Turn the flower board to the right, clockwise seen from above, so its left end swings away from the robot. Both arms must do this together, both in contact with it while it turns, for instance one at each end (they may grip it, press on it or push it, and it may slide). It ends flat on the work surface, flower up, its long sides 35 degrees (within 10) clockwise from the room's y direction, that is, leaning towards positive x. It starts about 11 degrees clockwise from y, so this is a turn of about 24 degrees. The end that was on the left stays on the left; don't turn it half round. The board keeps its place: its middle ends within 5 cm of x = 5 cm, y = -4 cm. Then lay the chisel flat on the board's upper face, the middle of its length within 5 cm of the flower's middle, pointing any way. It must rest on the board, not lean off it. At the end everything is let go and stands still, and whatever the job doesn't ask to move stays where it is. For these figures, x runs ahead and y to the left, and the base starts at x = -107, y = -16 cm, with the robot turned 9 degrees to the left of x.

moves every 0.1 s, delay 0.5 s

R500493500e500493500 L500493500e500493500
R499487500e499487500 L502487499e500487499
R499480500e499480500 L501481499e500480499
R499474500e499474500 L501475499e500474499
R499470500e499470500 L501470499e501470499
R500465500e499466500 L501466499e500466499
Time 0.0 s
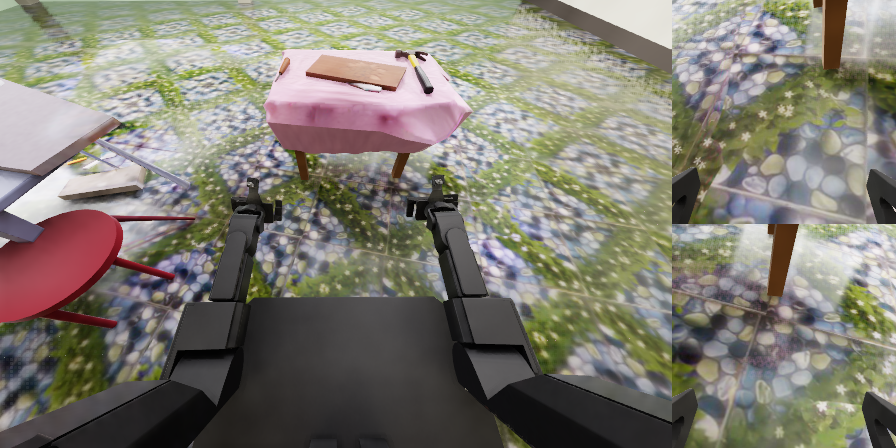C560 R583626354512552585598483496099e586603236 L443627353491553584599515501099e438603235

R499461500e499462500 L501463500e500462500
R499458501e499458500 L501459501e500458499
R500459501e499454500 L501458500e501454499
R502459501e499450500 L500458500e501450498
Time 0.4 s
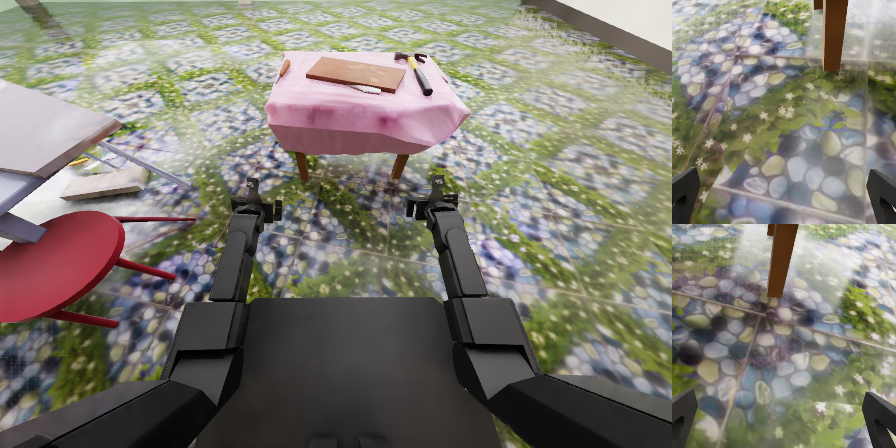C560 R583626354512552584598483496099e586603236 L443627353491553584599515501099e438604235

R502458502e497447500 L499458500e501446499
R501457502e496443500 L500459500e502442498
R500457502e495439499 L500459500e504439498
R501456503e494436499 L500458500e505435497
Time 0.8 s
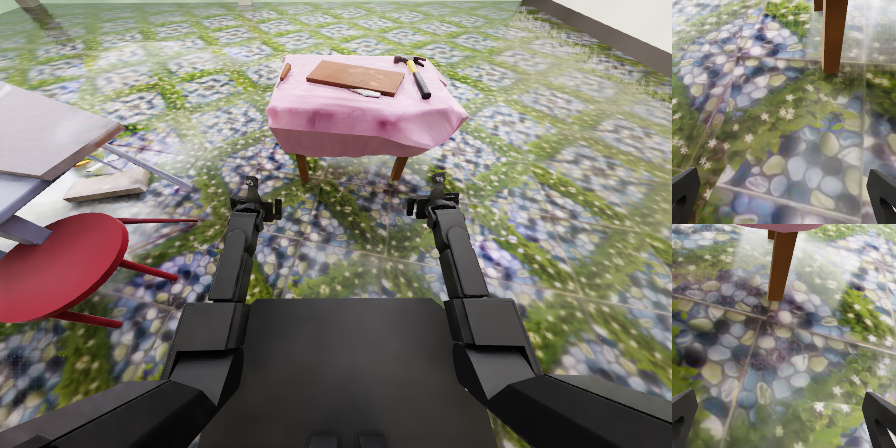C560 R582624354512553584599483496099e586603236 L443625352490554584599515502099e437604235

R501463503e492439499 L500465501e506439497
R501469504e491442499 L500471501e507442497
R501467503e491438499 L500470501e507438497
R502471502e491441499 L500473500e507441497
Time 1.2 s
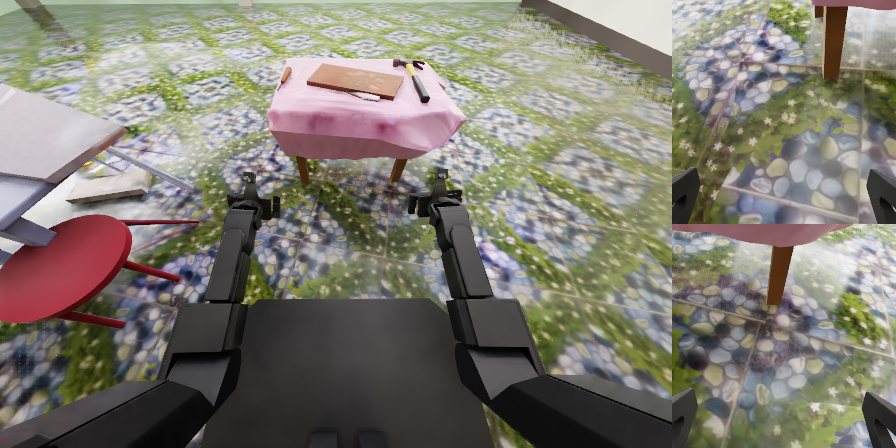C560 R582620353512553584599483496099e587603236 L443622352490554583599515502099e436603235

R501467503e491437499 L500469500e507437497
R502470503e491440499 L500472500e507440497
R501465503e491436499 L500468501e508436497
R502469503e491439499 L500471500e508439497
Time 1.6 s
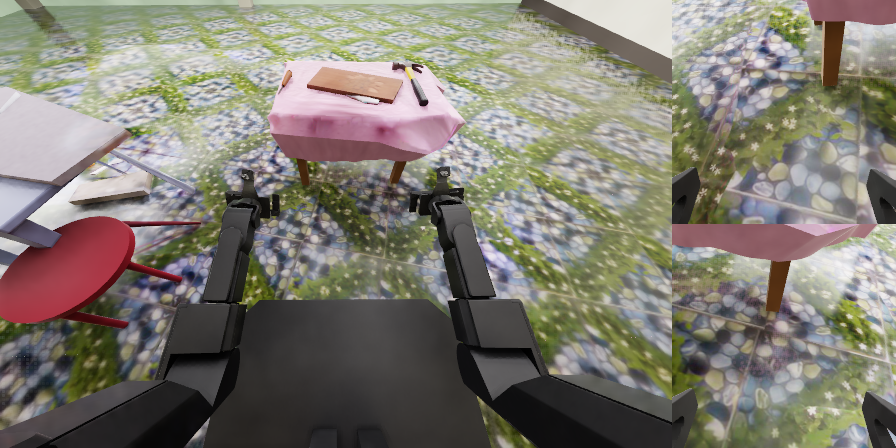C560 R582618353512553584598483496099e588602236 L443620352491554584599515502099e436603235

R501471504e491443499 L500474501e508442497
R501468503e491438499 L500470501e508438497
R502471502e491441499 L500473500e507441497
R501467503e491438499 L500468500e507437497
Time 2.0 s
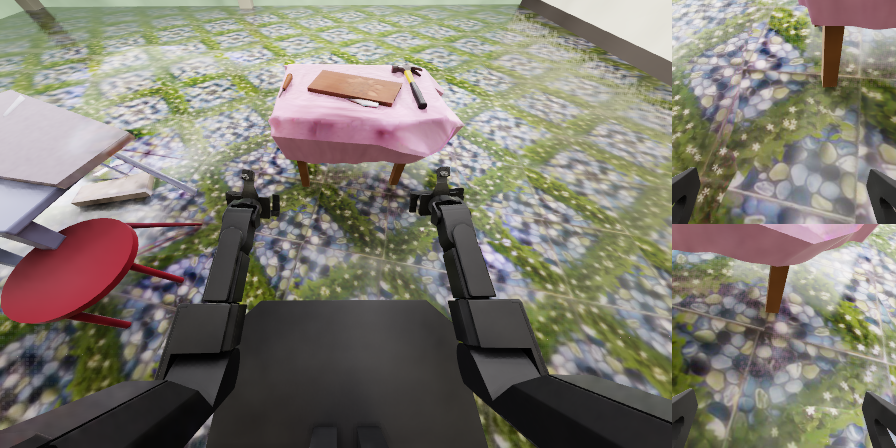C560 R582619353512553584599483496099e588602236 L443620352490554584599515502099e436603235

R502470503e491440499 L500472500e508440497
R502466503e491437499 L500468501e508436497
R502469503e491440499 L499471501e507439497
R502472503e491443499 L499474501e508442497
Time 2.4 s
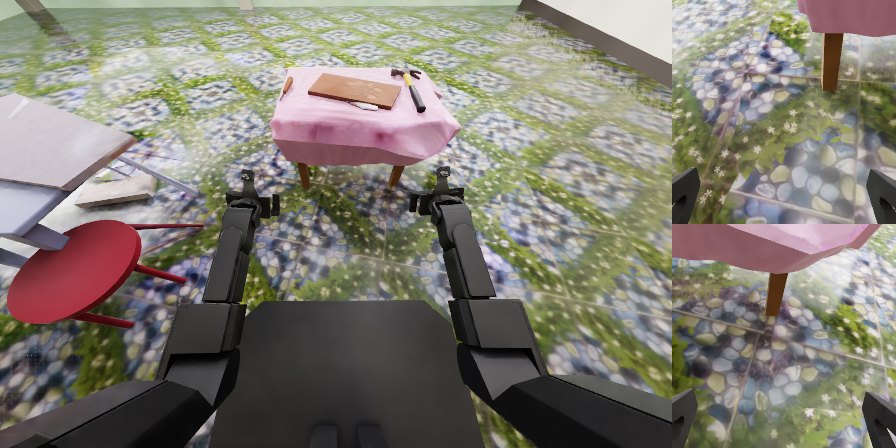C560 R582618353512552584599483496099e588602236 L443620352491554584599515502099e436603235

R502468503e491438499 L500470501e508438497
R501471502e491441499 L499473500e507441497
R502467503e491438499 L499469500e508437497
R502471503e491440499 L499472500e508440497
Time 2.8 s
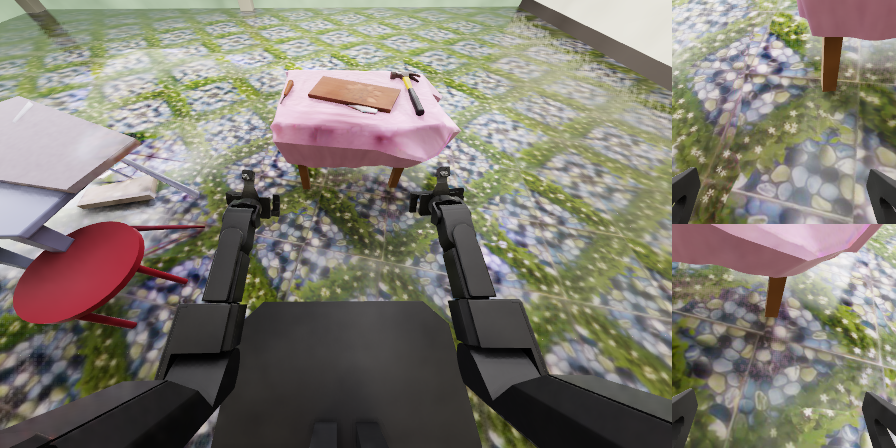C560 R582618353512553584599483496099e588602236 L443620352490554584599515502099e436603235

R502466503e491437499 L499468501e507436497
R502469503e491440499 L499471500e507439497
R501472503e491443499 L499474501e508442497
R502468503e491438499 L500470501e508438497
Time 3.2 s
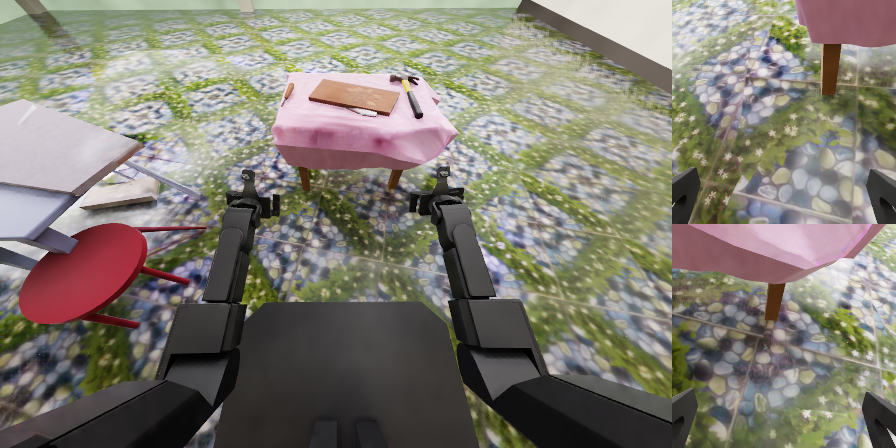C560 R582618353512553584599483496099e588602236 L444620352491554584599515501099e436603235

R502471502e491441499 L499473500e508441497
R502467503e491437499 L499468500e508437497
R502471503e491440499 L499472500e508440497
R502466503e491437499 L499468501e508436497
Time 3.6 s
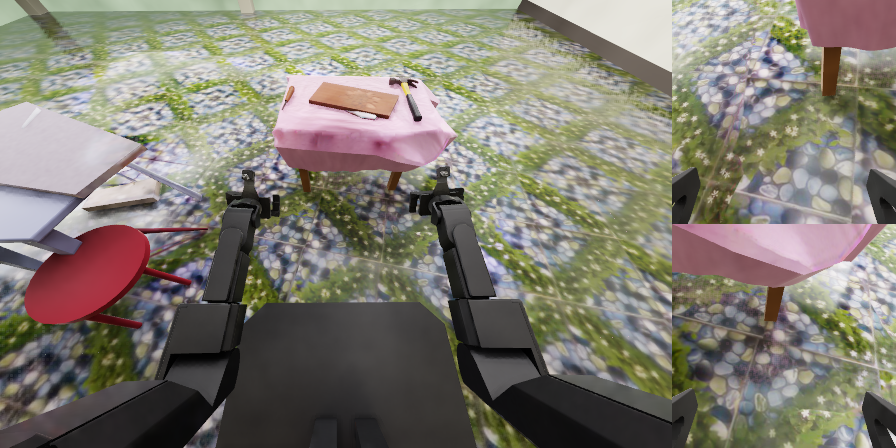C560 R582618353512553584599483496099e588602236 L443620352491554584599515502099e436603235

R502469503e491440499 L499471500e508439497
R502472503e491443499 L499474501e508442497
R502468503e491439499 L499470501e508438497
R501471502e491441499 L499473500e508441497
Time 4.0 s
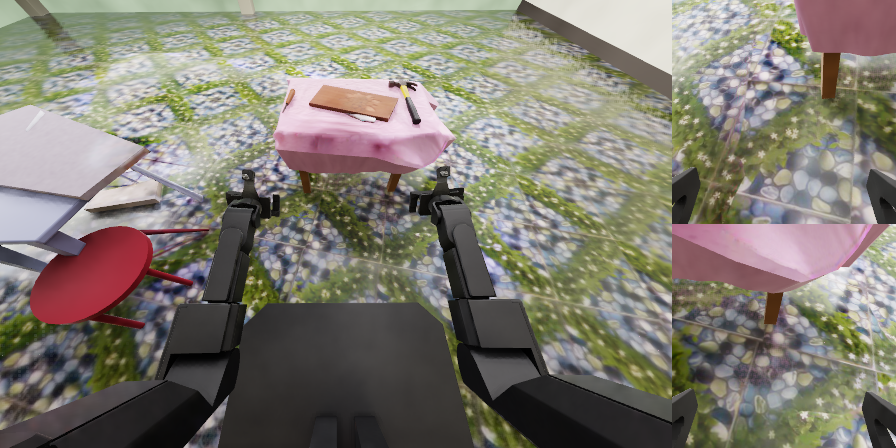C560 R582618353512553584599483496099e588602236 L443620352491554584599515502099e436603235

R502467503e491438499 L499468501e508437497
R502471503e491440499 L499472500e508440497
R502466503e491437499 L499468501e508436497
R502469503e491439499 L499471500e508439497
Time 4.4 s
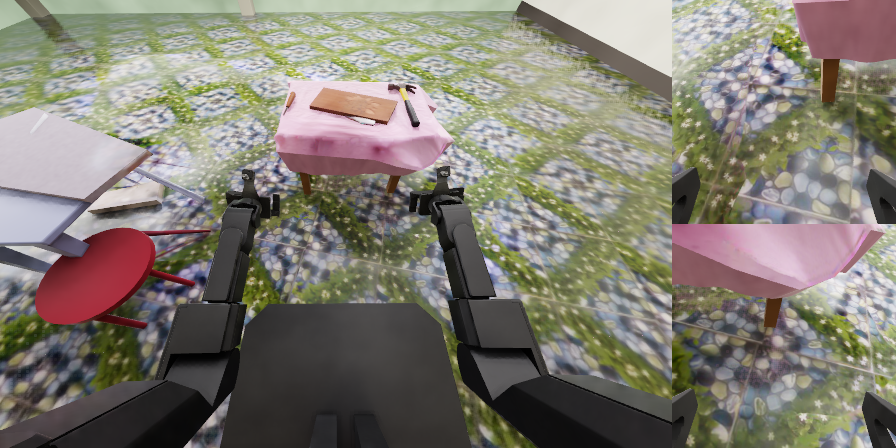C560 R582618353512552584599483496099e588602236 L444620352491553584599515502099e436603235

R502472503e491443499 L499474501e508442497
R502468503e491438499 L499470501e508438497
R502471502e491441499 L499473500e508441497
R502474503e491444499 L499475501e508444497
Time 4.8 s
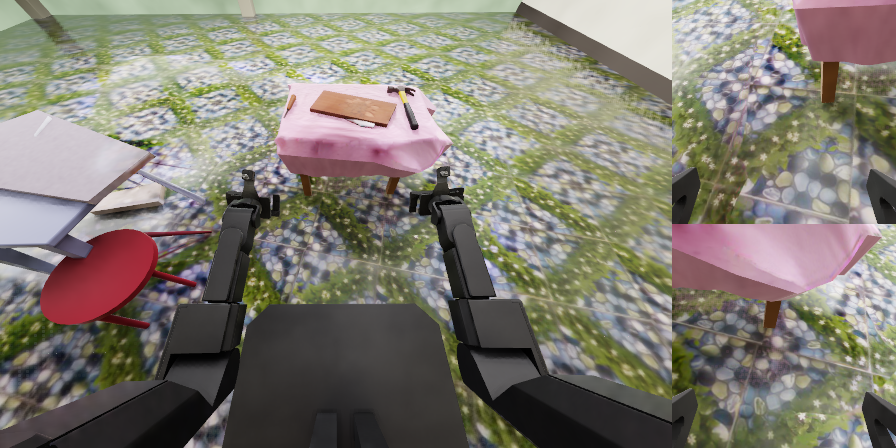C560 R582618353512553584599483496099e588602236 L443620352491554584599515502099e436603235

R502478503e491447499 L499479500e508447497
R501481502e491450499 L500482500e508450497
R501483501e491453499 L500485499e507453497
R502483501e492456499 L500485498e507456497
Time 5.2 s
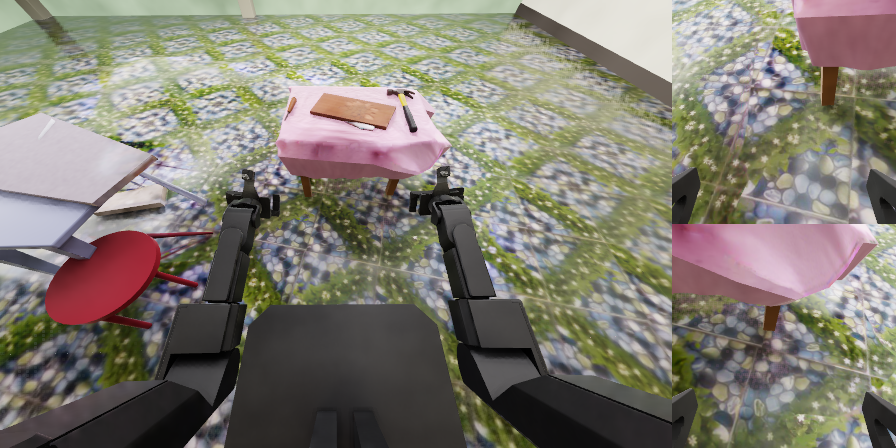C560 R582618353512552584599483496099e588602236 L444620352491554584599515502099e436603235

R501483501e493459499 L500484499e507459497
R501483501e493462499 L500483500e507462498
R499482501e493465499 L500484500e507465498
R498482501e493468499 L503484499e507468499
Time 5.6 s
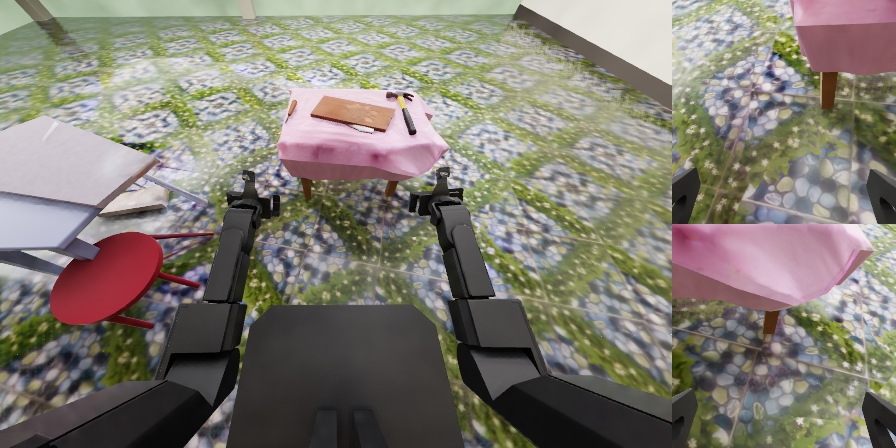C560 R582619354512551585598483496099e588602236 L444621352491553585599515501099e436603235

R499483500e495470499 L503484500e505470499
R500483500e497473500 L501483500e504473499
R500483500e498475500 L500484500e502475499
R500484500e498478500 L501483500e502478499
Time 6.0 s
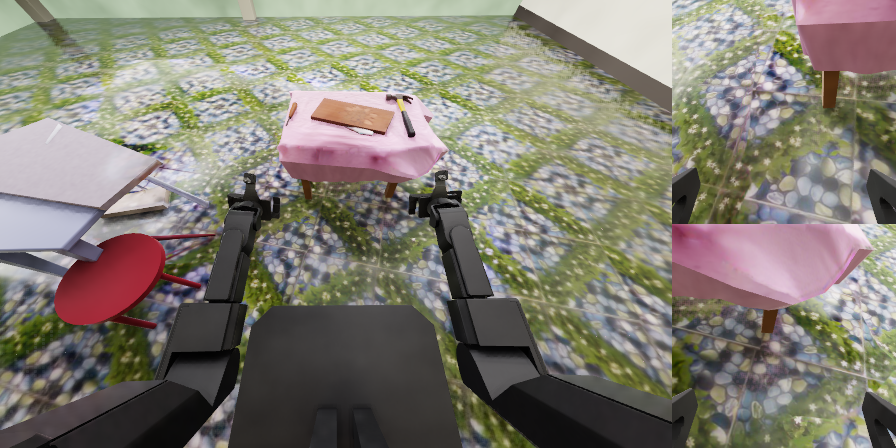C560 R583623354512552585598483496099e587603236 L443624352491553584599516501099e436603235

R499484500e498481500 L501484500e501481500
R500485500e499484500 L501486500e501484499
R500488500e499487500 L501488500e501487500
R500491500e499490500 L501491500e501490500
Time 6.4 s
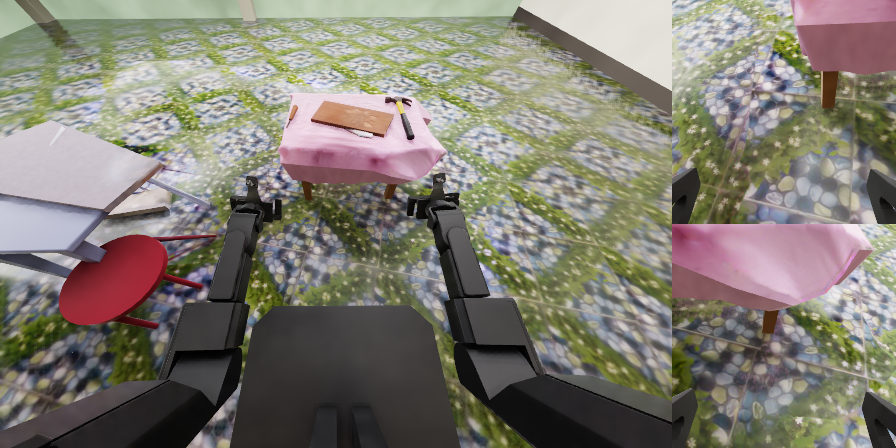C560 R583625354512552585598483496099e586603236 L443626352491553584599515501099e437603235

R499494500 L501494500
R499496501 L501496501
R499498501 L501498501
R499498501 L501498501
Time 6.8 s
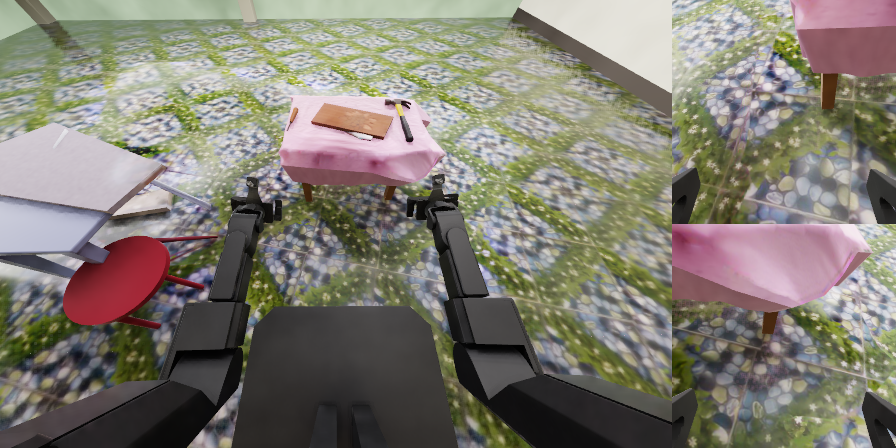C560 R582626354512552584598483496099e586603236 L443627352491553584599515501099e437604235

R499497501
R499497501
R499498501
hold
R492494499499496500460 L504495498498501499460
R484490498496493500460 L507490496497502499460
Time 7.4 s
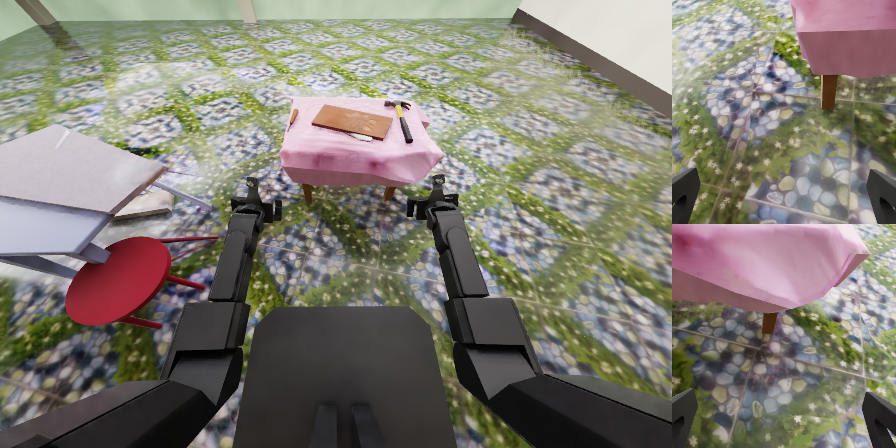C560 R583626354512553584598483496099e586603236 L443627352491554584599515501099e437604235

R478481499496490501460 L512479495497504498460
R472475500496486501460 L514476493496505497460
R473470500495485500460 L515472493497506498460
R474468500495485499469 L516471492496506498467
R470469500496484500487 L515470492495506498487
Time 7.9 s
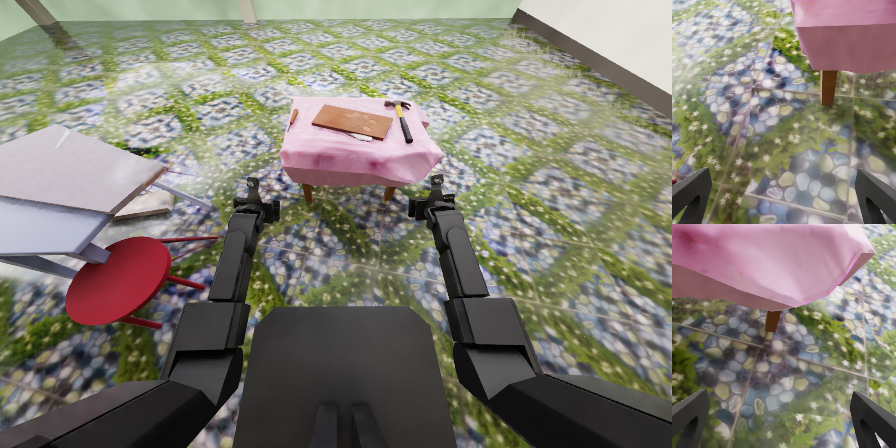C560 R581626353510555583599483499074e586603236 L444627352491556583599515500075e437604235

R468470499495484500500 L514469492496506499500
R471473498494484499500 L514468493497506499500
R470472499495484500500 L515466495497507498500
R472473499495485500500 L513467496497506499500
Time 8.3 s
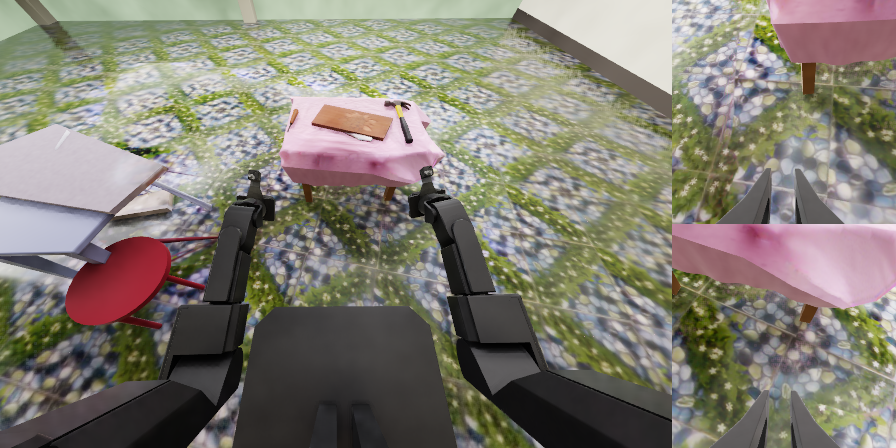C560 R568620351493564576597488520006e588602239 L450621348499564577599510493007e437603235

R471474498494485500500 L512468495497506499500
R475478499495487500500 L512472496497505499500
R478481500496489500500 L509475497498504500500
R489492499497494499500e507491513 L506483500500503499500
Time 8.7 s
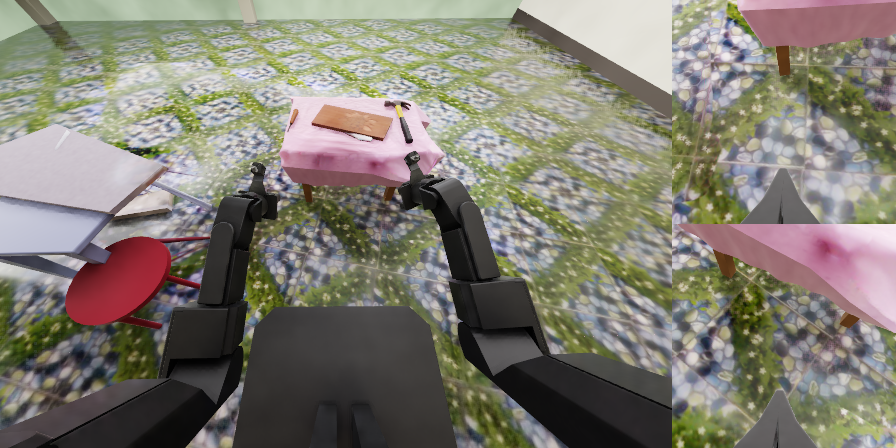C560 R554611350475572565590493543000e590599248 L457613343508572569599504484000e437603236

R496498500e508494505 L502489502e492496504
R501504498 L500495501e492497502
R506503499 L498495500
R505503499 L495495501
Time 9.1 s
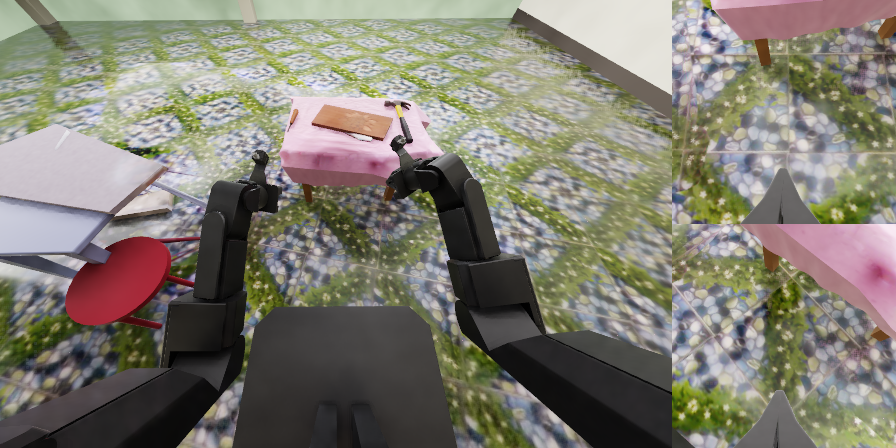C560 R542600349462577550579499562000e590596258 L463604339515578561597500477000e437603241

R505503499 L495495501
R504503499 L497496501
R502502499 L499497501
R501502499 L500498501
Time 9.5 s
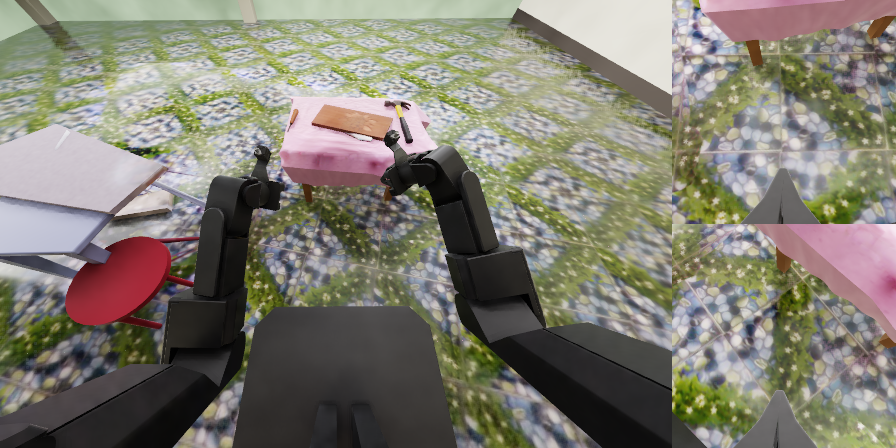C560 R539599349460577550577499564000e591595261 L465602339517577561597498476000e437602242

R500502499
hold
hold
hold
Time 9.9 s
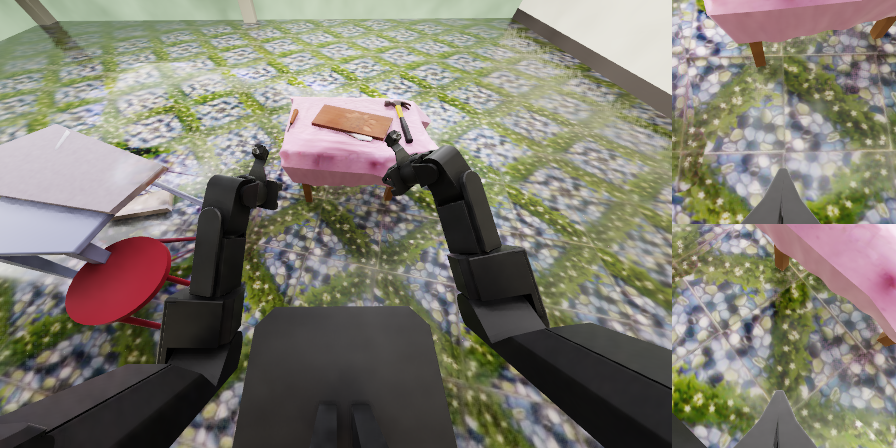C560 R540599349461578549577498563000e592594261 L463602340516577562597499476000e436602243

hold
B505500499
B510499499
B514498500
B518497500
B520497500
B520496500
B520496499
B520496500
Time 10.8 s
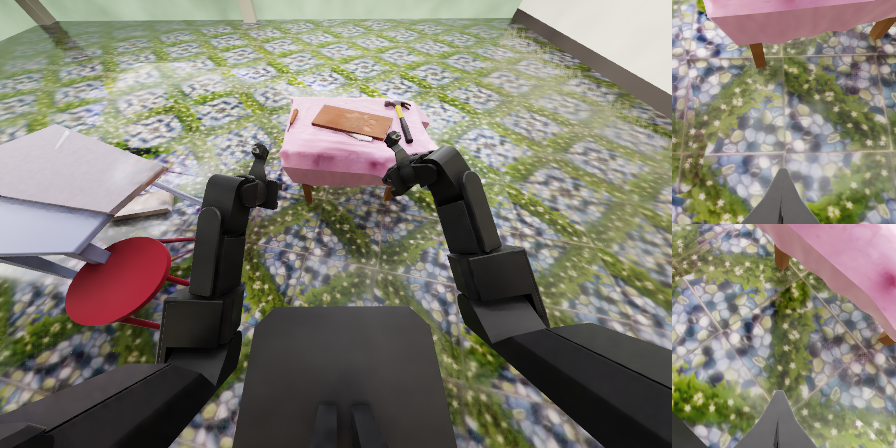C560 R540600349461578549577499563000e592594261 L463601340516577562597500475000e436602243

B520496500
B520496500
B521497500
B521497500
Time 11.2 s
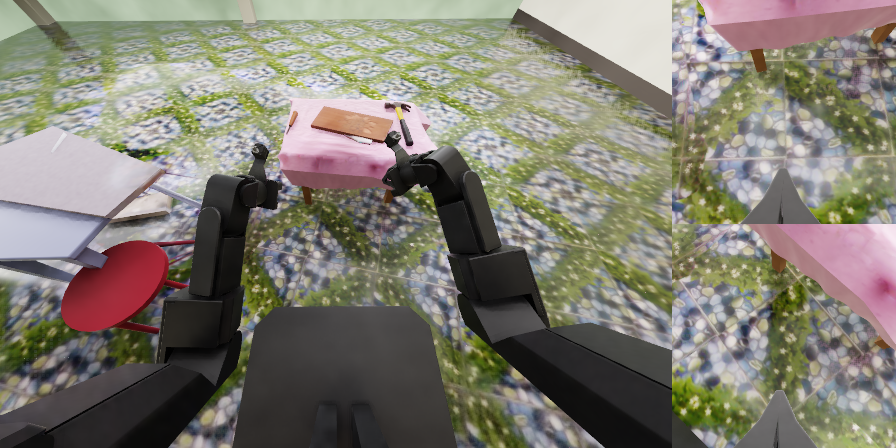C560 R540600349461578549577499563000e592594261 L463601340516577562597500475000e435602243

B521497500
B520496500
B520496500
B520496500
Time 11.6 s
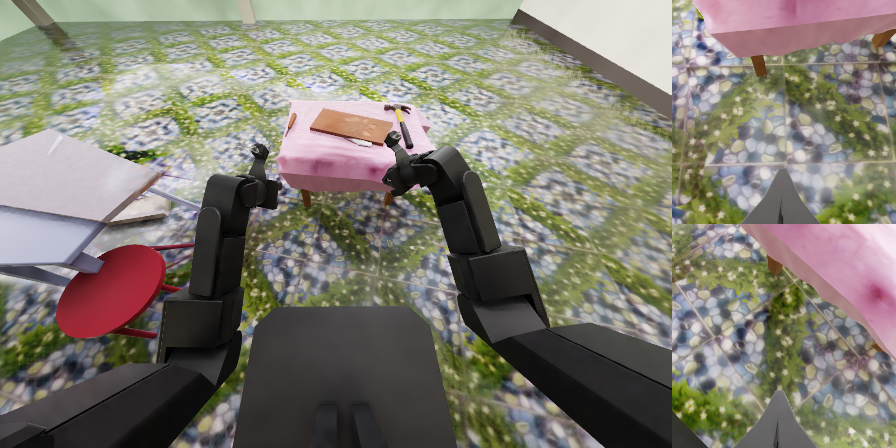C560 R540600349461578549577499563000e592594261 L463601340516577562597500475000e435602243

B520496500
B520496500
B520496499
B520496500
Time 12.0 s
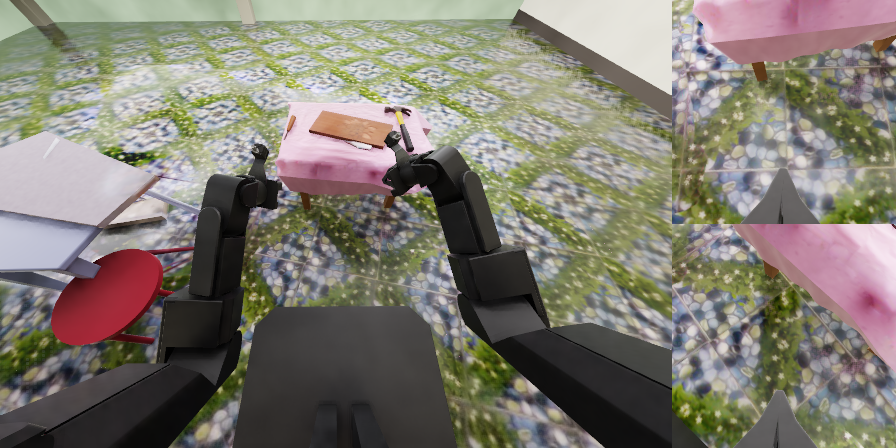C560 R540600349461578549577499563000e592594261 L463601340516577562597500475000e435602243

B520496500
B521496500
B521496500
B521496500
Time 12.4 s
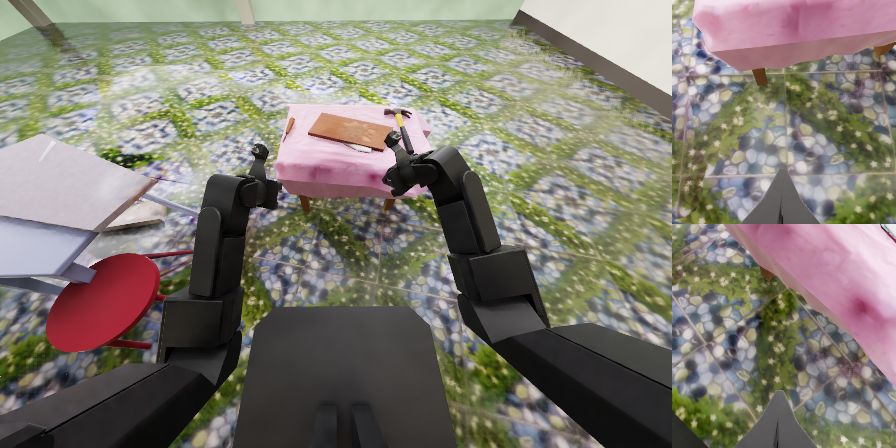C560 R540600349461578549577499563000e592594261 L463601340516577562597500475000e435602243

B521497500
B520497500
B520497500
B520496500
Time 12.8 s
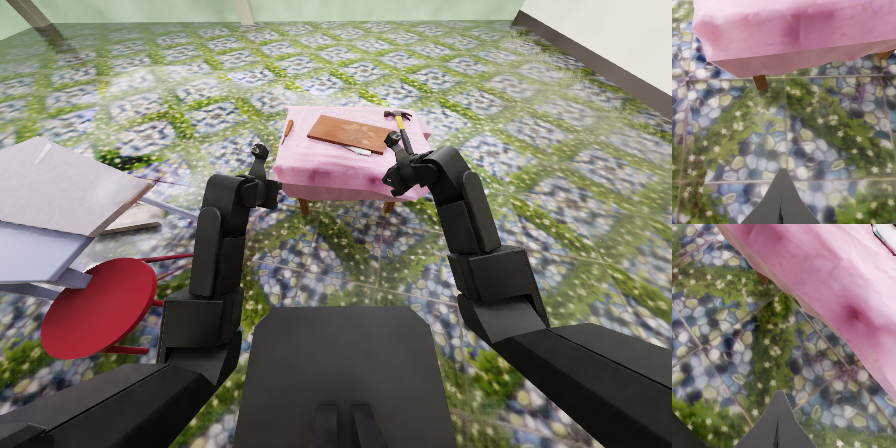C560 R540600349461578549577499563000e592594261 L463601340516577562597500475000e435602243

B520496500
B520496500
B520496500
B520496500
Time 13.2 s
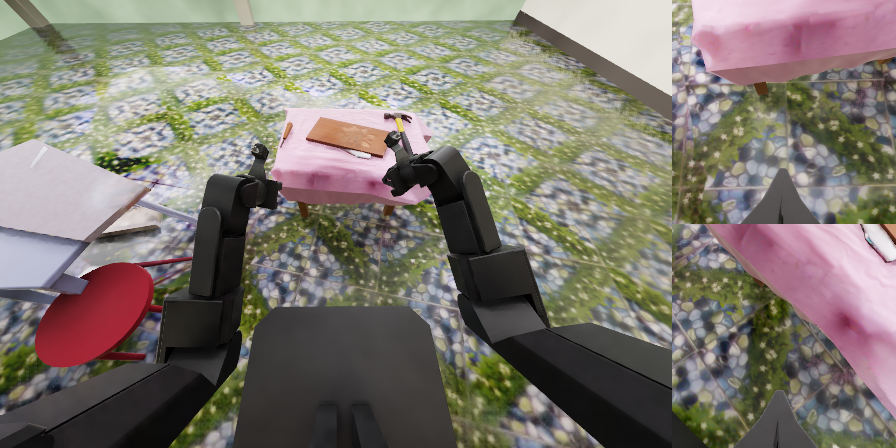C560 R540600349461578549577499563000e592594261 L463601340516577562597500475000e436602243

B520496500
B520496500
B521496500
B521496500
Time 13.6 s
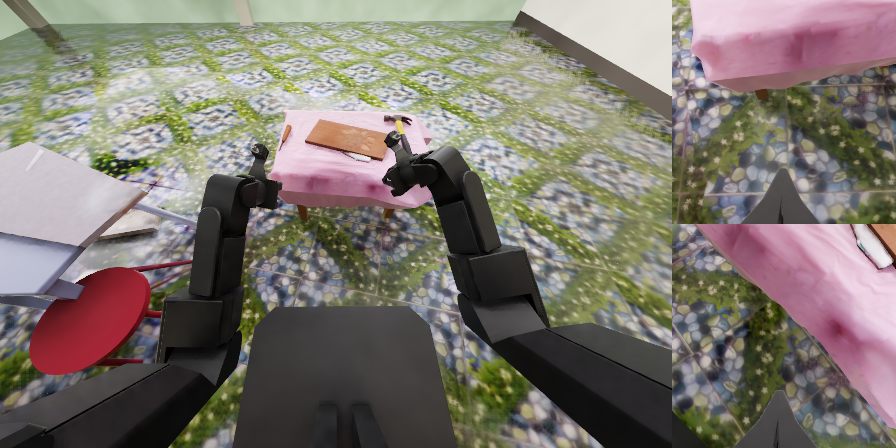C560 R540600349461578549577499563000e592594261 L463601340516577562597500475000e435602243

B521496500
B520496499
B520497500
B520497500
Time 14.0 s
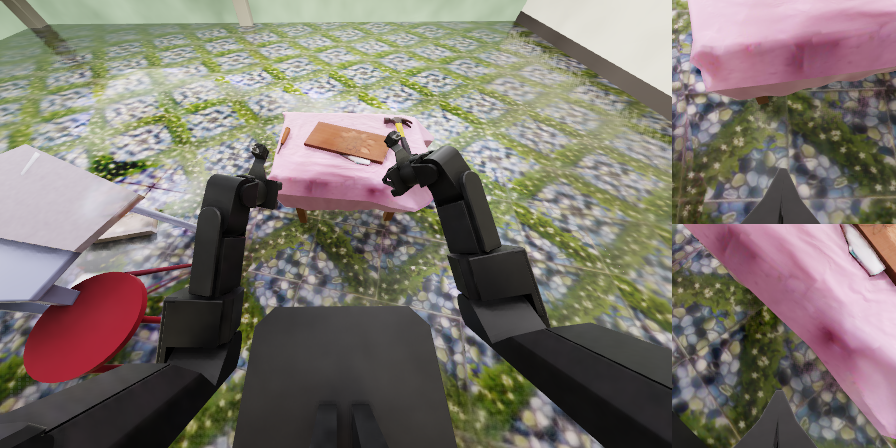C560 R540600349461578549577499563000e592594261 L463601340516577562597500475000e435602243

B520497500
B520496500
B520496500
B520496500
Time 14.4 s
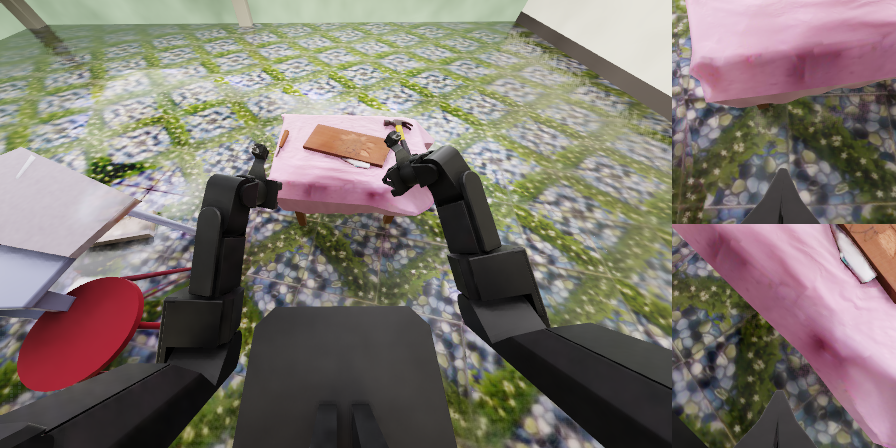C560 R540600349461578549577499563000e592594261 L463601340516577562597500475000e435602243

B521496500
B521496500
B521496500
B520496500
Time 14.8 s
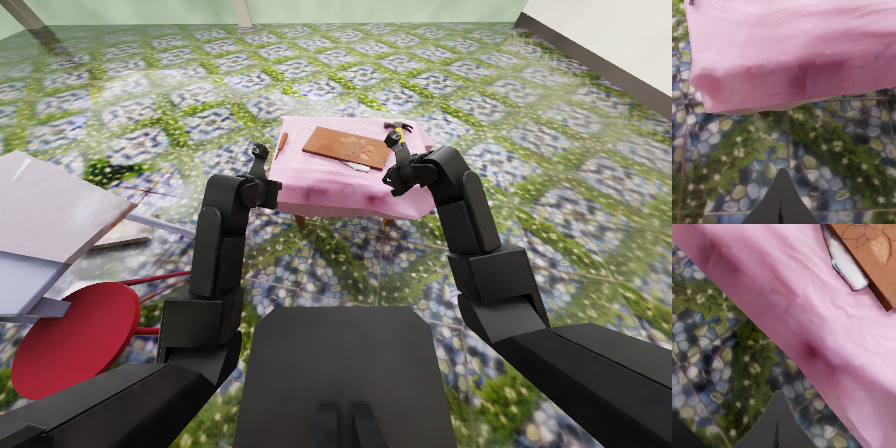C560 R540600349461578549577499563000e592594261 L463601340516577562597500475000e435602243

B520496500
B520496500
B520496500
B520496500
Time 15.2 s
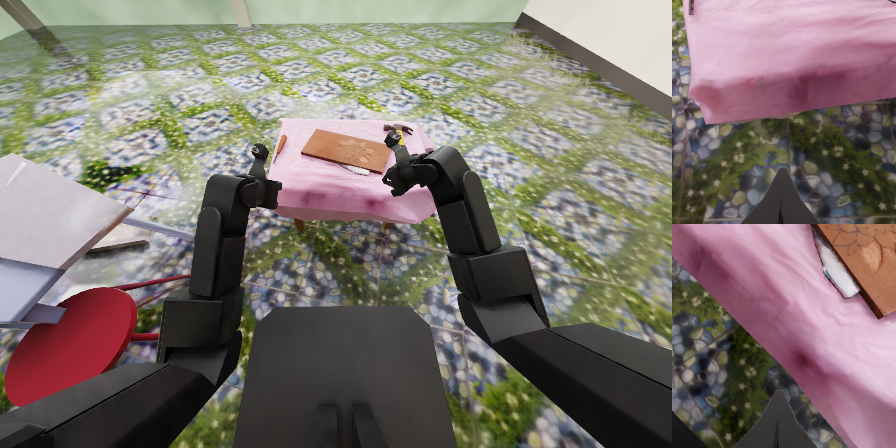C560 R540600349461578549577499563000e592594261 L463601340516577562597500475000e435602243

B520497500
B520497500
B520497500
B521496500
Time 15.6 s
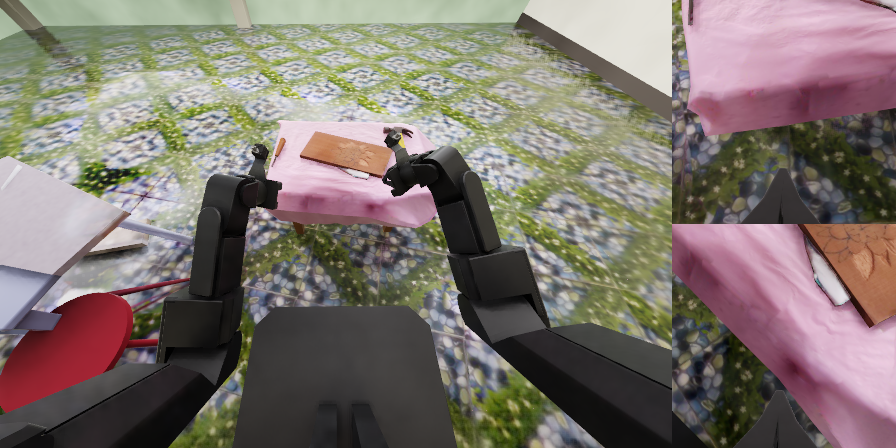C560 R540600349461578549577499563000e592594261 L463601340516577562597500475000e435602243

B521496500
B521496500
B521496500
B520496500
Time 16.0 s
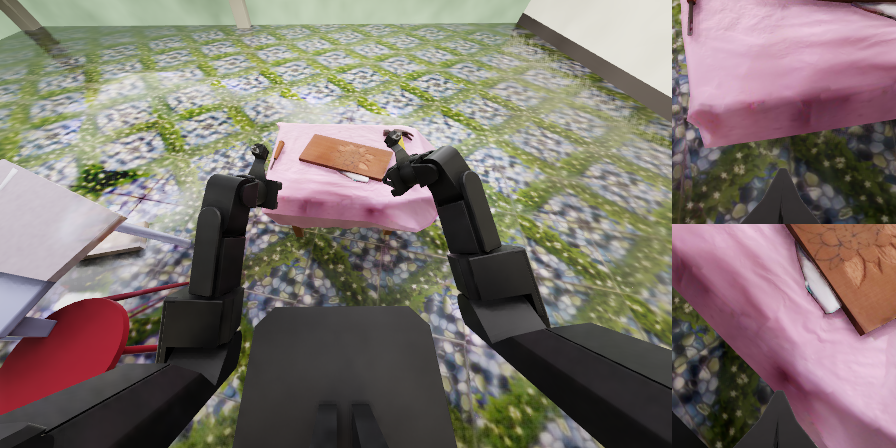C560 R540600349461578549577499563000e592594261 L463601340516577562597500475000e435602243

B520496500
B520496500
B520496500
B520496500
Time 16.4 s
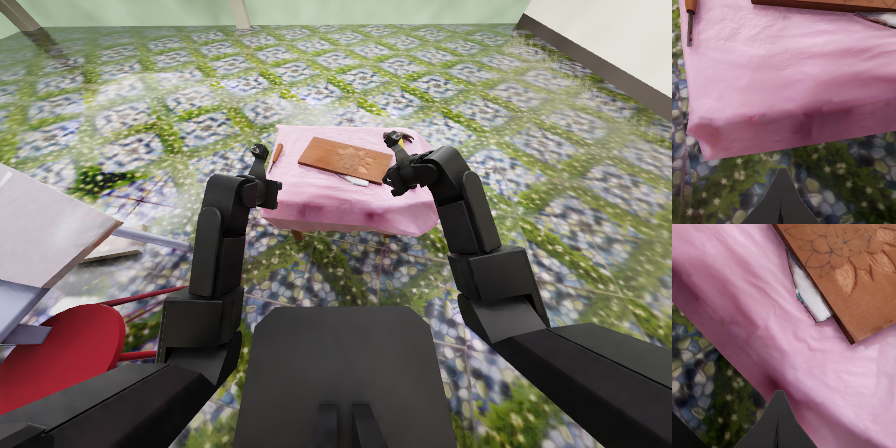C560 R540600349461578549577499563000e592594261 L463601340516577562597500475000e435602243

B520496500
B520496500
B520497500
B520497500
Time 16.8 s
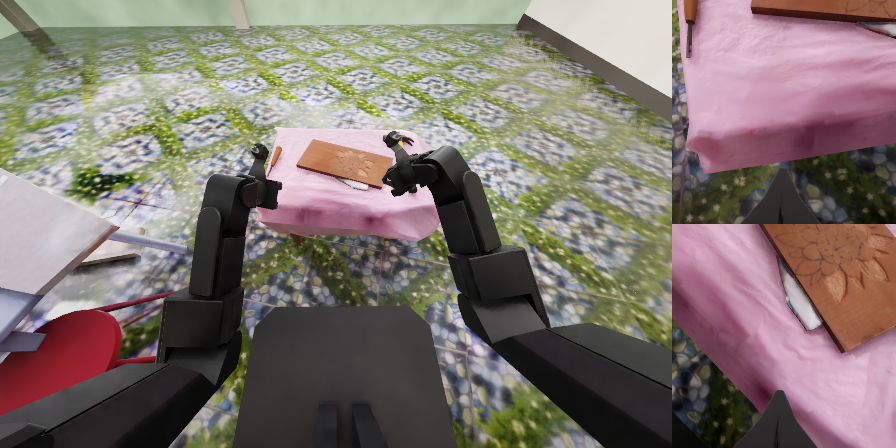C560 R540600349461578549577499563000e592594261 L463601340516577562597500475000e435602243

B521497500
B521496500
B521496500
B520496500
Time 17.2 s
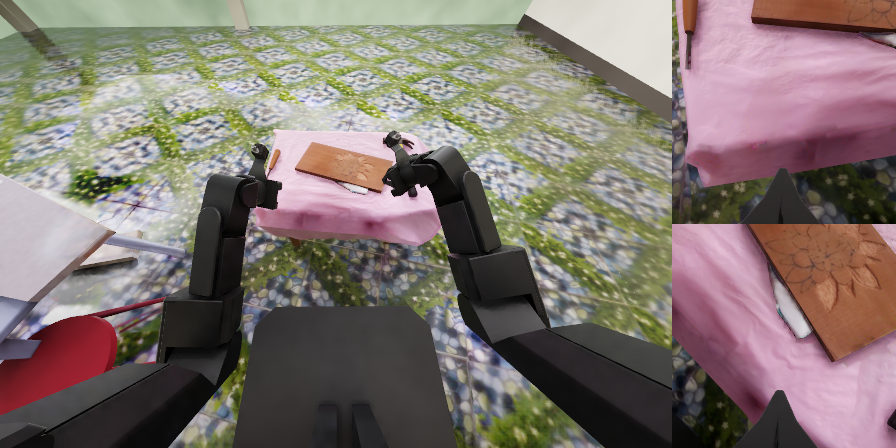C560 R540600349461578549577499563000e592594261 L463601340516577562597500475000e435602243

B520496500
B520496500
B520496500
B520496500
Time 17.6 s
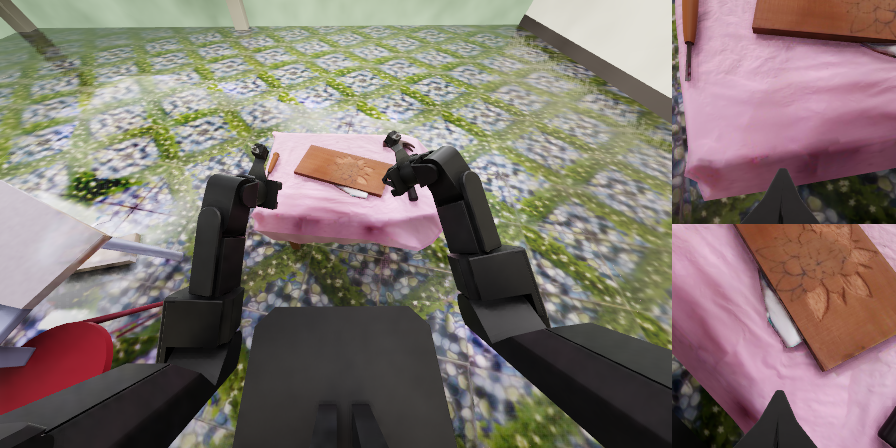C560 R540600349461578549577499563000e592594261 L463601340516577562597500475000e435602243

B520496500
B520496500
B520496500
B521496500
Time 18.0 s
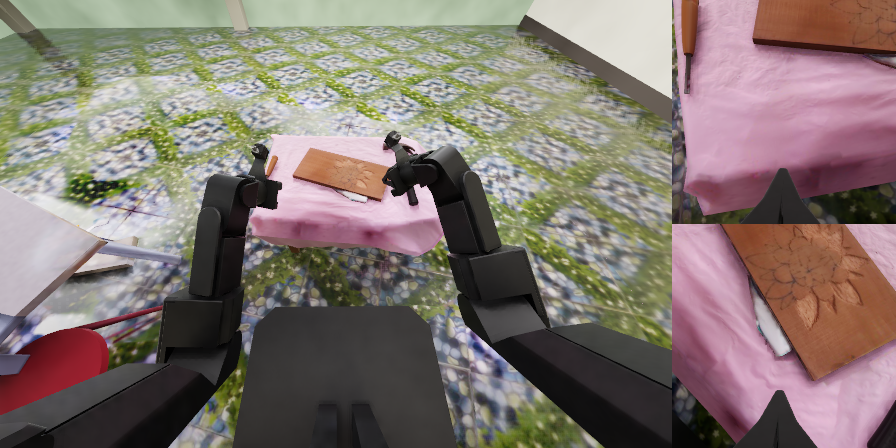C560 R540600349461578549577499563000e592594261 L463601340516577562597500475000e435602243

B521497500
B521497500
B520497500
B520496500
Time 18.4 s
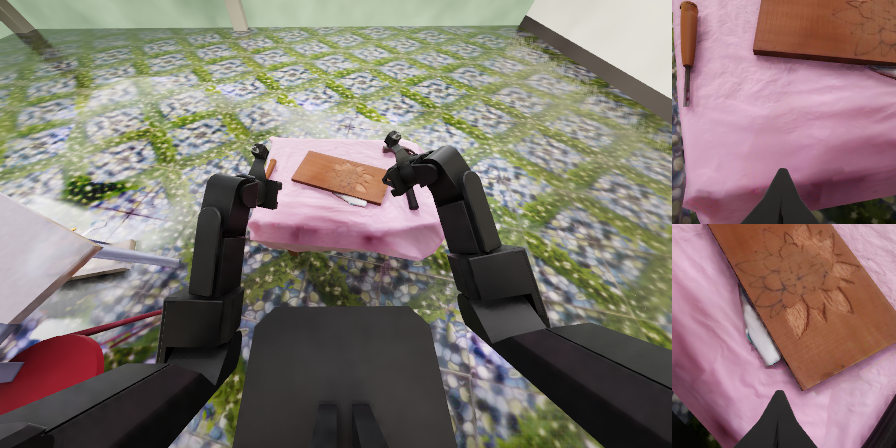C560 R540600349461578549577499563000e592594261 L463601340516577562597500475000e435602243

B520496500
B520496500
B520496500
B520496500
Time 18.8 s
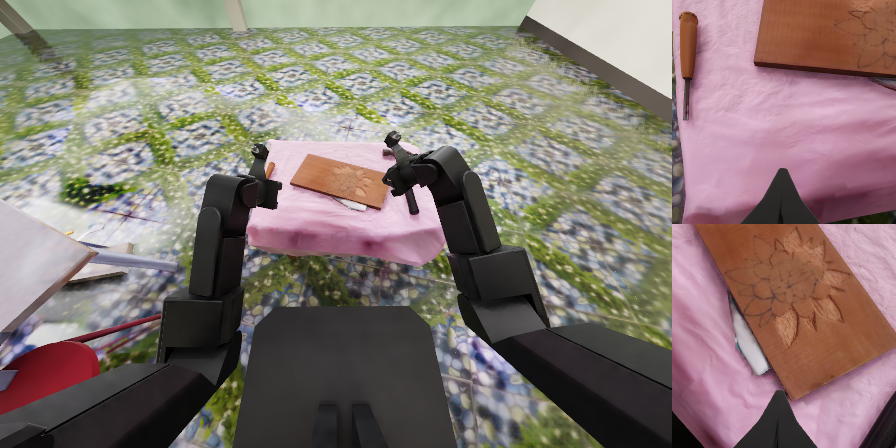C560 R540600349461578549577499563000e592594261 L463601340516577562597500475000e435602243

B520496500
B521496500
B521496500
B521496500
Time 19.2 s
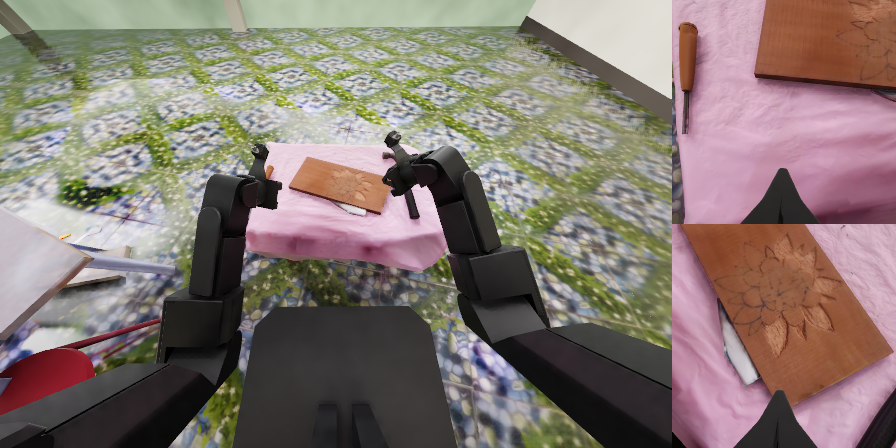C560 R540600349461578549577499563000e592594261 L463601340516577562597500475000e435602243

B520496500
B520496500
B520496500
B520497500
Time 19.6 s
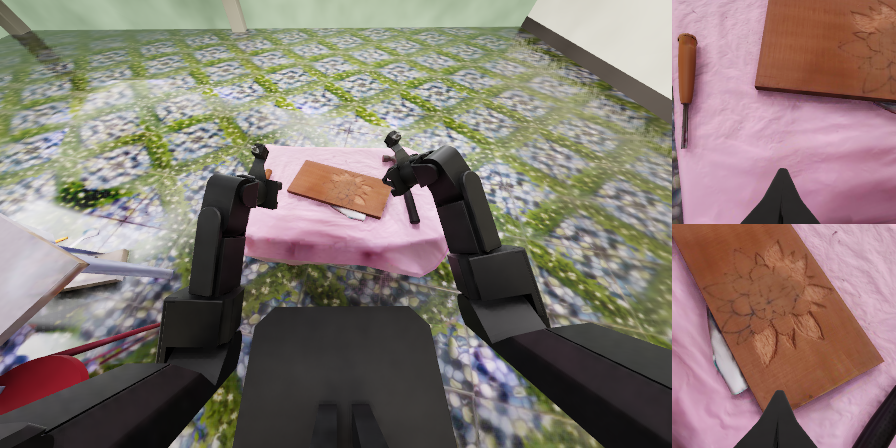C560 R540600349461578549577499563000e592594261 L463601340516577562597500475000e435602243

B520497500
B520497500
B520496500
B520496500
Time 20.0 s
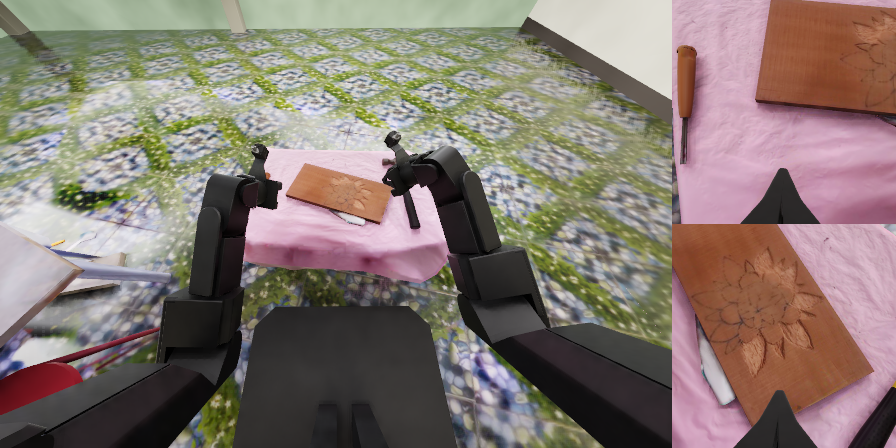C560 R540600349461578549577499563000e592594261 L463601340516577562597500475000e435602243

B521496500
B521496500
B516497500
B511498500
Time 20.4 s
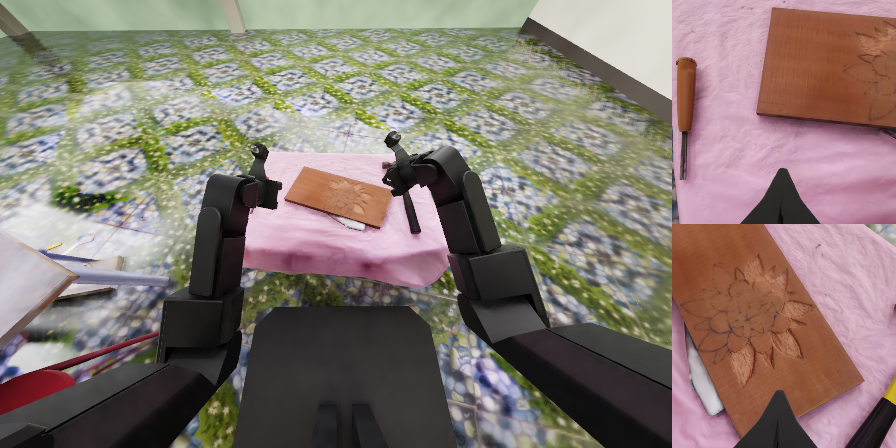C560 R540600349461578549577499563000e592594261 L463601340516577562597500475000e435602243

B506498500
hold
hold
hold
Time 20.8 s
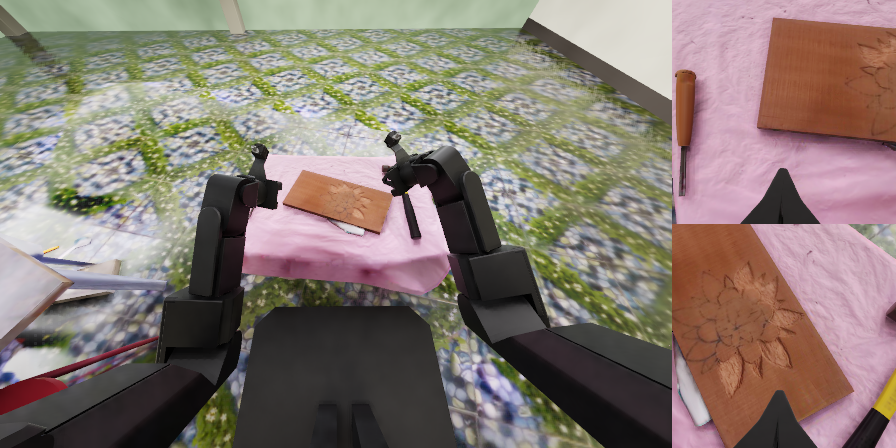C560 R540600349461578549577499563000e592594261 L463601340516577562597500475000e435602243

hold
R503505506499497499500 L501506501498500501500
R505511512497494497500 L502512503496501501500
R512519522494492494500 L504521506493502502500
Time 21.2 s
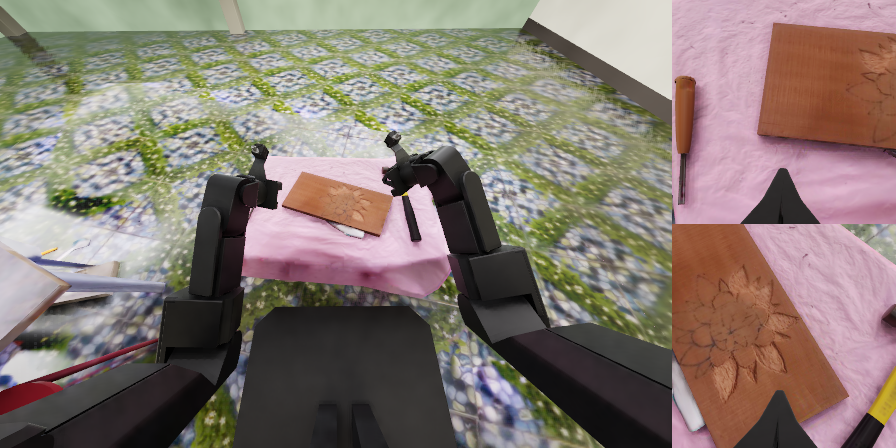C560 R540600349461578549577499563000e592594261 L463601340516577562597500475000e435602243

R514516530495490493500e521469538 L504526509492501503500
R516519533494490492500e519464542 L504528509491501503500
R519524530492489491500 L504530508490501503500e494494515
R513518522493493495500 L504522506493501502500e492494513
R511519521494494494500 L501521505493502503500
R510523521494490493500 L497525504492501503500
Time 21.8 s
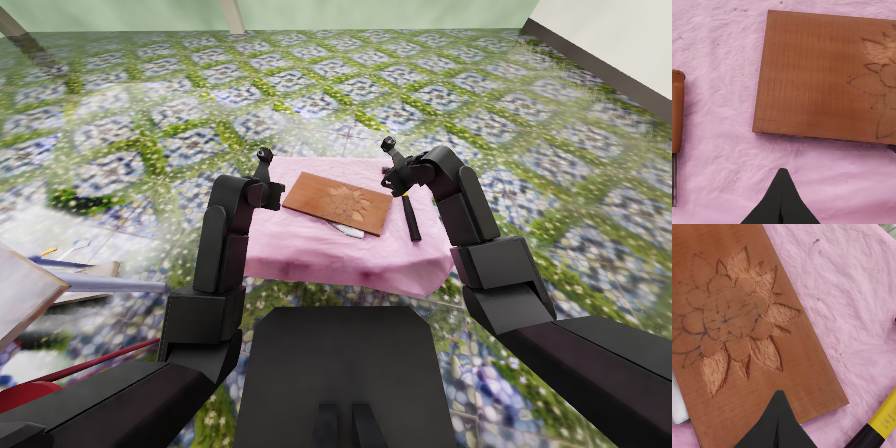C560 R541607354459582539568499573000e595589268 L465608341516581556596500474000e435601245

R510517520494494494500 L499521504493501503500
R507517516495495495500 L499521502493501503500
R498521510495491496500 L499520502494501502500
R498522508493493496500 L499520502494500502500e493494510
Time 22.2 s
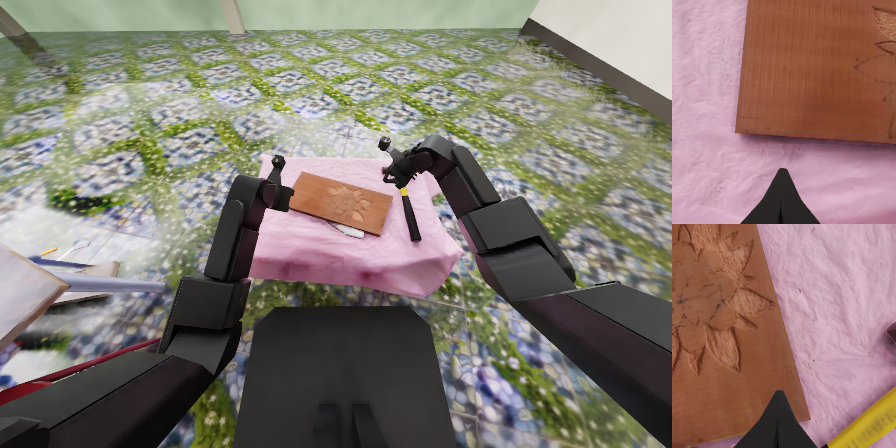C560 R546616362462589527556499583000e599578281 L466617343514587548596500472000e435600249

R499510508496497497500 L499513501496500502500e492494509
R499507505 L497510502498501502500
R497508503500498499500 L495509502
R495508502 L497510501498500501500
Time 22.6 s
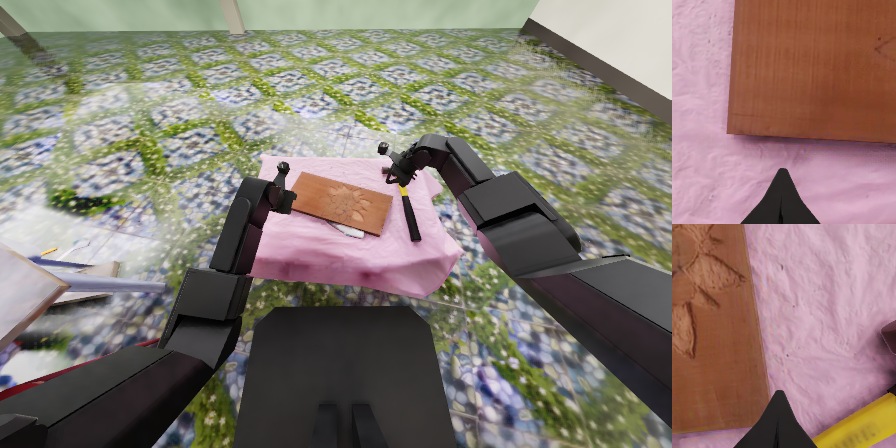C560 R551624367467593518548500588000e597570290 L467624344513591540596500471000e434599252

R494502505 L498509500
R494499507 L498508501
R494499506 L498506501e493495504
R494500505 L498506500e492495504
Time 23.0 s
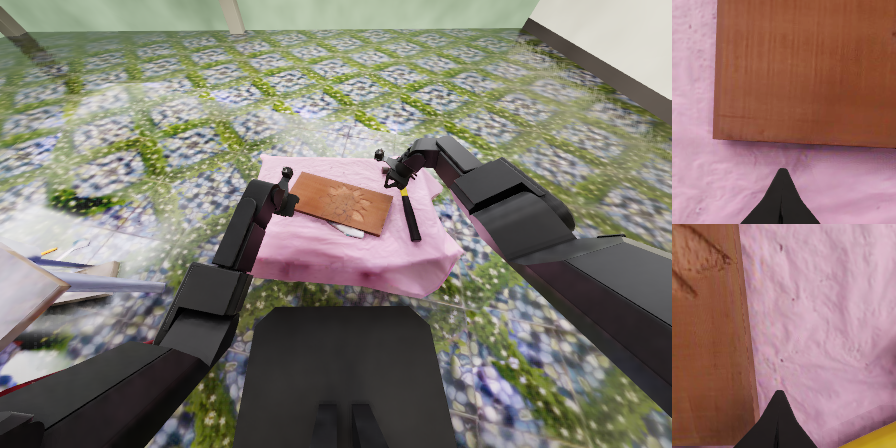C560 R552632368469594511544504590000e593565296 L467630344512592536595500470000e433598254

R494501505 L495506501
R494499505 L495504502
R494498503 L497502501
R494498502 L497500501
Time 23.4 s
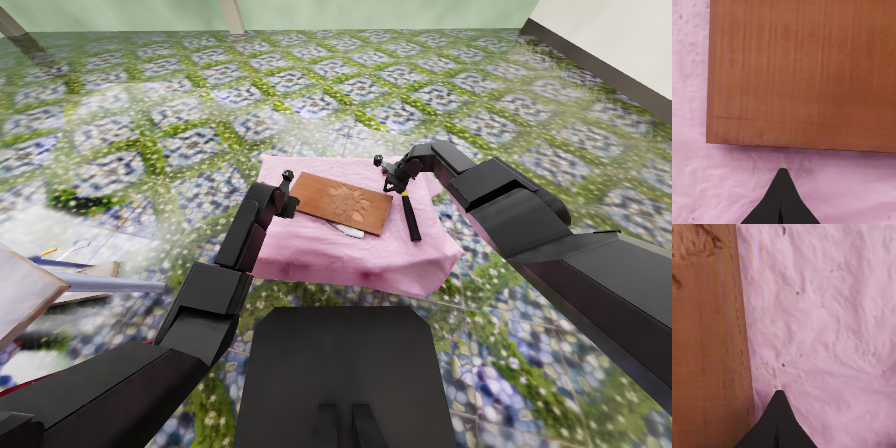C560 R552635368469595511543504590000e591564298 L467633344512593535596499470000e433598254

R494498502 L497500502
R494498502 L497500502
R494498502 L497500502
R494498502 L497499501
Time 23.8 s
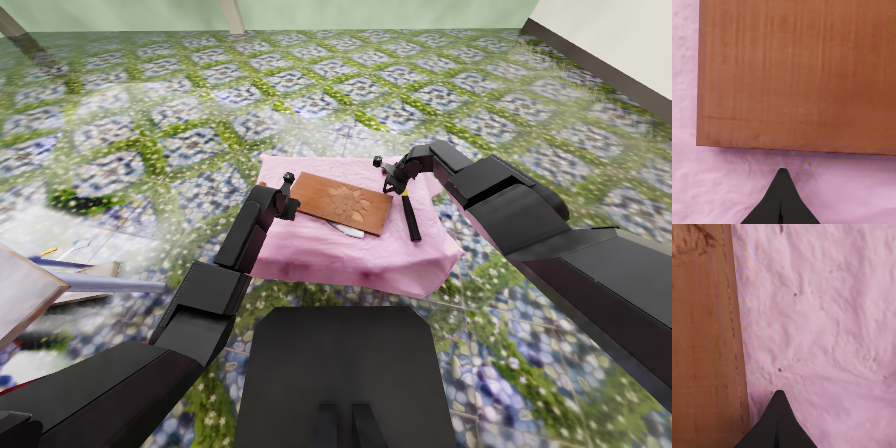C560 R552636369469594511543503590000e590563299 L467635344511593535595499470000e431597254

R495498502 L498499501
R496498501
R496498500
R496498500
R496498501
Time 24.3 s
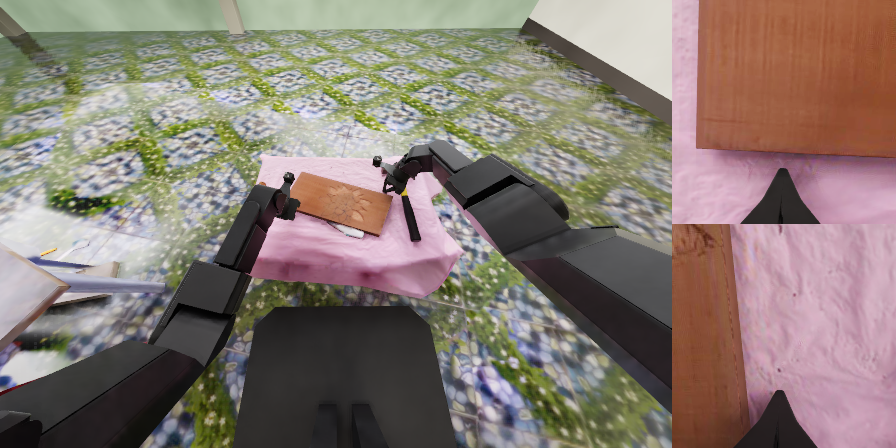C560 R551636369469595511543503590000e590562299 L467635344511593535595500470000e431597254

R497498500
R498498500
R501498501
R503499500
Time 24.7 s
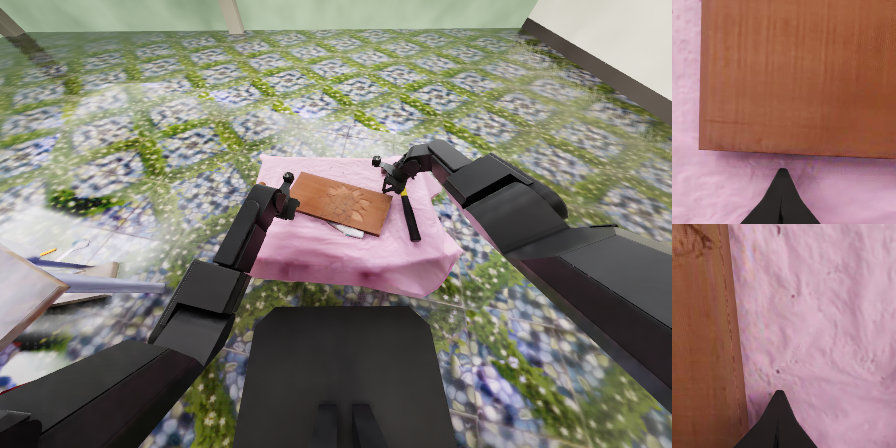C560 R551636369470595511543503590000e589562300 L466635344511593535595500470000e431597255

R503499500
R503499500
hold
hold
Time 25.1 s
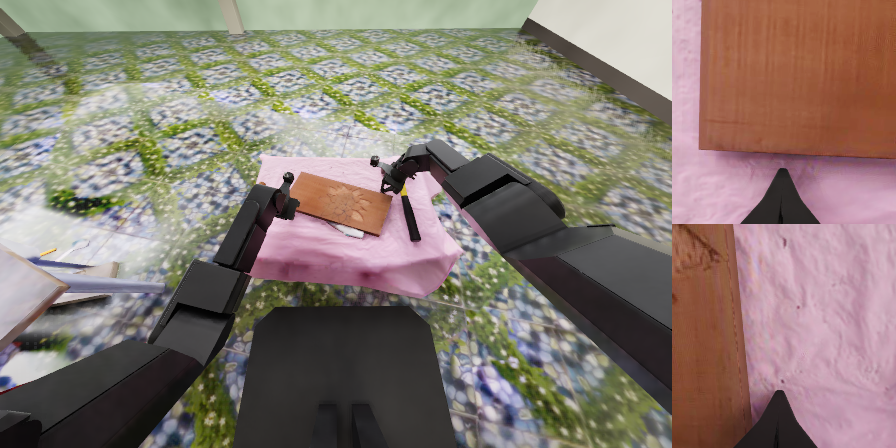C560 R549636369469594511542503591000e589563299 L466635344511593535595500470000e431597255

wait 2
R499498497500499499500 L500500503
R498498493 L501500506
R496499490 L501499508
R499504486 L503499507
R502505485499503501500 L502500509
R504503486500505501500 L502501511
R503503484500505501500 L502500513
R502504482499505501500 L503500513
R501505481499505500500 L504500513e499492515
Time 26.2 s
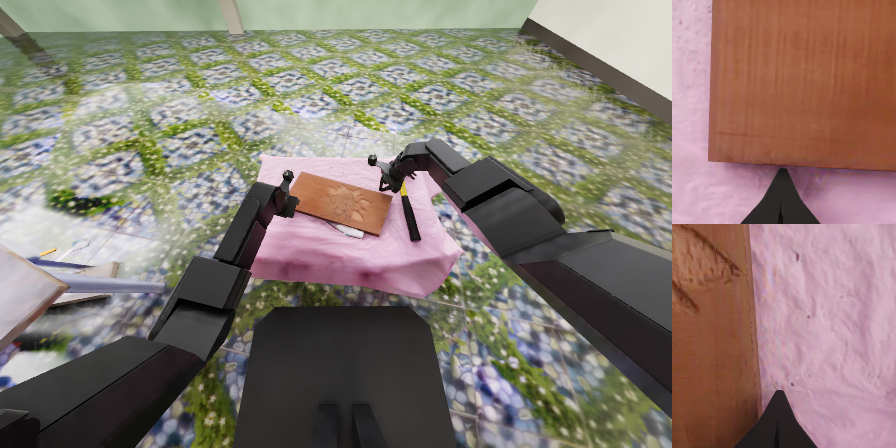C560 R548635367470595511541502591000e591566297 L466634347510593535596501471000e431596257

R501506480499505500500 L504499513e499491516
R499507479499505501500 L503499513
R499507479499505501500 L502499514
R499507479499505501500 L504500513
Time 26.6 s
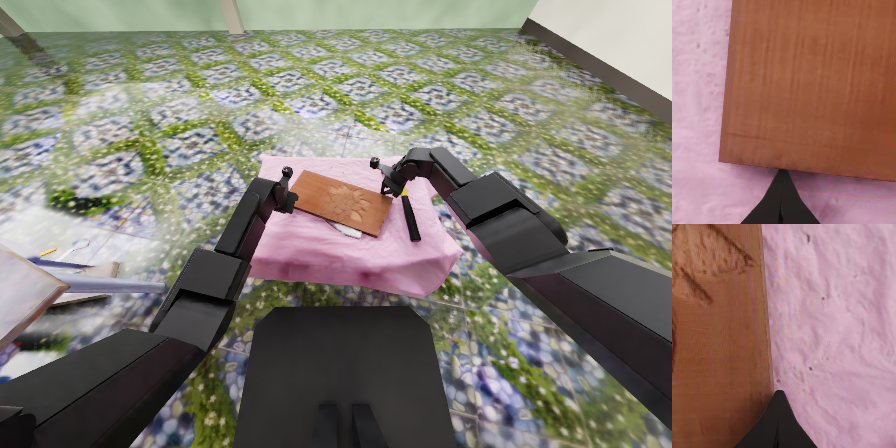C560 R549634364471595514548502588000e594571291 L464635351509593535596502471000e431595261

R499508478498505501500 L506500513
R499509482498503501500 L507500508
R499509483498502500500 L509500507
R500509483498503500500 L511500506
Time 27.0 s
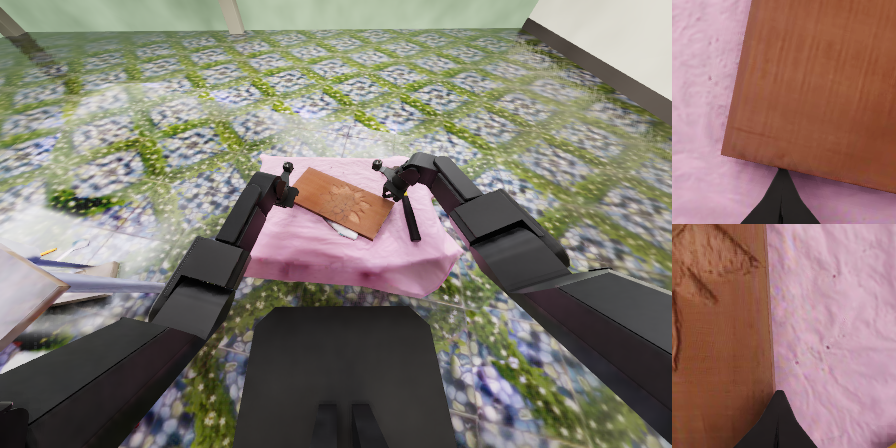C560 R549633360472595517556501583000e596577284 L464635356510593535596501471000e430592266

R499509483498503500500 L512500508
R500510482497503500500 L515500508
R499510483497503500500 L516500507
R499510482498503500500 L517500507
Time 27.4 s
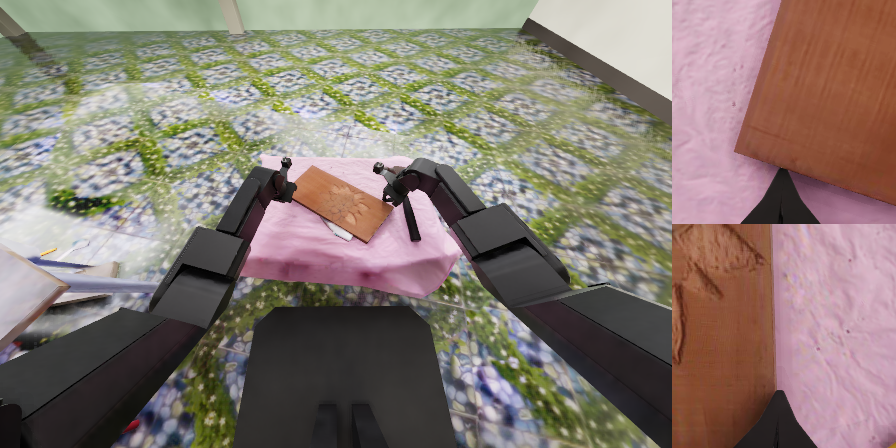C560 R549633356473594520561501579000e598582277 L462635361508593535596502471000e430590270

R498510484498502500500 L517500505
R499510486 L518500502
R500511489497500500500 L518500500
R500511489497500500500 L518500499
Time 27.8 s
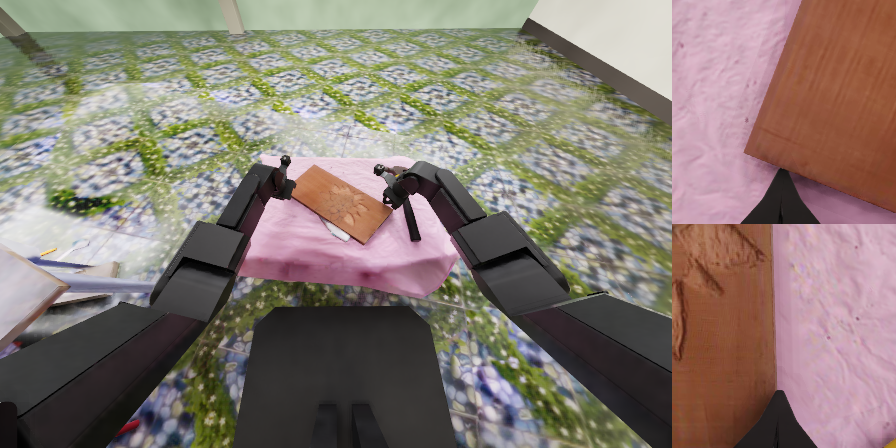C560 R549633353474594521565501576000e598584274 L461635364508593535596503472000e431588273

R500511489497500500500 L518500499
R500511489497500500500 L517500499
R500510491 L513500499
R500510492 L508500499
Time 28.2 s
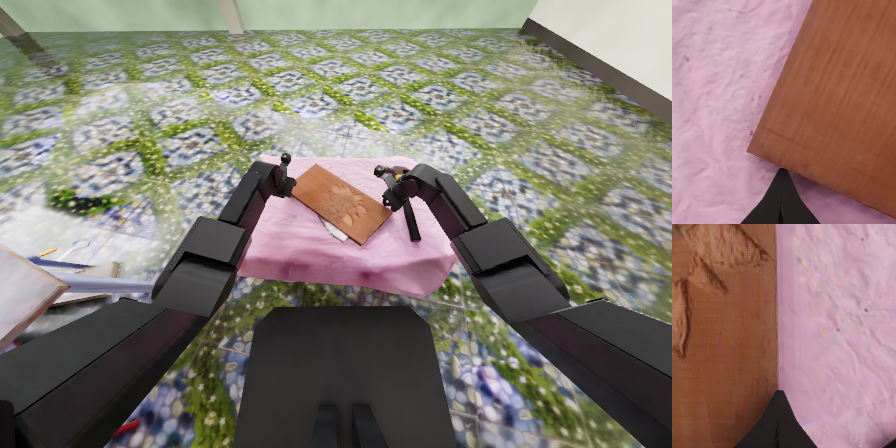C560 R548632351474594522567501574000e598586272 L461635366508593535596503472000e431588274

R501510492 L506500499
R501510492 L506499499
R501510492 L506500499
R501510492 L505500499
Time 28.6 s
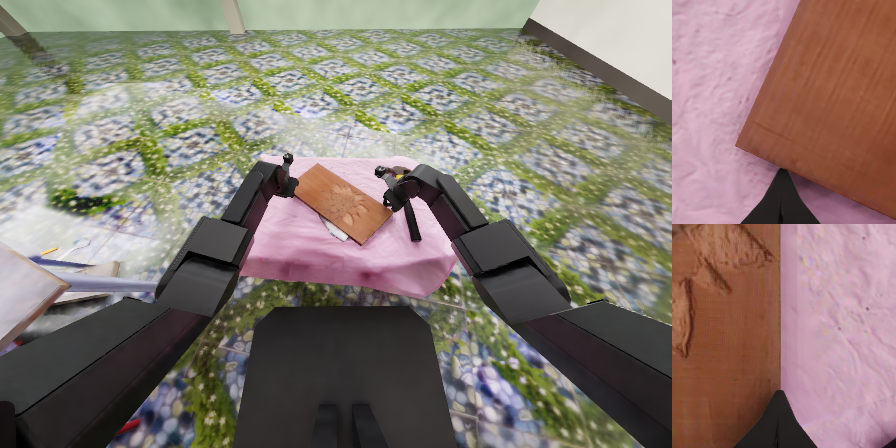C560 R549632351474594522567501574000e598586271 L463635366509593535596501471000e432588274

R501510492 L504500499
R500510492 L503500499
R501510492497500499500 L503500499
R500510492 L503500499
R500510492 L503499500
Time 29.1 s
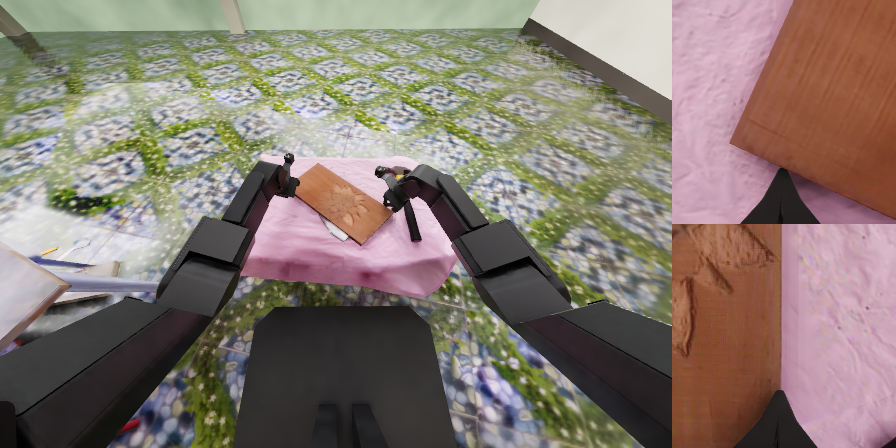C560 R549632351474594523567501574000e598586271 L464635366510593535596501471000e433588274

R500510492 L502499500
R500510492
R500509493
R504506497 L499492498
R508502501 L497485497
R511491506498502500500 L491472498501497501500
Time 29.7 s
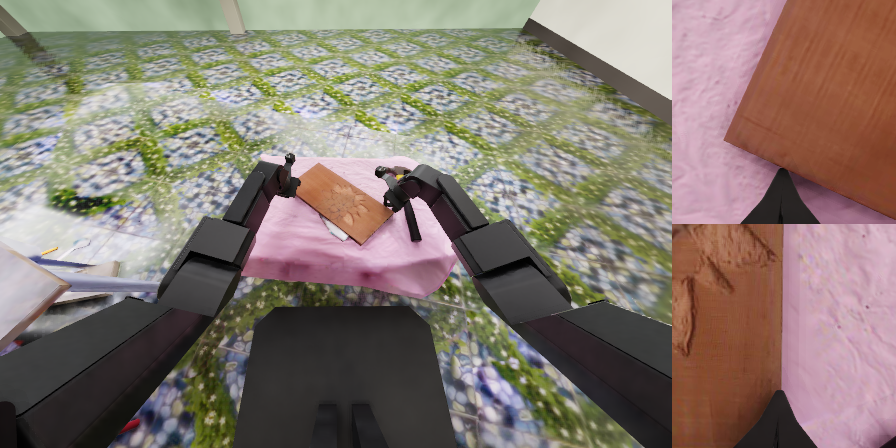C560 R549632351474594522567501574000e598586271 L465635366510593535596500471000e433588275

R513480511500504500500 L482463498502495501500
R515467514505509501500 L467468499503494501540
R515454516509513503500 L451477498502492501540
R507458512509508504500e514494496 L447489496500492503540
R511468504508507503500e518494492 L440497497500491504531e466490490
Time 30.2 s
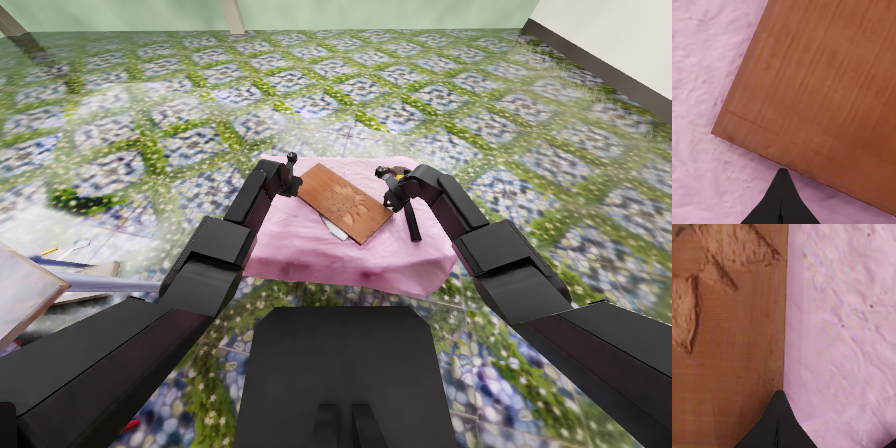C560 R549632350473594520566503575000e599586271 L468630364511594533595499470000e433588274

R523471500508510501500 L441501498500492503517e466489490
R520472499508509502500 L441502498500493506507
R518477499507507502500 L447503497499493504500
R518480500507507502500e518494489 L454504496499493503500
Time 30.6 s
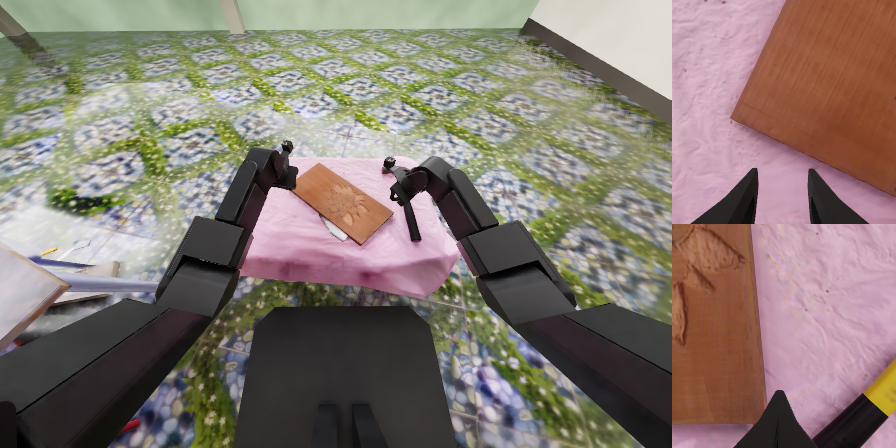C560 R553624352474593526575503566000e600586269 L465622363513593534596497472036e431588273

R520482499506507501500e520492489 L451505496499492504500
R519485498505504499500 L451504496499493504500e474489492
R507487501504502501500 L458503496499494504500e476488494
R506488502504503501500 L459502497499495506500
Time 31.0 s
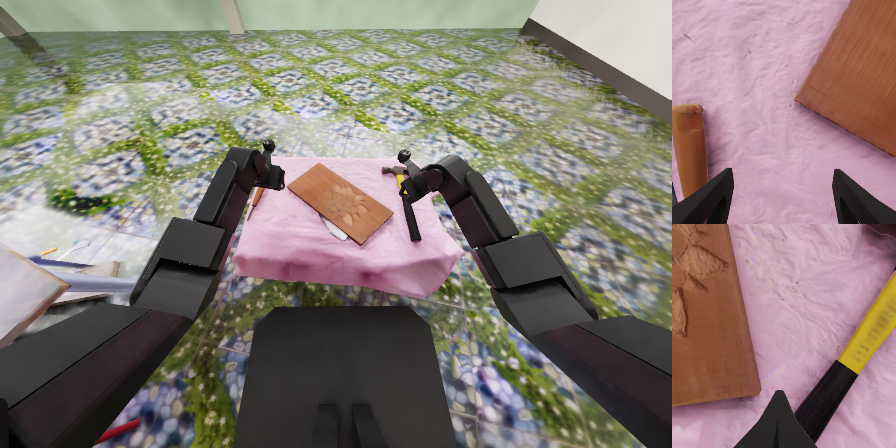C560 R559617350474590535583501556000e607586263 L453621363511593536597497478059e423586271

R507486504504504502500 L465500498499496504500
R508486502504503501500e511492498 L465500498499495503500
R510487502504503501500e513491498 L462499498499494504500
R511488502503502499500 L461499498499495504500
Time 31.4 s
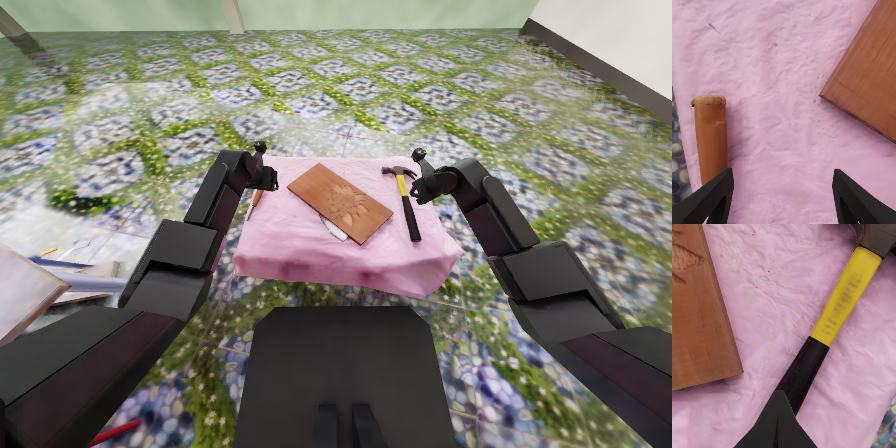C560 R565615348477588541586500550000e611585258 L446623363510593536598497482059e420585270

R507488502503502501500 L462498498500495504500e479488496
R504489503503501501500 L463498499500494504500e480488496
R504489504 L466497498499496506500
R504489505 L472497499500496504500
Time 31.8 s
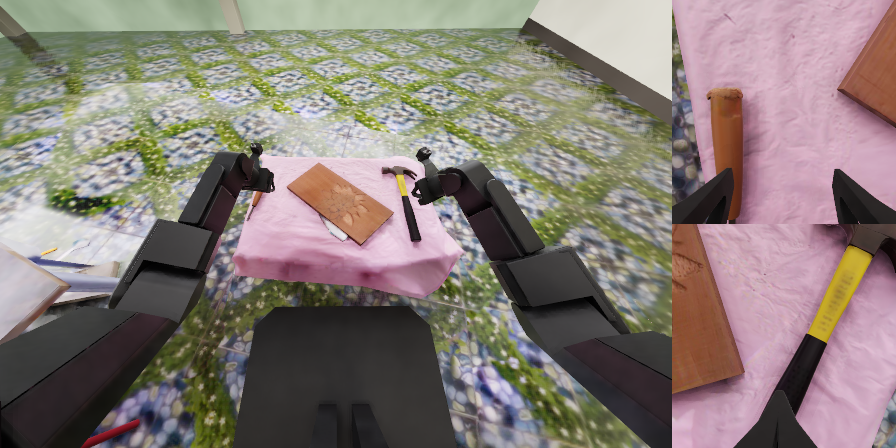C560 R567613348477587544589501546000e612585257 L445623363509593536598497482059e418584269

R504489505 L474497499500497503500
R504489505 L474497498499497503500
R504490505 L473497499499496504500
R503492505 L477498499500497503500
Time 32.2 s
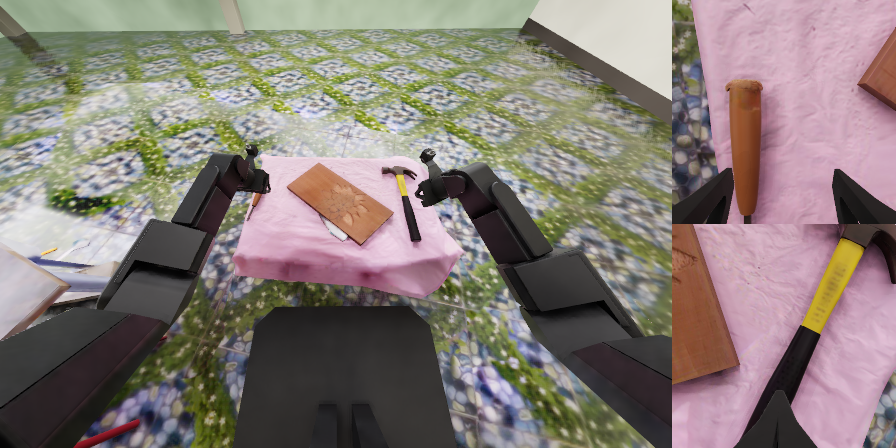C560 R568613346477586545589500545000e614584255 L441624362508593535599497484059e415582269

R501493504 L487498499
R500494504 L494498500
R500495503 L497498501
R500496502 L498499500
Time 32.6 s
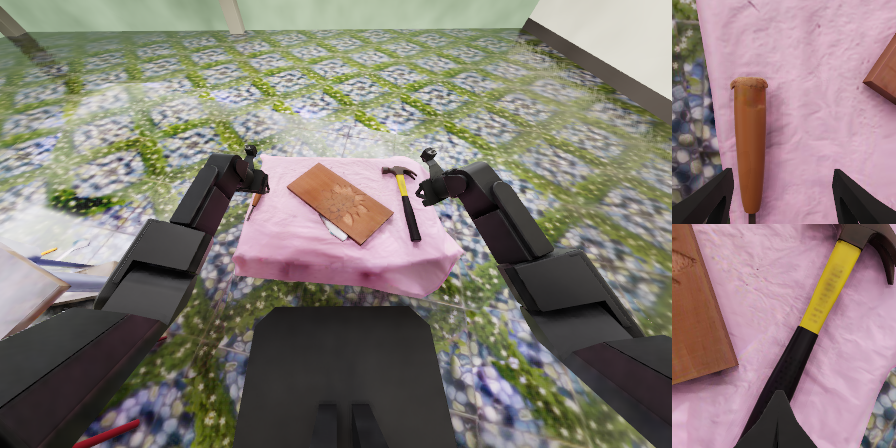C560 R569612347477586546589500545000e615584255 L438624362506594535599499485059e415582269

R500496503 L498499500
R500496502 L498499500
R500497502 L498499500
R500498501
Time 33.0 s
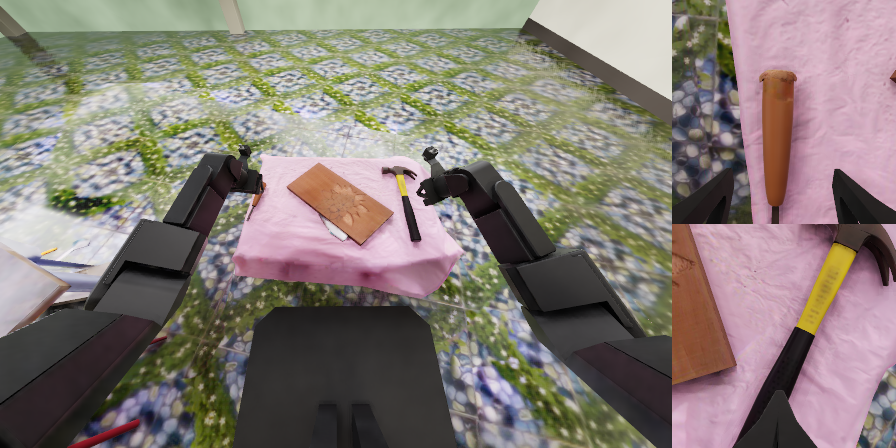C560 R569611347477586546589500545000e615584255 L435624361505594535599500486059e413581268

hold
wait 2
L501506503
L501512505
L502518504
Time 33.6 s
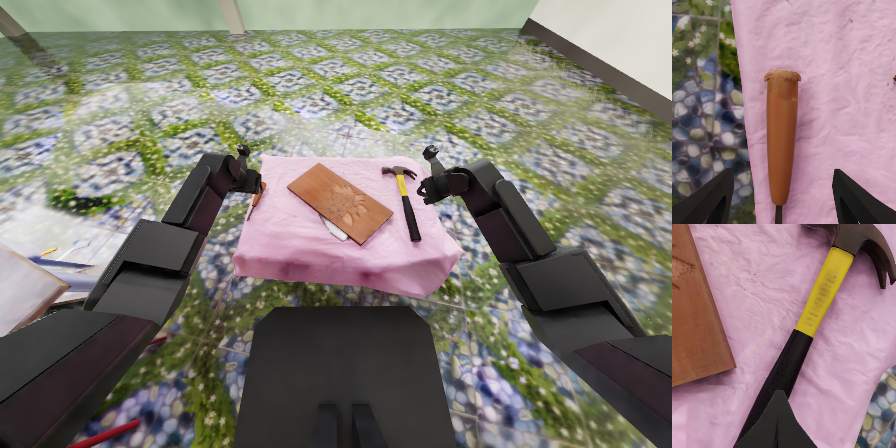C560 R569611347477586547589499545000e615583255 L434624361505594535599500487059e413581268

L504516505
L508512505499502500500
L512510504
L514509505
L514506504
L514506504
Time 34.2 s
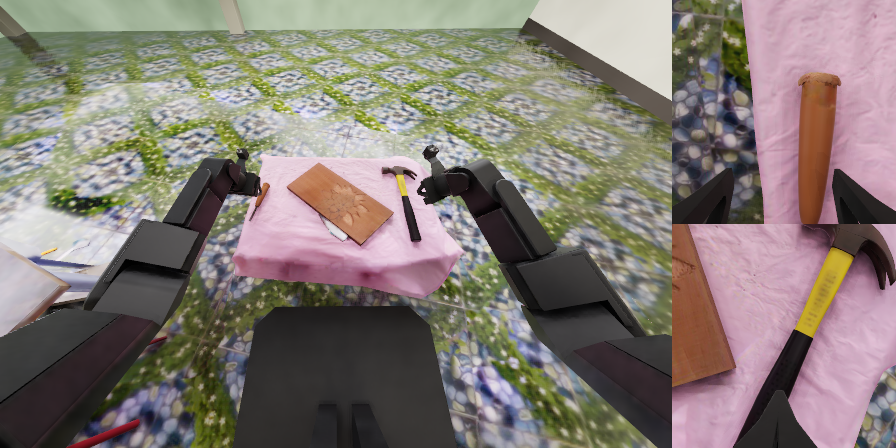C560 R569611347477585547589499545000e615583255 L431629362504593535599500488059e413581268

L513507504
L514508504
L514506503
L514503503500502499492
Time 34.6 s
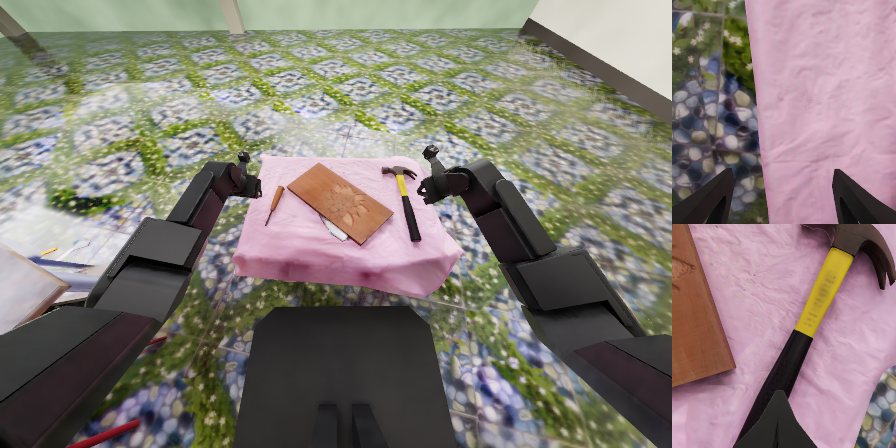C560 R569611347477585547589499545000e615583255 L431632363504594535599501488059e413581270

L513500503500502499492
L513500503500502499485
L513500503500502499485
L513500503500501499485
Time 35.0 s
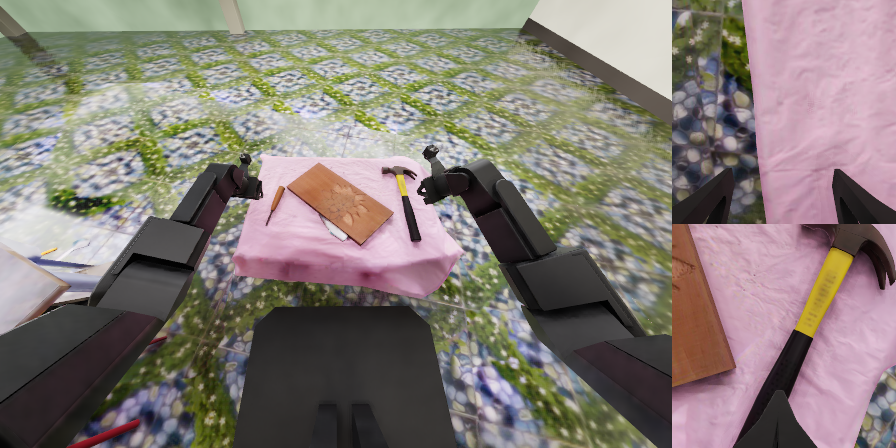C560 R569611347477585547589499545000e615583255 L431635364504594535599501488059e414581270

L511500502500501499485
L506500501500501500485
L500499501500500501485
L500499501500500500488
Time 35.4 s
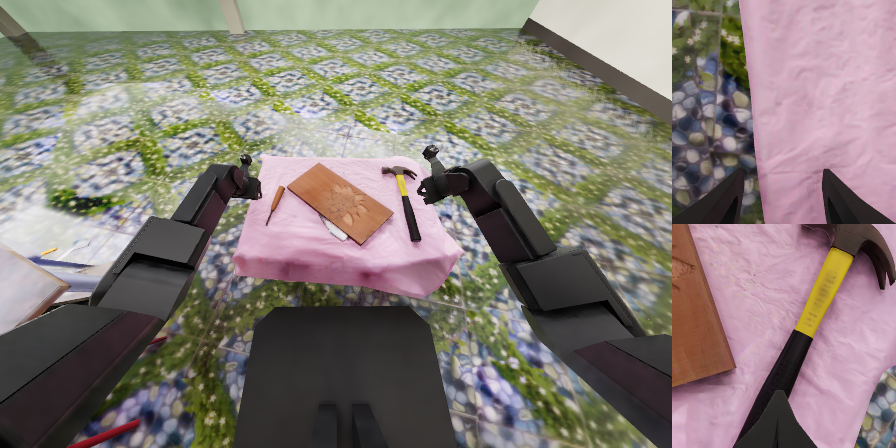C560 R569611347477585547589499545000e615583255 L431635364504594535599501487042e414581270

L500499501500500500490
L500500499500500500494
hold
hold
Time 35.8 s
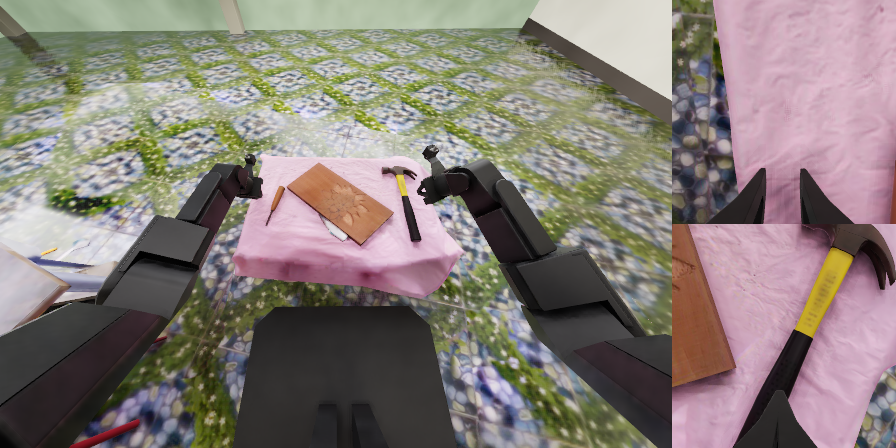C560 R569611347477585547589499545000e615583255 L434635365505594535599500486017e416581271

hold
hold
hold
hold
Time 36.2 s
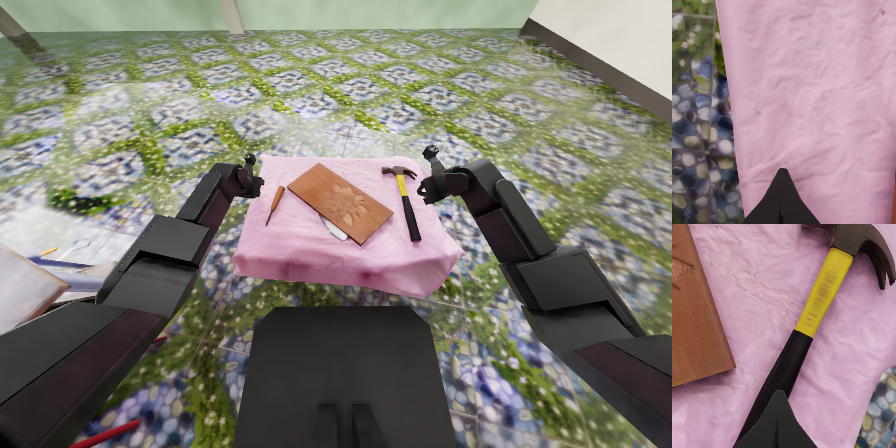C560 R569611347477585547589499545000e615583255 L434635365505594535599500486000e416581271

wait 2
L500490500500500500540
L500481500500500500540
L502468502502501500540
L503461500502502500530
L511470495503502500517
L515482491503501500507
L517492490
L517501488
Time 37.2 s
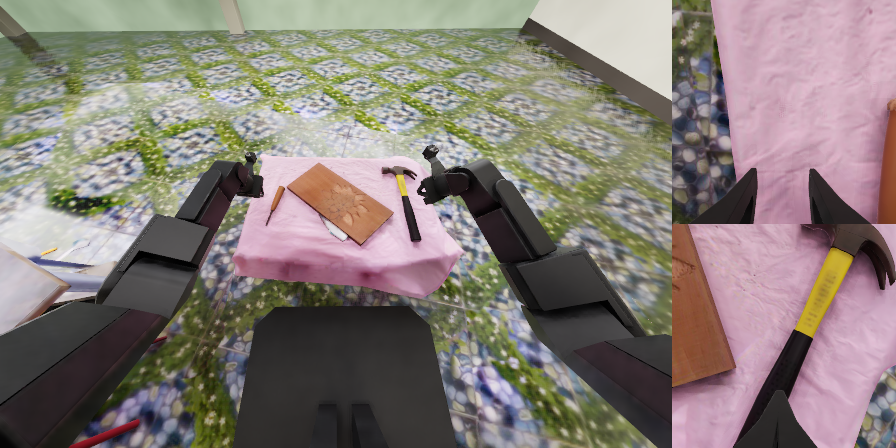C560 R569611347477585547589499545000e615583255 L436632364505594533599500485037e416581271

L519502490500502500500e501503496
L521501492501503499500e500501498
L516501493
L507501494
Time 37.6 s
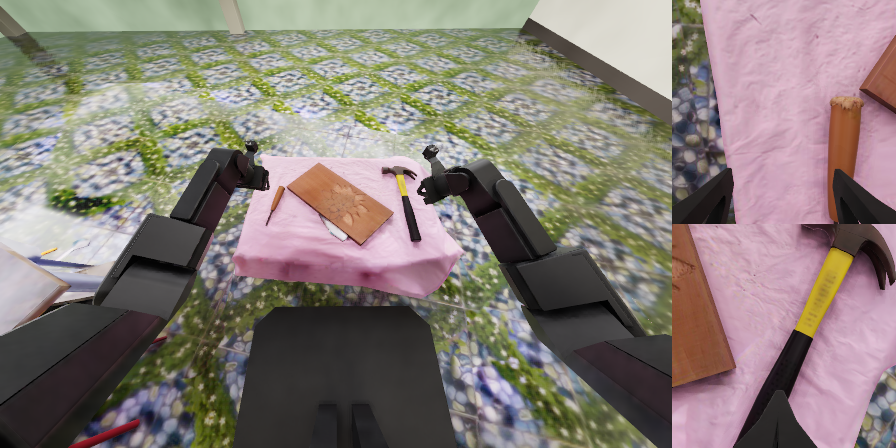C560 R569611347477585547589499545000e615583255 L441622363506594535599500483059e415581271

L507502494
L509502494
L511502494e498498500
L512502494500502500500e497497501
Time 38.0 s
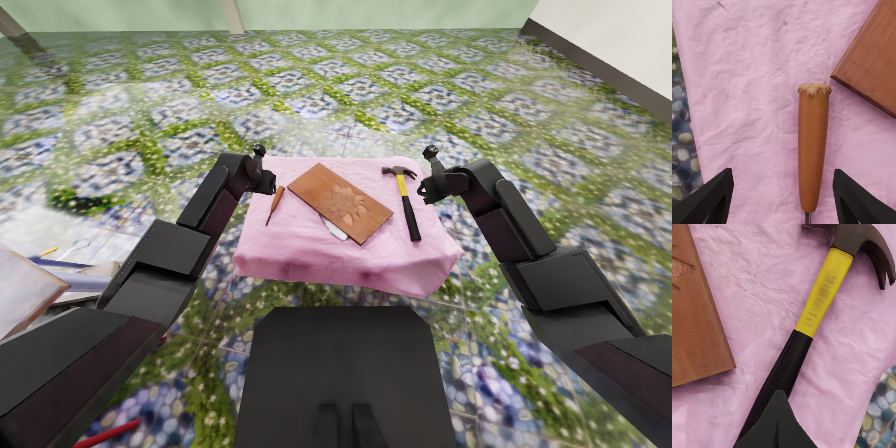C560 R569611347477585547589499545000e615583255 L447623360506594535598500482059e416583269

L509500494
L499497498
L497498499
L496499499
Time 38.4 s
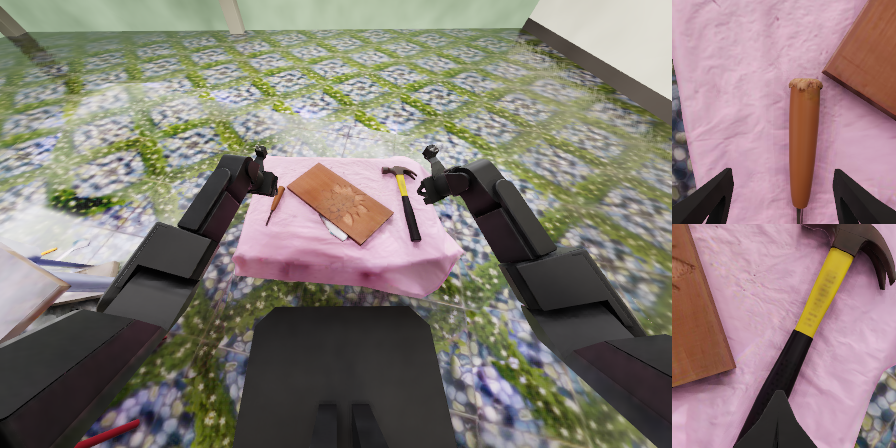C560 R569611347477585547589499545000e615583255 L449623358506593535598500483059e416583268

L496499499
L496499499
L496499499
L496499499
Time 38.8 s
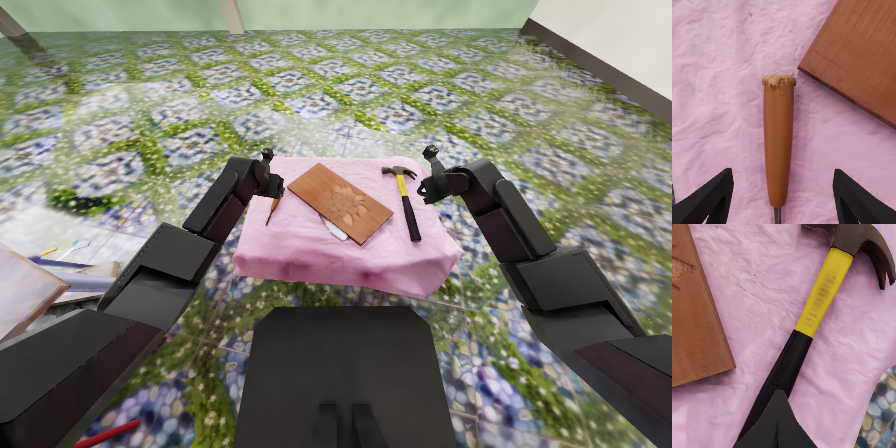C560 R569611347477585547589499545000e615583255 L453624357507593535598500480059e416583269

L496500499
L497500499
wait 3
L499507501
L499513504
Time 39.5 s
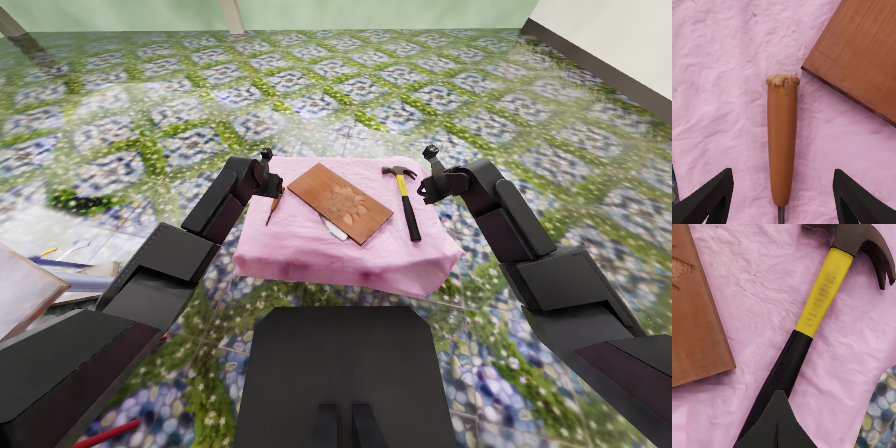C560 R569611347477585547589499545000e615583255 L452623357507593535598500481059e416583269

L498519503
L499520503
L502516503
L505513503
L508510504
L510507503
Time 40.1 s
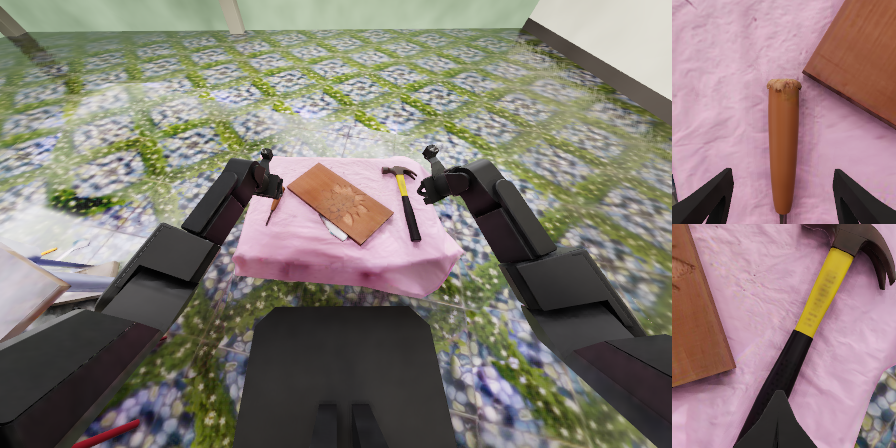C560 R569611347477585547589499545000e615583255 L451626358507593537598501480059e416583269

L510507503
L509507504e505498507
L509509504e505498507
L507507503
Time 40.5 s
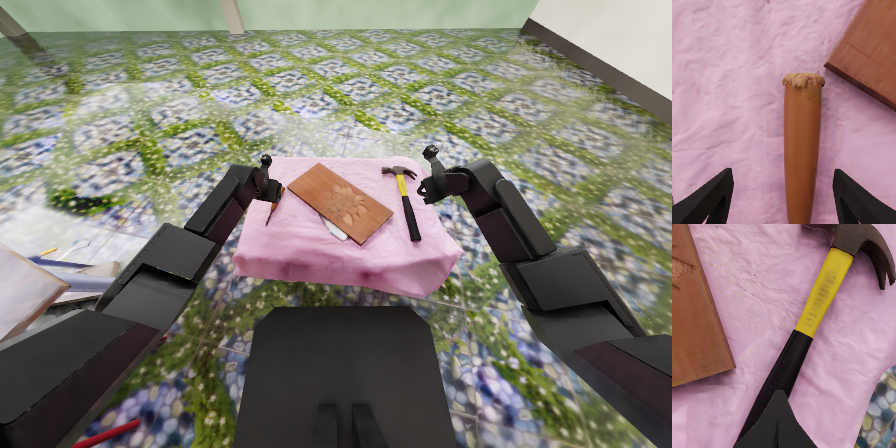C560 R569611347477585547589499545000e615583255 L449631358505593536598502481059e416583269

L504500505500500499460
L506497505500500499460
L506497505500500499460
L507497506500500499475
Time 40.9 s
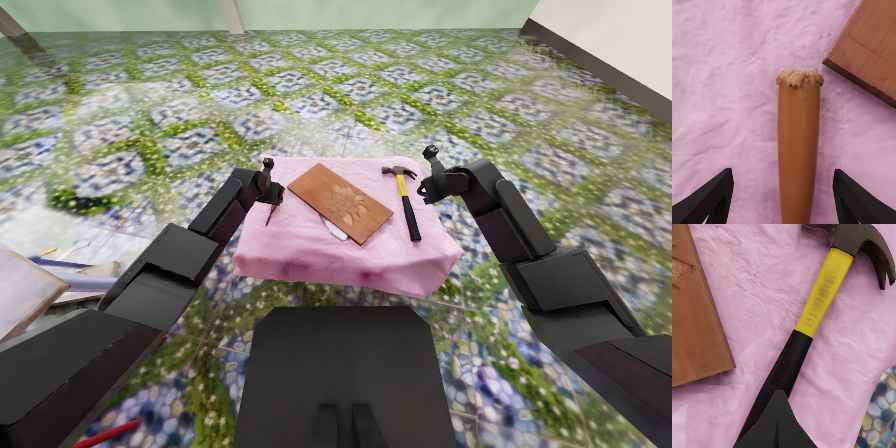C560 R569611347477585547589499545000e615583255 L451635358506594535598501480059e417583269

L506497506500500499479
L507497505501500499479
L506498502500500499479
L503499500
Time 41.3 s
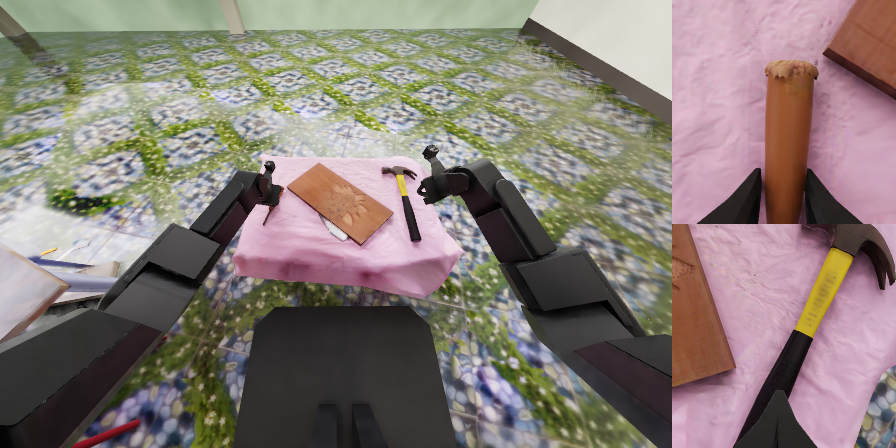C560 R569611347477585547589499545000e615583255 L450636358506594534598501480022e417583269

hold
hold
hold
hold
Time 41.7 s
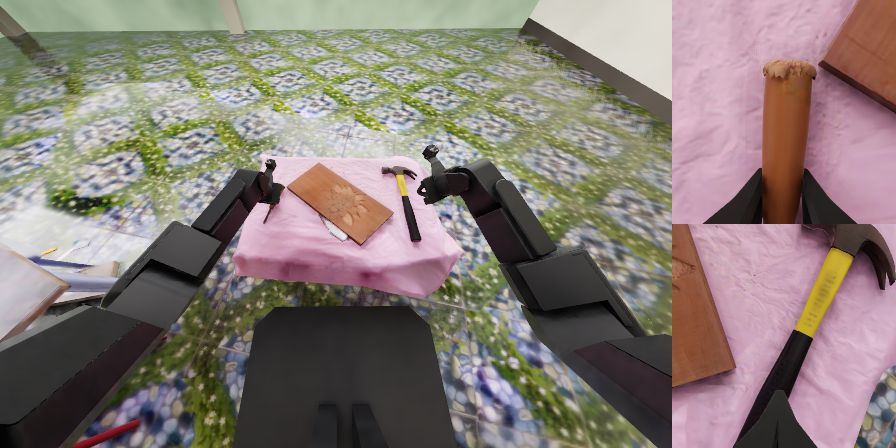C560 R569611347477585547589499545000e615583255 L451635359506594534598501480022e417583270

hold
L501489500
L500478500
L508463503502498499490
L514453505504496500490
L526464506505496500490
L538480504504496499490
L546493499502496499490
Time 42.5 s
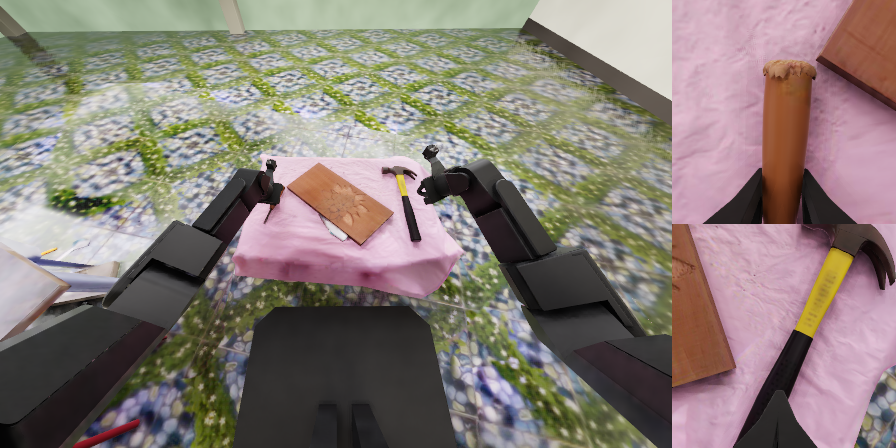C560 R569611347477585547589499545000e615583255 L452635358506595532598500481022e418583271

L530496498e513500509
L527496499501498499490e511498510
L524494501501495502490
L534495501502495501490
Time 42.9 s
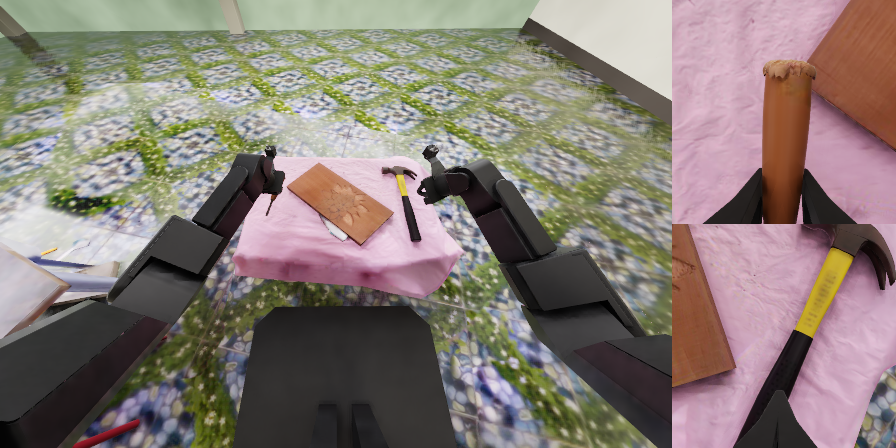C560 R569611347477585547589499545000e615583255 L457623359503594533599501489022e420582273

L533498499
L528501497500498500490
L522502499500493502490e520497511
L535501499500494501490e528496515
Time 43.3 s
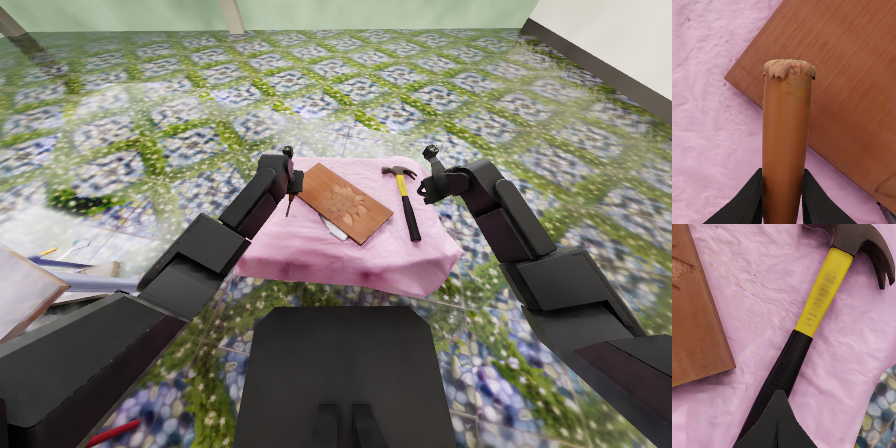C560 R569611347477585547589499545000e615583255 L470622358501594534600500496022e429584277

L530498499
L527499500500497500490
L524503500500493501490
L535503499500494501490
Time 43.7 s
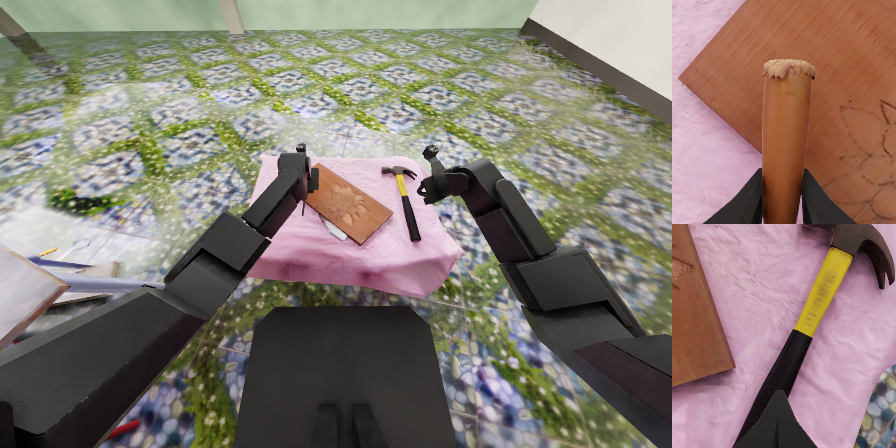C560 R569611347477585547589499545000e615583255 L482622358498594535600500505022e439586281

L529501498
L520506500500499501490e514493509
L510511502500497502490e509493508
L510513501499499503490
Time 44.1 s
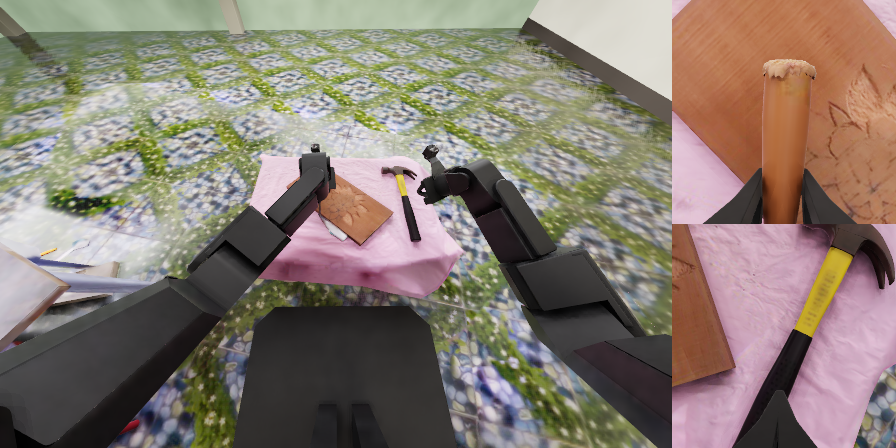C560 R569611347477585547589499545000e615583255 L493621358497594535599499510022e447585284

L513510498
L511510497
L505510498
L501512497e501497503
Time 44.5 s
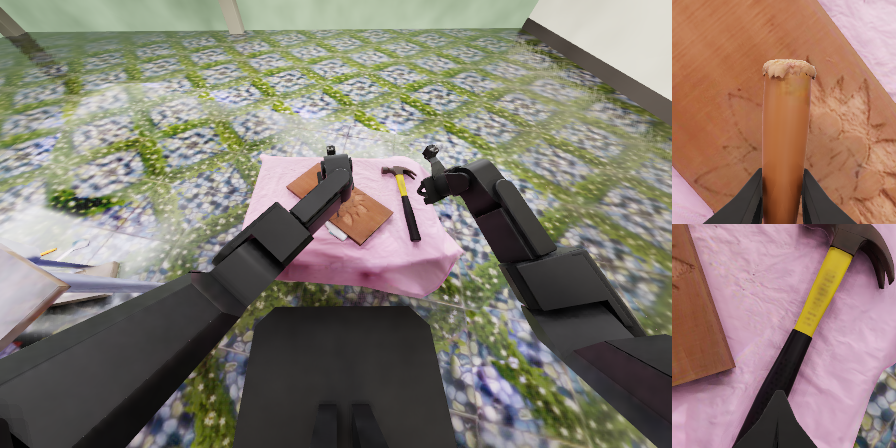C560 R569611347477585547589499545000e615583255 L505623358497594535599498515022e457584287

L502512497e500496503
L499508500
L496503502
L498504501
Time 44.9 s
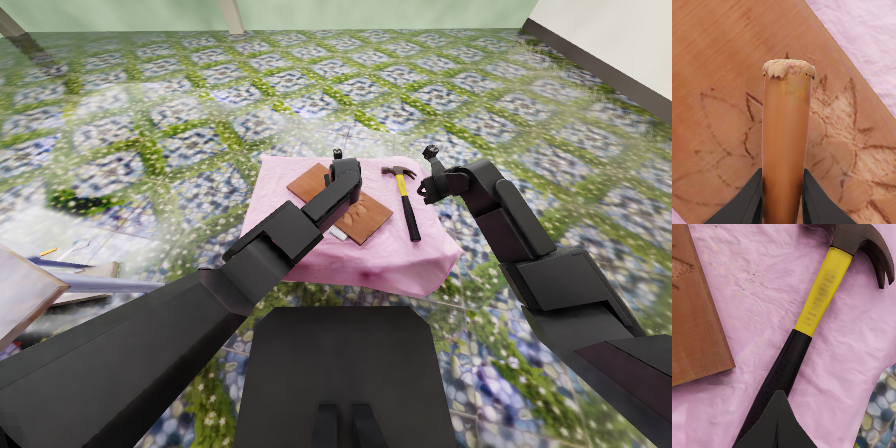C560 R569611347477585547589499545000e615583255 L509626358495593535599500515022e462583288

L499506500
L500505499
L500503498e499498502
L500502498e499498502
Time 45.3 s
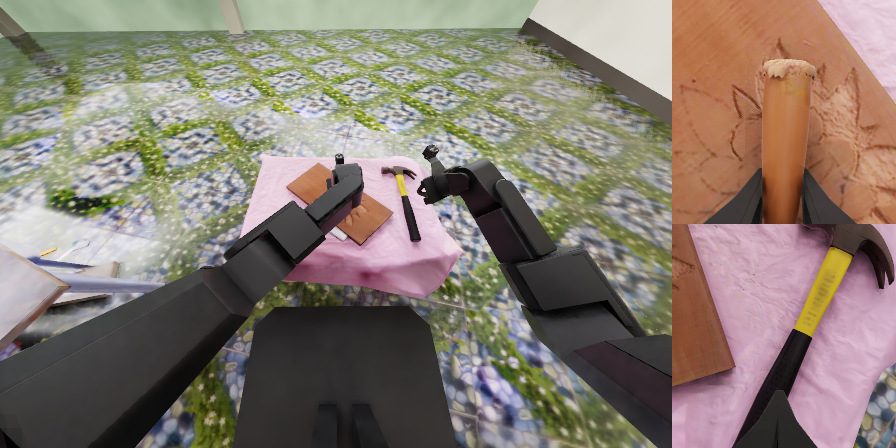C560 R569611347477585547589499545000e615583255 L510630357495594534599500515022e462583288

L497500501
L496499502
L496500501
L496500501
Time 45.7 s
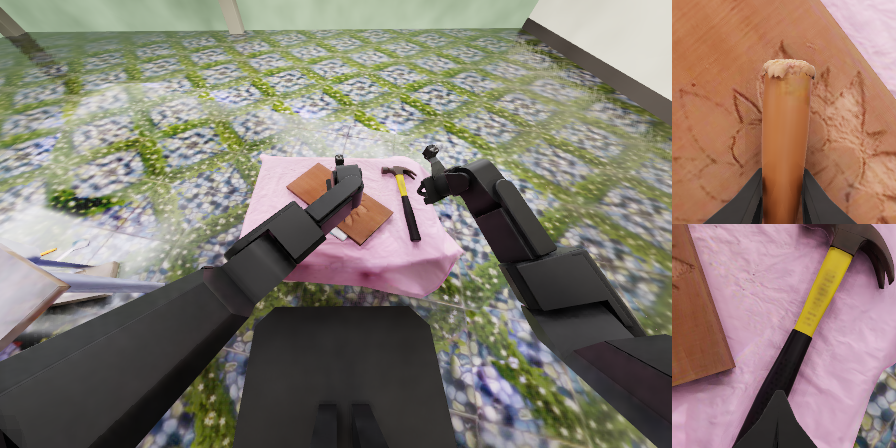C560 R569611347477585547589499545000e615583255 L511631357495594534599499516022e463583288

L496500501
L498500501
L497500501
L498500500
L498500500
L498500500
L498500500500499500529
L498500500500499500529
L499500500500499500525
L499500500500499500506
hold
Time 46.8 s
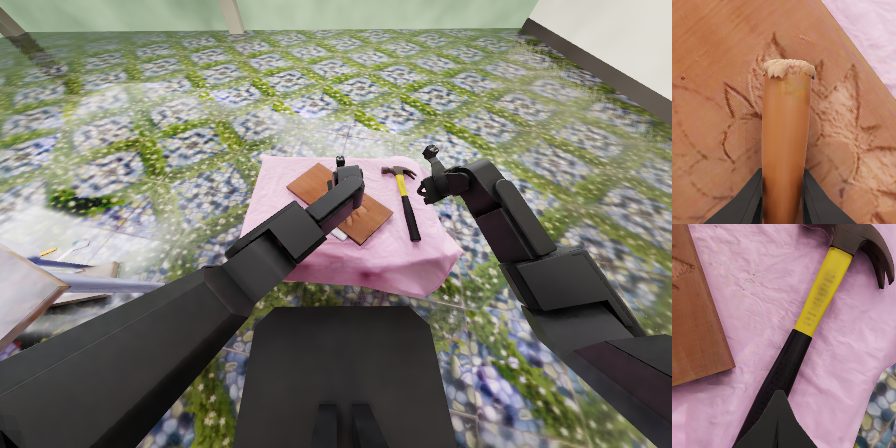C560 R569611347477585547589499545000e615583255 L511631357495594534599500515022e463582289

hold
hold
L500492499
L500483498
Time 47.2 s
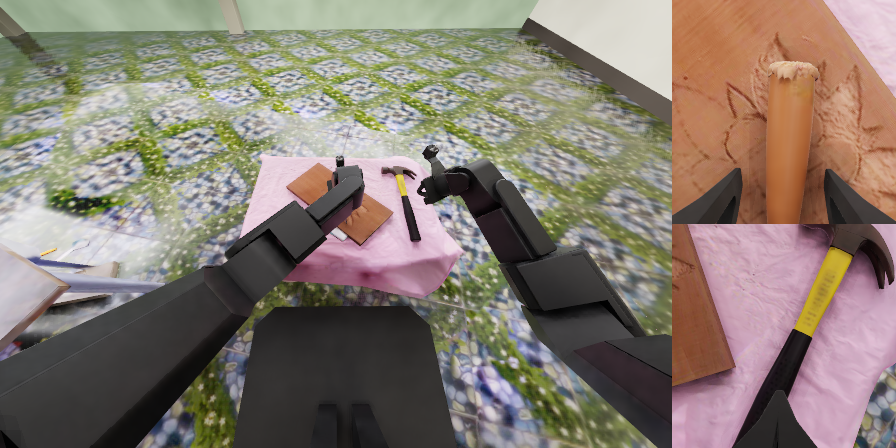C560 R569611347477585547589499545000e615583255 L511631357495594534599500516049e463582289

L499470499
L499459501503502499500
L489456497507508499500
L479458491510513499500e448488505
L472470487510513500500e443489500
L475478489508511500500
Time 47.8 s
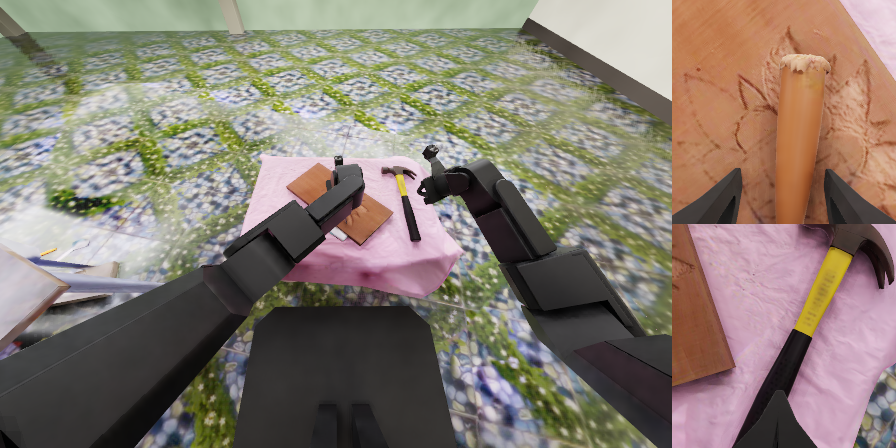C560 R569611347477585547589499545000e615583255 L510627356493595531598501518049e459581290

L489482489506509498500
L495487487503507498500
L498493490501505498500e484491502
L495498490500504499500e483490502
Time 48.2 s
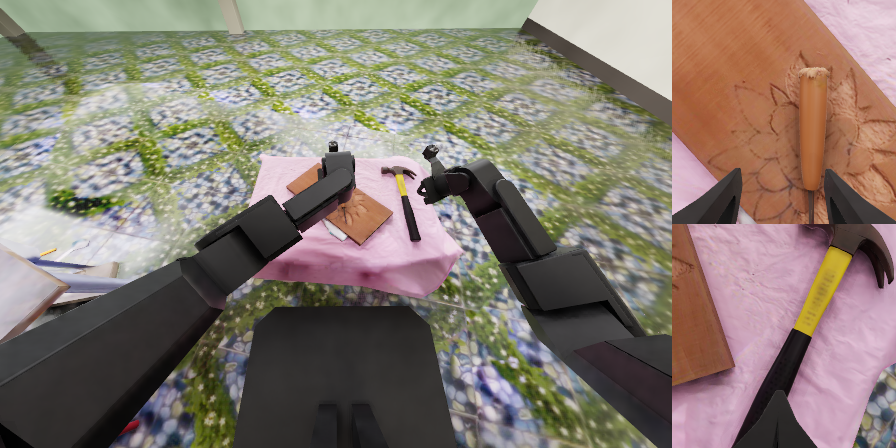C560 R569611347477585547589499545000e615583255 L503615354496592539600500509049e449578292

L493496492502505501500
L495489497503504499500
L497491496502503499500
L497493495501503499500e488489503
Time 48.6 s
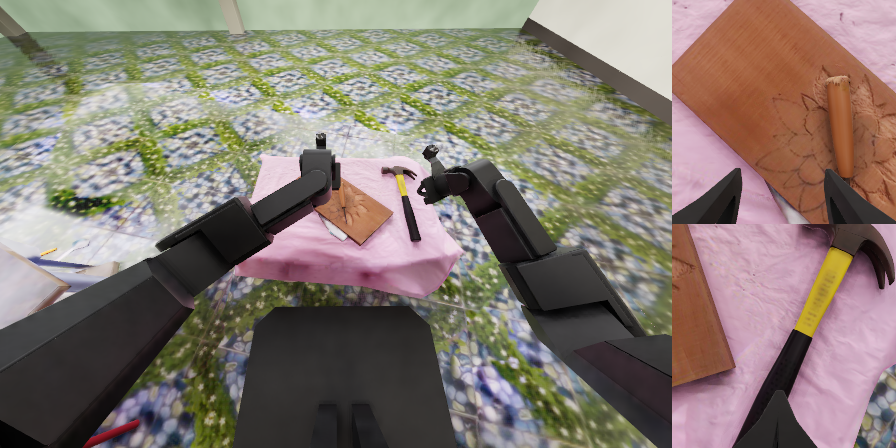C560 R569611347477585547589499545000e615583255 L496608352501588547600500499049e436576290

L497494494501503499500e487487504
L494492496502503500500
L498494496501503499500
L502497495
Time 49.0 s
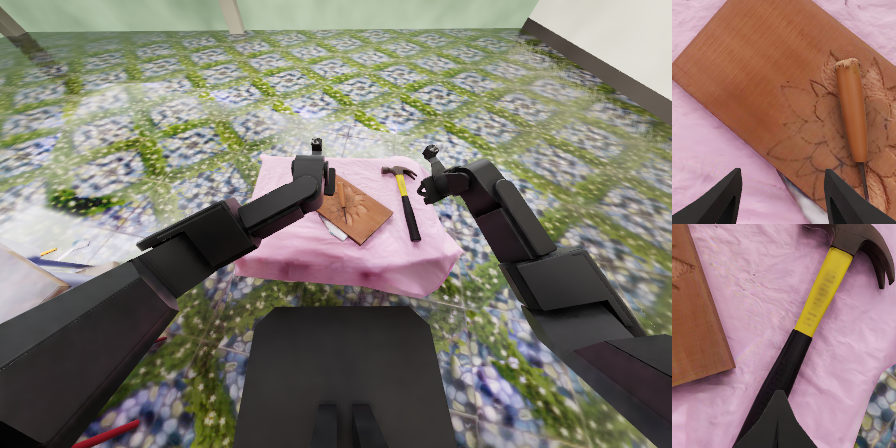C560 R569611347477585547589499545000e615583255 L493608350501588548600501495049e430573290

L503499495
L503499496
L503499496
L502499496
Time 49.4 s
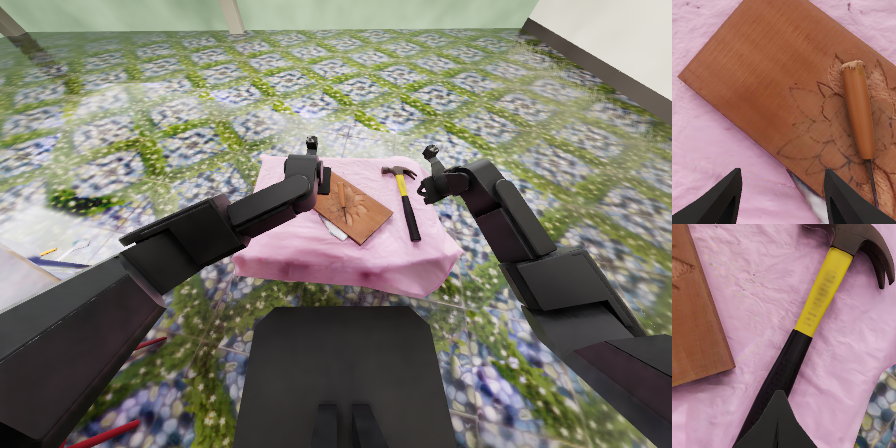C560 R569611347477585547589499545000e615583255 L490606349503587550600501493049e426571290

L502499497
hold
hold
hold
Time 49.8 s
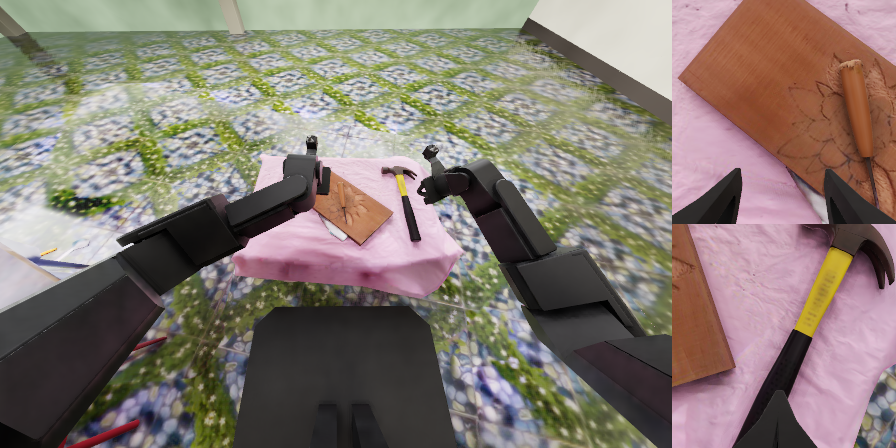C560 R569611347477585547589499545000e615583255 L490606349503587550600501492049e426570290

hold
hold
hold
hold
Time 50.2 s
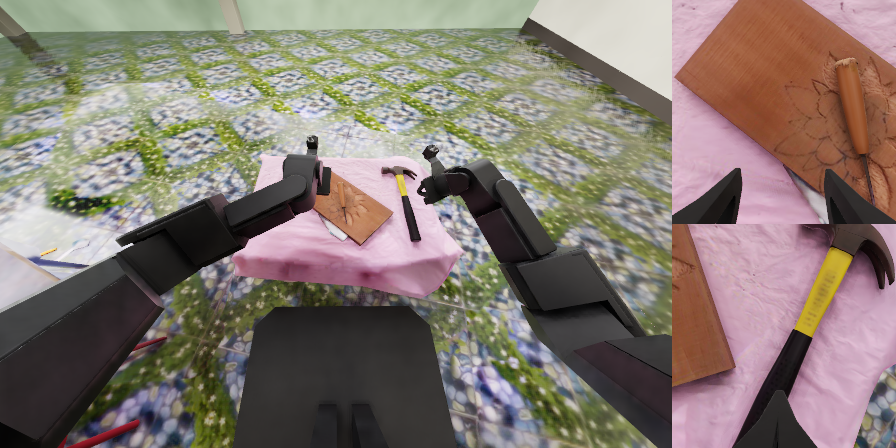C560 R569611347477585547589499545000e615583255 L491606349504587549600500491049e425570290

hold
hold
hold
hold
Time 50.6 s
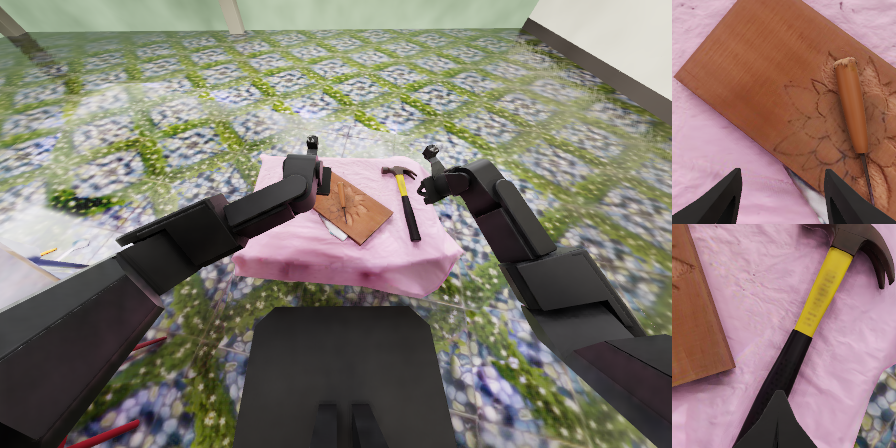C560 R569611347477585547589499545000e615583255 L491606348504587549600500491049e425570290

hold
hold
hold
hold
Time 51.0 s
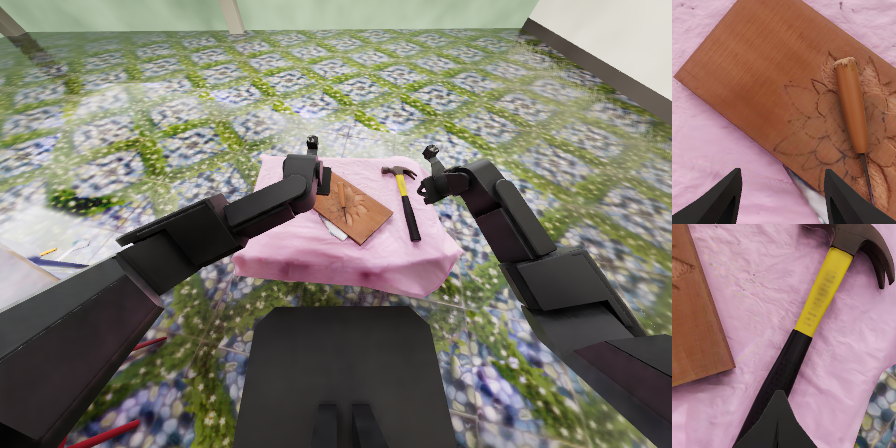C560 R569611347477585547589499545000e615583255 L491606348504587549600500491049e425570290

done
